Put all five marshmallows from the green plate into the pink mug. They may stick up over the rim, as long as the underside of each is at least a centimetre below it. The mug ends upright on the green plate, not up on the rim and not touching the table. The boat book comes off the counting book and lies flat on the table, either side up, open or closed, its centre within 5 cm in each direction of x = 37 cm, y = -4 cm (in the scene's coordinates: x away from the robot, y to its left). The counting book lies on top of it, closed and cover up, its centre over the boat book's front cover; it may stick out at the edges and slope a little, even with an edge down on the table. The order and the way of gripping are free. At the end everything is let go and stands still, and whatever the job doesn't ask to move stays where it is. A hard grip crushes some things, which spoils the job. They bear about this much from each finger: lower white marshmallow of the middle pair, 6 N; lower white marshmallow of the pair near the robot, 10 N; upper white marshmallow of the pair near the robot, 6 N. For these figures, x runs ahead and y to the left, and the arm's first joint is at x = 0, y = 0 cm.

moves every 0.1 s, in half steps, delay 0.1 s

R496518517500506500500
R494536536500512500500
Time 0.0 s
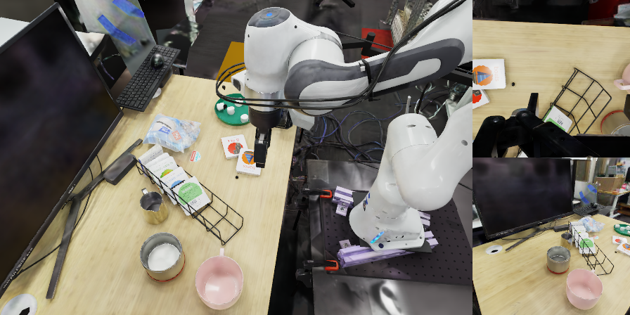C552 R511659378503600495481496402088e627574366

R487574571502524501500
R482604603504534501500
R480626625506540499500
R478636633507544498500
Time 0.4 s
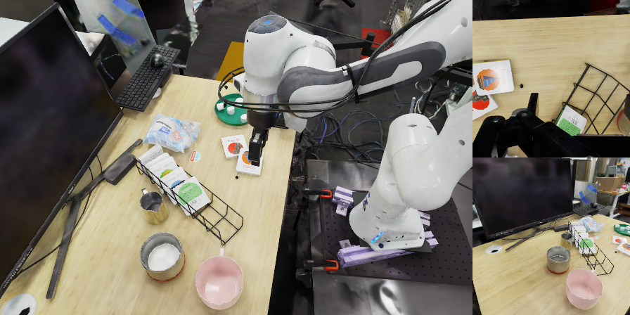C552 R510669387501600495470495405088e622573366

R477636635505544497500
R475636634505544497500
R474634635505544497500
R474634635508544496500
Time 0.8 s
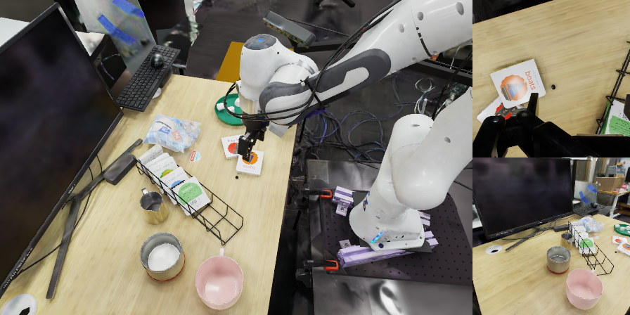C552 R507689406499600496450496414088e606570370

R472630634507544495500
R468628633505544497500
R468614620504538498500
R466602606503536500500
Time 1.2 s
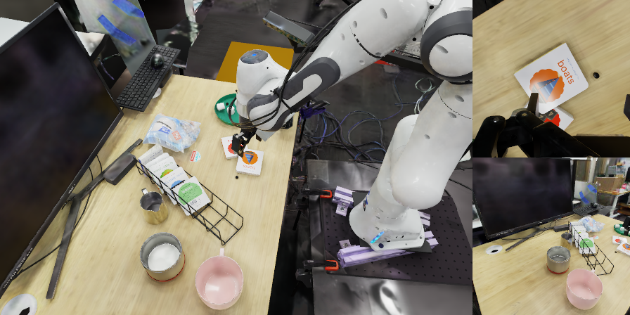C552 R505709425500600499432499427088e586572377

R469576580500528500500
R473554560500522500500
R477526535500514503500
R482506519500510503500
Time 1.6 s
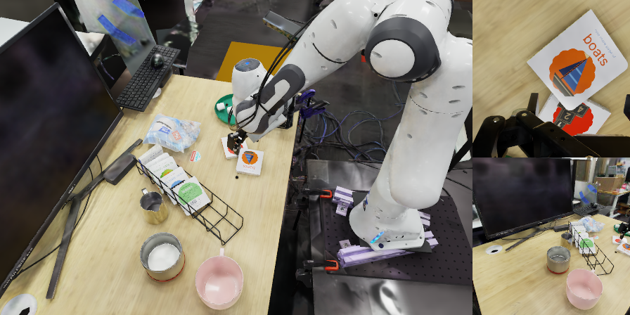C552 R503722437502600500424501436088e571577384

R487496507499506504500
R489490504499506504500
R490490502499504504500
R492490504
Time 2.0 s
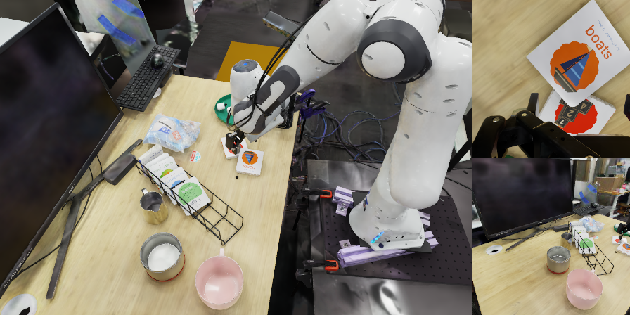C552 R502723438501600500422501437088e569578385

R493492502
R497494500
R498496499
R501496498
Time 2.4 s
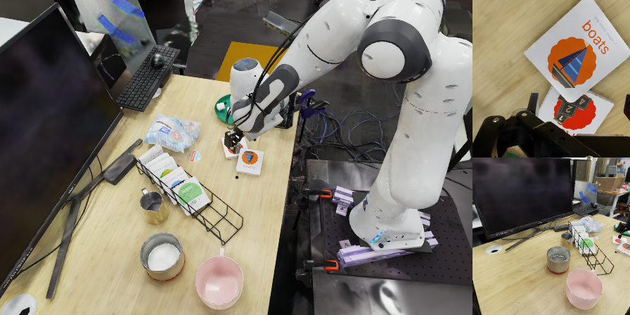C552 R501722439500600500421500438088e569578385

R500496497
R500496497
R500496497
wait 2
R504500498
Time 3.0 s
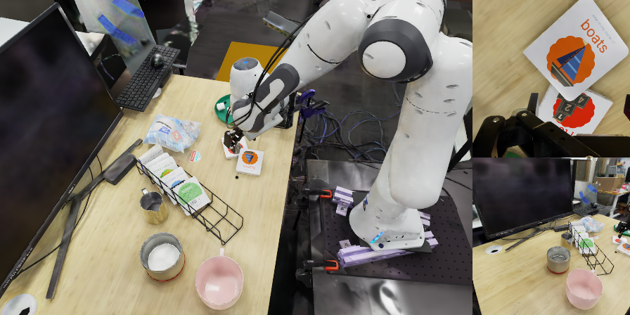C552 R500722439500600500421500438088e569578385

R504502498
R504502498
R504502498
R504502498
R504502498
R504502498
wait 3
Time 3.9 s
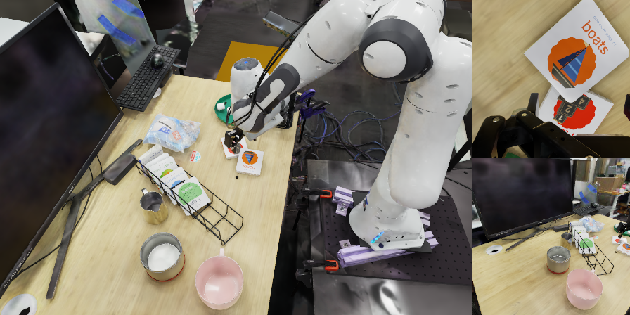C552 R501722438500600500421500438088e569578385

hold
R499520502
R498540503
R498562506
R495582509
R494582511
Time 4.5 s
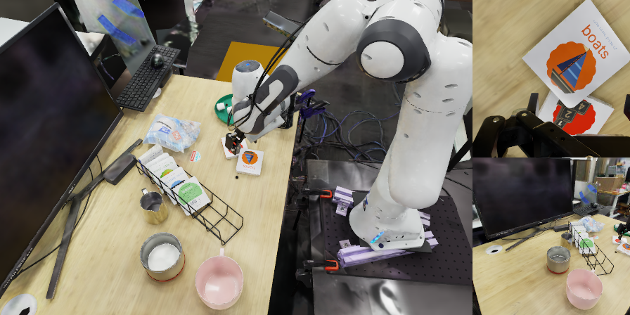C552 R501725438499600499421499438088e568579386

R494576511
R491562511
R487548513
R486532514
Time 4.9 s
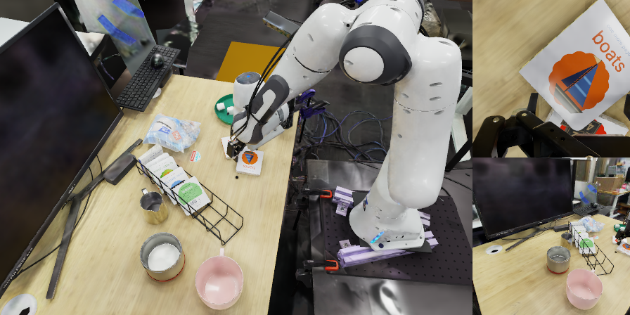C552 R502734437500600499421499438088e562582389

R486522514
R493516505
R501514498
R510514490
R519514482
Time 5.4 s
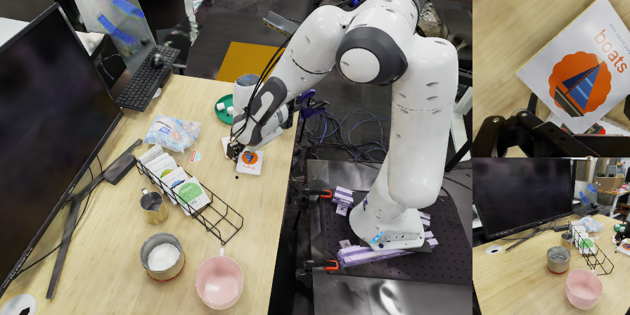C552 R502735437500600499421499438088e561583389

R528512474
R538512469
R537508463
R532502464
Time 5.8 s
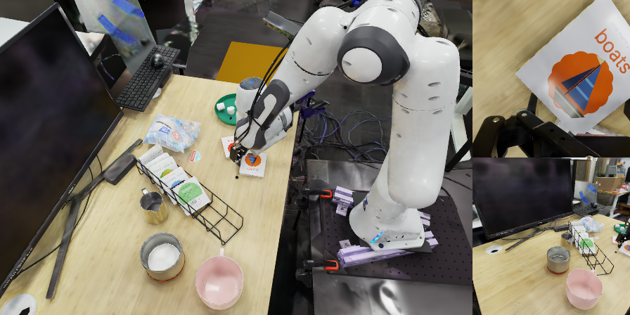C552 R506737435500600499422500438088e562583389

R525498459
R521498455
R517498450
R514498447
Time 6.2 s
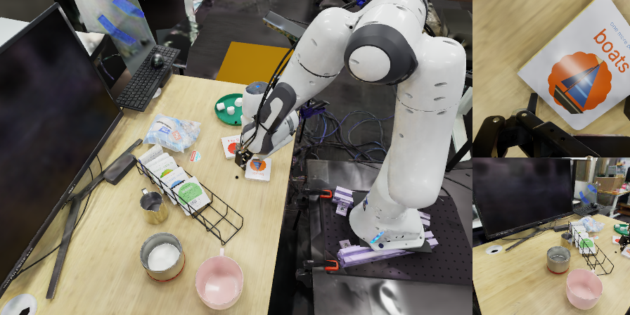C552 R509737431500600499422500437088e564581388

R511498445
R508496445
R506496441
R505496440503506500500
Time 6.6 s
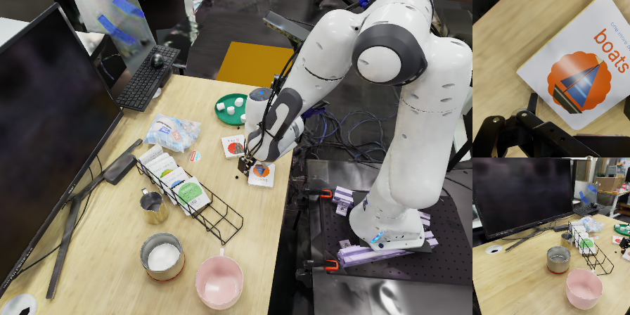C552 R512737423500600499423500437088e565580385

R500496439
R499496438
R498496439
R498496439
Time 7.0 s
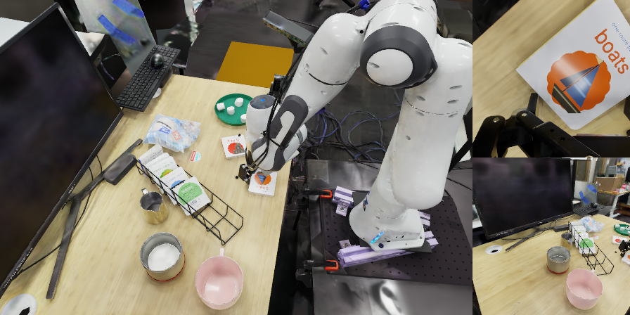C552 R513737416501600499422500438088e567578382

R498496439
R496496438
R496496438
R496496438
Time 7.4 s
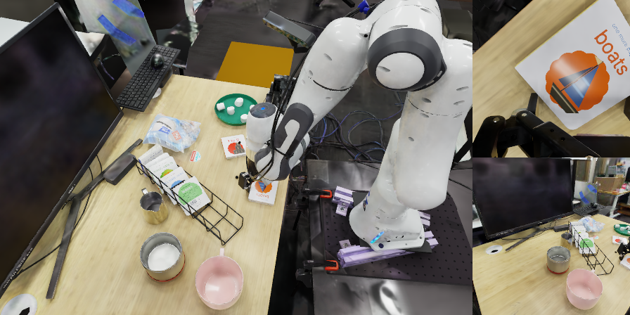C552 R513737408501600499421500438088e567578379

R498496442
R498496445
R492492468
R488486490
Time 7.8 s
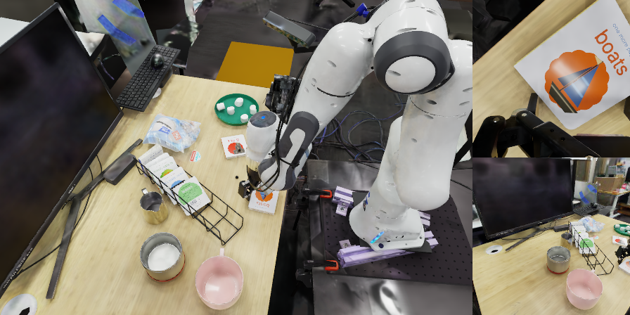C552 R513738399501600499421500438088e568577376

R486464502
R488442506
R492436504
R492436501
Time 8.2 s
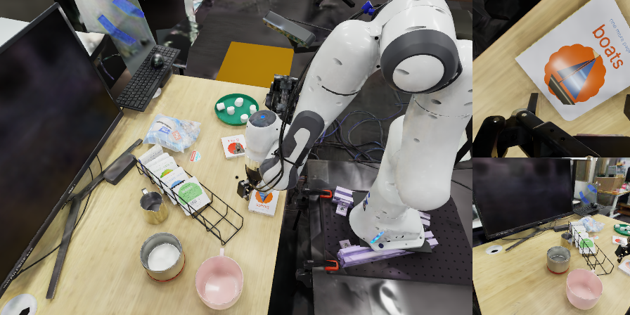C552 R512735399500600499421500438088e570576376

R495454496
R499472494
R504490495
R502498497
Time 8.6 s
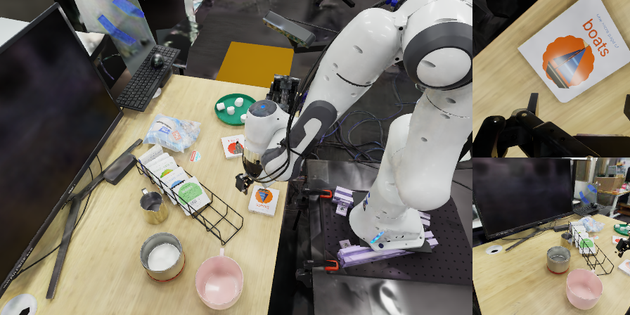C552 R510727399499600499421499438088e579573375

hold
hold
hold
hold
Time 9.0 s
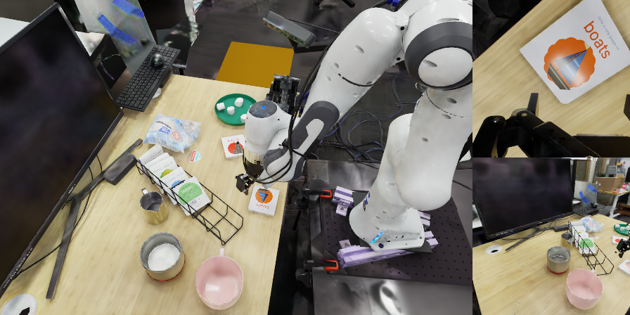C552 R511727399500600500421500438088e579573375

hold
hold
hold
hold
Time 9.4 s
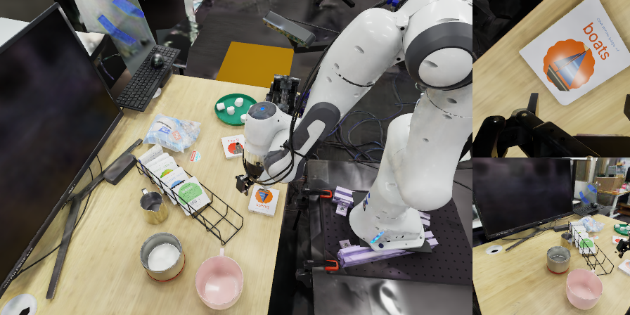C552 R511727399500600500421501439088e579573375

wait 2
R487492520500510500500
R479484539500522500500
R459472577500542500500
R444462609500558500500
R432456633500570500500
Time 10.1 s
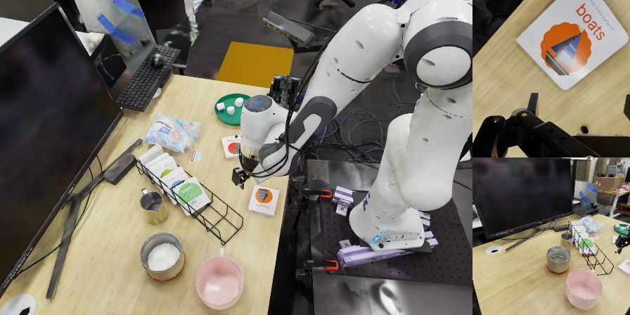C552 R507724404500600500414500450088e579573376

R426458643498574499500
R430472629498568499500
R434486611500560497500
R446504580497546498500
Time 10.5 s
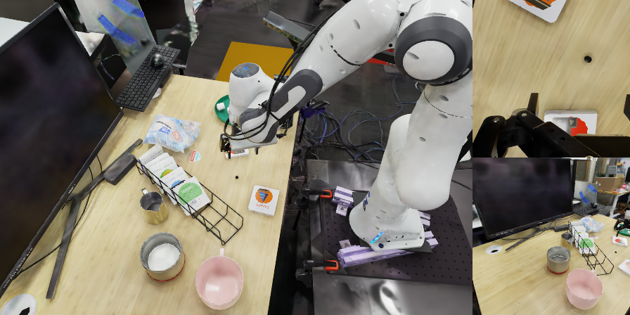C552 R499714424499600501401500483088e578574379

R455514556497536498500
R469522532496522499500
R479524517496514499500
R486522504494508501500
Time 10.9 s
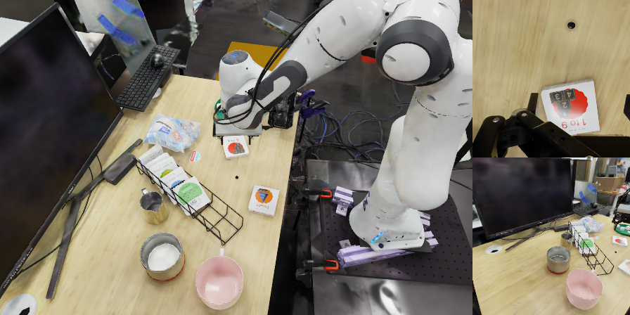C552 R494712432501600502400501499088e573575380

R490520502494504501500
R492518501
R490518502
R490518502
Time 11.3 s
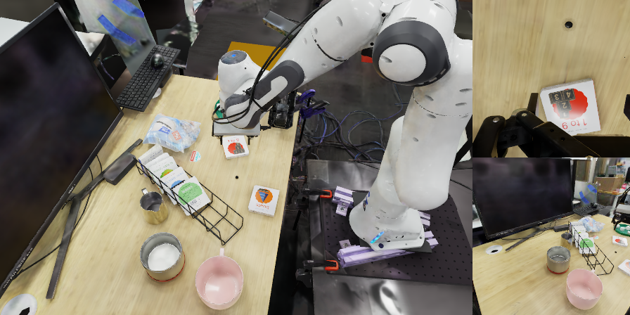C552 R493712433501600501400501502088e572576381

R493516502
R494510501
R496504502
hold
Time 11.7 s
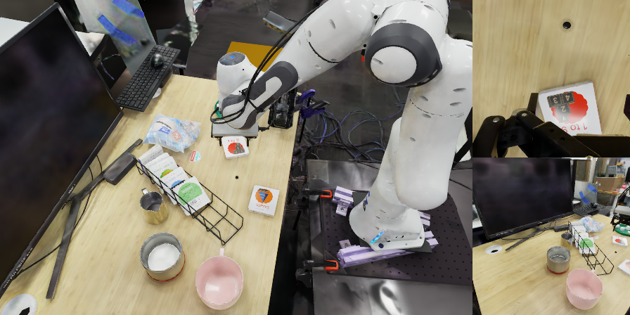C552 R492715433501600499400501503088e569577382

R498496499
R501496498
R501496498
R501496498
R501496498
R501496498
R501496498
R502496497
R502496497
R502496497
R502498497
R505498497
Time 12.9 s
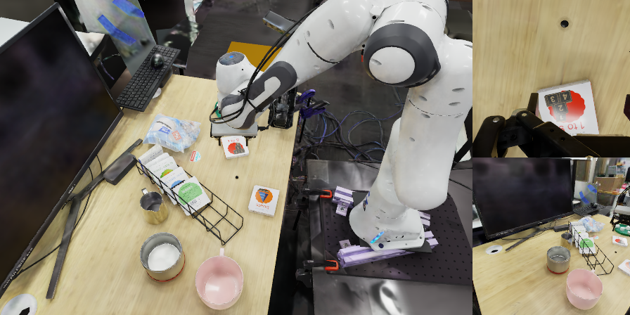C552 R491715433501600500400501502088e569577382

R505500497
R505500497
hold
hold
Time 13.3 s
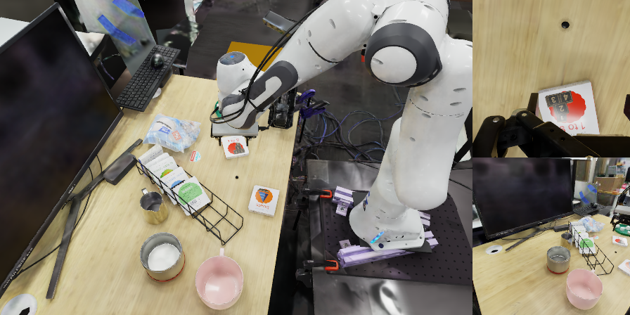C552 R492714433501600499400501502088e570577382

hold
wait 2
R499522502
R500542503
R502566501
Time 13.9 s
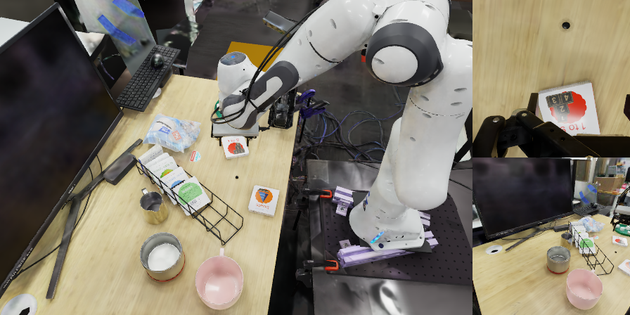C552 R492714433500600499400500502088e570577382

R499588504
R497596507
R495596509
R494584511
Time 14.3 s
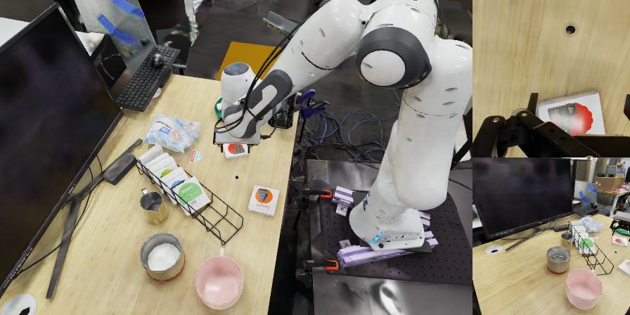C552 R493722432499600499400499502088e566579382

R491570511
R488554511
R486544512
R486538512
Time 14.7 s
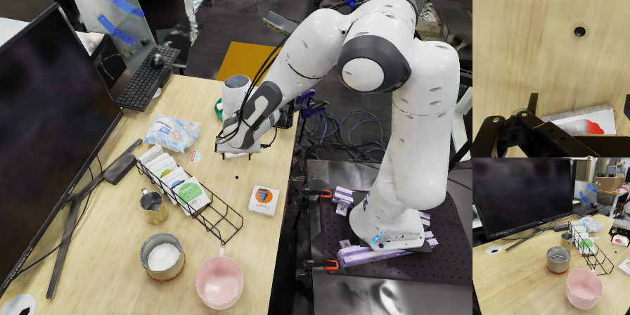C552 R494732432500600500400500502088e559583384

R486536512
R489530514
R490526515501496498500
R492524517
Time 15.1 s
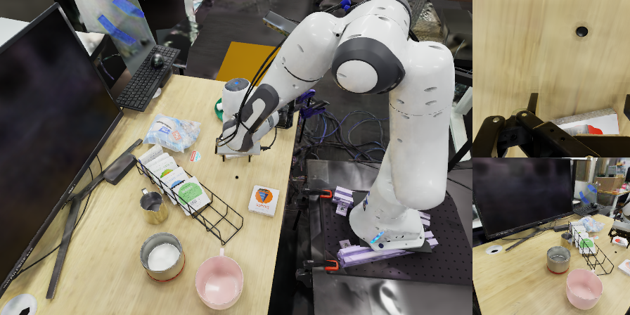C552 R494735432500600500400500502088e557584385

R493522515500494500500
R495522516500494500500
R497522516498494499500
R497520513
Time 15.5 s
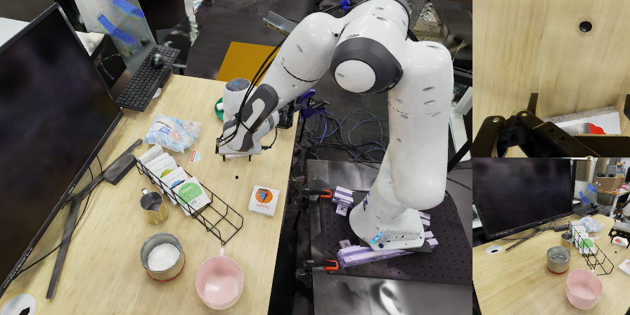C552 R495735433500600500400500500088e557585386

R495520509
R492518507
R491518505
R491518505
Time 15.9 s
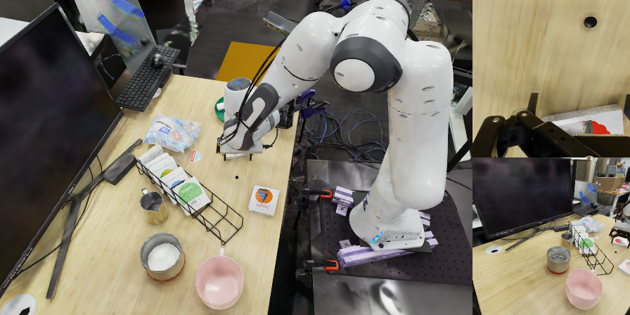C552 R495736434500600500400500499088e557585386

R492518507
R492518507
R492514507
R493508505
R496502502
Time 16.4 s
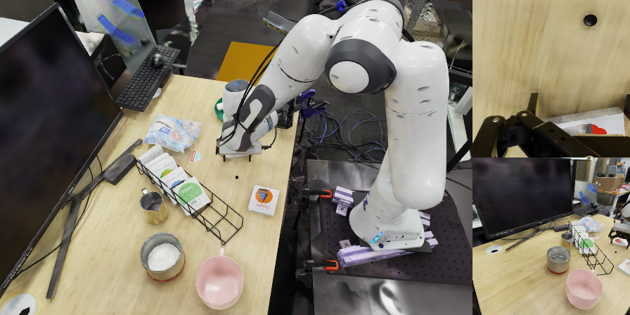C552 R494738434500600500400500498088e555586387

hold
R501494498
R502494497
R502494497
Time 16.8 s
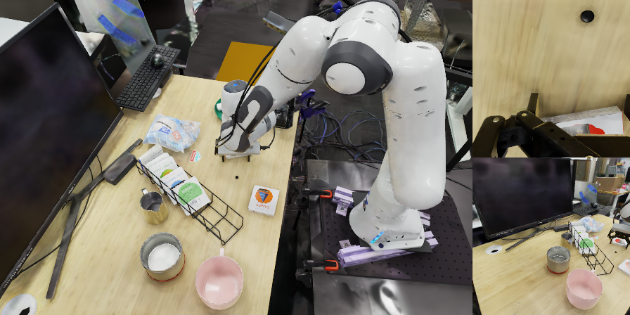C552 R494739435500600500400500498088e554587387

R502494497
R502494497
R502494497
R504494495
R504494495
R502494497
R504496498
R504498498
R504500498
R506500499
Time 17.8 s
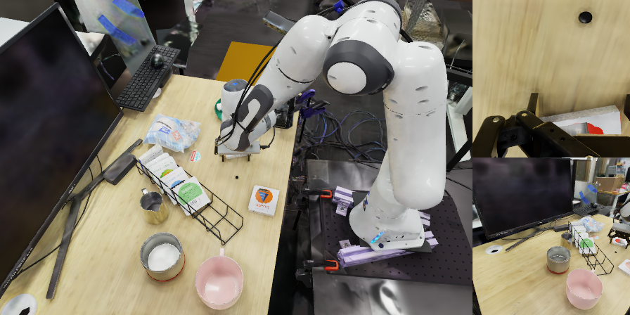C552 R494738435500600499400500498088e554587387

R506500499
R504500498
hold
hold
hold
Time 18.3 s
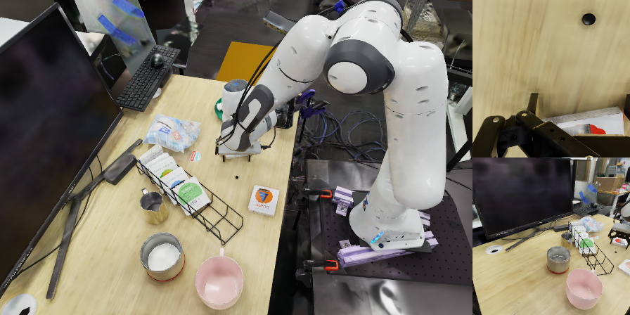C552 R494738434501600499400501498088e555587387

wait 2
R501500506503498500500
R504500508503494500500
R504500511503492500500
R507500513503492500500
R507500516503490500500
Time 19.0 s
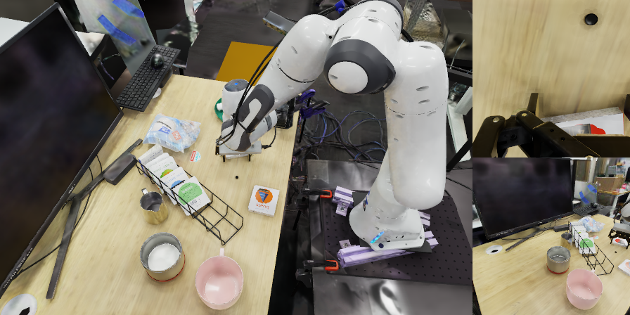C552 R495738435501600499400500496088e555586387

R509502517503488500500
R509502520503484500500
R508502519503482500500
R508502519503480500500
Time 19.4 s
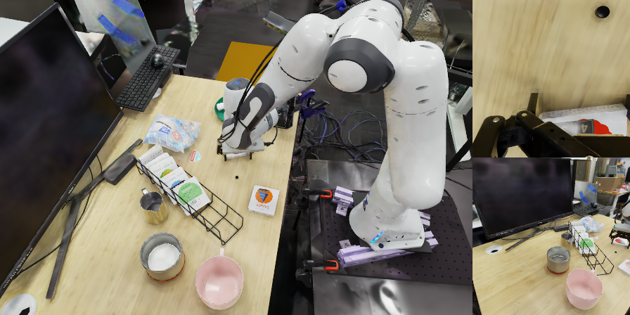C552 R496738436501600499400500490088e555586388

R505502519503478500500
R505502519503478500500
R504502521503476500500
R502502522503476500500
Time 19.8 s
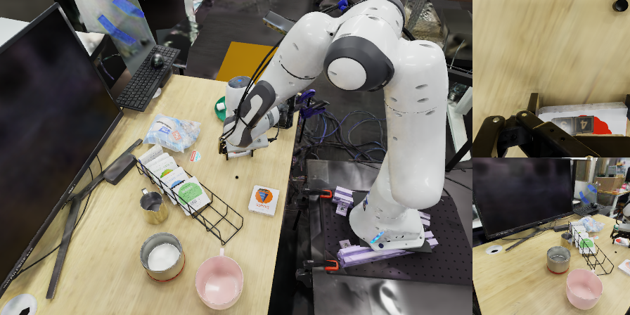C552 R497738438500600499402500482088e556586389

R501502524503476500500
R501502524503476500500
R500502526504476498500
R499502527504476498500
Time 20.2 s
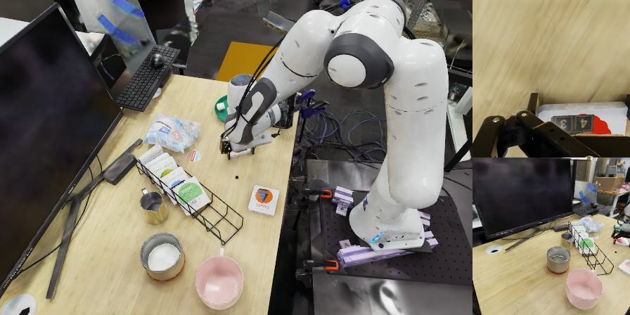C552 R498738440500600498405499470088e556586391

R496502527506474499500
R495504529504474498495
R492504529504474498495
R492504529504476498495
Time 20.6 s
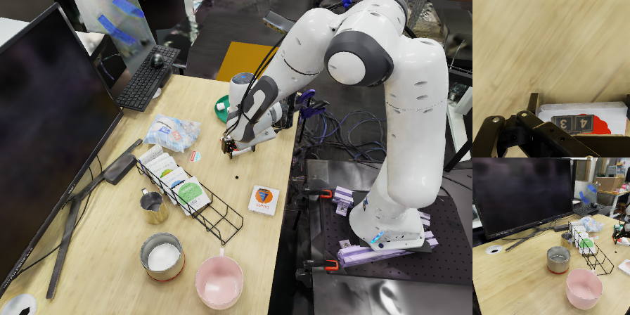C552 R499738442500600498409499459088e557586392

R492506529504476498490
R491488524504482498490
R489472520504488498490
R490460515502492497490
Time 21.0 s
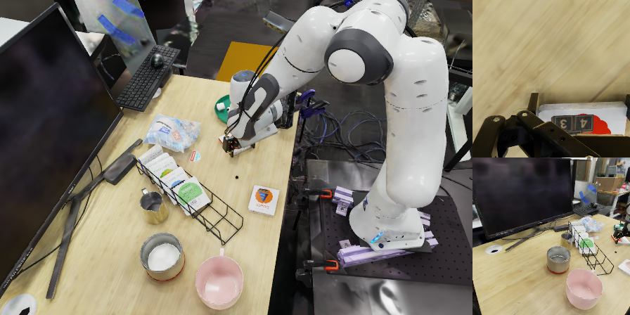C552 R499737445499600499413499450088e558586393

R491454511
R494462511
R498476512
R502490514
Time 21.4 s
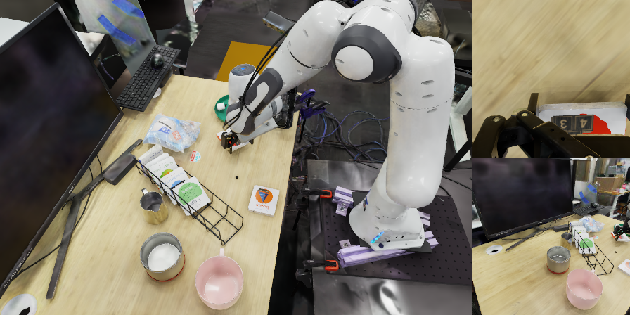C552 R498732445499600499414498449088e561584392

R503498512
R504502514
R503502512
R501502511
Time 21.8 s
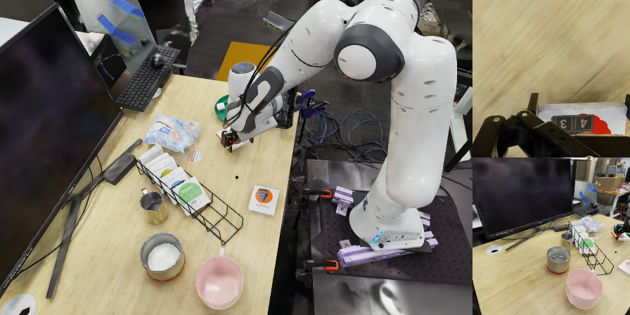C552 R498731445499600499415499448088e561584391

R498502509
R495502506
R495502503
R496504502
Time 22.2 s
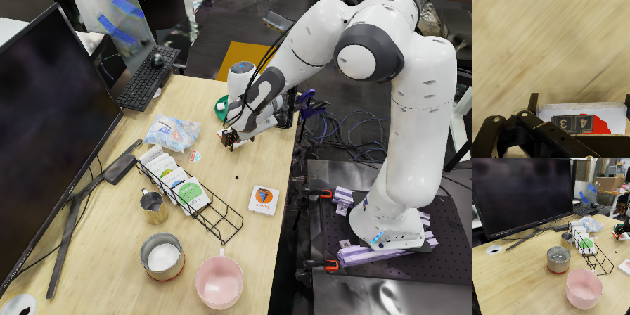C552 R499730446501600500415500447088e561584392

R497506500
R499506502
R497506500
R497504500
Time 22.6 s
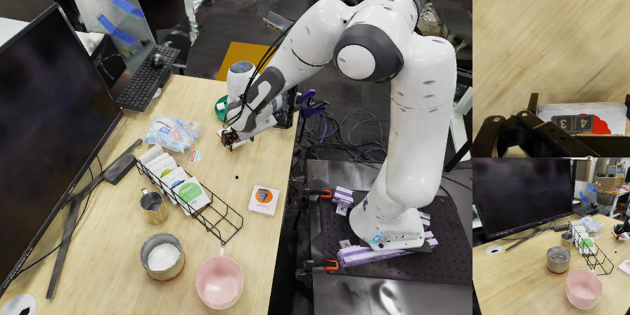C552 R498730446501600500415501448088e561584392

hold
hold
hold
hold
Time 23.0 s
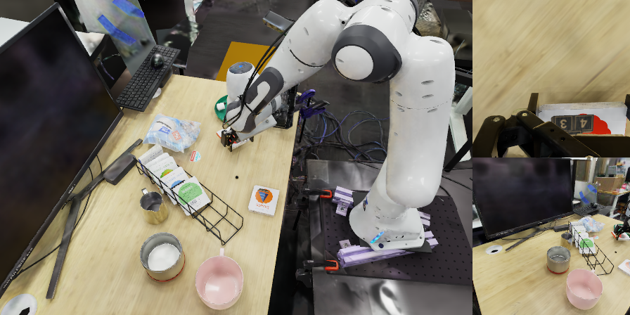C552 R498731446501600500415501448088e561584392

hold
R504498475502512501490
R509496453502524501490
R518492407502544501490
R528486369500560503490
R539476339502572504490
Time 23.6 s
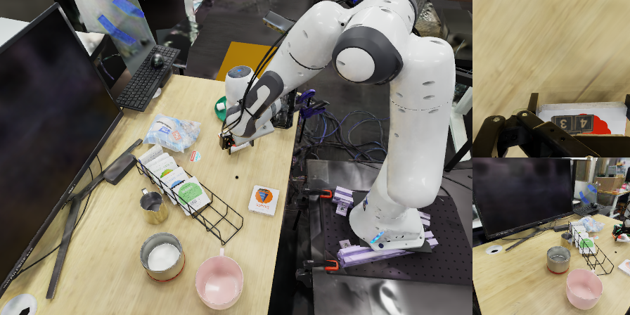C552 R498732440502600500408502462088e561583390

R547466325502576504490
R556462322502580504490
R557460326501580506490
R558462329501582506490
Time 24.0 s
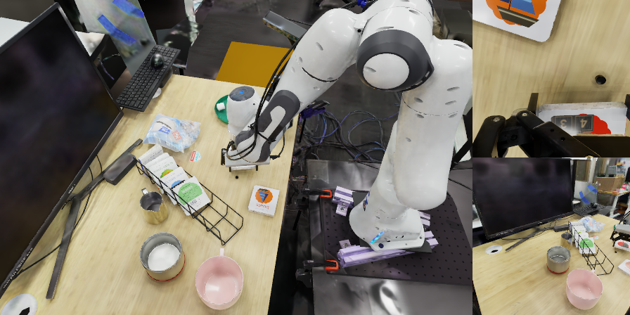C552 R501731416503600500400503501088e566579380

R557464333501582506490
R553470348501574506490
R548474359501568506490
R537496402499548507490
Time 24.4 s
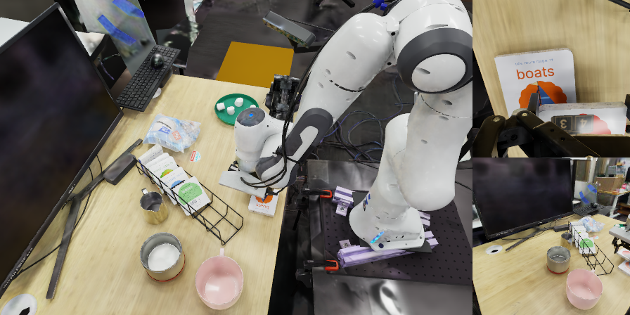C552 R507728391503600501409503542088e575574373

R529520438499530507490
R521528473501516506490
R517532491499508504490
R512530494
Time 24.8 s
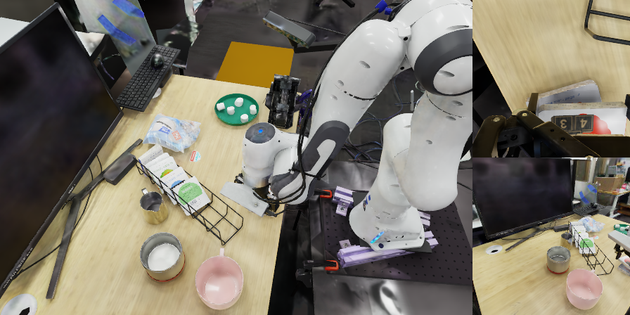C552 R510730381501600501417500556088e578573371

R508528493
R508520493
R506514492
R506508492497502500514
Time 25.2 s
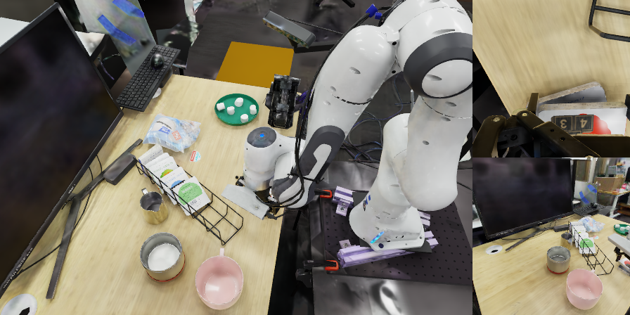C552 R510733382501600501418500557088e574574371

R503504493
R503502493
R503502493
R502502494
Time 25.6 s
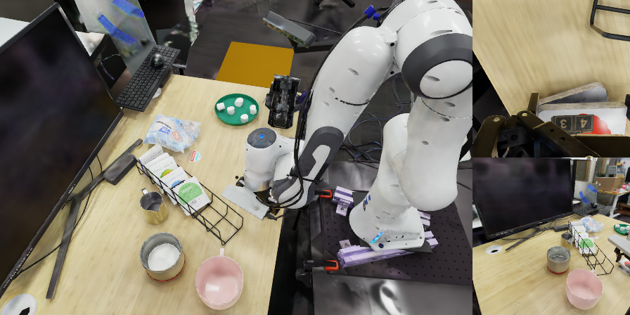C552 R511733382501600501418500558088e574574371

R504502495
R502502497
hold
hold
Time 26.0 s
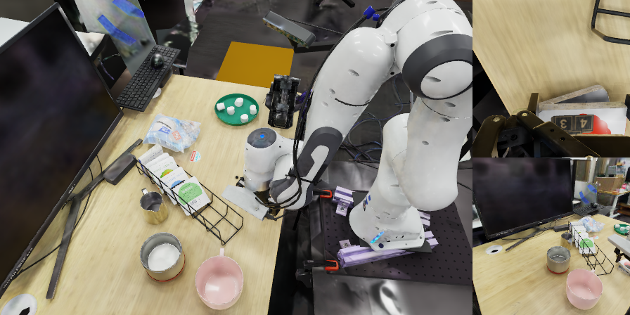C552 R511733381501600500418501558088e574575370

hold
hold
hold
hold
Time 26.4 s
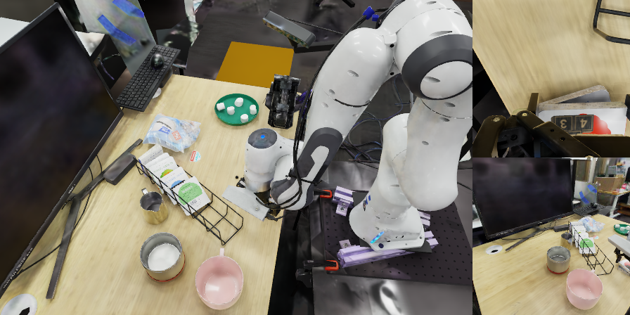C552 R511734381501600500418501558088e573575370

hold
R500498500498500503500
R500498500493500505500
R500496500487500510500
R500494500482500513500
R500494503479498517500
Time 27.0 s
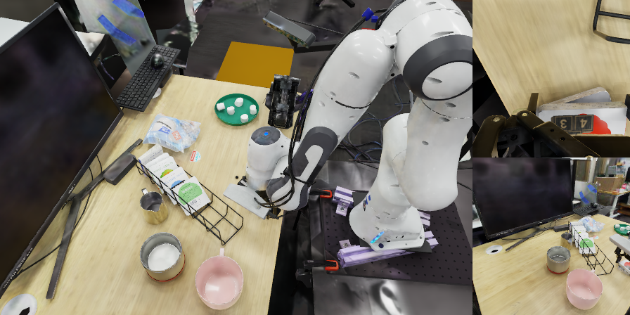C552 R511734380497600495419501558088e573575370

R500492503476498517500
R499490504476500517500
R493488502473500517500
R488488498475500516500
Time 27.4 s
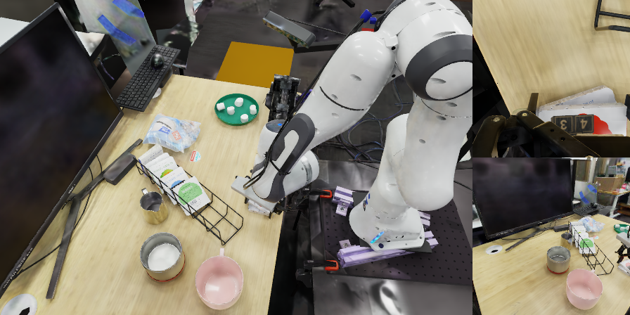C552 R512734380489598485418499558088e573575370

R485486496476500514500
R484486497481500511500
R486486499485500509500
R486488499489500507500
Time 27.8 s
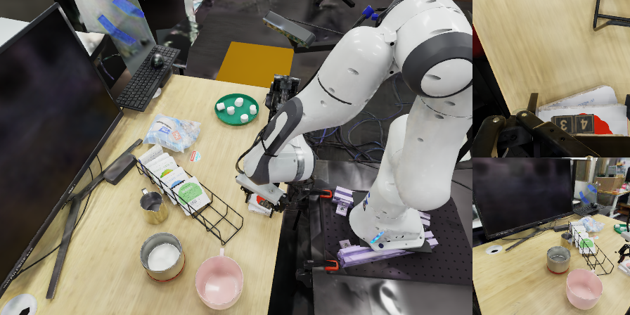C552 R512734380483596476418500557088e574575371

R484488497491500505500
R484488497493500505500
R484488497493500505500
R486488499495500503500
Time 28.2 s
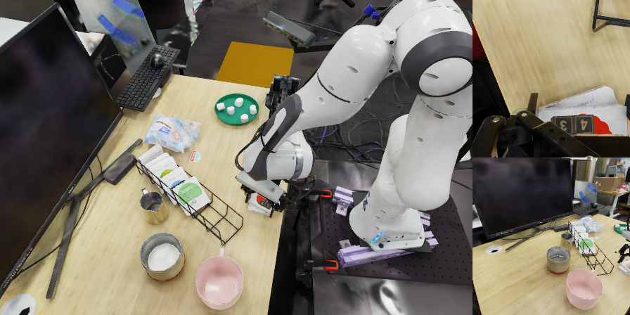C552 R512734380482595474418500557088e574575372

R491490498
R494492498
R500494497
R502496497
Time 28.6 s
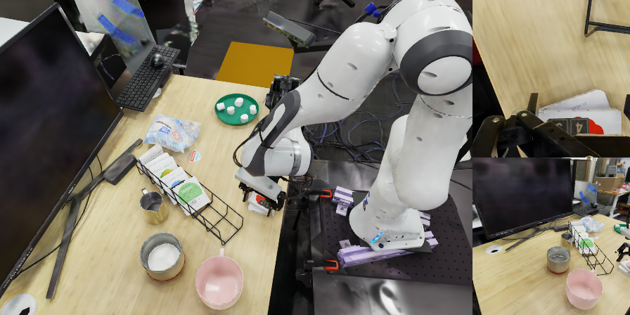C552 R510732380480594472418500558088e574574372

R504498498
R506500499
R507502501
R507502501
R507502501
R507502501
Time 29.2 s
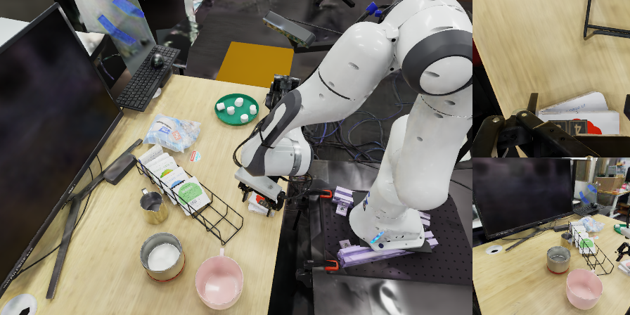C552 R510732380480594472418500557088e574574372

R504500501
hold
hold
hold
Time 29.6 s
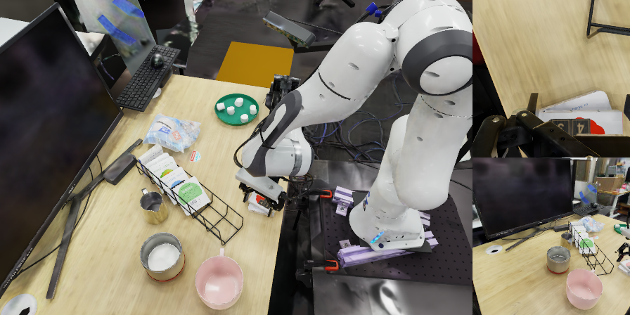C552 R510732380481594472418500557088e574574372

hold
R498494496
R493488492
R492482488
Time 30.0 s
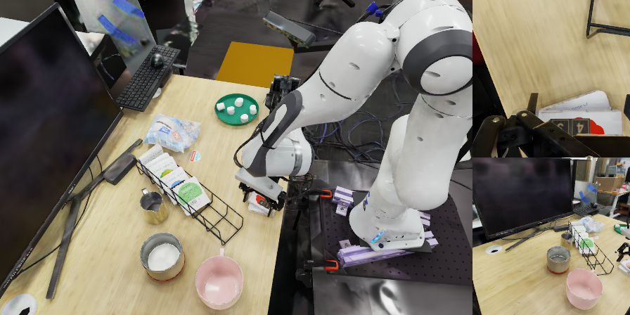C552 R510732380481594472418500557088e575574372

R490478484501502498500
R494480485509500495500
R497484485516500490500
R499488489520500488500
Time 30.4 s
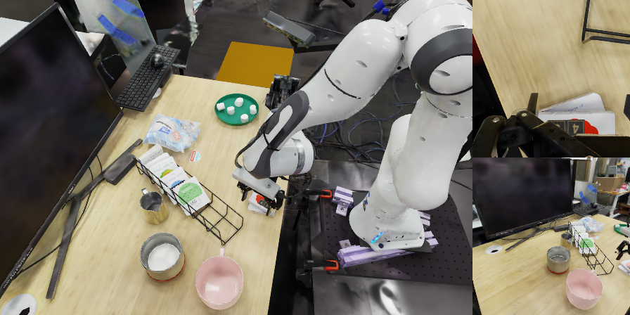C552 R509730380482595473418501558088e577573372

R499490489523500488500
R498492490526500487500
R496492492526500487500
R495492491524502489500
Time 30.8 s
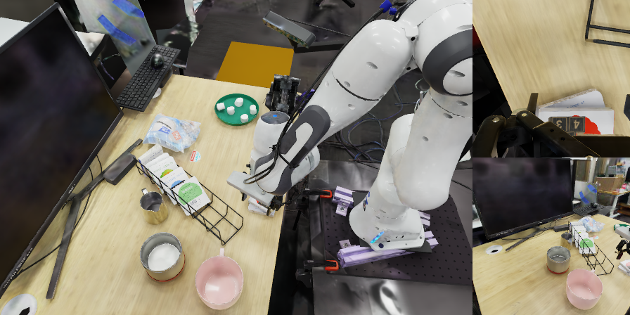C552 R510728379491598483418502557088e580572370

R492492491522502489500
R492492494517500491500
R492492494515500491500
R490494497509500495500
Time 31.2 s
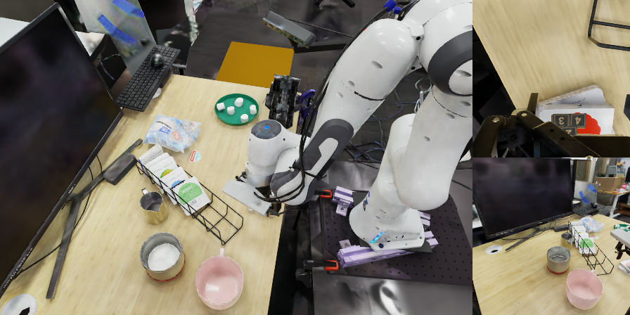C552 R510727378499600497418500558088e582572370

R487494497
R484496497
R484498497
R484498497
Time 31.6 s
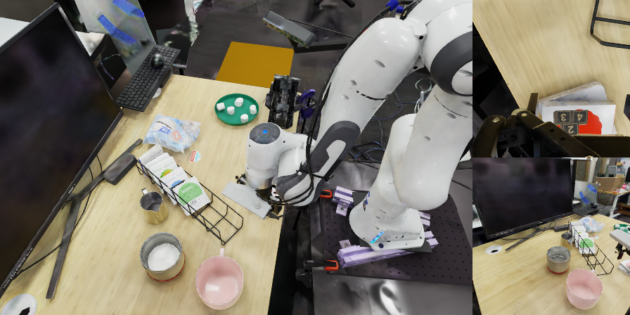C552 R511726378500600501419500558088e583572369

R484498495
R485498496
R490500497
R494504498
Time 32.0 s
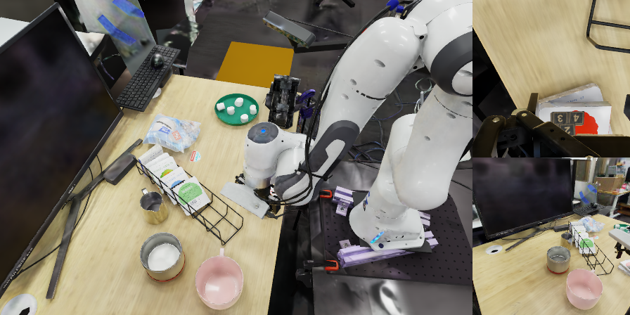C552 R509725378500600501418500558088e583572369

R498506499
R498506499
R500506500
R497504523500496497462
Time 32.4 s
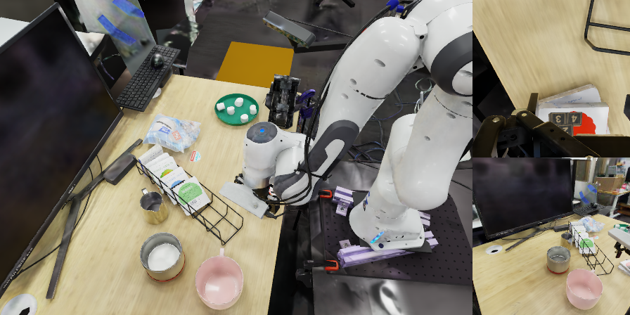C552 R509725378500600501418499558088e583572370

R494500546500490497462
R485494596502478497463
R478490636504470495480
R476486665506464492500
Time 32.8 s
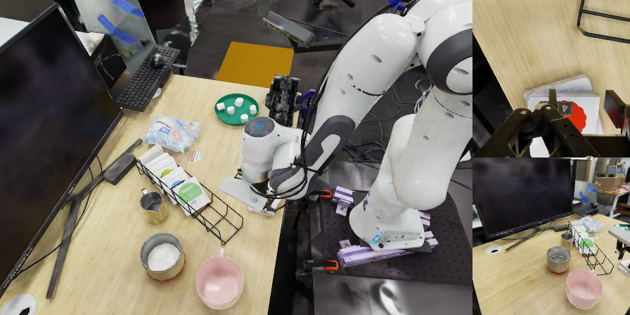C552 R508724385501600502416500554052e582572371

R472486675506462492500
R470488676505460491500
R468490671505458491500
R468490671505458491500
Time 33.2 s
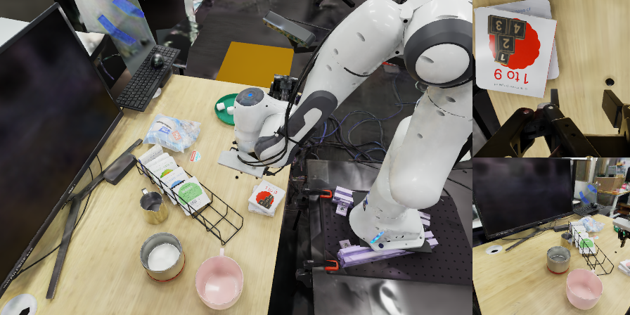C552 R505721411504600505408501539050e579573377

R466490670506458489500
R465490672507458491500
R465490672507458491500
R465490675506458489500
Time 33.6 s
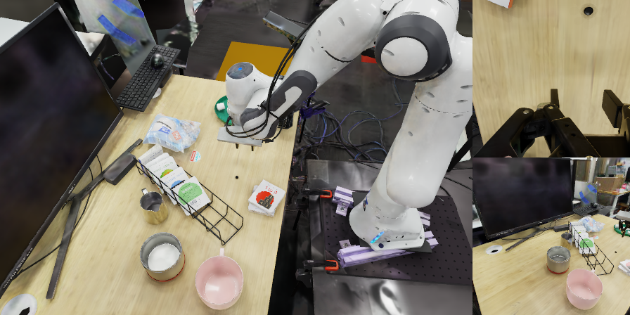C552 R501718438506599510402504520050e573576384

R465490675506458489500
R465490675506458489500
R464492673506458492500
R466494652506462492500
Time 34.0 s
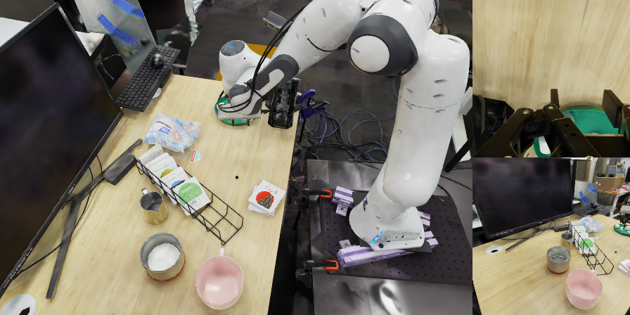C552 R498715463508599514400508502050e567581392

R469496634506466492500
R474498600503472493500
R477498574502478494500
R481498543501484496500
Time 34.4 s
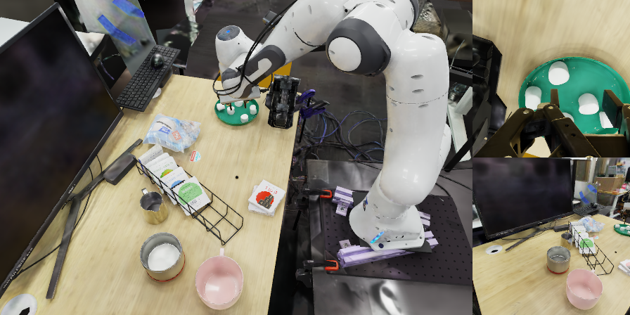C552 R496713482508598518401510489050e562586400

R485498522501488498500
R488498508501490498500
R492498501501492498500
R492498501501492498500
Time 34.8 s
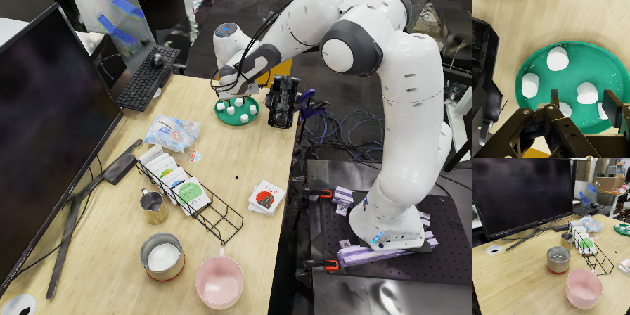C552 R494714487509598519402512486050e560589402

R492498501501492498500
R493498499500494500500
R493500499
R496502499
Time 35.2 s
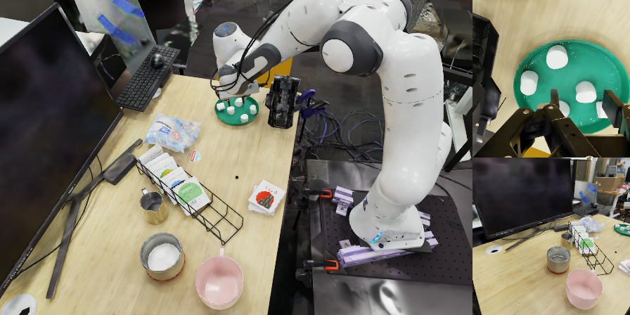C552 R494713487509598519402512483050e560589402

hold
hold
hold
hold
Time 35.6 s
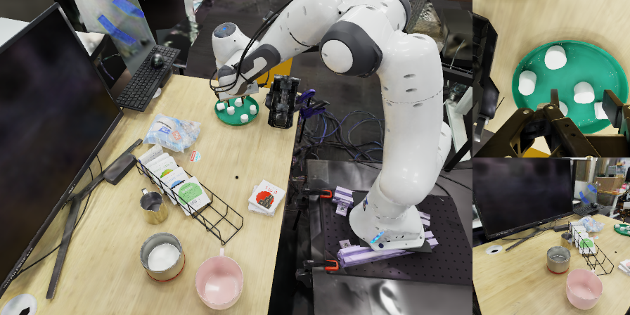C552 R493713487509598519402512482050e560589402

hold
hold
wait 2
Re479504478
Re458508456
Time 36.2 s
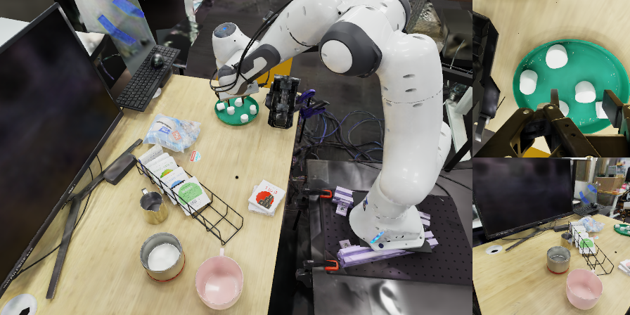C552 R493713487509598519402512483050e560589402

R497500498e442514438
R495500496e434522429
R497504498e434528429
R503506502e434534432
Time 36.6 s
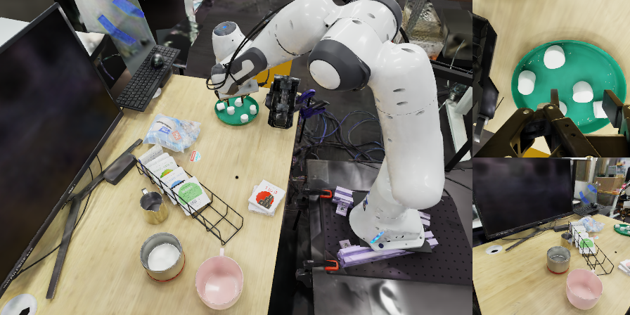C552 R492713486508598519402511482050e552591393

R508504506e436540433
R509498507e439542436
R503492505
R496488502
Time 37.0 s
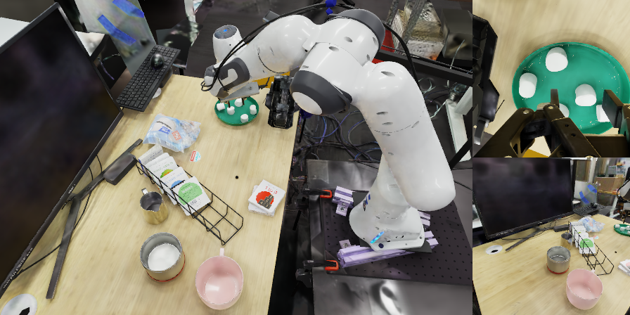C552 R494715487509598519402512483050e543596385

R491488498
R494490495
R498492496
R501496496
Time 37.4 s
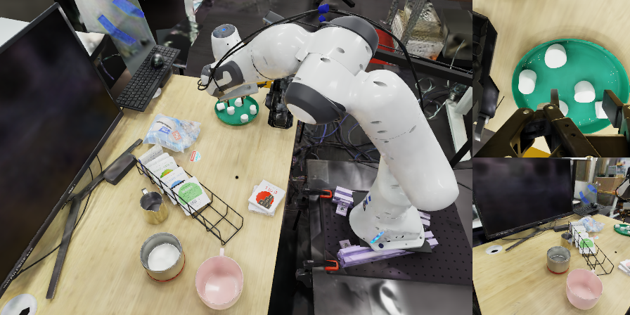C552 R493714487509598520402513483050e540598382

R501500496
R499502494
R501502496
hold
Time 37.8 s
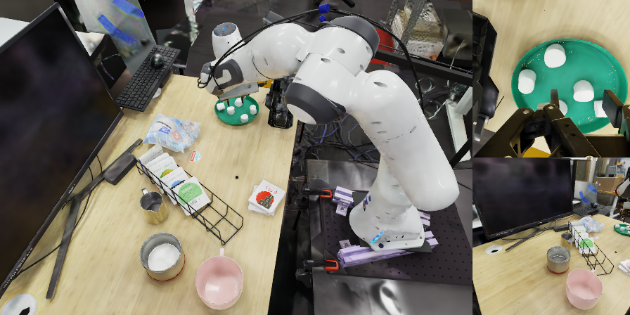C552 R493713487508598519402512483050e541598381

hold
R503502500
R503502500
hold
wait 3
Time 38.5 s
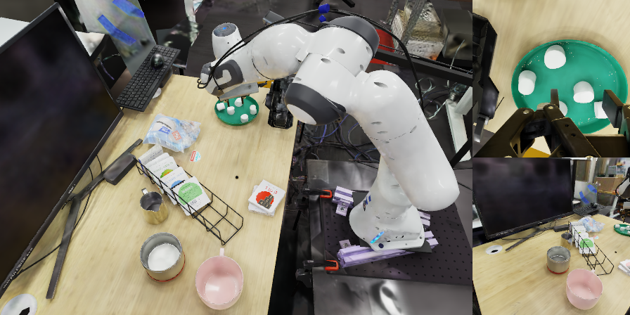C552 R493713487509598519402512483050e541598381

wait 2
R508508499494490501500
R517518498489480501500
R530534498481466505500
R538544500474456507500
R541554500470452509500
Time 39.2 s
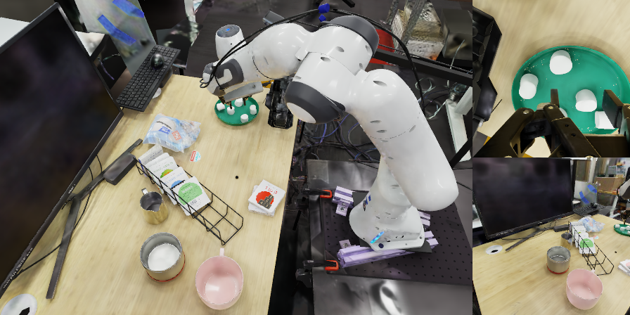C552 R495716486508598516404512474050e541598382

R540554498468452511500
R522554495476466511500
R503554493484480510500
R489544491491490508500
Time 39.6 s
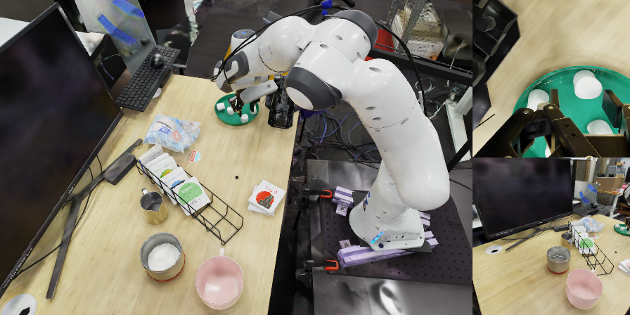C552 R504727487503600503413504451050e542600393

R484540495496496505500
R483528502
R487518507
R488508511502498504475
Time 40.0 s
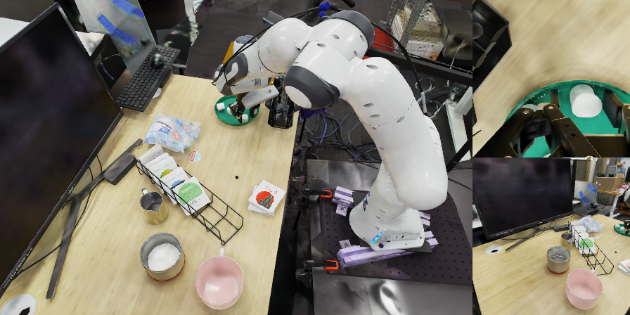C552 R503733485502600500414502449050e542601395

R489502514502498504475
R490500512502498504476
R490500512500500503492
R490500510
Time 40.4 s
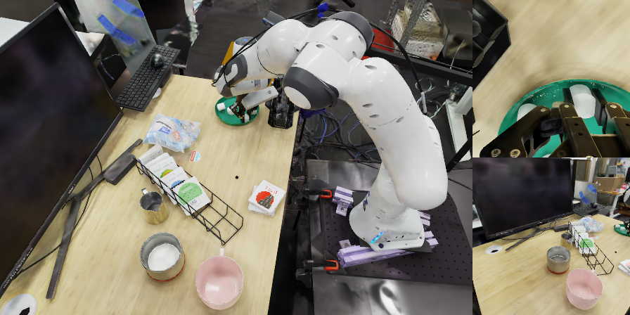C552 R503733485502600500414502448025e542601395

R491500508
R495500506
hold
hold
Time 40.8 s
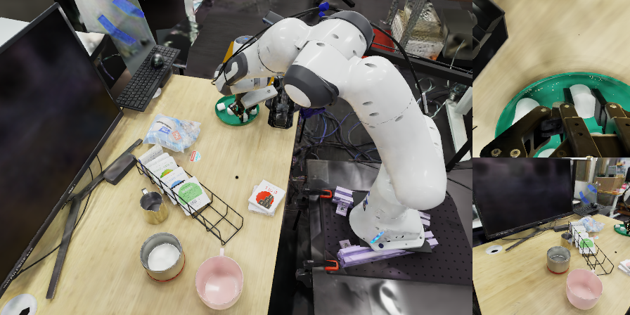C552 R502733486500600500414500449025e542602396

hold
hold
R501476498
R500448497
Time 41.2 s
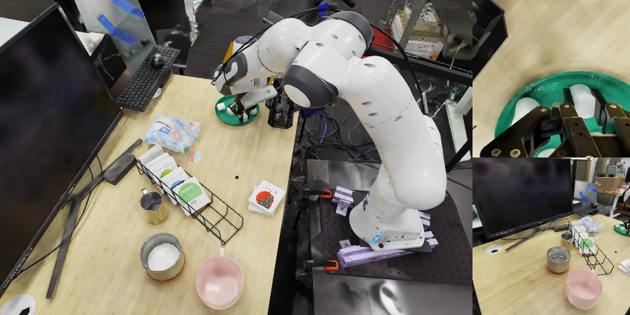C552 R502733486500600500414500448025e542602396

R492416494
R486390489
R485392480
R486404476
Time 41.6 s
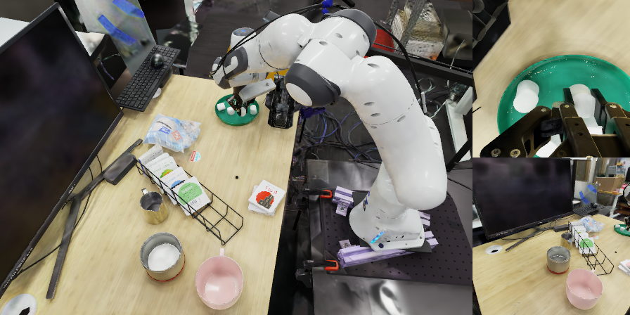C552 R499725488500600501415500447025e543600395

R499438476
R508466481
R515484484499504494500
R518490487499504494500
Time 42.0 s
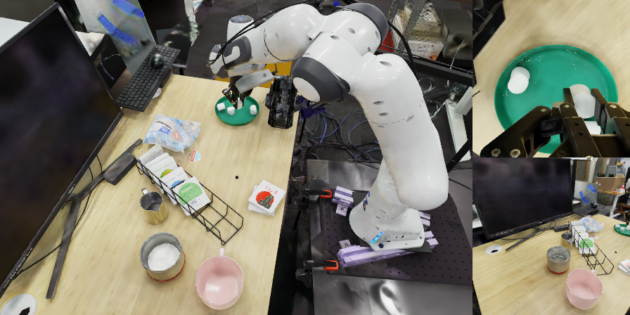C552 R496716487498600500415498447025e546596393

R518490487499504494500
R518490487499504494500
R514490486
R508490486
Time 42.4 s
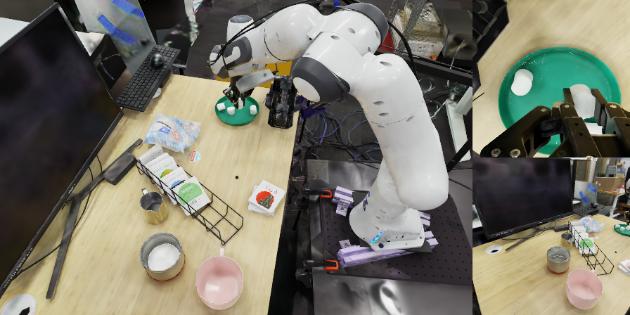C552 R497716487500600500415500448025e546596393

R504492488
R502494491
R502496497
hold
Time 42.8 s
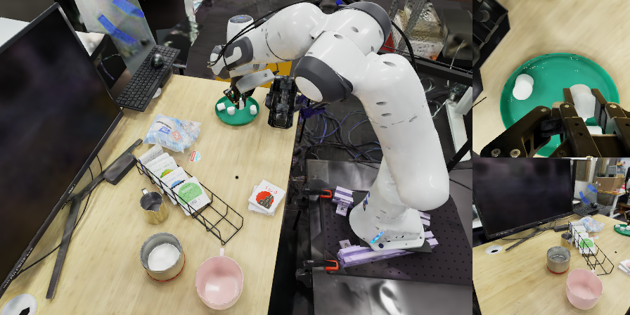C552 R498715485501600500414500448025e547594392

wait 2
R498502503
R498502503
R498502503
R498502503
R498502503
R498502503
R498502503
R498502503
R498502503
R498502503
R498502503
R495494481501496498500
R494484457
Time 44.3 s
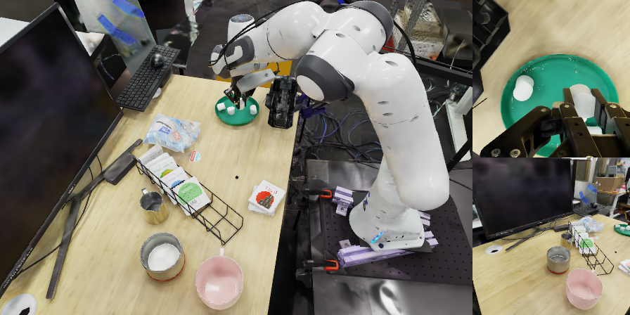C552 R498715485500600500414500448025e548594391

R487466410502494501500
R487448369500492503500
R490434333499492504500
R492428312498492506500
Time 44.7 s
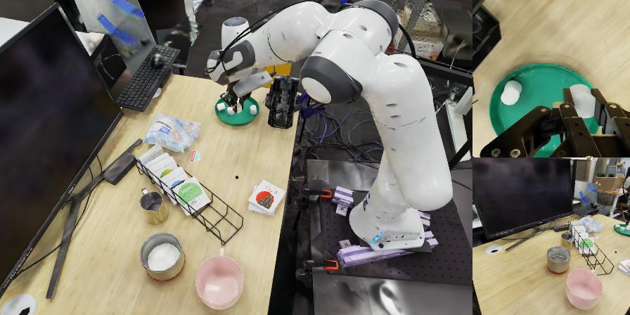C552 R495712476503600502417504444025e550590386

R497432303497492507500
R499442302494492508500
R499454302494490508500
R500464305494490508500
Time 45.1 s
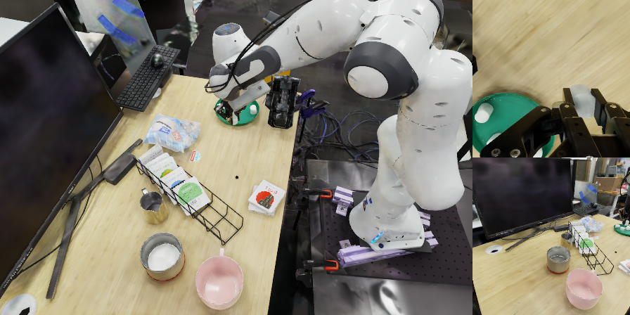C552 R492702449504600503420505440025e565579377

R496472307494490508500
R494480309493490509500
R492486309493490509500
R492492312494490508500
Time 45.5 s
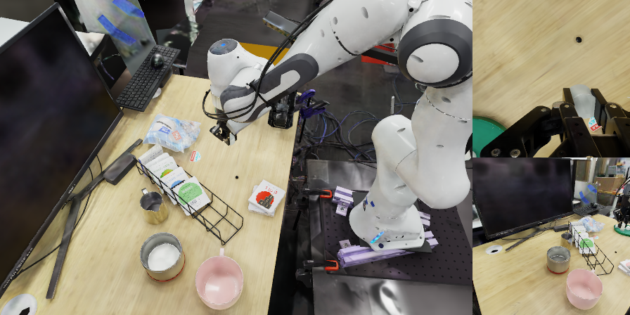C552 R489698422503600503424505435025e580573377

R492496312493490505500
R491496316495490503500
R490498318498490503500
R489498322498490503500
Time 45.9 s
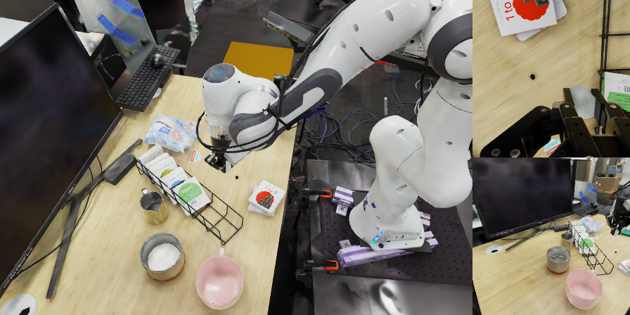C552 R487698394502600502429502430025e586571376

R490500323498490503500
R490500323498490503500
R489506325496492502500
R486512325496492502500
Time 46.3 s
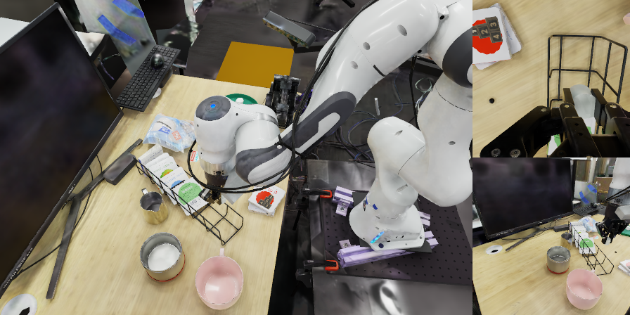C552 R484698367501600503434502425025e586571372

R482522327496494499500
R475530329496494499500
R473536348
R472540365497498498500
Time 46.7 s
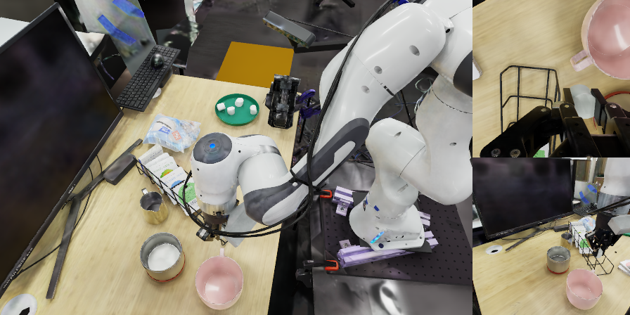C552 R483699341499600502439501421025e583572366

R474536398
R479530424497500498500
R482520455
R488512473496504499500
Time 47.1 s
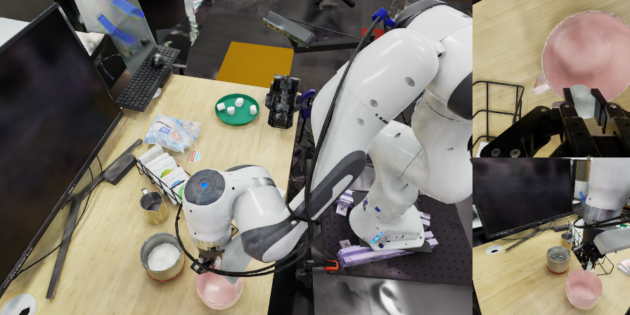C552 R481703326500600503442502418025e577574358

R493506484496506499500
R496504486494506498500
R498504486494506498500
R498504486494506498500
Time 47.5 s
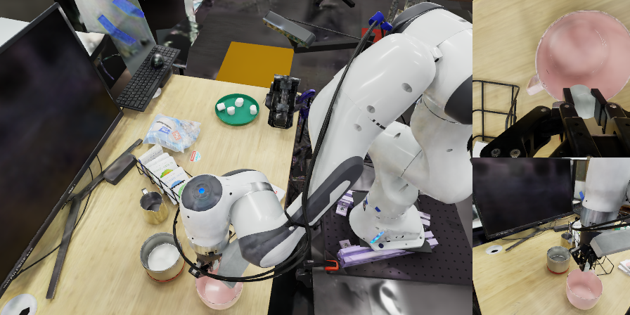C552 R480703325499600503442502418025e576575357

R499504489497504498500
R498504493
R498504496
R500504497
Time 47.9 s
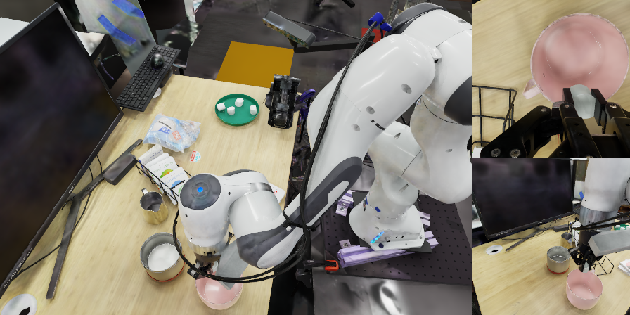C552 R480704324500600501440501420025e575575356

hold
hold
hold
R500496503
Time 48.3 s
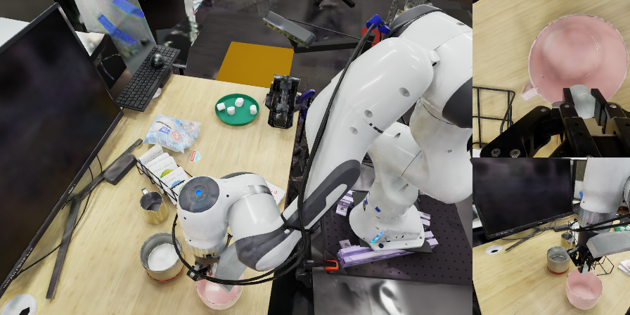C552 R480704323500600501440501420025e575575356

R502496504
R503498502
R503498502
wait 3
R497512498499488502500
R493528497499478502500
R491558495499472502500
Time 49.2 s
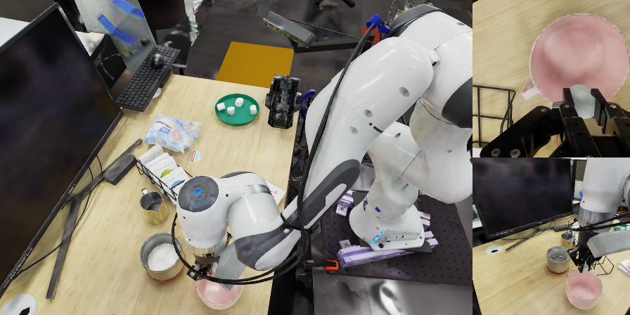C552 R480704324501600501443501418025e574576355

R487588494499472502500
R487604497500480503500
R488608498502488501500
R492590501
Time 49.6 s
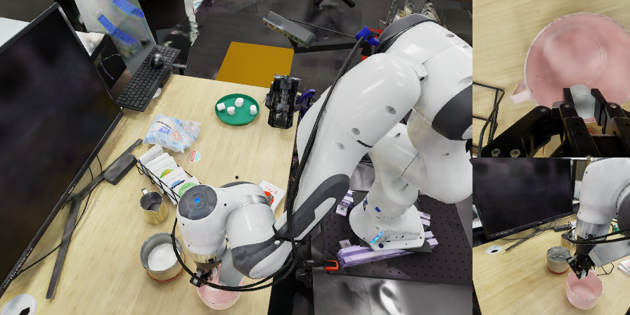C552 R479714323501600500454501411025e570578351

R492570501
R490540500
R489518501
R489506501496500505512
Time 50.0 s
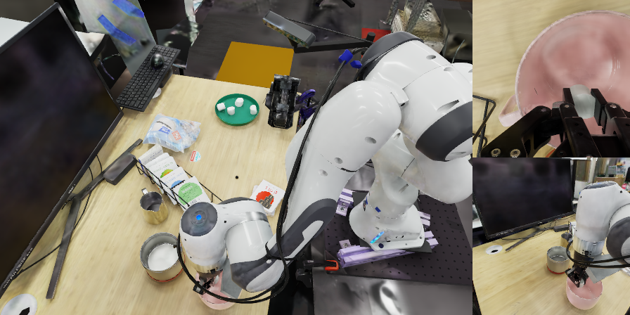C552 R480724323502600502455503411025e565582346

R490502500496502505512
R492504501498502503512
R494504501
R496504502
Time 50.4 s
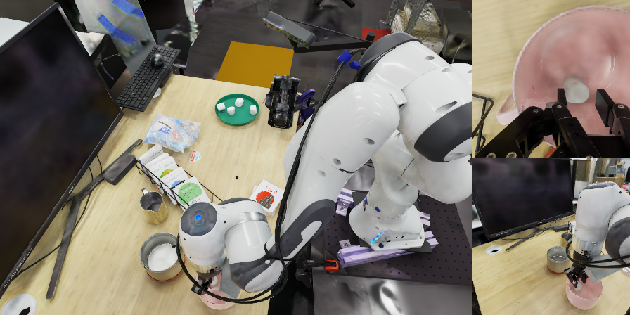C552 R479724323501600502455502411037e564582346

R497504500
hold
hold
R503504500
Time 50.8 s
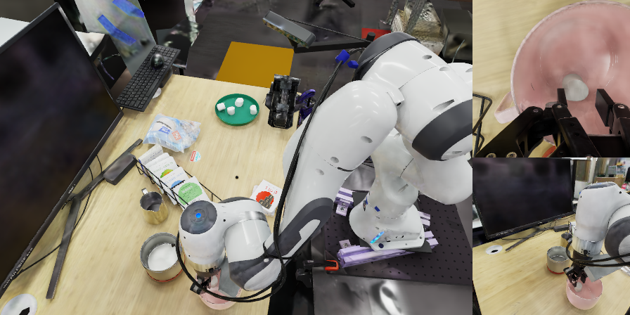C552 R478724323500600501455501411037e564582347

R503504500
R502482501
R502458501
R502418501
R503380502
R509358540501496498508
R516350577503494500508
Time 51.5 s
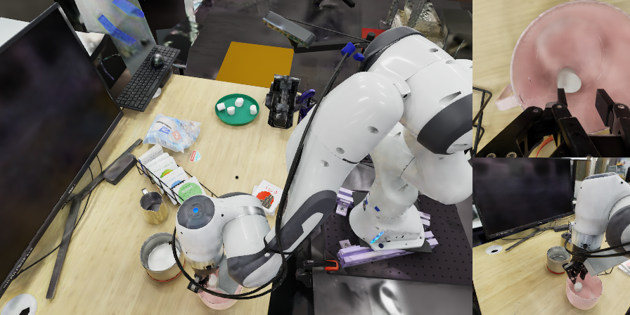C552 R477719322500600499455500411037e566581348

R521380627503490500507
R528414661503486500500
R533450686504484498500
R536472692504482498500
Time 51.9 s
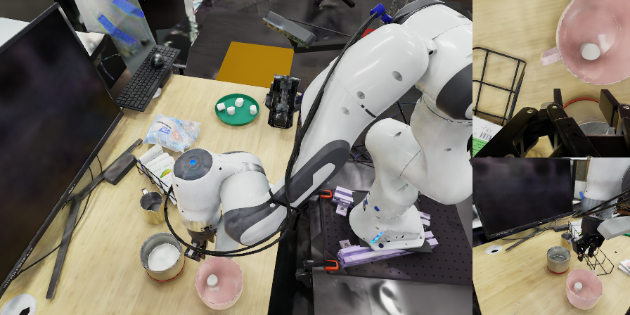C552 R476700338499600499459498409045e576574360

R537484688504482498500
R533488683504482498500
R530488677504480498500
R528488676503480500500
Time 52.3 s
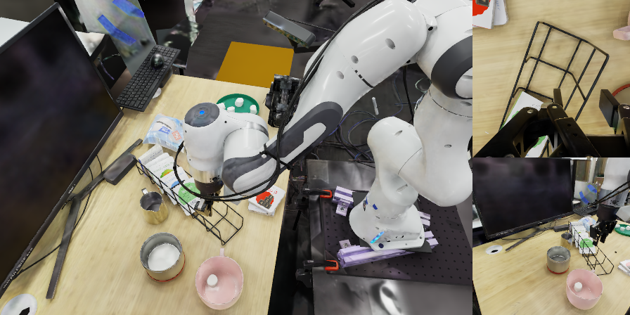C552 R478699367500600499466499406045e580572369

R525488676503480500500
R525488676503480500500
R524488675503482500500
R518488673504482498500
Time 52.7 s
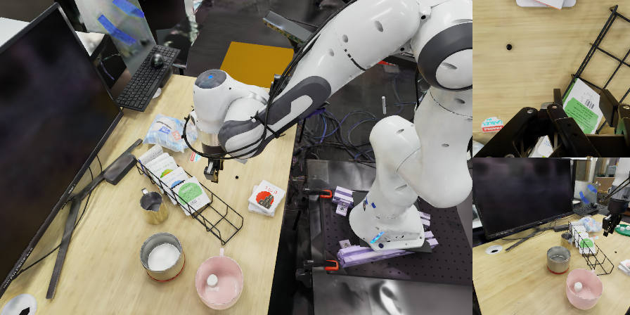C552 R481699395499600499474499403045e581572373

R511490675504482498500
R505494676502484497500
R503500679502484494500
R502502681503484493500
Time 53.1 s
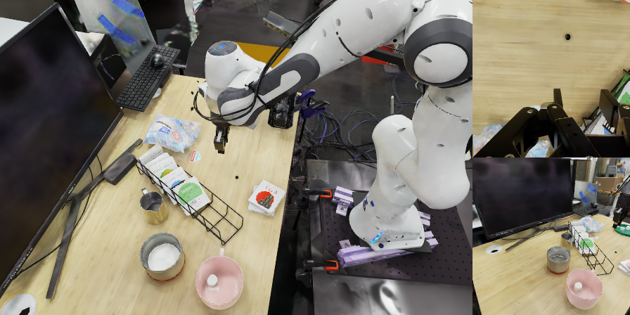C552 R484697421497600499483498401045e579573376

R500510682503484493500
R500514682505484491500
R500526682505482491500
R499536681502482491500
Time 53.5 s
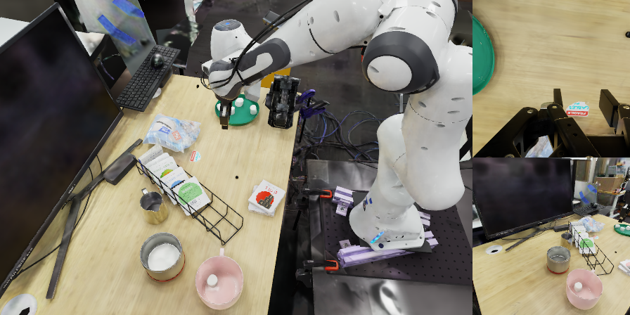C552 R486698448496600500491499400045e567578378

R498550672502484491500
R496560668501484493500
R493564646501486493500
R491560626499488494500
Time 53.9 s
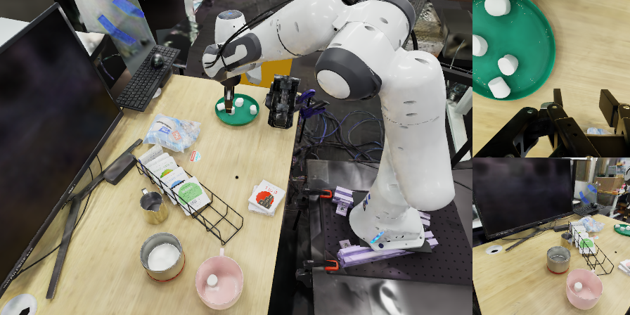C552 R487705474497600501498501400045e553588386

R489546591499490494500
R486530566498492496500
R485510534498494496500
R486494514497496498500
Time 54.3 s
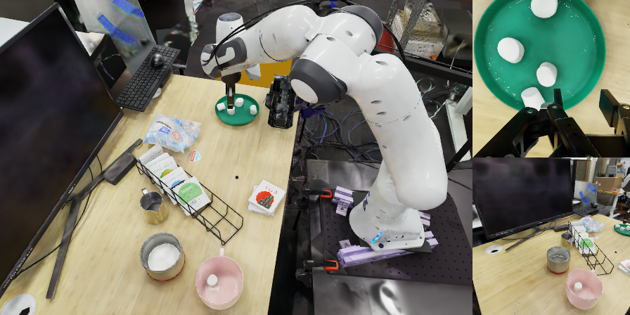C552 R488715488499600501502501400045e545598394

R488486503
R491484498
R493484499
R496486499
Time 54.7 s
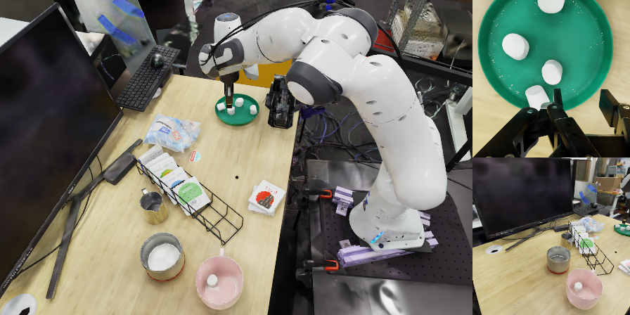C552 R487715489500600501503501400045e544600396

R497488500
R500492503
R503496502
R503498502
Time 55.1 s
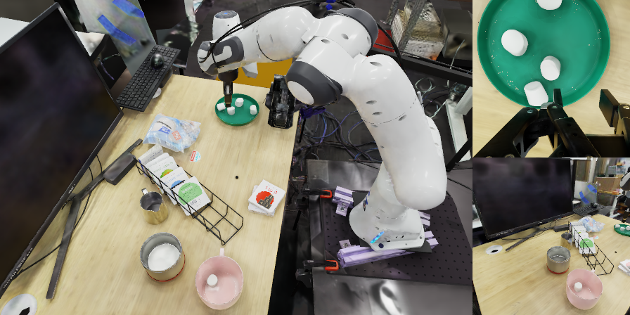C552 R486714489500600500504500400045e544600396

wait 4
R504520514501504498500
R507536529501508498500
R508564545501514498500
R508586557503516500500
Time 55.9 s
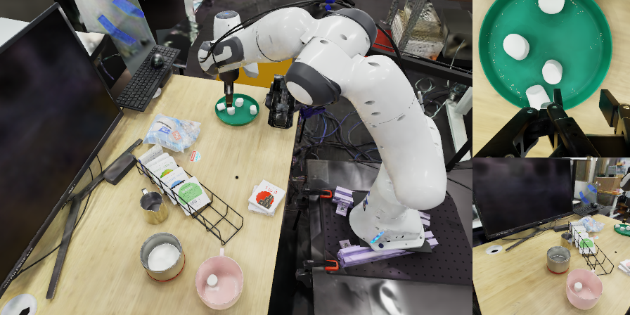C552 R487714490500600499503499400045e543600396

R502594548503514500500
R495594535503510500500
R489576520503506502500
R486554512
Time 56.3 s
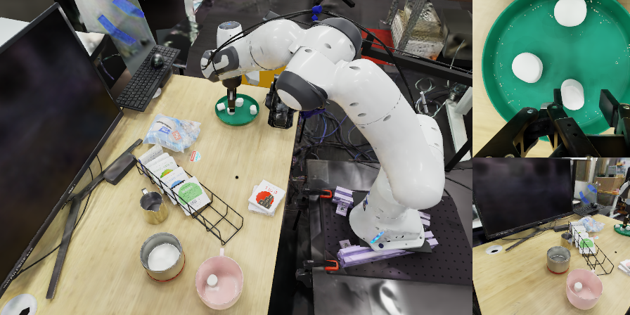C552 R490728496502600499497499400045e539609402

R487526507
R488508506
R488498506502502504478
R491496505502502504478
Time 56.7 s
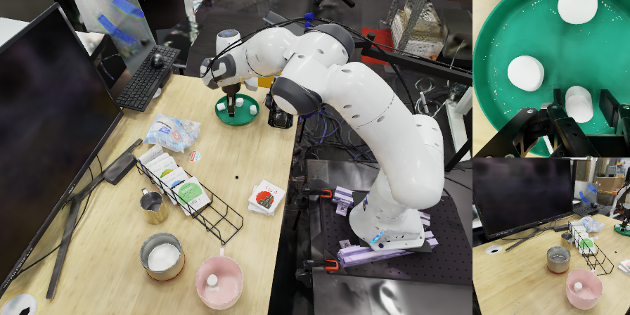C552 R489734496502600500497500400044e537613403

R492498504502504504479
R493500502
R494500501
R496500499
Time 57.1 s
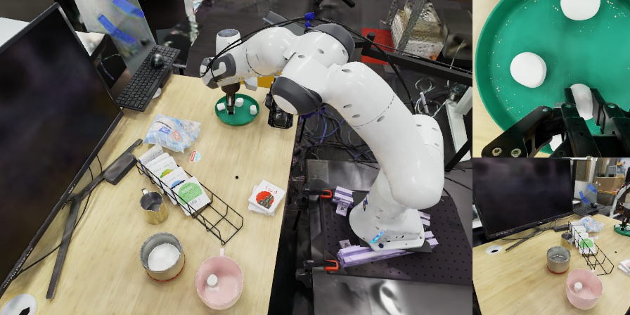C552 R488733497501600500497500400022e537613403

R498498499
R498496499
R500496497
R500496497
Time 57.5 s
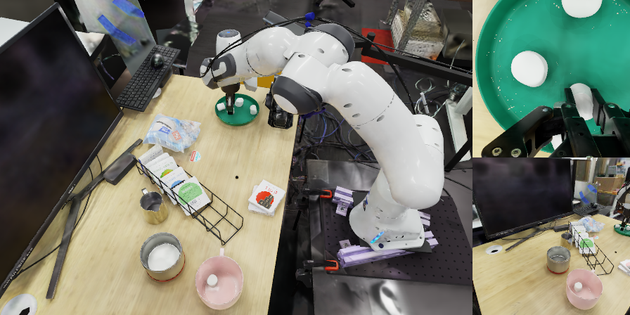C552 R488734497501600501495501400022e538613404

R500496497
R500472497
R502448497
R502418497
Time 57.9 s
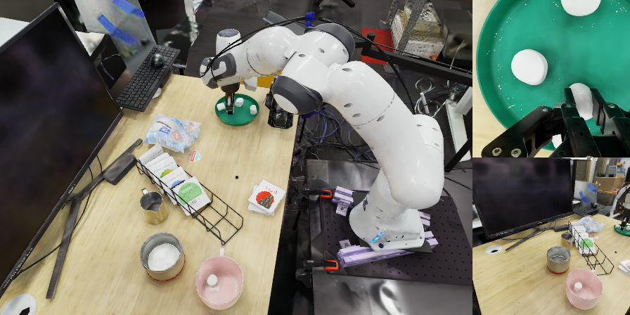C552 R488733497500600501495501400022e538613404

R508396493
R515402491498498496500
R519418489499498492500
R520454488500498490500
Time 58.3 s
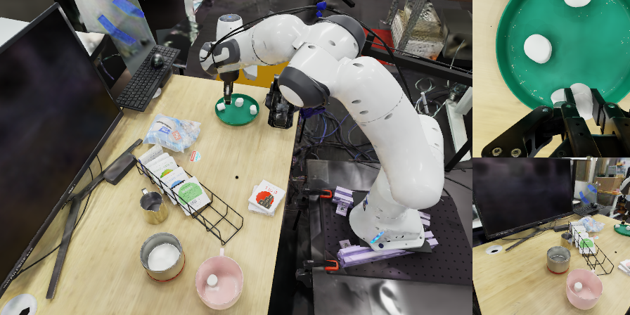C552 R485719499496600500494500400022e541607402

R521482486499498489500
R523502488500496487500
R523508490502496488500
R522506492502496488500
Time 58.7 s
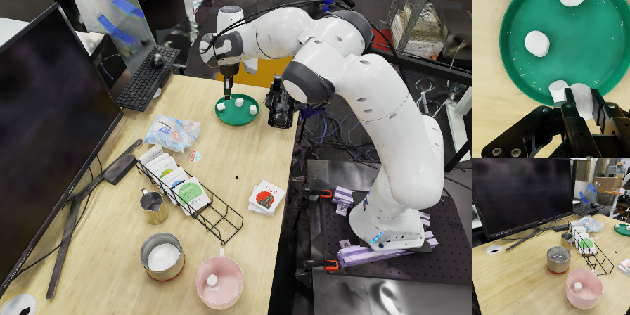C552 R485714498495600499494499400022e543604402

R521506493502496488500
R517504495503498490500
R511502496502500494500
R506500499
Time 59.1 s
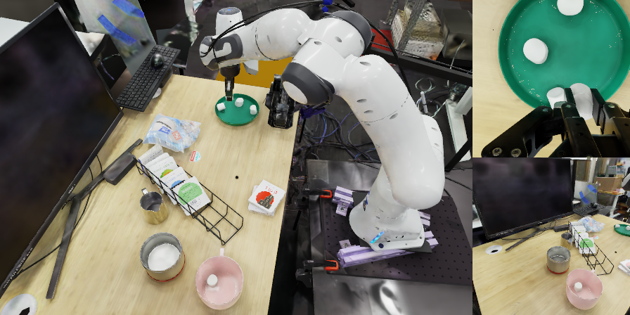C552 R487715497499600500496500400022e543604401

hold
R502500504
hold
hold
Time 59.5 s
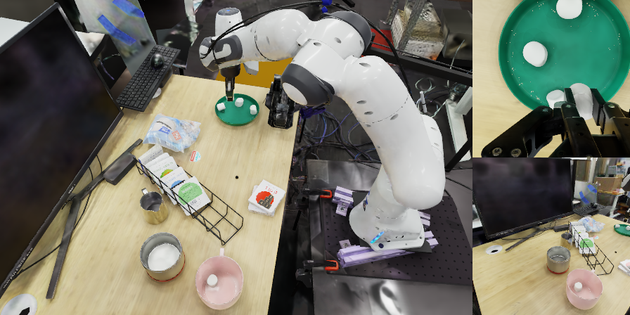C552 R488715497500600500496500400022e542604400

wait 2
R499490479
R501480454
R500456408
R499434366
R500414334
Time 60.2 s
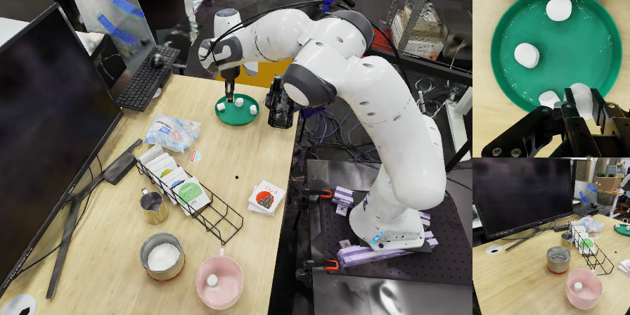C552 R488714492502600500495501400022e544601396

R502408315
R508412307498498506500
R513422305497498507500
R514436306495500509500
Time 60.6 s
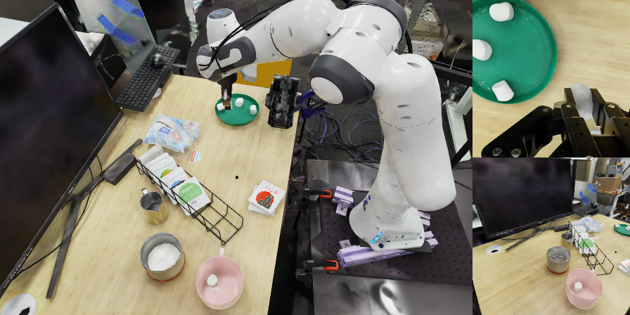C552 R487701468504600502495502400022e553587383

R511446307497500510500
R508456307497498510500
R507464306496498512500
R504474306494498511500
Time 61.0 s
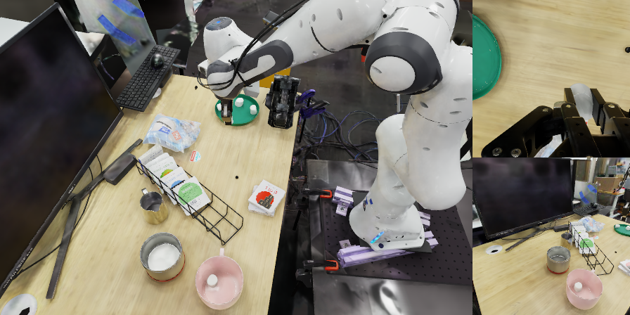C552 R488694441505600503495503400022e571576377

R501480306494498511500
R500484308496498512500
R498486311497498510500
R499486312497498510500
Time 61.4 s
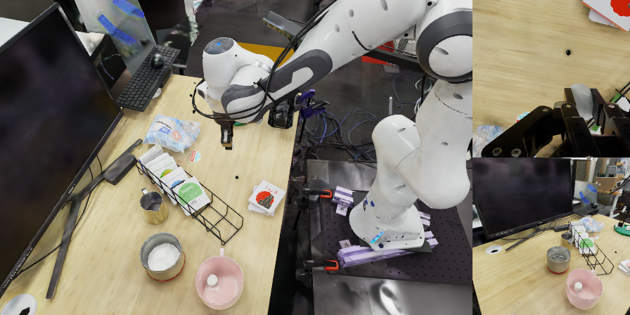C552 R489693412504600501495502400022e586572378

R499486315498498509500
R498486317498500509500
R498488319498500509500
R498492319498500509500
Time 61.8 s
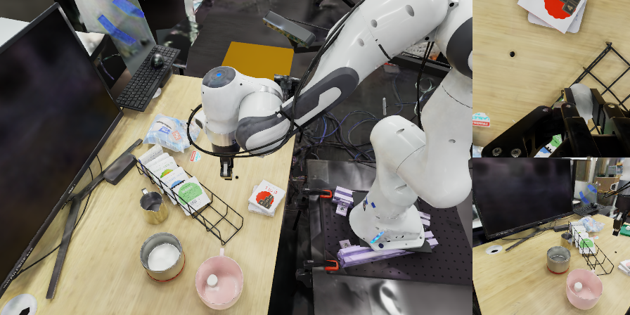C552 R489693383503600501495501400022e592571377

R497496321498500506500
R497506321498500506500
R496516320495500506500
R493532320493500505500
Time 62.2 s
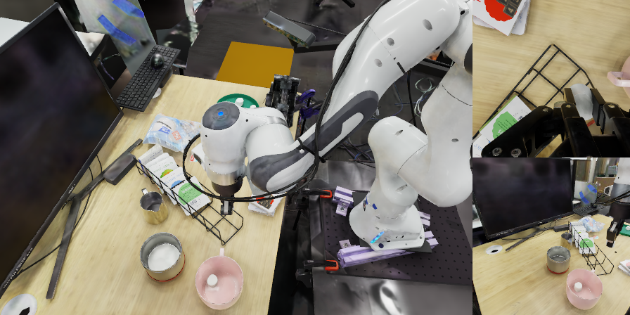C552 R490693360502600503496503400022e592570374

R490546323493502502500
R487554344
R483554361
R477544394
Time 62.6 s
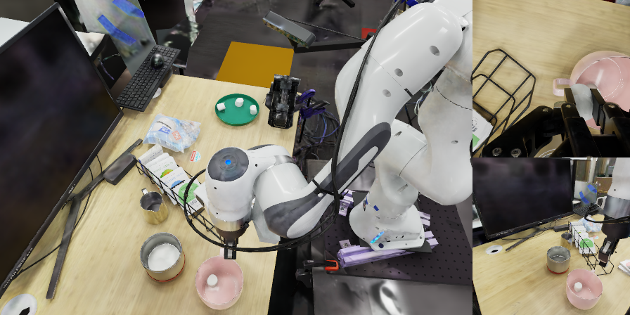C552 R492699332500600502497502400022e587571367

R474532418
R476518447494504501500
R479506465494504501500
R482498475493504502500
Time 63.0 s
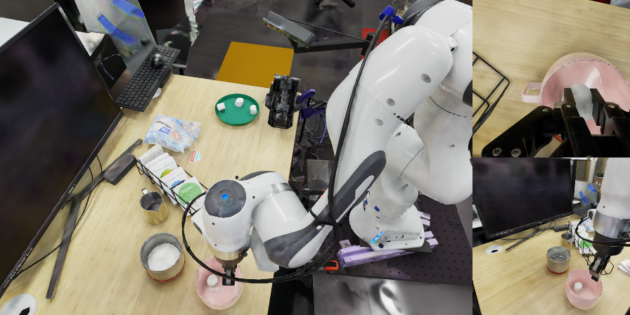C552 R491704323501600503497503400022e581573360

R485494478493504502500
R488494477493502502500
R488496477493502502500
R489496481
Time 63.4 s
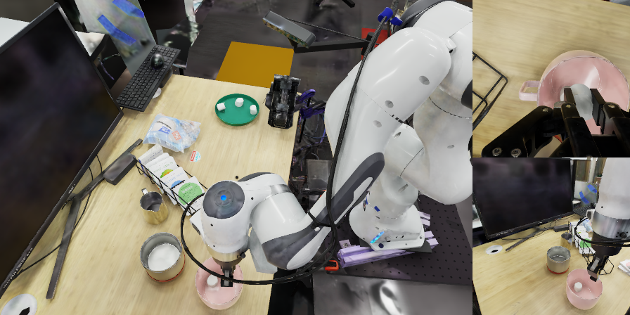C552 R490704322500600502496502400022e581573360

R493500487
R495502493
R497504498
R497504500
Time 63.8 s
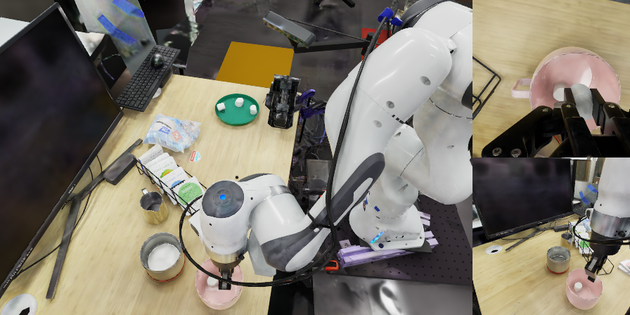C552 R489703320500600500495500400022e580573360

hold
hold
hold
hold
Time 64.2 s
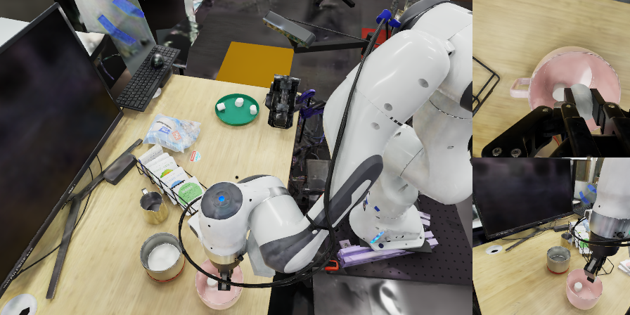C552 R489704320500600500496500400022e580573359

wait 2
R503520502
R503540502
R503568502
R505592504
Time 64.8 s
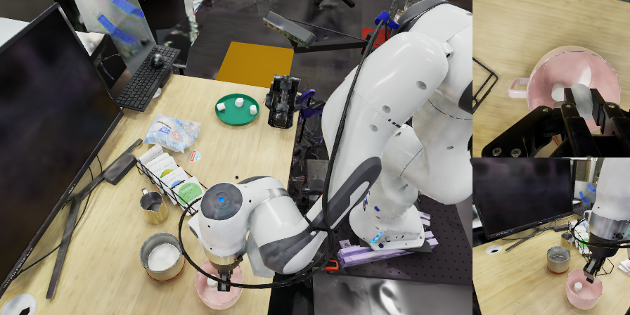C552 R489705319500600500496500400022e579573359

R506598505
R507592503
R506572502
R506554502
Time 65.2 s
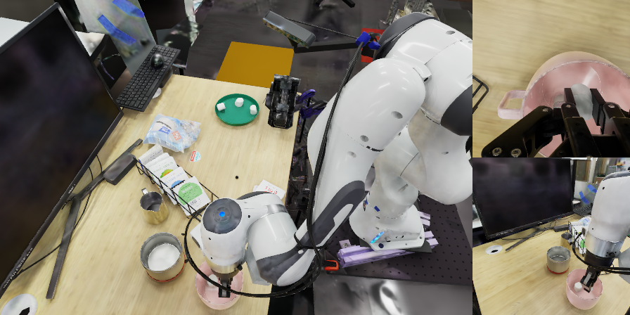C552 R488718320500600500496500400022e572577353

R506528502
R504510501
R504498501498500499510
R503494500498500499510
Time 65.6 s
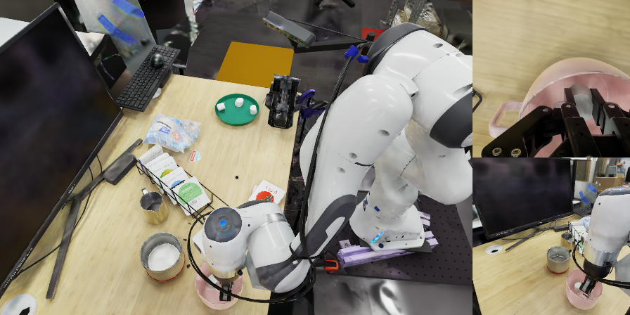C552 R489725320500600501496501400022e568579349

R503494500498500499510
R504496501
R504496501
R504496501
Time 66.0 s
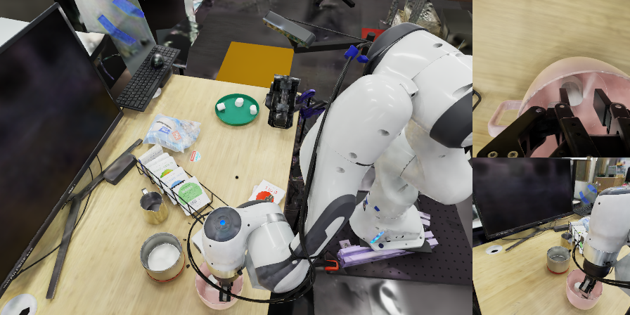C552 R489725320500600500496500400032e568579349

R504496501
R504496501
R504496501
R504496501
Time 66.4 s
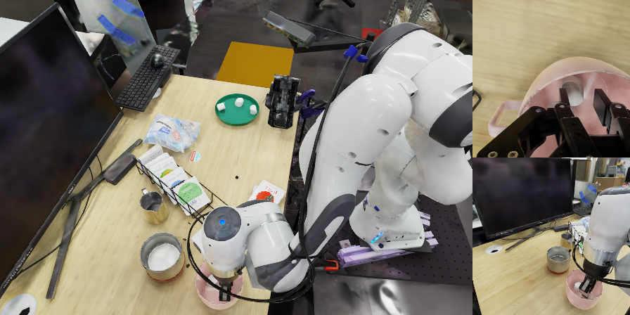C552 R489725320500600500496500400032e569579350

R504472501
R504450501
R502412501
R500382503
R504370547503500500514
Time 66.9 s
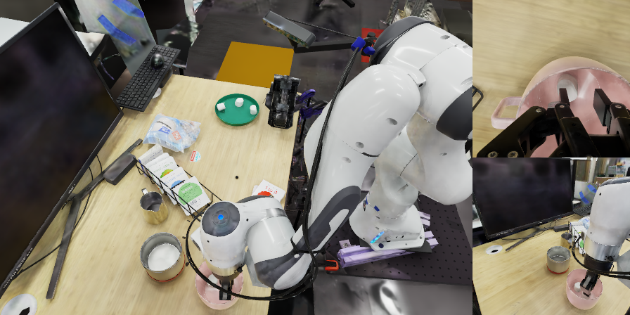C552 R489718319502600499496499400032e572577353

R508372589504502498514
R514406639505504497514
R519440674504502495500
R526472692505500494500
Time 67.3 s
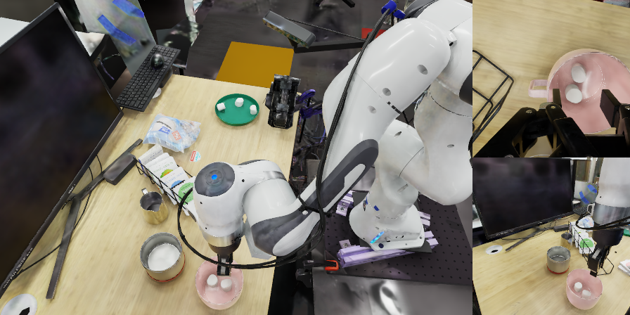C552 R490700329504600498495498400047e583572363

R529492695505500494500
R530502690506500492500
R528504686506500492500
R526504685506498492500
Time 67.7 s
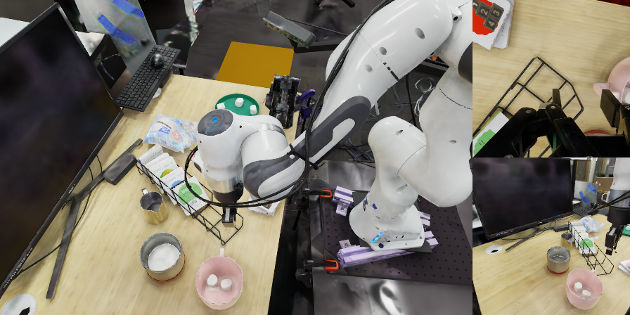C552 R492697355508600497494497400047e589571372

R523504685506498492500
R523504685506498492500
R521502688507500491500
R517500690509500489500
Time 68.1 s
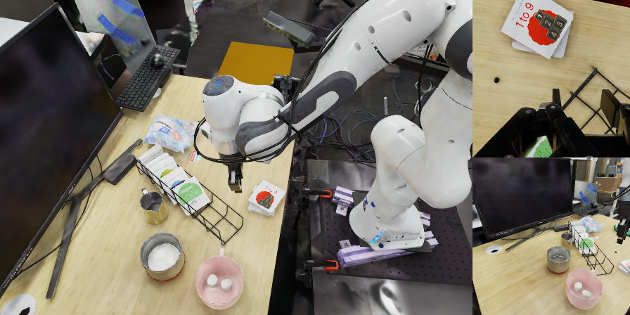C552 R497697385513599495494496400047e591571377

R513500695510500488500
R509506700511498486500
R508510704512498484500
R506514704512498482500
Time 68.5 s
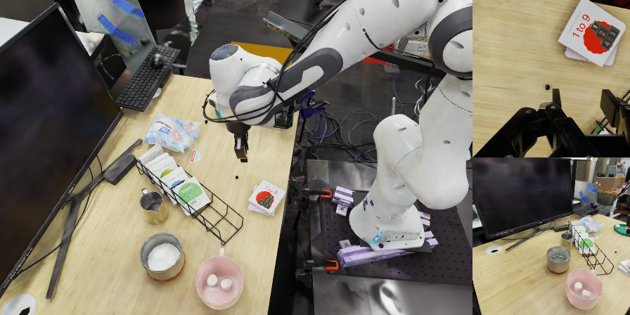C552 R502695411516598493493494400047e588571379

R504516703512500482500
R502520702511500480500
R501526703511500480500
R503538705511500480500
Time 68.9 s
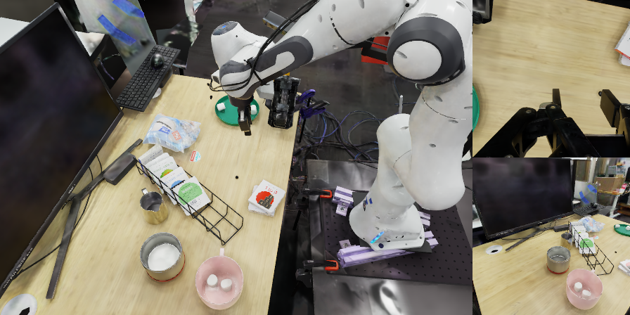C552 R505695435520598494494495400047e578574379

R504548703509500479500
R505562699509500479500
R504572693509500479500
R501576672509500479500
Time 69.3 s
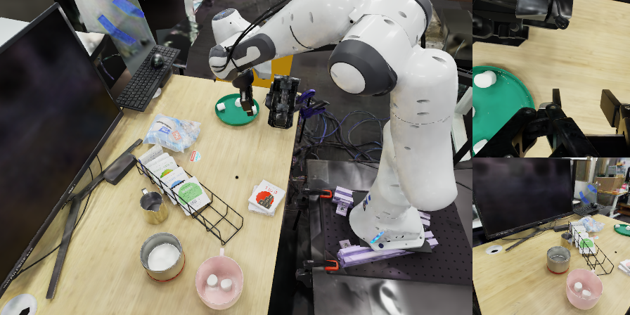C552 R508701466525597494493496400047e558584384

R500576651508500481500
R494562616507500485500
R491548588507498488500
R491526557507498491500
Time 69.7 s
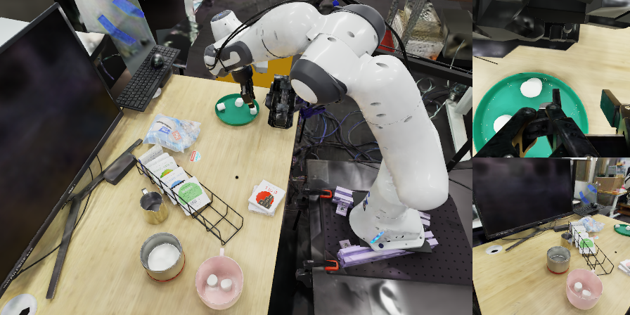C552 R510711485531595494492497400047e545597394

R488510534506498492500
R489502520505500494500
R492500517505500497500
R495502516505500497500
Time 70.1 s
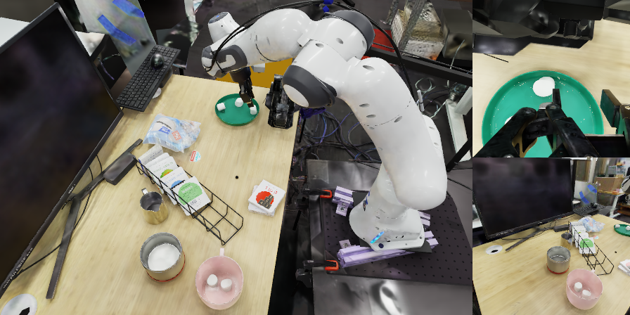C552 R509713489533594495493497400047e542602397

R498504519505500497500
R499504517505500497500
R500506516505500497500
R501504511504500495500
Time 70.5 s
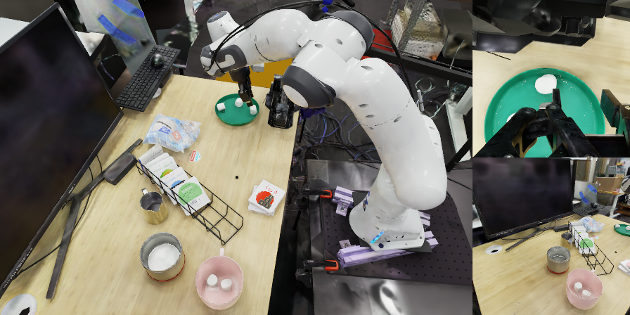C552 R508713490533594496493498400047e542602397

R501502508
hold
hold
R502496497
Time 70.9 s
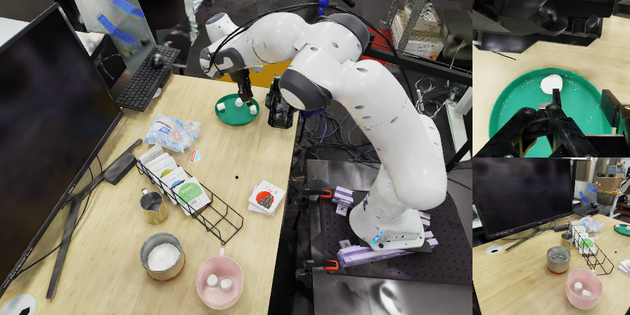C552 R508714491534594497493499400047e541604397

R502496494
R502496494
R502496494
R502496494
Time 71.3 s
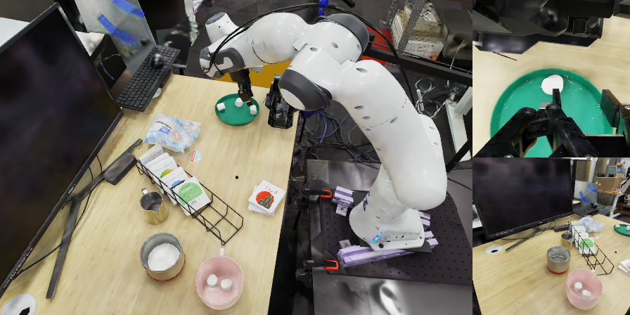C552 R508714491535594497493500400047e541604397

R501496496
R501496496
R501496496
R501496496
R502498497
R502498497
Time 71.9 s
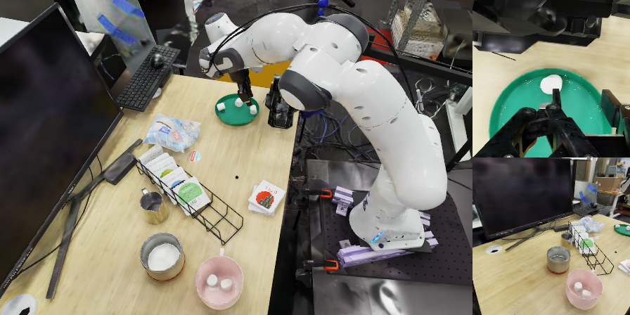C552 R508713491535594497493500400047e540604397

R504498498
R504498498
R508514512
R514532524
R519560541
R522586556
R513602551
R502606542
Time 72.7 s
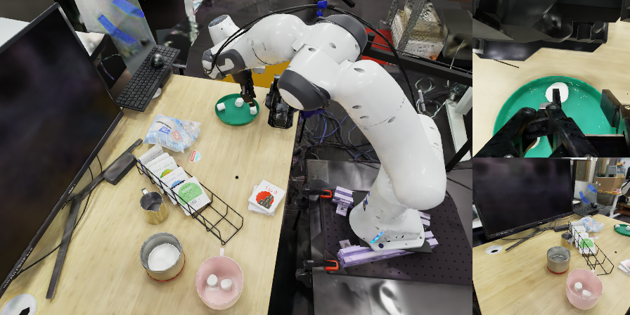C552 R512718494536593497491500400047e540606399

R491592531
R481574523501496506500
R479550519499496507500
R479532517498498509500
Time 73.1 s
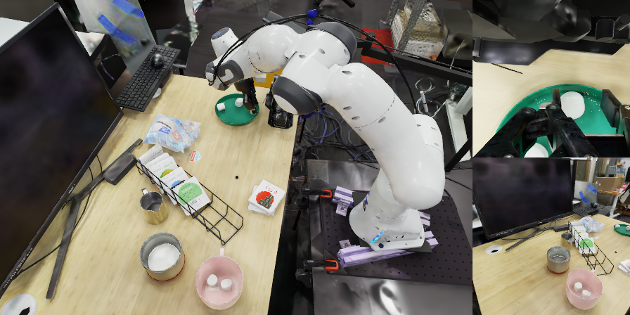C552 R514729496538593498491501400047e538612402

R481522518498498509478
R482520516498498509478
R485520516498498509479
R485522516497498507495
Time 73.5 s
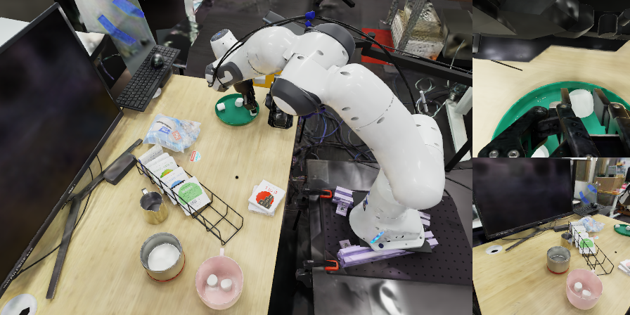C552 R513729496537593498492501400028e537613403

R488520516498498506500
R492518514
R495512509
R498506503
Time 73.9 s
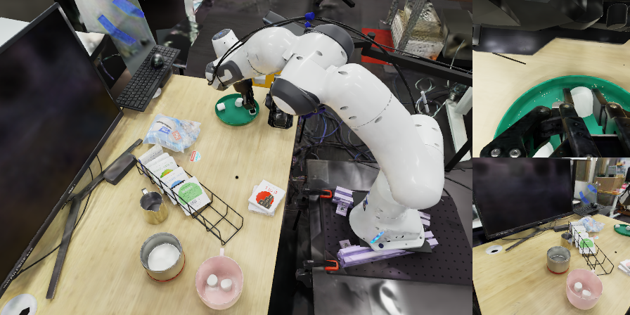C552 R512732498534594497492500400025e537614404

hold
R498496496
R500494497
R501470496
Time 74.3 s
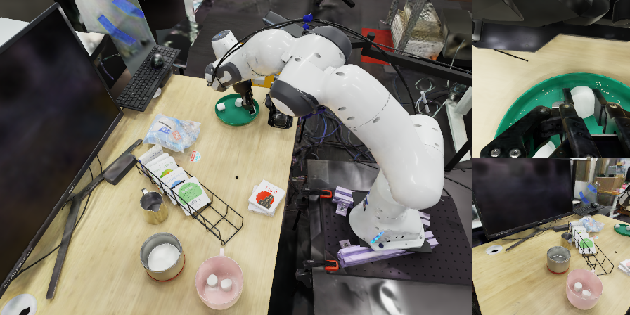C552 R511733499534594497493500400025e537616405

R501446496
R502414494
R506388489
R510390485
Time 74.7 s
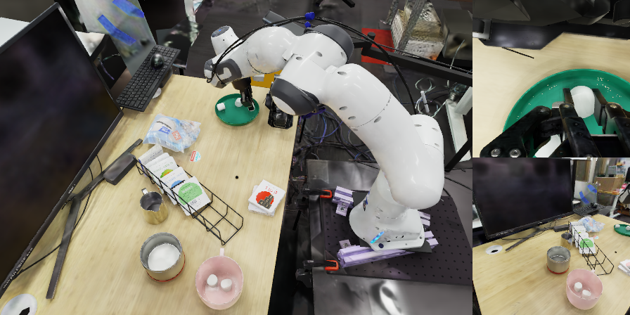C552 R510730500533594498492501400025e537615405

R514404483
R518438484499498494500
R522466485499498492500
R524484486500498490500
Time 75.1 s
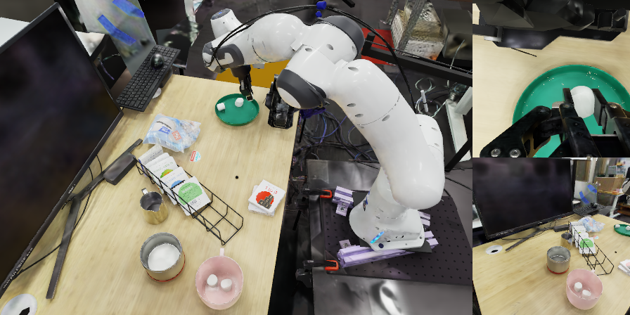C552 R508716500530595497492500400025e540608403

R527492486500498490500
R526492487500498490500
R524490486500498490500
R520490488501500493500
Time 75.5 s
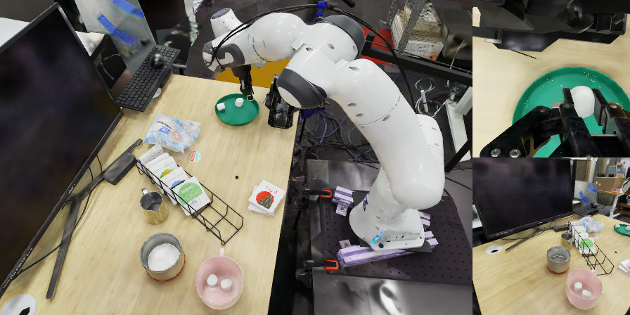C552 R509715500532595497492499400025e541608403

R512490489
R506490492
R502492494
R501494496
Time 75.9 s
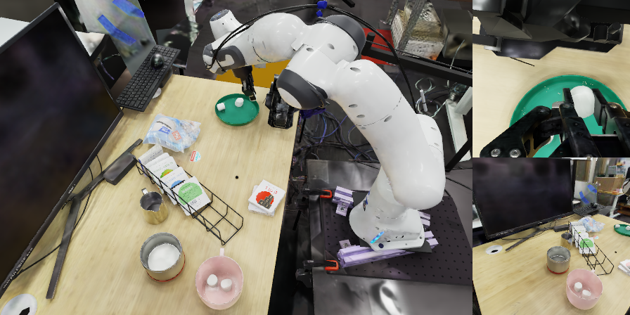C552 R511715498534594497493500400025e540607401

hold
hold
R499504502
R498504503
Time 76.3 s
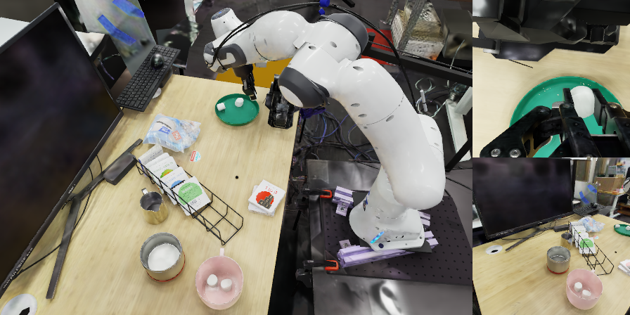C552 R512714498534594497492500400025e541606401

R496504502
R496504502
R498504503
R498502503
R499502504
R499502504
R499502504
R499502504
R499502504
R499502504
R494494482500494500500
R491488460499490502500
R483472412496484505500
R478458370493478509500
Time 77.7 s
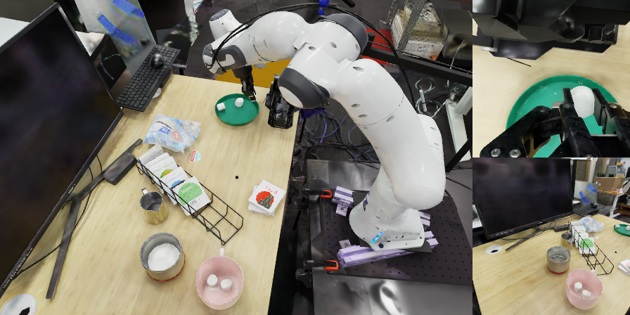C552 R510714496535594498494500400025e541605399

R479442334490472512500
R484434315489470514500
R490436308488470516500
R493442307486470517500
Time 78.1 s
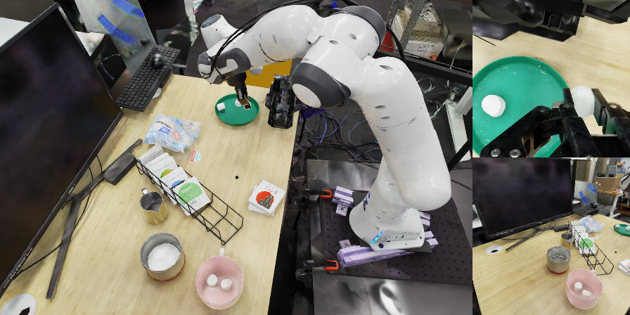C552 R504707476533594500508498400025e547594388

R494452309486470517500
R495460311489470517500
R493470313489470517500
R489476312489470517500
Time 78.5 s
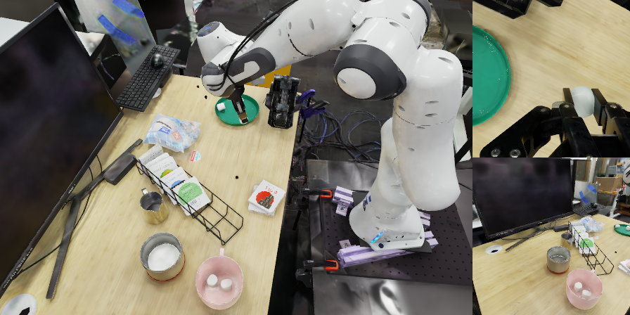C552 R501700450528596501524494403025e561581379

R488482311489470517500
R487486315490470515500
R485490317490470515500
R486492319492470514500
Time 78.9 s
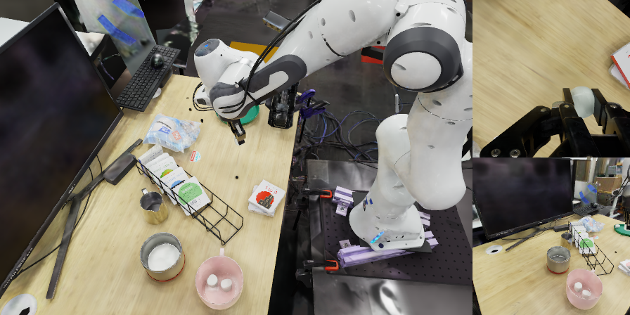C552 R497698426523597502538492408025e574575376

R486494322492468514500
R486496325492468514500
R485496327492470514500
R485494327493470512500
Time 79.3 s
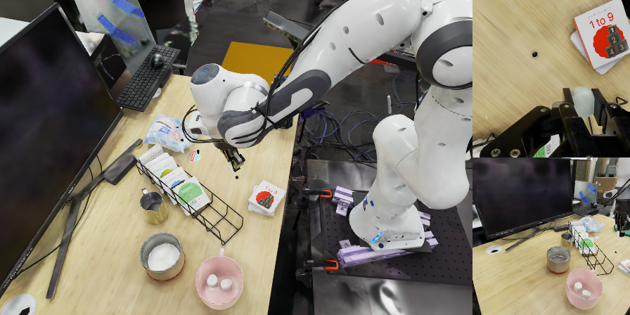C552 R492698396517598502555492417025e582572374

R485494327493470512500
R483494325493470512500
R482498327490472512500
R483500325488472511500
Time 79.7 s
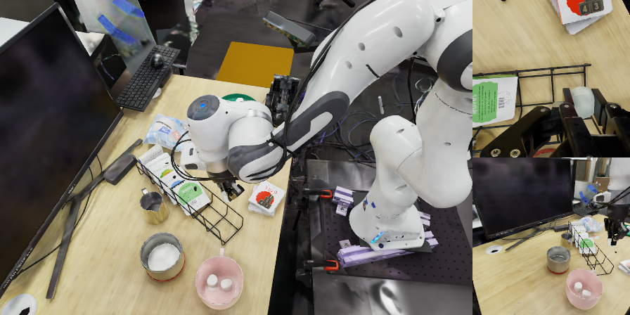C552 R488698370511599504569495428025e584572370

R483506325490472510500
R481512326490472510500
R475522329491474508500
R470530333492476507500
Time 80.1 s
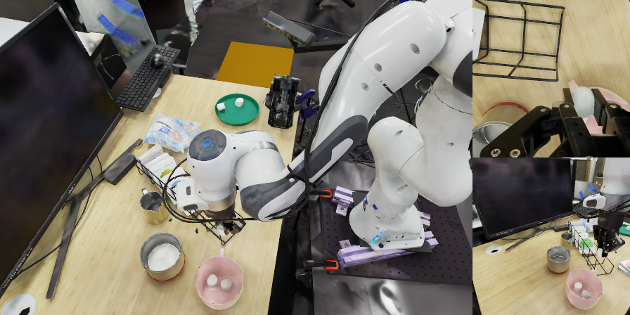C552 R486698344504600503581499441025e583572366

R467534353495480503500
R466534370496482502500
R469530401494488501500
R473524425494492501500
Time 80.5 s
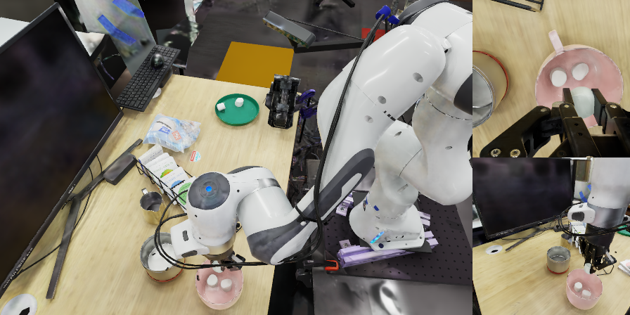C552 R484701323500600503588501453025e578574359

R481514454496496499500
R487506474
R493502484494502498500
R494500488494502498500
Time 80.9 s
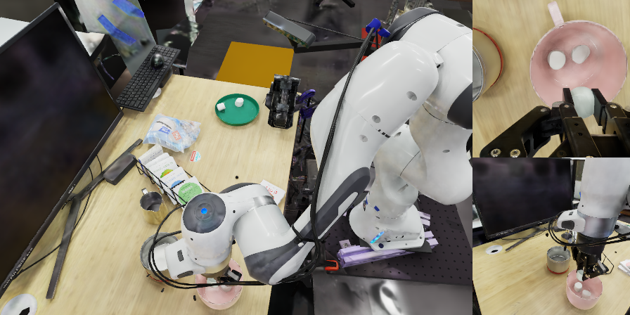C552 R481704316499600503590502456025e575576355

R496502489494502498500
R496502492494502498500
R497504495
R497504498
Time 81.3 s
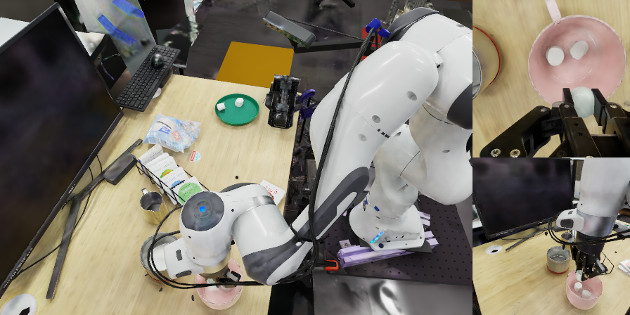C552 R481703315500600501589501454025e574576355

R497504500
hold
hold
hold
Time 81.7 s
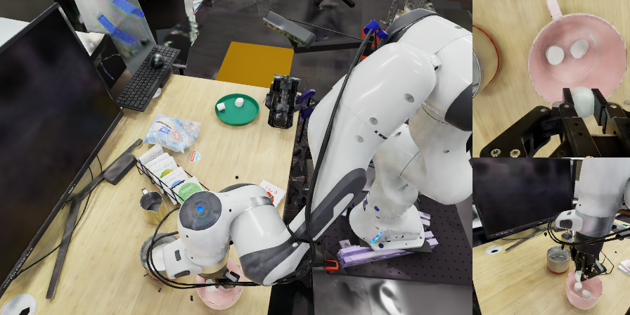C552 R481704315500600500589500455025e574576354

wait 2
R502518497
R502538494
R504568495
R505592497
R506598499
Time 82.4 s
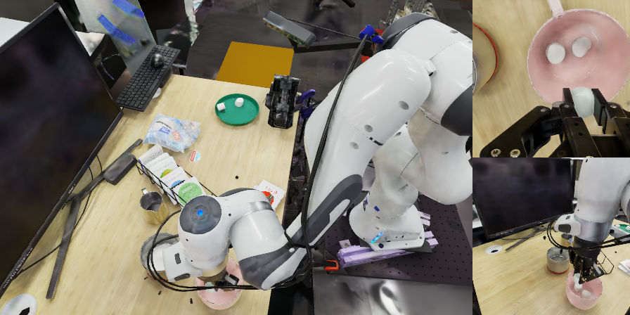C552 R480708314500600500589500455025e571577352

R507592501
R507570501
R508552499
R507526498
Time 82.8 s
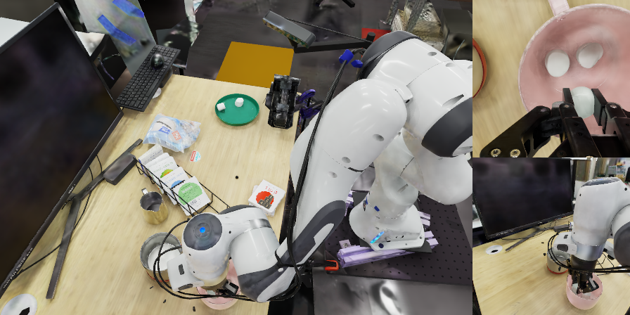C552 R480721314500600501589500455025e565582347

R507508498
R505498497498498499512
R505496497498498499512
R505496497498500499511
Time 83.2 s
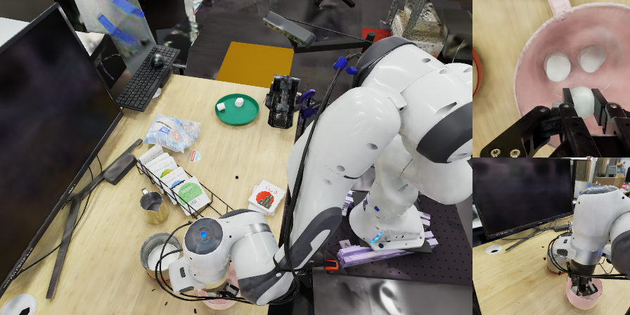C552 R480725314500600501589501455031e564583345

R507496498
R507496498
R504496501
R505496504
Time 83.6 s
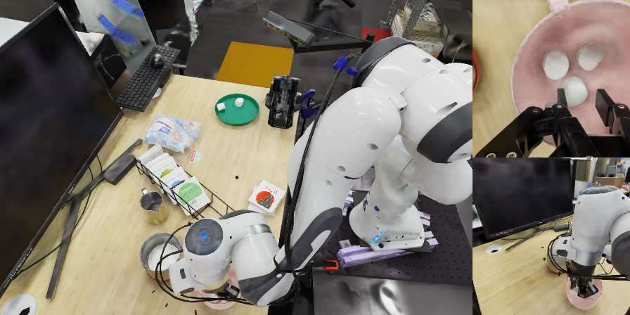C552 R480725314500600501589500455037e564583345

R505496504
R503496502
R504496501
R504474501
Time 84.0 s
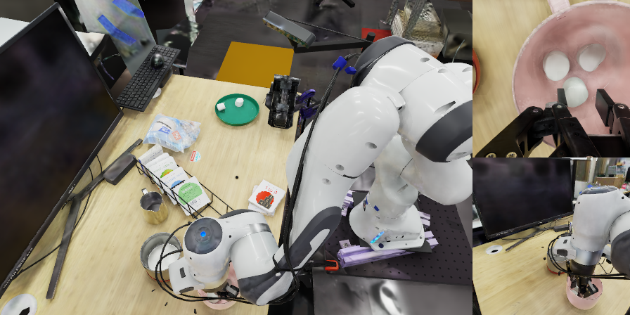C552 R480725314500600500589500455037e564583346

R504452501
R506416502
R505386504
R502374542503504502500
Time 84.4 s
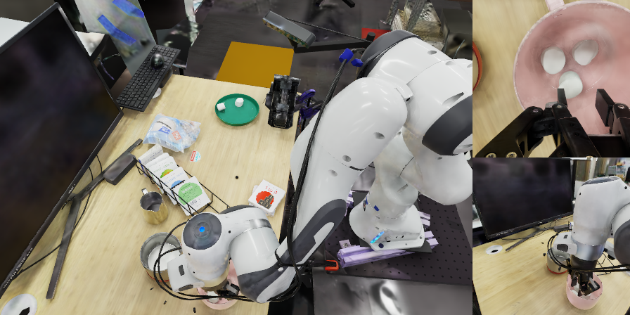C552 R481718313501600499589498455037e567581348

R499372581505508504500
R500404631506516502500
R504438667506520502500
R509472687507522501500
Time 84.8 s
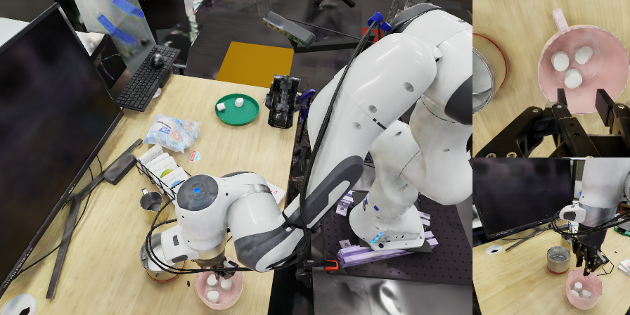C552 R480700323501600498587498451037e576575358

R511490691507520501500
R511500688506518499500
R509502684504518501500
R506502681506518502500
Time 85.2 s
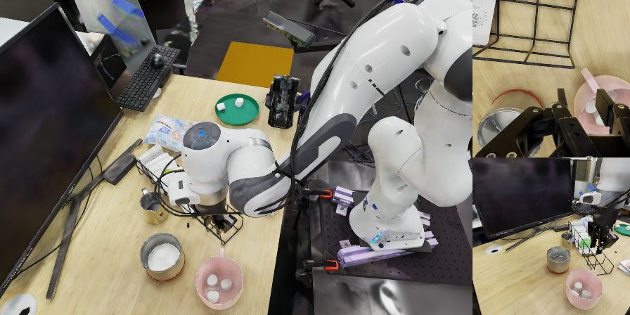C552 R480697351501600498580498440037e582572367

R506500681506518502500
R504500680506518502500
R502500681506518502500
R500502682507518501500
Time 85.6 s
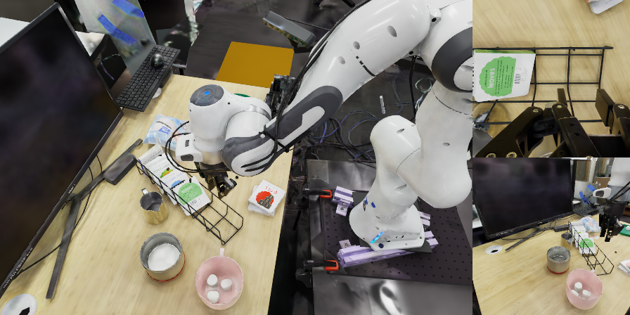C552 R481697378501600497572498431037e583572372

R496502681507518501500
R489502683507518501500
R485506685507518498500
R482510686505520497500
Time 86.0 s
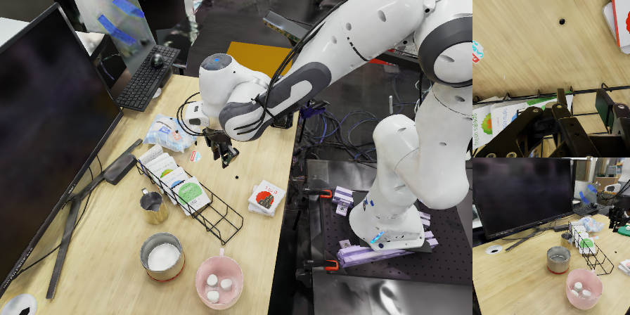C552 R483696405499600497564499424037e582572375

R480514689507520495500
R478516690508520493500
R477516692508520493500
R479522693508520493500
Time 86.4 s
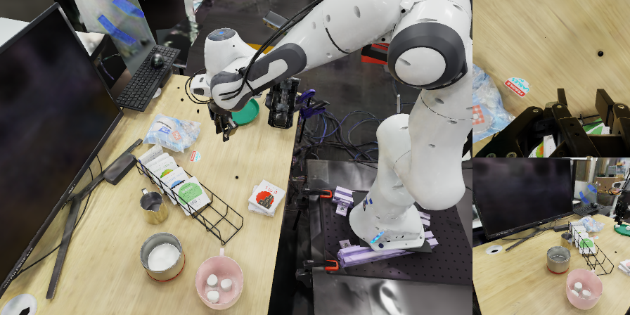C552 R483695428497600497556499417037e576574377

R479528696508520493500
R480540694506518492500
R480548694507518491500
R480562689507518491500
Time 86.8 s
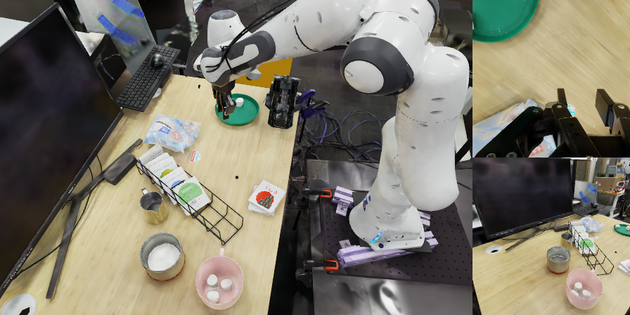C552 R483697454496600497546499411037e562580380

R477572682506518492500
R477578661505514491500
R479576642503510493500
R478562608503506493500
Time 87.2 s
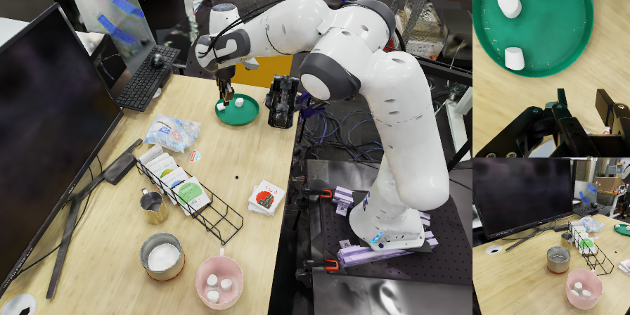C552 R483706482498600498535499406037e548594392

R479548581505504494500
R478530549504502495500
R482516526
R484508513
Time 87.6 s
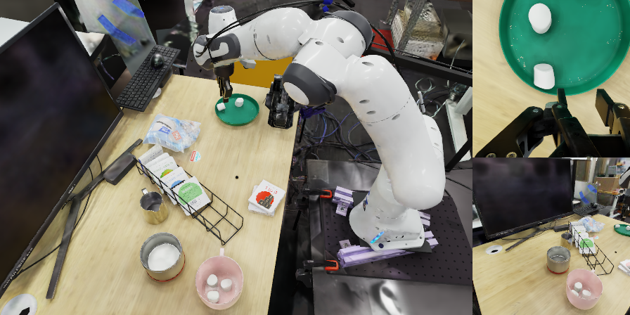C552 R482712493499600499532499405037e542603399

R487504510
R490506510
R493508509
R495510509
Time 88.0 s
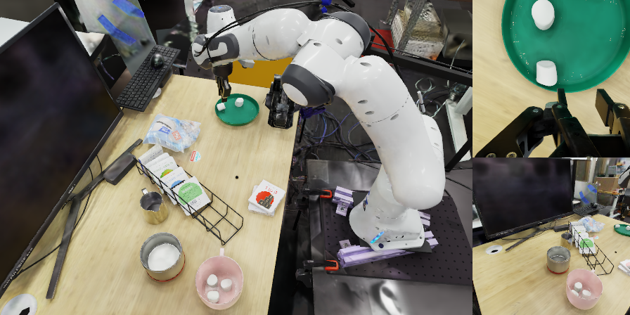C552 R480712493499600499532499405037e542604400

R498510509
R501506508
R501502506
R502498504
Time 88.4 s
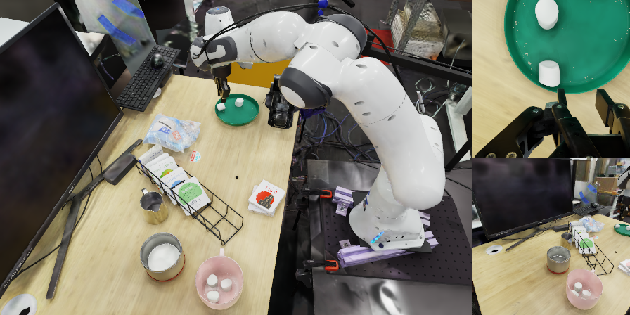C552 R480714494500600499533499405037e541606400

R500494500
R500494497
R501496496
R501498496
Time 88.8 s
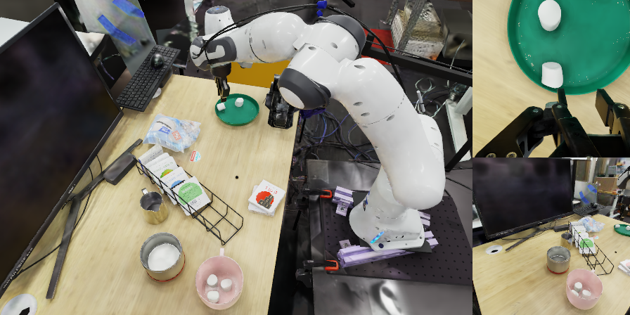C552 R480713495500600500532500405037e540606400

R502498494
R502498494
R502498494
R502500494
R504500495
R504500495
R505500497
R502500497
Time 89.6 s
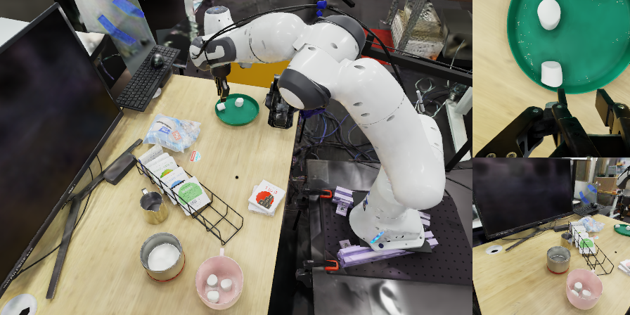C552 R480713495501600500532500405037e540606400

hold
hold
hold
hold
hold
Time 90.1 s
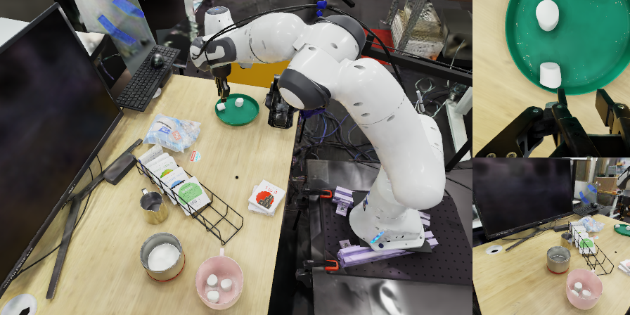C552 R480713495501600500532499405037e540606400

hold
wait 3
R500516516
R502532530
R502558548
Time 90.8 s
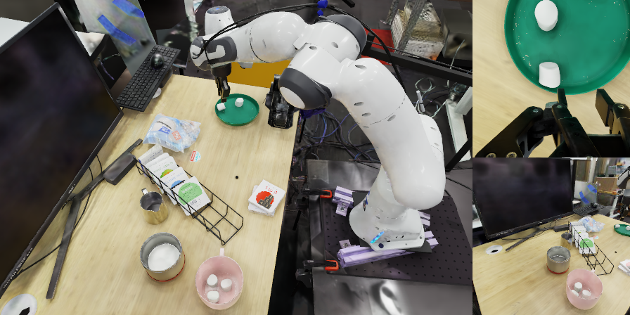C552 R480713494501600499532499405037e541606400

R504584565
R500596561
R495600555
R486586540503494500500
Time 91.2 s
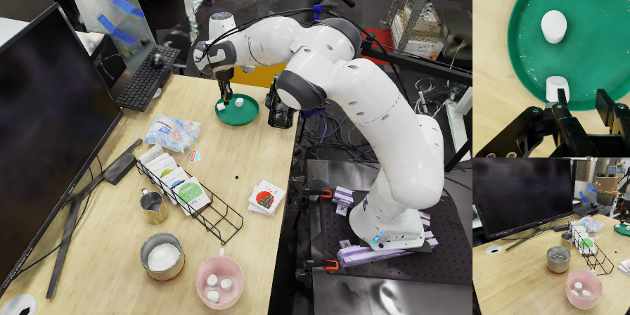C552 R483722499500600499530499404037e539610403

R482570529502492501500
R475546521502492501500
R472528516500494503500
R478518515
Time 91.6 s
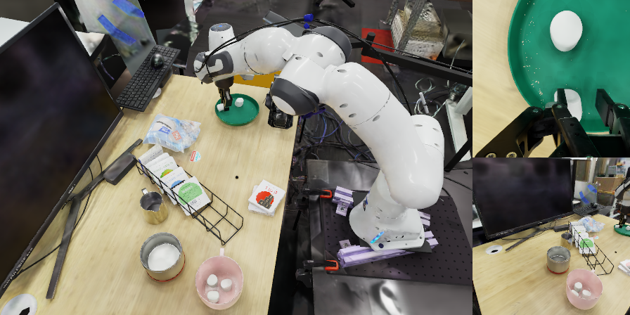C552 R482730501501600500530500405037e537616406

R483516515
R488516516499496502485
R491516518499496502485
R491516518499496502486
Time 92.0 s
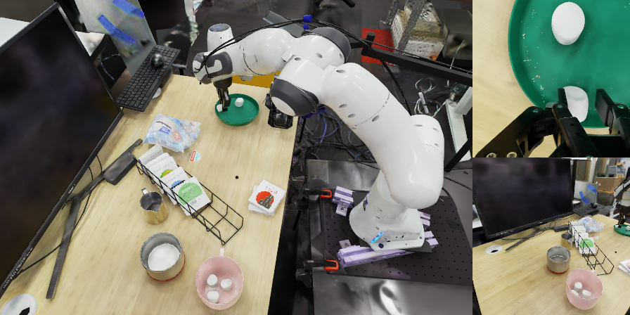C552 R480730500501600500531500405029e537617406

R492516517
R494512513
R495506506
R496500502
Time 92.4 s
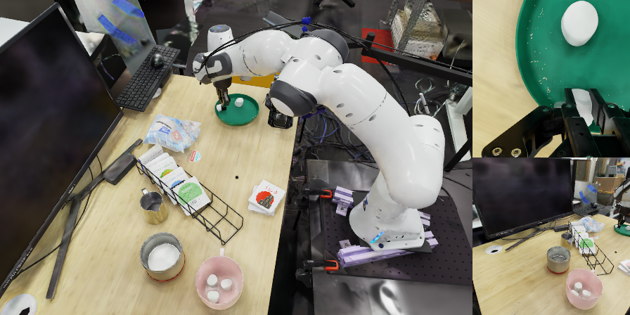C552 R480733503500600500532500405022e537619408

R497496498
R498494496
R501494496
R502472497
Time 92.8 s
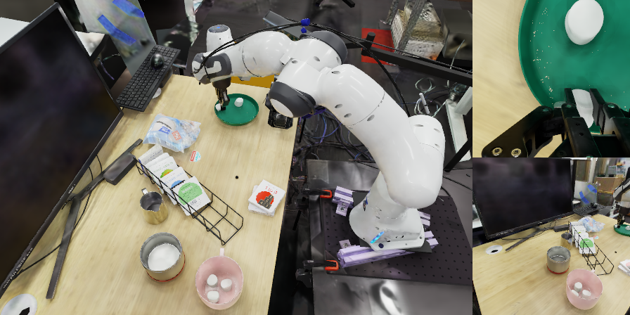C552 R479733503500600500533500406022e537620409

R504448495
R504416495
R507390495
R509394492
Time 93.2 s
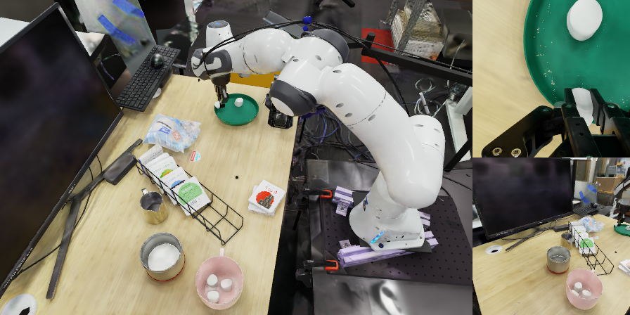C552 R478728504499600499533500406022e537619409

R513410490
R517444488502500494500
R519474489505500491500
R522494492505500491500
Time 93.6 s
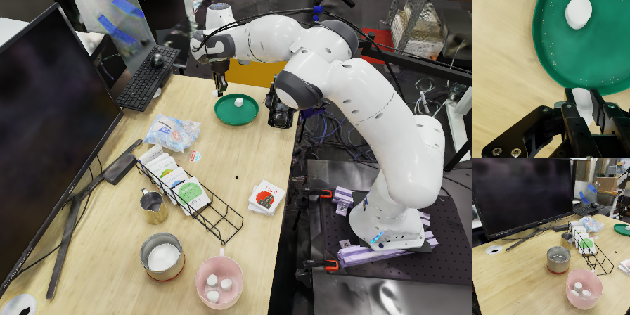C552 R477715504496600498533500405022e540613408

R523500490503500490500
R523500493505502491500
R523500493505502491500
R519498492503502493500
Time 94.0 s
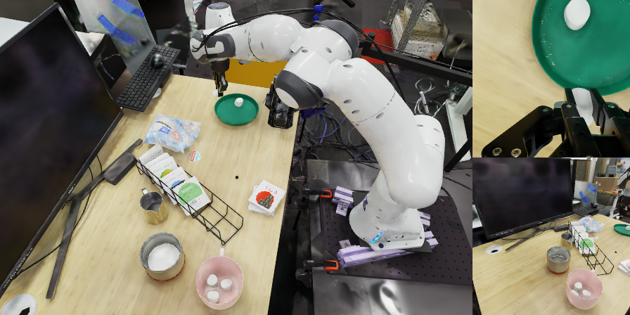C552 R477715503497600498533499406022e540613407

R511494493504502495500
R505492497
R501492498
R500494500
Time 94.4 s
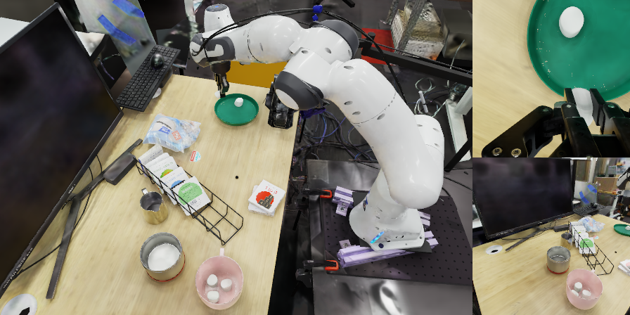C552 R479715502501600500533500406022e540612406

hold
hold
R499504502
R499504502
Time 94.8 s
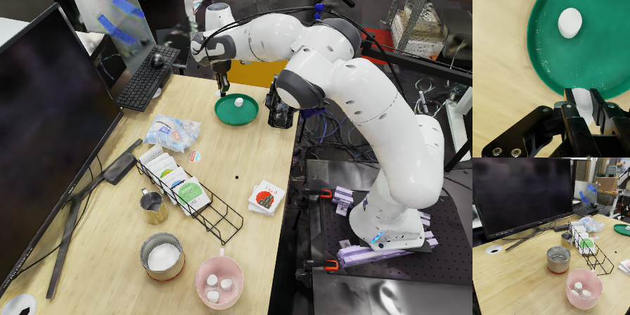C552 R480714502500600500533500405022e540610405

R496504502
R496502502
R496502502
R496502502
R498502503
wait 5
R500484484500498500500
R500468464500494500500
R501436422500488500500
R505406378499482502500
R512394338497478500500
R519392313496476502500
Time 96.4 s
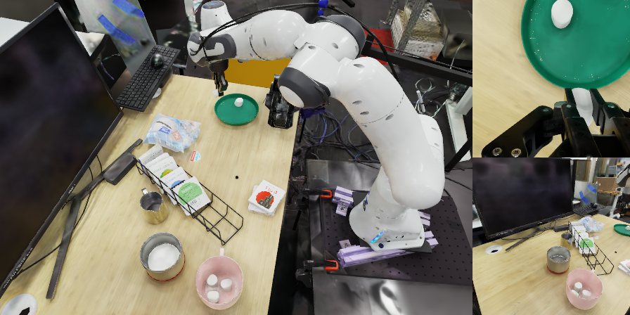C552 R477707495502600502538501408022e542605400

R527412296495476503500
R533432293495476503500
R537460291495474503500
R537478291493474505500
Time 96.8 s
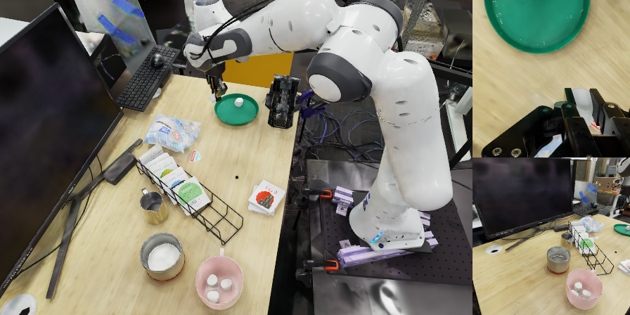C552 R477693469502600503551501414022e553588385

R535490293493474505500
R536496295493474505500
R534498297495472503500
R532498297493472505500
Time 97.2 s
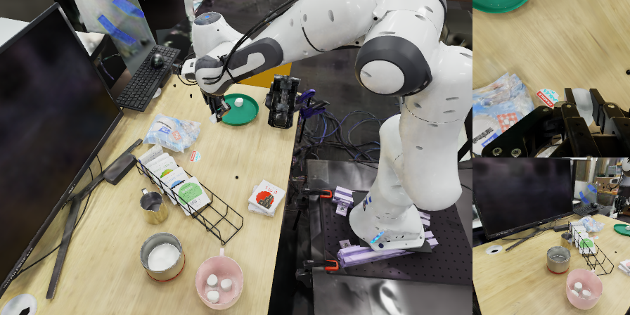C552 R478691441502600503563501422022e567578377

R529498298492472504500
R529496300492472504500
R529496303495472503500
R528496308495474503500
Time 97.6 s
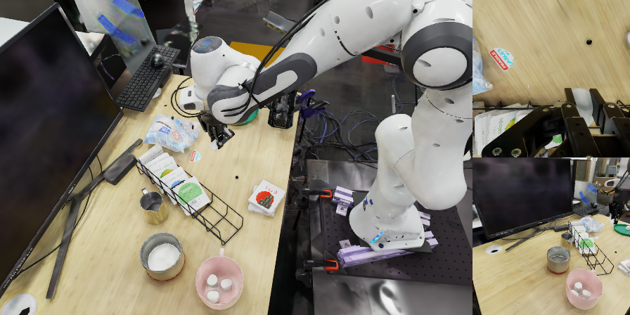C552 R479691412501600502574500433022e580573375

R528498308495474503500
R528498312496474502500
R528502315496472502500
R527506316497472500500
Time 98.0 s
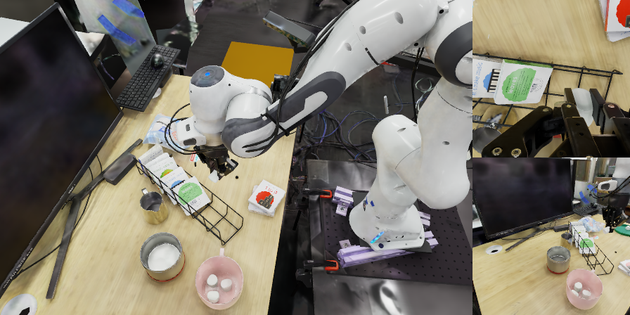C552 R481691382500600502583501444022e586571373

R526518321497474500500
R524526322497474500500
R523538327497474500500
R520550331496476499500
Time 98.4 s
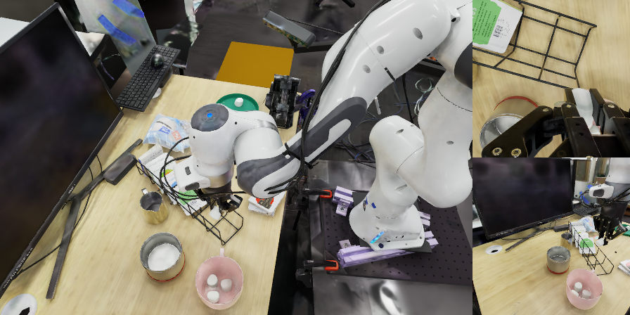C552 R483693354499600502591502458022e587571370

R515558350497480498500
R511564368495484496500
R506556403497490495500
R499544428497494495500
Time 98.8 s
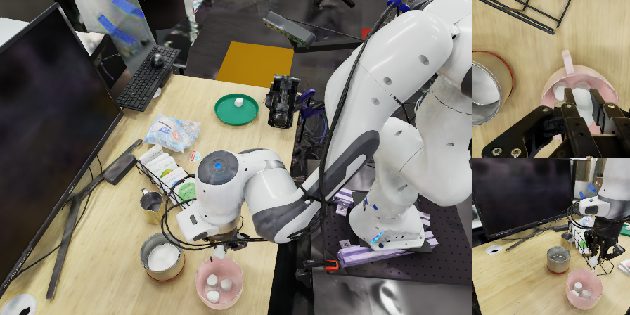C552 R485699332498600502596503471022e583572364

R497526456497500495500
R497514475495502496500
R500506484494504495500
R502504488493506497500
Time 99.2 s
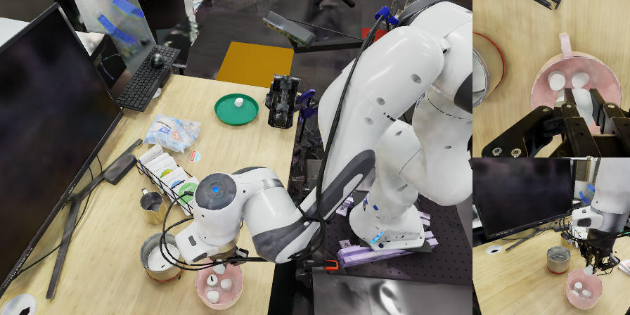C552 R485703326498600503597503474022e579573360

R504504488493504497500
R505504491494504495500
R503504493
R504504495
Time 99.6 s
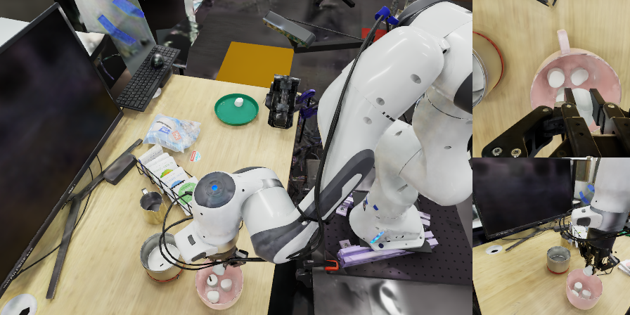C552 R485703325499600501596501471022e579573360

R501504498
hold
hold
hold
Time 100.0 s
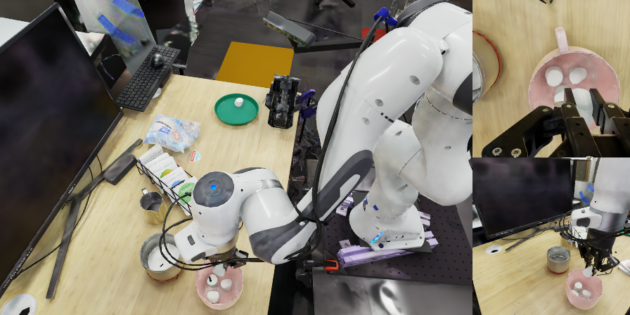C552 R485704325500600500596500472022e579574360

hold
hold
hold
hold
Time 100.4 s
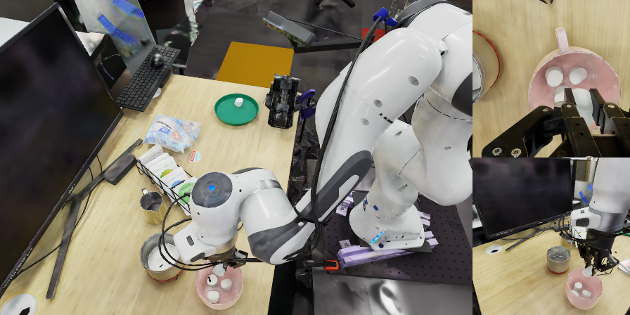C552 R485704325500600500596500472022e578574359

hold
R502502497500490500500
R503504493500480500500
R504510485500466500500
R505514481500456500500
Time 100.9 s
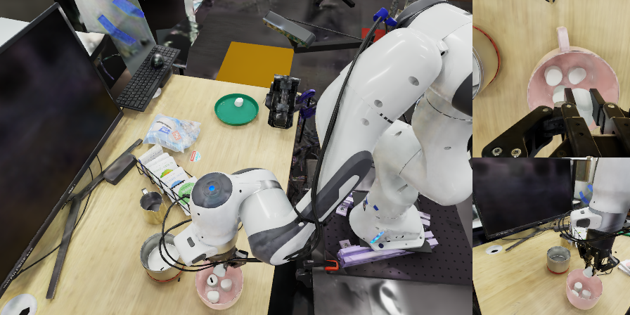C552 R485704324501600500598500478022e578574359

R503518477499450502500
R503520474500446503500
R501520473500446503500
R500520472500446503500
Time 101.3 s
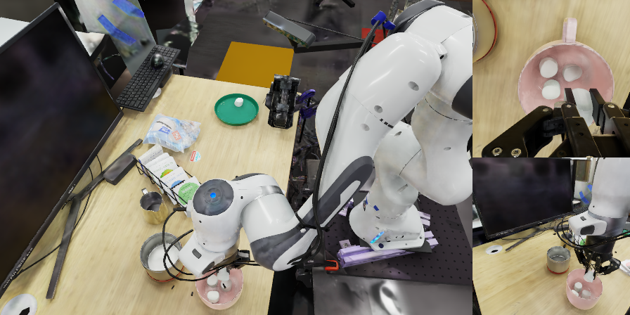C552 R487706322501600500600499504022e577574358

R497518472499446504500
R496518473499444504500
R496518473498444503500
R498520473498444503500
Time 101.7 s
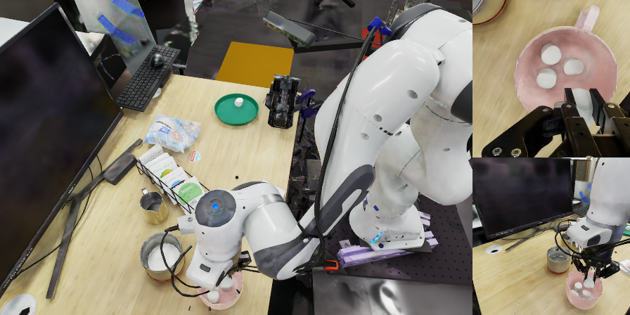C552 R487708318501600501594499533022e576575356

R497538475498454503500
R496556479499462504500
R496572486500476503500
R496582492500488503500
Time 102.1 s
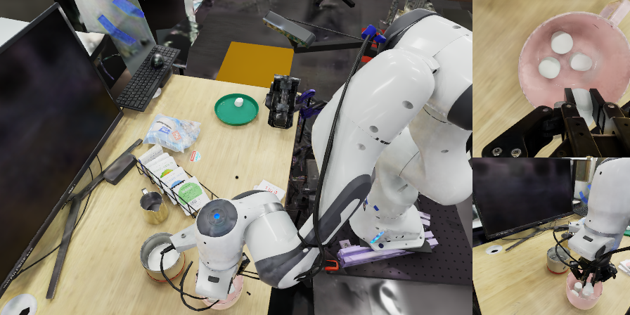C552 R488712315501600500584499554022e573576354

R497574495
R495560496
R495536496
R495514496
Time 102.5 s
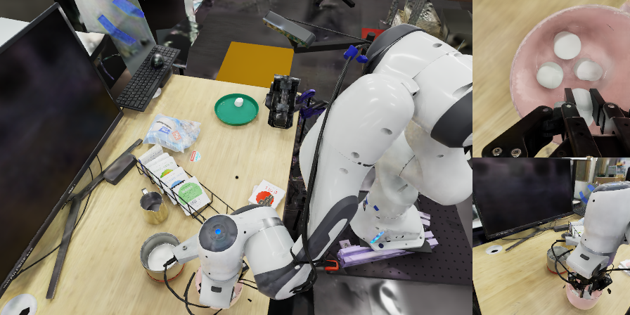C552 R488723315501600502582498557022e568580349

R495502496498500503513
R497496495496500505513
R497496495498500503513
R498498496
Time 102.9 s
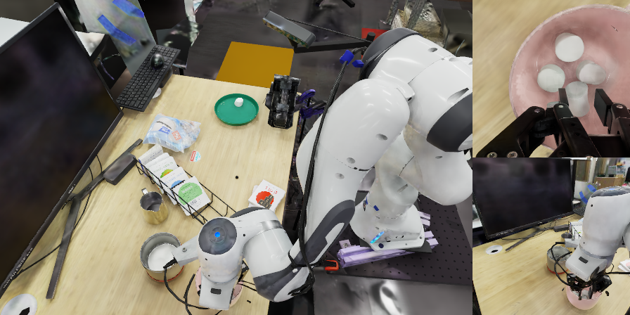C552 R487725315501600502582498557035e567581348

hold
hold
hold
R502498504
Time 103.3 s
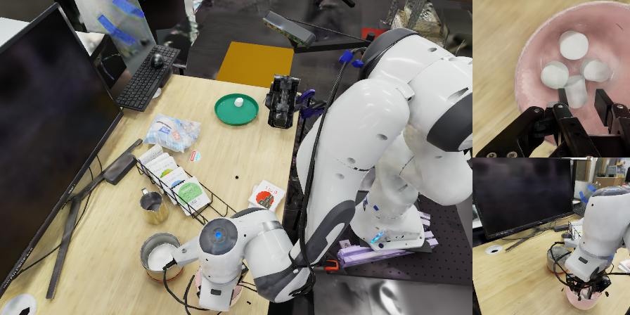C552 R487724314500600501582499558035e567581348

R505498504
R506498502
R506478502
R504456501
R504420501
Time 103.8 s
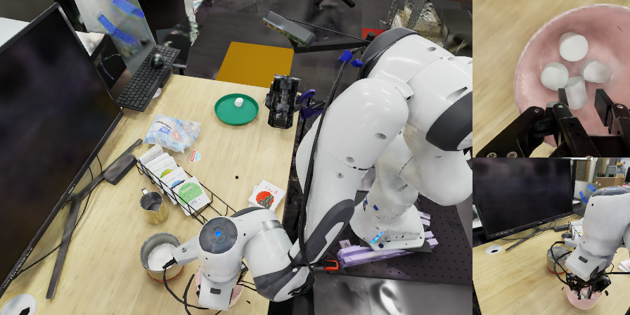C552 R486724314500600500582500557035e567580349

R507388503
R510368536501508498514
R508358570504518498514
R509388623505532497513
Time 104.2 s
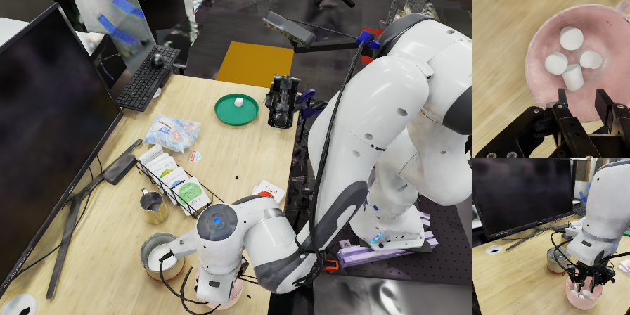C552 R487711314500600498583501556042e574576354

R514422662507544498500
R519458684508550496500
R524478688509552495500
R523488682509554495500
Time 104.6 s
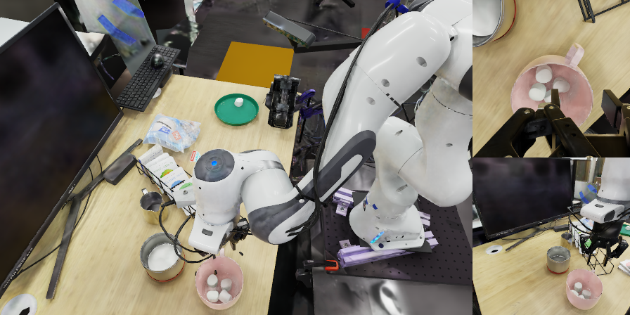C552 R486699336501600498593500538049e583572365

R521490678509554495500
R521490676511554496500
R520490677512554494500
R520490677512554494500
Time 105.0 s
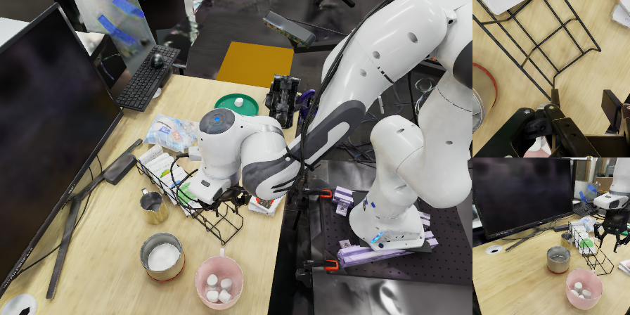C552 R488699359503600499599497515049e587571370

R518490676512554494500
R518490676511554496500
R515490676511554493500
R511488678511554493500
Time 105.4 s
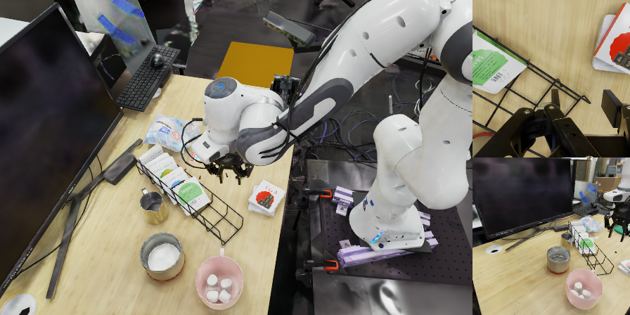C552 R490699386504600501599496487049e589571374

R506490681512554492500
R502494686513556490500
R499500686514556488500
R497504687513556487500
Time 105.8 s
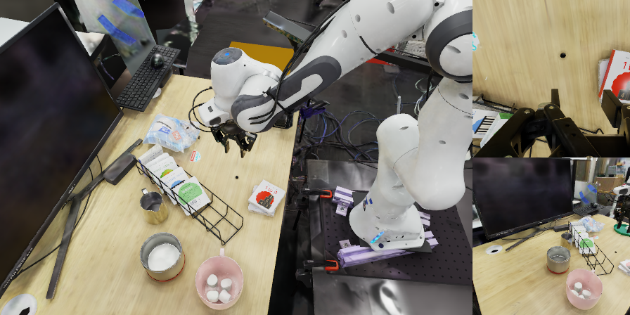C552 R494697414505600501591496458049e587571377

R495506686513556487500
R493506684510556488500
R492506686510556488500
R492514686510556488500
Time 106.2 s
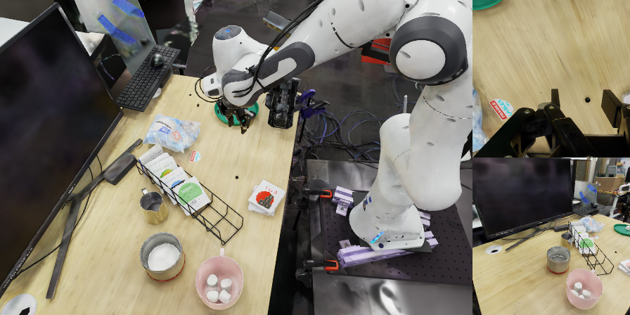C552 R495697437507600502578496438049e578574379

R494520687511556486500
R493532684511556486500
R493540684511556486500
R492552680511552486500
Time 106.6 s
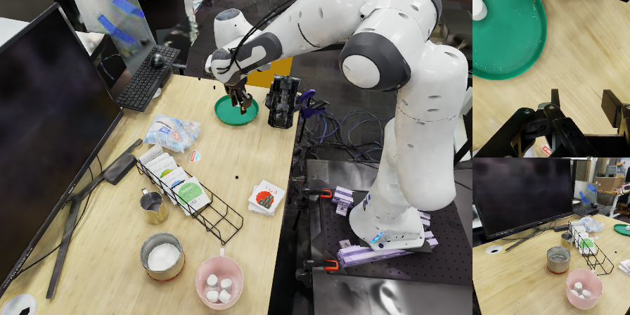C552 R497699463509600502558496418049e563580383

R491560675510550488500
R487560651509544489500
R486560630509538489500
R482546596507528491500
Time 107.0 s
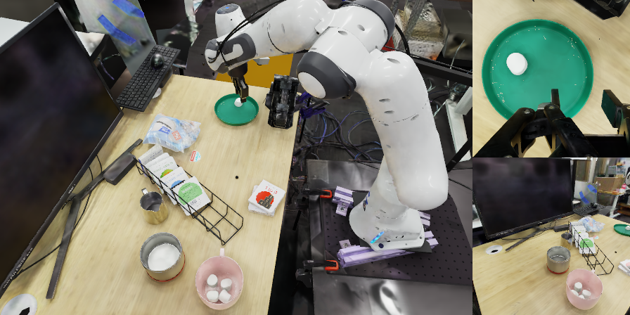C552 R499707488513599503535498406049e549593393

R479532571505522491500
R479512539503514493500
R480498522502508494500
R483492509502504497500
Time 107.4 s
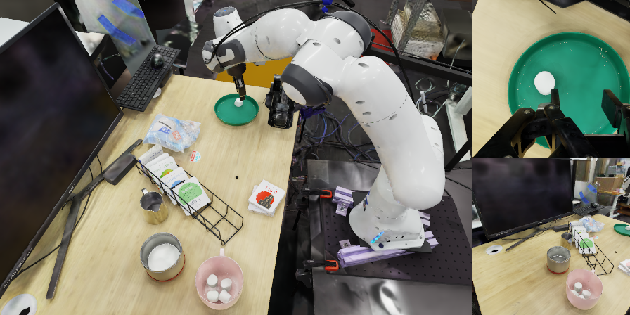C552 R498715501516599503524500403049e542604401

R486490504
R488492503
R489492504
R490494502
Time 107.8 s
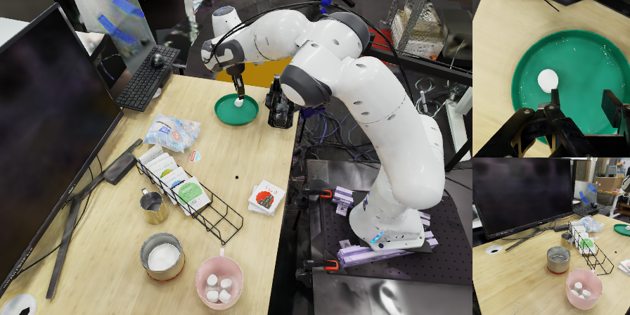C552 R497714501516599504523500403049e542605401

R495496503
R499502504
R502504504
R505502504
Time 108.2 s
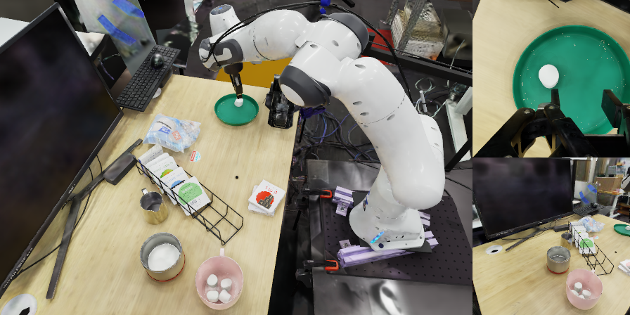C552 R496713501516599503522500402049e541606401

R503500502
R503498500
R501496498
R501496496
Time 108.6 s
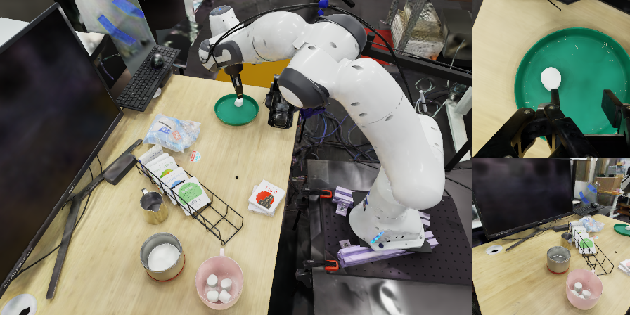C552 R496714502517598504522500402049e541607402

R501498496
hold
hold
hold
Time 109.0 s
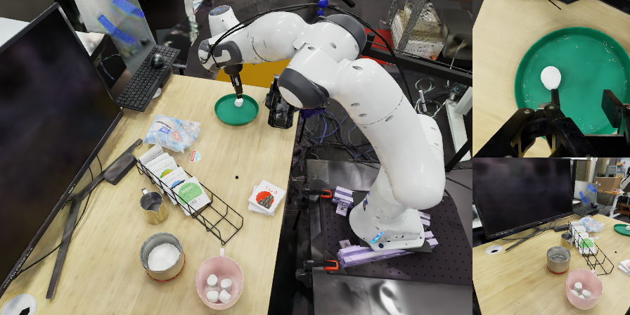C552 R496714502517598504522500402049e541607401

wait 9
R499514514
R499530530
R501558547
R498586563
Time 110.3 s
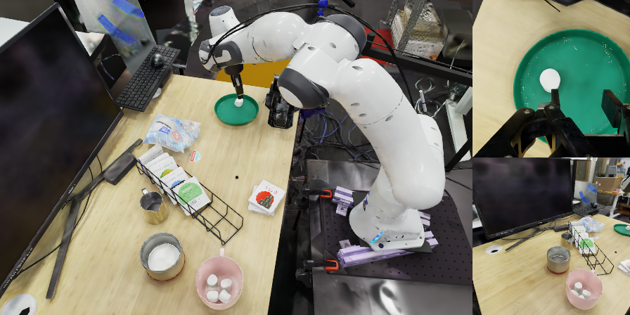C552 R497715502518598504522500402049e541607402

R491598559
R486602550
R481586536
R480568525
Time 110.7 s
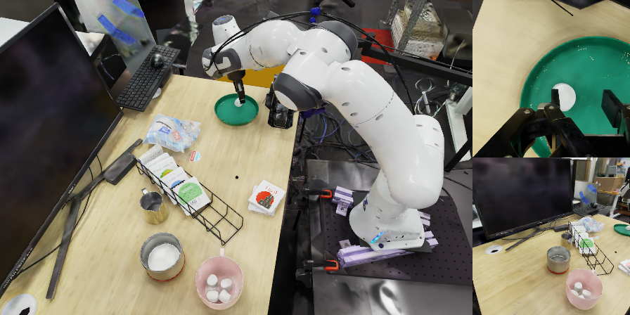C552 R499726507519598504520500402049e539614407

R478542521
R481522518
R481512518498498506474
R483510517498498506474
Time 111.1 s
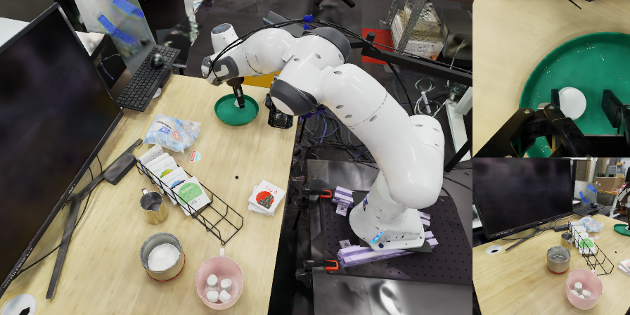C552 R499731508520598504520500402049e537618408

R485512516498498506475
R487514513498498503492
R490514512
R493512509
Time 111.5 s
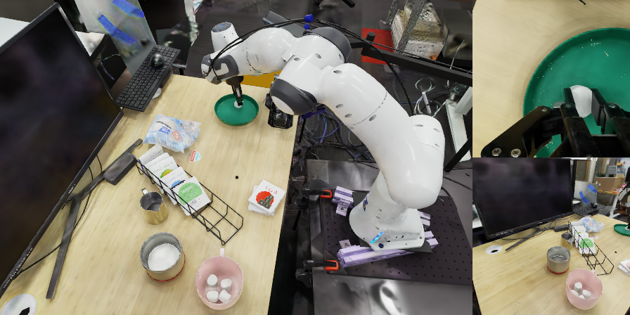C552 R497731509518598504520501402023e538619409

R496508505
R499504502
hold
R500496497
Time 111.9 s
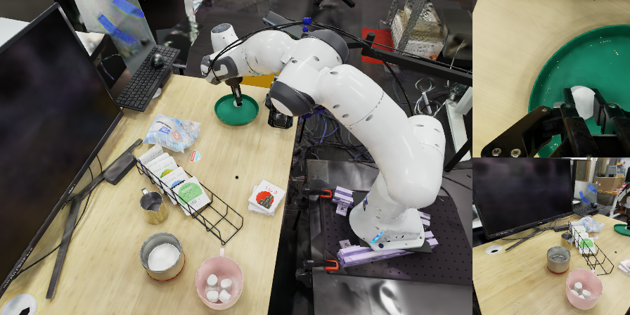C552 R497733510518598504521500402023e537621410

R502494497
R502470497
R502446497
R504414495
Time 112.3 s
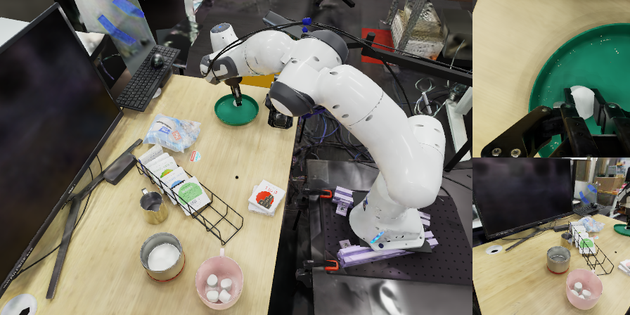C552 R496732510518598504521500402023e537621410

R505390494
R507394491
R510410488
R513444487
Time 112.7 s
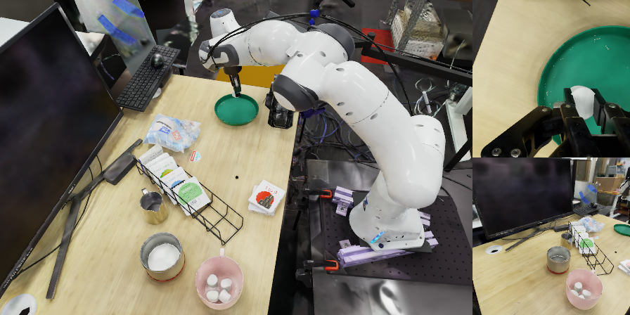C552 R495720511515599503521499402023e539616410

R516472490502498494500
R519490492503498493500
R520498491503498493500
R520498491503498493500
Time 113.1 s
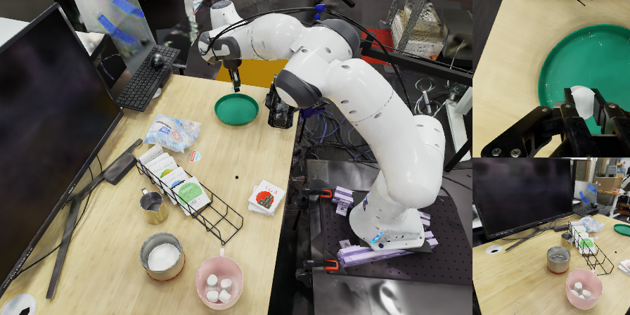C552 R494715511514599502521499402023e541613409

R520498491503498493500
R516496493503498493500
R511492493
R505492497
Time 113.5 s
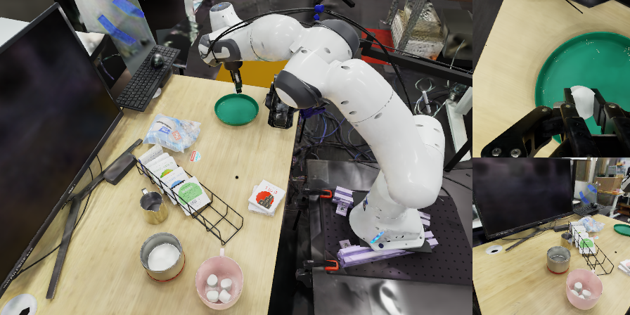C552 R496716510517598503522499402023e540613408

R501492498
R500496500
hold
hold
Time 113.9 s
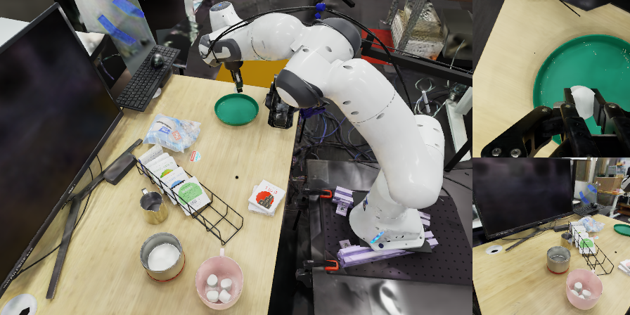C552 R497714509518598503523499403023e540612407

R498504503
R496504502
R496502502
R496502502
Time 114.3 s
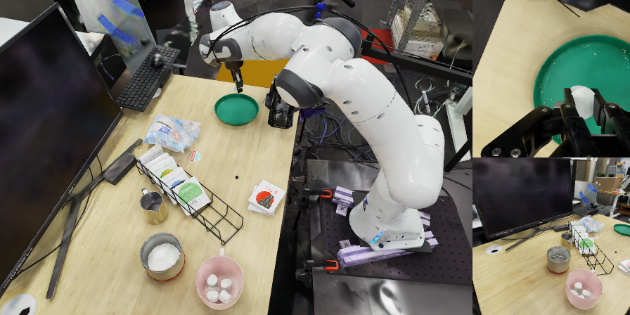C552 R497714510518598503522500402023e541611407

R496502502
R498502503
R498502503
R499502504
R499502504
R499502504
R499502504
R499502504
R498490483
R496476461
R493454415500500503500
R493432371
R498420329498500506500
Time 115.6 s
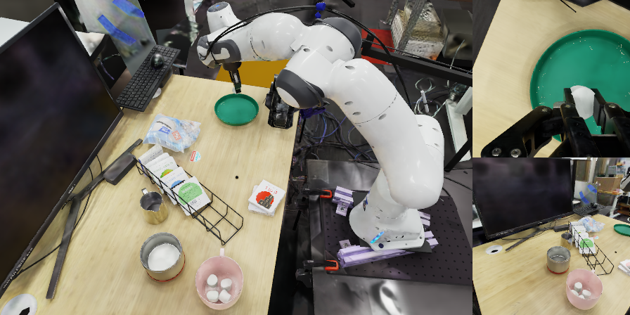C552 R495712506518598505522501402023e541609404

R504418303494502508500
R509432290493502509500
R516446288493500509500
R519466290493500509500
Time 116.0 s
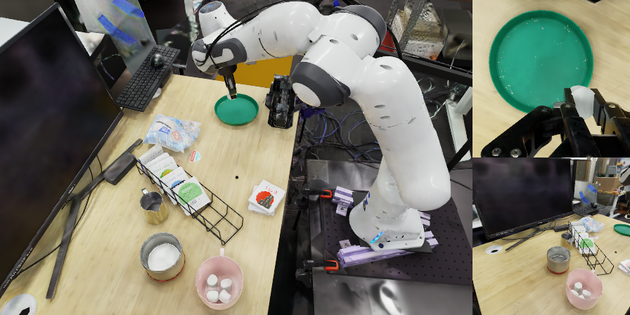C552 R491701483517598506522502402023e547594389

R518480292491500511500
R517492293491500511500
R516496298491500511500
R515498299493500509500
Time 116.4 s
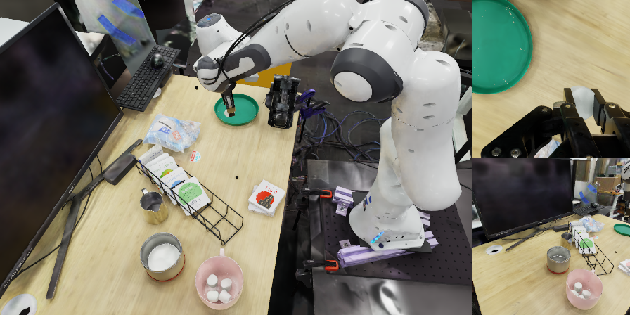C552 R489698458515599506522502402023e558583378

R515498299493500509500
R512498299491500511500
R511496301491500511500
R511496301491500511500
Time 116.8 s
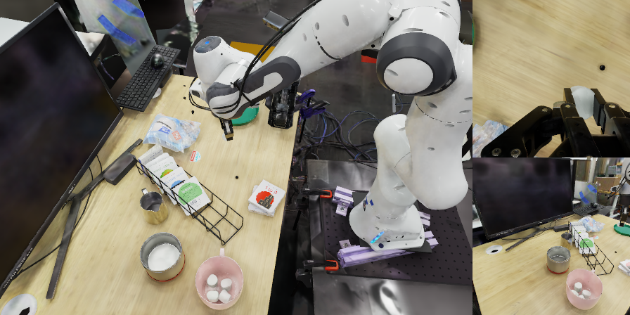C552 R488698427512599506521503402023e573575374

R511494304491500511500
R511496307493500509500
R510496311493498509500
R511496314492498507500
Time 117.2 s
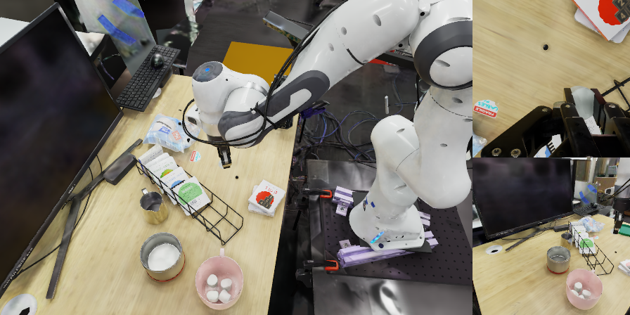C552 R486698398508600504521502402023e582572374

R509498315492500507500
R510500318495500506500
R508502317493500505500
R508508317493500505500
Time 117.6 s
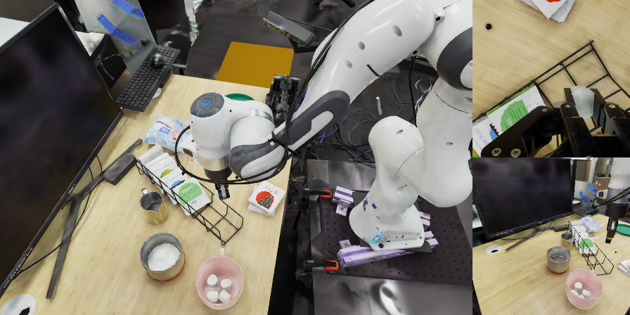C552 R485698371505600504522503403023e584572371

R507512319492502504500
R506522323492504504500
R503530326492504501500
R497534347493504499500
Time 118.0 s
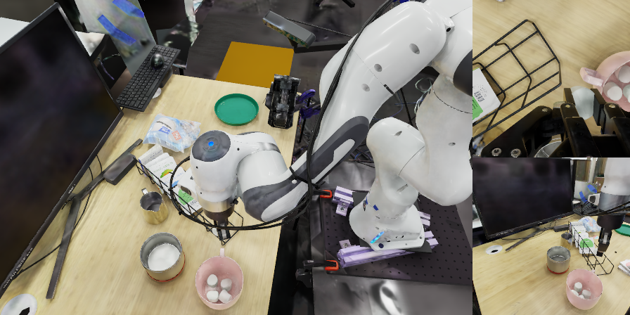C552 R485698343500600503523503403023e583572366

R492536363496504499500
R489532399
R490526423496504499500
R493518454494504498500
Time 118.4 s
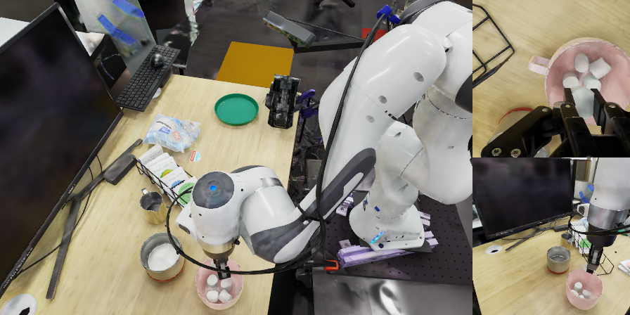C552 R484702324499600503523503403023e579573360

R497510475495504496500
R503504487494504495500
R506502489494504495500
R507502491494504495500
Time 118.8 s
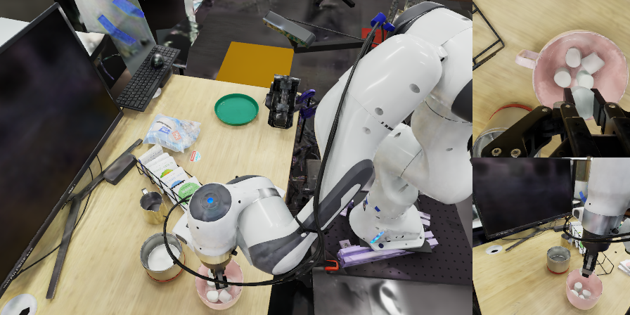C552 R483703321498600503523503403023e577574357

R507502491494504495500
R506502492495502496500
R505502497
R504502498
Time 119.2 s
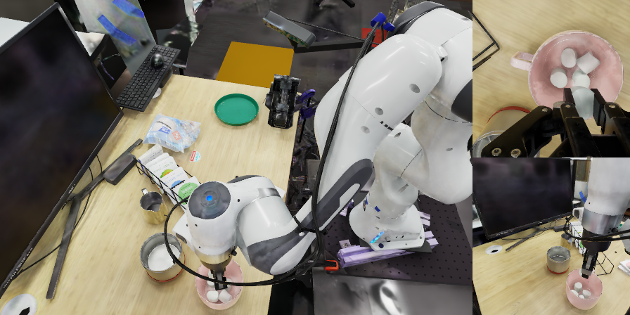C552 R483703320499600500520501402023e577574357

R503502500
hold
hold
hold
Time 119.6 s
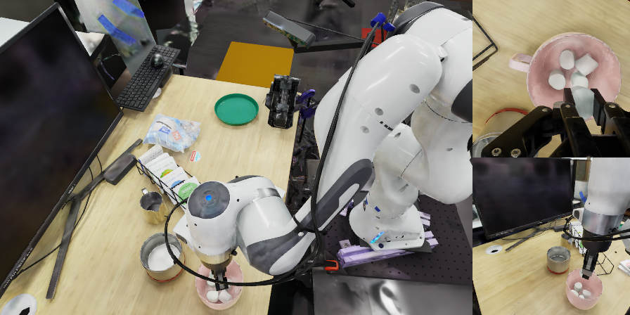C552 R484704319500600500521500402023e577574357

hold
R499518502
R496538502
R496566502
R493588502
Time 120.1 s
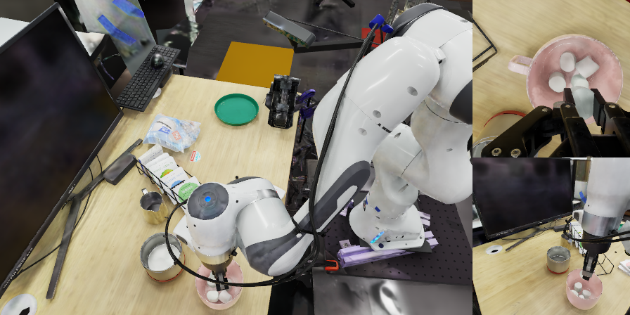C552 R484706320501600500522500402023e575575356

R493592502
R496586502
R499568502
R500548497
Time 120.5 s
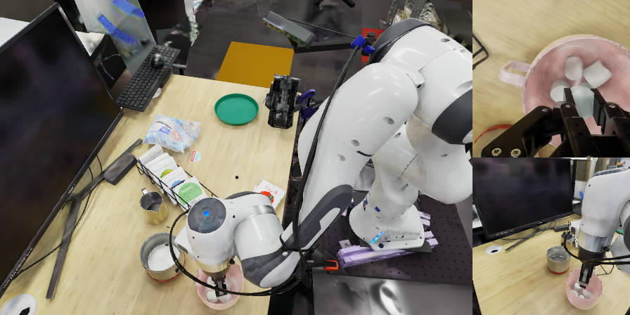C552 R483717320502600501521500402023e570578350

R500526497
R498508496
R498500496498500503511
R498496496498500503511
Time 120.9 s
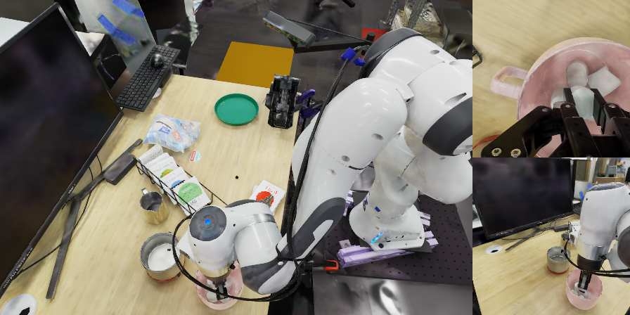C552 R484724320502600502522501402023e566581347

R498496496498500503510
R500496497
hold
hold
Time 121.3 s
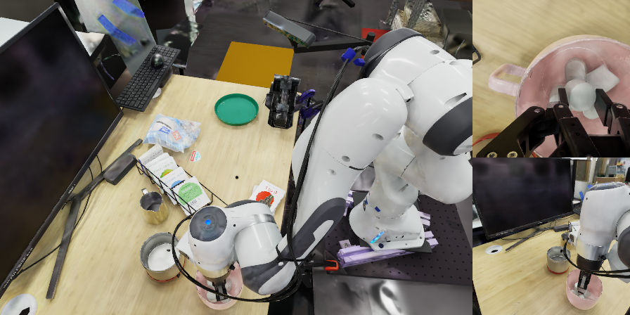C552 R483723320501600501522501402034e566581347

R503498502
R505498504
R505498504
R506498502
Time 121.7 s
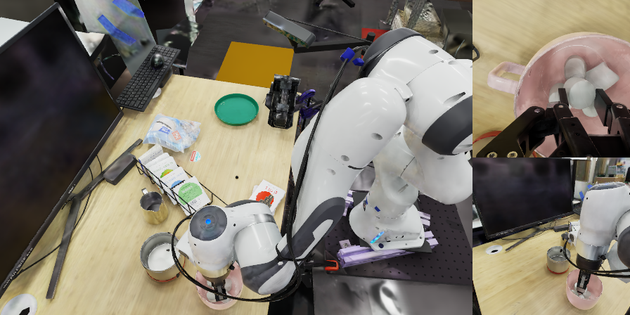C552 R483723320500600501522501402034e566581348

R506476502
R504452501
R506416492500502500500
R508386486501506498500
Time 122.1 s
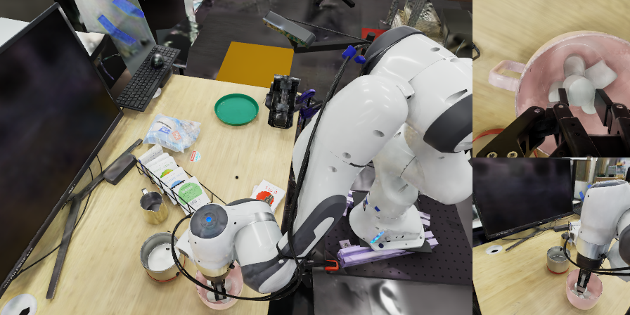C552 R482721319500600500521500402034e568580349

R511406458503516500500
R510438426506526499500
R510476423506526499500
R505504430510522498500
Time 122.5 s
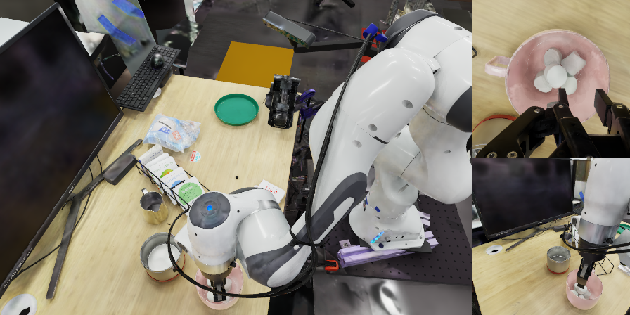C552 R484708312500600496513496401034e574576353

R496514461510514498500
R487514484511508499500
R483512499511504499500
R483510502510504498500
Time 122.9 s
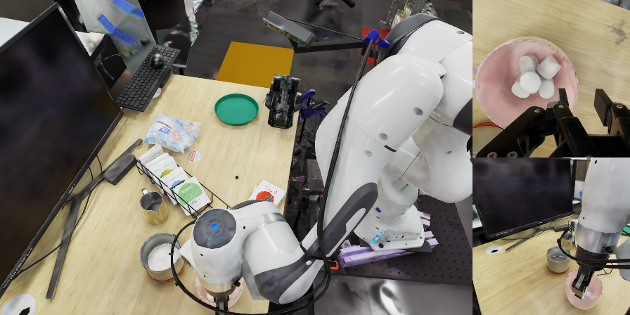C552 R486708305500600496507496400034e574576351

R485508503508504499500
R486508502508504499500
R486508502508502499500
R490506500507500501500
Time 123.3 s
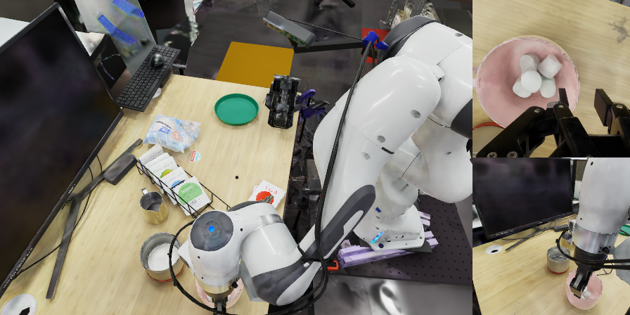C552 R485708305500600497506497400034e574577351

R494504498
hold
hold
R503496502
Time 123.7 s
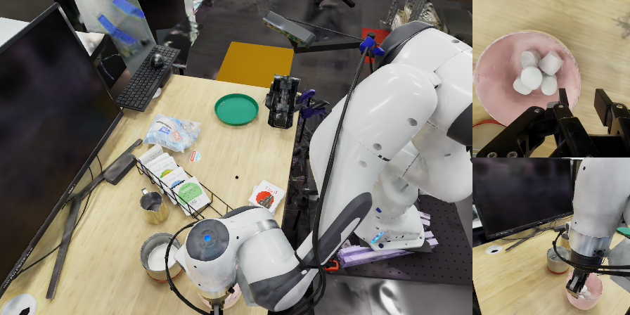C552 R484709305500600501506501400034e572578349

R502496504
R503496502
R504496501
R504496501
R504496501
R504496501
R504496501
R504496501
R504496501
R504498501
R506500502
R506500502
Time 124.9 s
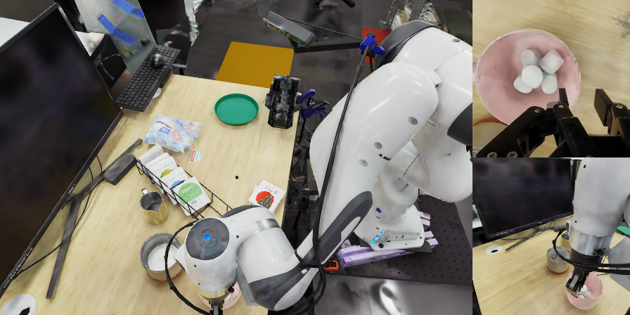C552 R484709305500600500505500400034e572578349

R504502501
hold
hold
hold
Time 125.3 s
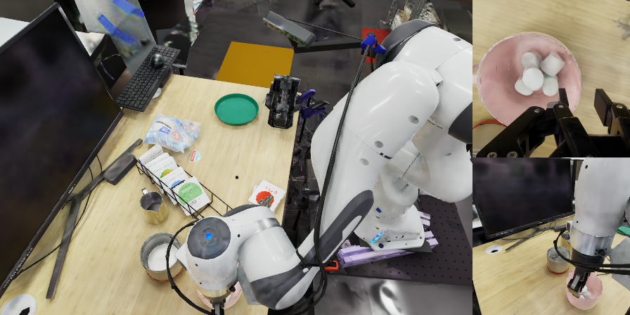C552 R484709305500600500506500400034e573578349

hold
R497516498
R497530498
R494546498
R493558497
R488564496
R487564494
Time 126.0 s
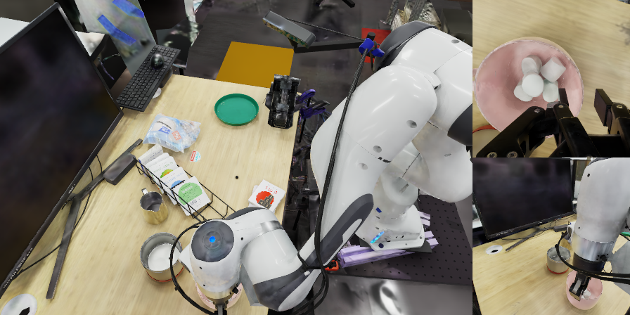C552 R486712306500600501506501400034e572578348

R485548493
R485534493
R483522492496502499467
R485516490496502499467
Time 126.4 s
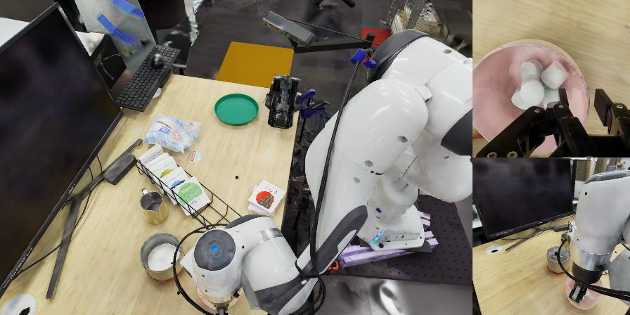C552 R486718306500600503507503400034e570580346

R485514490494502498468
R485512493496502499485
R487512497498502499495
R490510497500500500495
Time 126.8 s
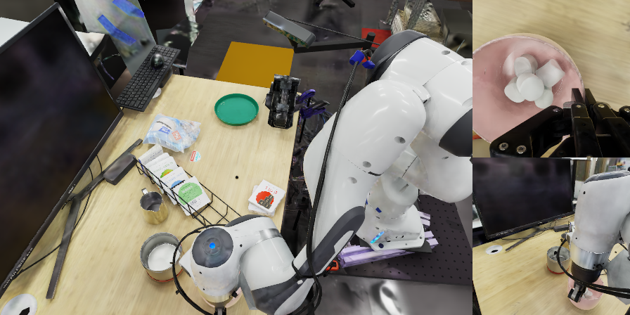C552 R485718305500600500505500400006e569580346

R493486497500498500495
R496462499
R496420499
R502380501
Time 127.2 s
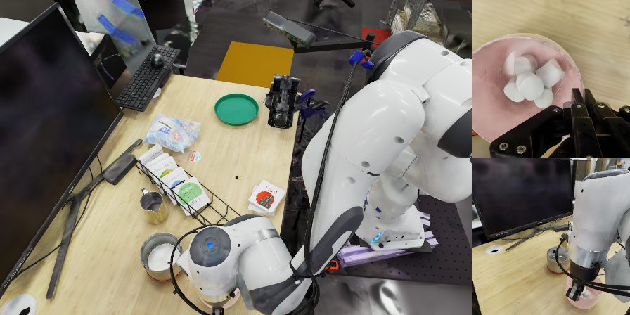C552 R484717305500600500505500400006e569580346

R506344512
R510324526503502500495
R513332567504508501495
R516350602504514501495
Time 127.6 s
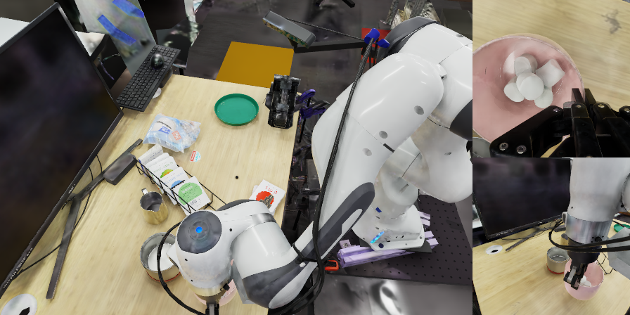C552 R482700304501600498506498400006e574576352

R516392646504520501495
R517426675506526502495
R521456691507528501495
R527472693506528499495
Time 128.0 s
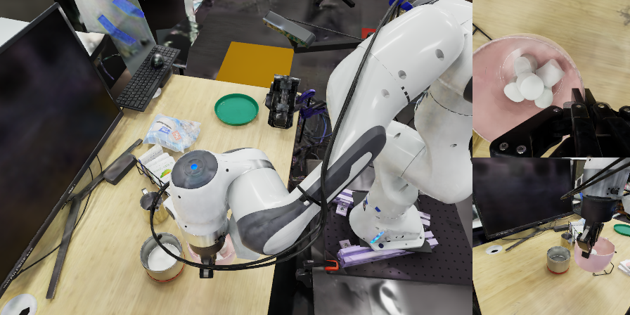C552 R480684319501600498499498400006e582572362

R529480687506528499495
R530484683504526501495
R530486680503524500495
R528486679503522500495
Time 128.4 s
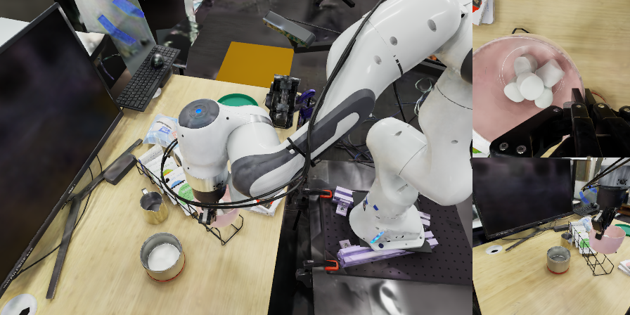C552 R480682351501600499482499402006e588571371

R527486678503522500495
R525486676503522500495
R525488674503522500495
R523488672503522500495
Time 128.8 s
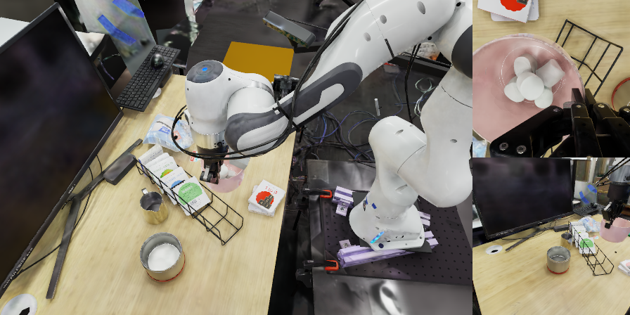C552 R481682378500600498469499405006e591571376

R519486674504522501495
R514486675506522499495
R507488677506524499495
R501492678505524497495
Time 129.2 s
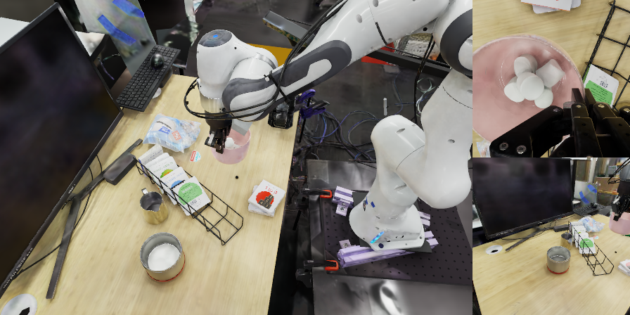C552 R483681404499600498457497410006e591571379

R497498677504524495495
R494500674504526495495
R494508674503526493495
R494512674505526491495
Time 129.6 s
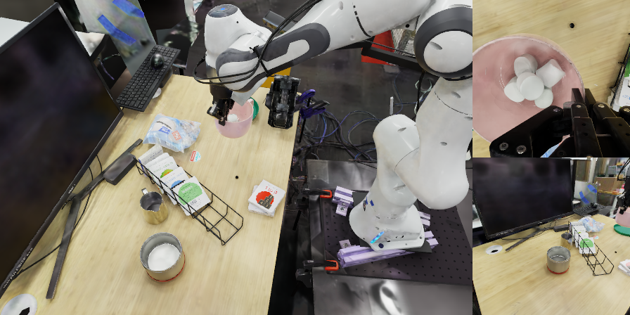C552 R484681428497600498447497415006e586572379

R494526674505524491495
R493538671505524491495
R494554664503522490495
R494564654502522491495
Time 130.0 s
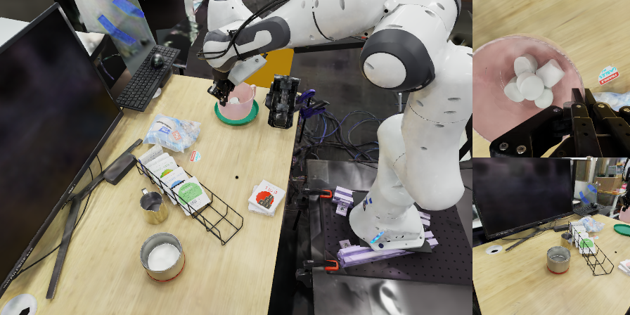C552 R484684453496600499437497423006e569577379

R492574642502520491495
R492582632501518493495
R491578613499516494495
R491570598499514494495
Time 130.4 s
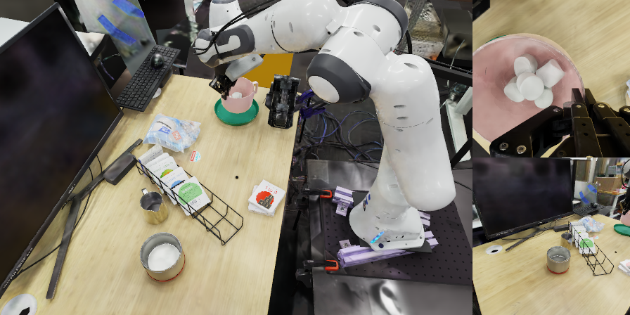C552 R484698478498600500428499431006e550590386

R491546572500510497495
R489526552500508497495
R488500528
R488484511
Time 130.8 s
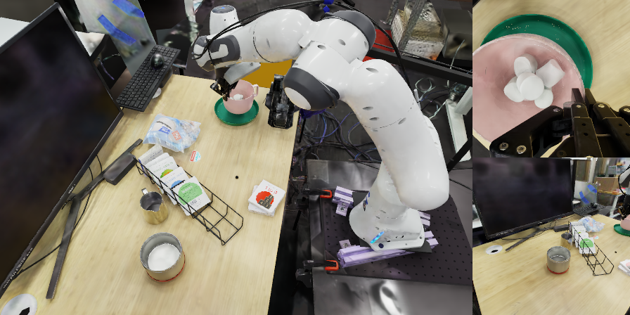C552 R484710490500600500424500435006e542601394

R492474501
R495472496
R498472496
R498474496
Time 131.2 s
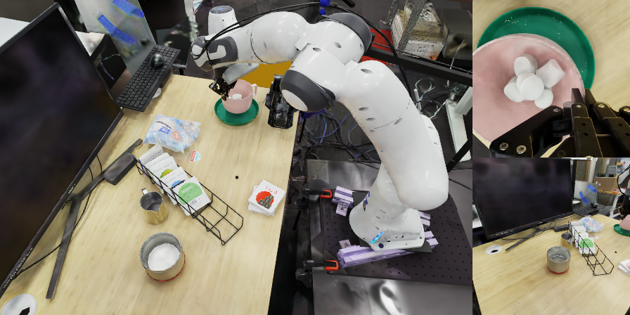C552 R483711491500600500424501435006e541602395

R500476497
R502480497
R504486495
R504492495
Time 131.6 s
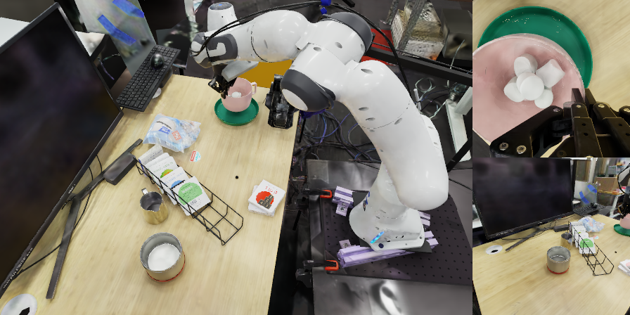C552 R482708491500600500424500435006e541602395

R502498494
R504502495
R504504495
R504504495
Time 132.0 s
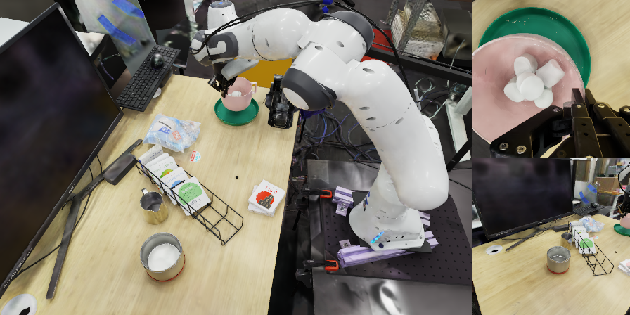C552 R482707491500600499423499436006e541602395

R505504497
R504502498
R504500501
R503498502
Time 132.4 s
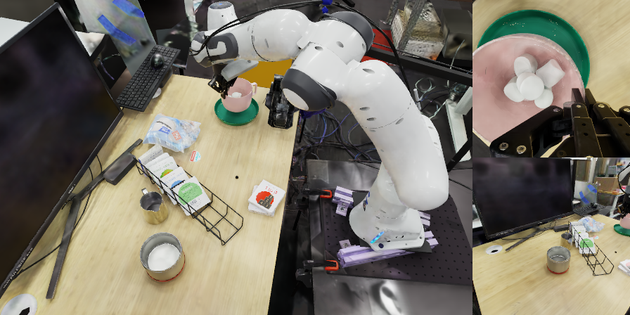C552 R482708490500600499423500436006e541602394

R502498504
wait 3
R502518501
R502538501
R500552500
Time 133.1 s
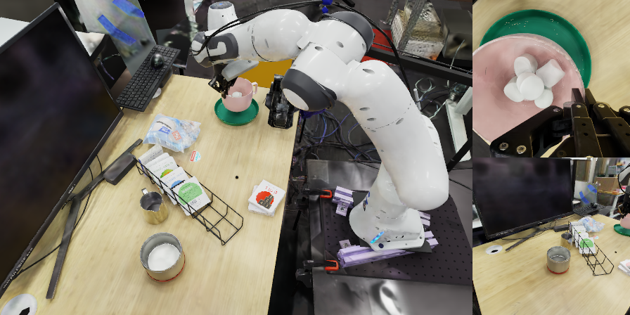C552 R483708490500600500423500436006e541602394

R497560500
R496554505
R493548509
R491540511
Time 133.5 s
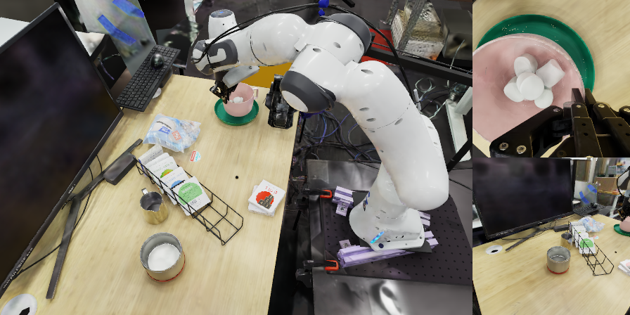C552 R484713489501600500423501436006e541602394

R490534512
R490528512
R488522511
R488520511498498506529
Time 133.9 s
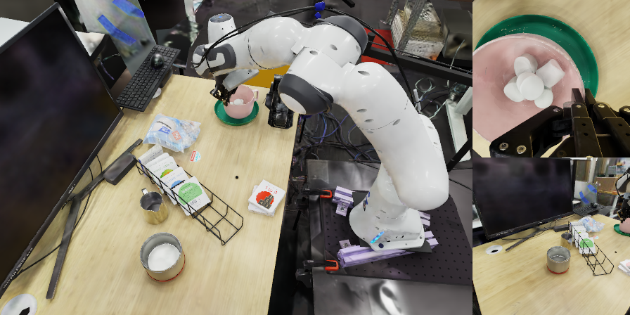C552 R484716489503600501424503436006e539604394

R488518511498498506529
R488518511498500506529
R490518510496500505516
R491518508
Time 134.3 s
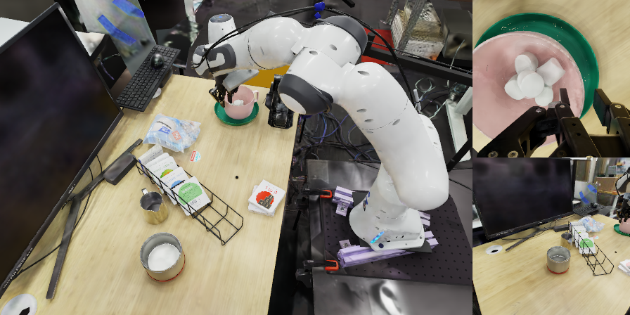C552 R484716489502600501423502436034e539604394

R493516509
R491510508
R492506507
R493500502
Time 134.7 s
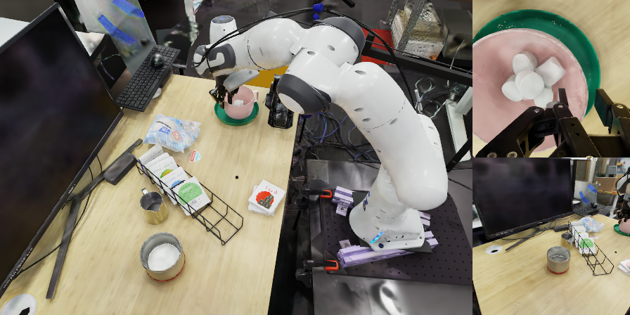C552 R484719490500600500423500436035e539605396

R496498499
R500496497
R504496495
R504474495
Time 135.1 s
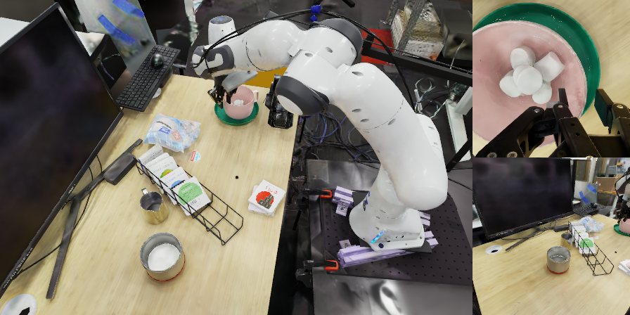C552 R482719491500600500424500435035e538606396

R504452495
R500422490
R498396480
R492384465
R489382453
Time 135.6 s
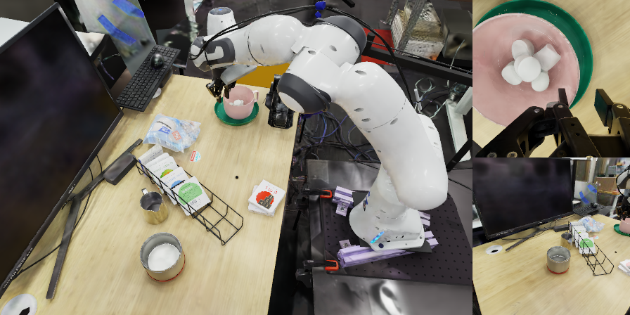C552 R480711492498600499424498435035e540604395

R492404453502502494500
R497426459502502494500
R507458472503502493500
R518480484502504491500
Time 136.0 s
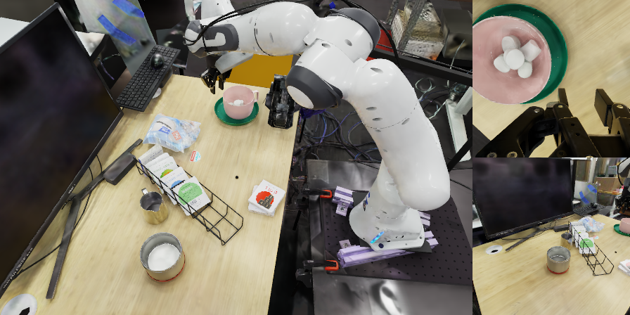C552 R476697486497600499425497434035e543598392

R523492490503504490500
R523496493503504490500
R522494495505504491500
R521494493503504493500
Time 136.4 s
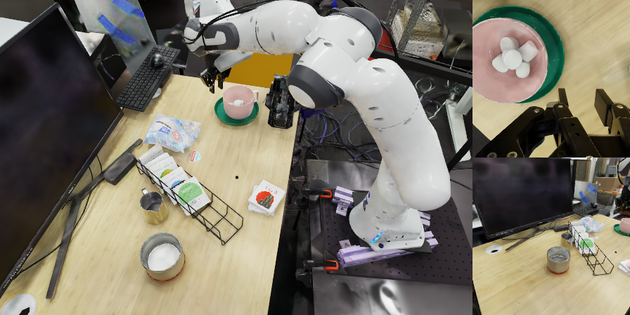C552 R476695486497600499425497434035e544598391

R517494491502504494500
R513496490
R509496489
R506496492
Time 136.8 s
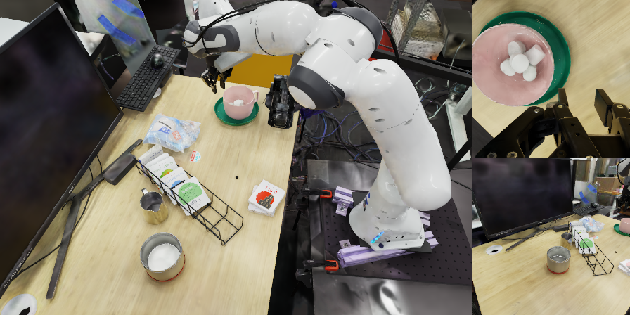C552 R478695485501600500424501435035e544597390

R502496497
hold
hold
hold
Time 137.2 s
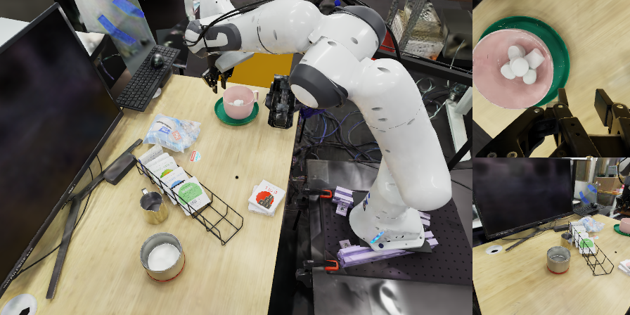C552 R478695484501600500424500435035e545596390

R498504503
R498504503
R498504503
R498502503
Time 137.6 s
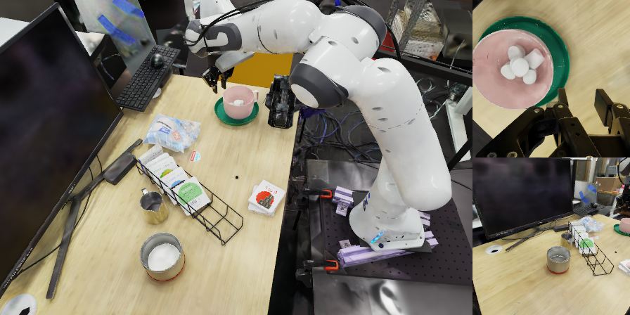C552 R478694484501600500424500436035e545596390

R498502503
R498502503
R498502503
R498502503
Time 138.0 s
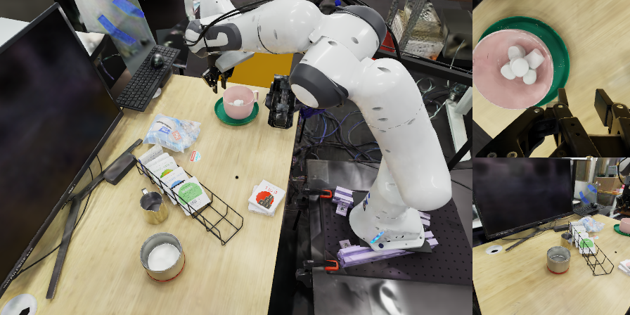C552 R478694484501600500424500436035e545596390

R498502503
R498502503
R498502503
hold
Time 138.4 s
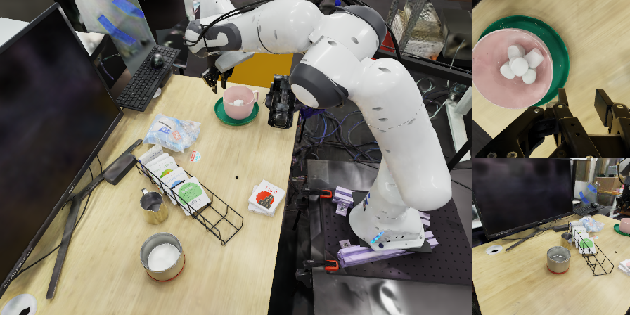C552 R478694484500600500424500435035e545596390

hold
hold
hold
hold
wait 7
done
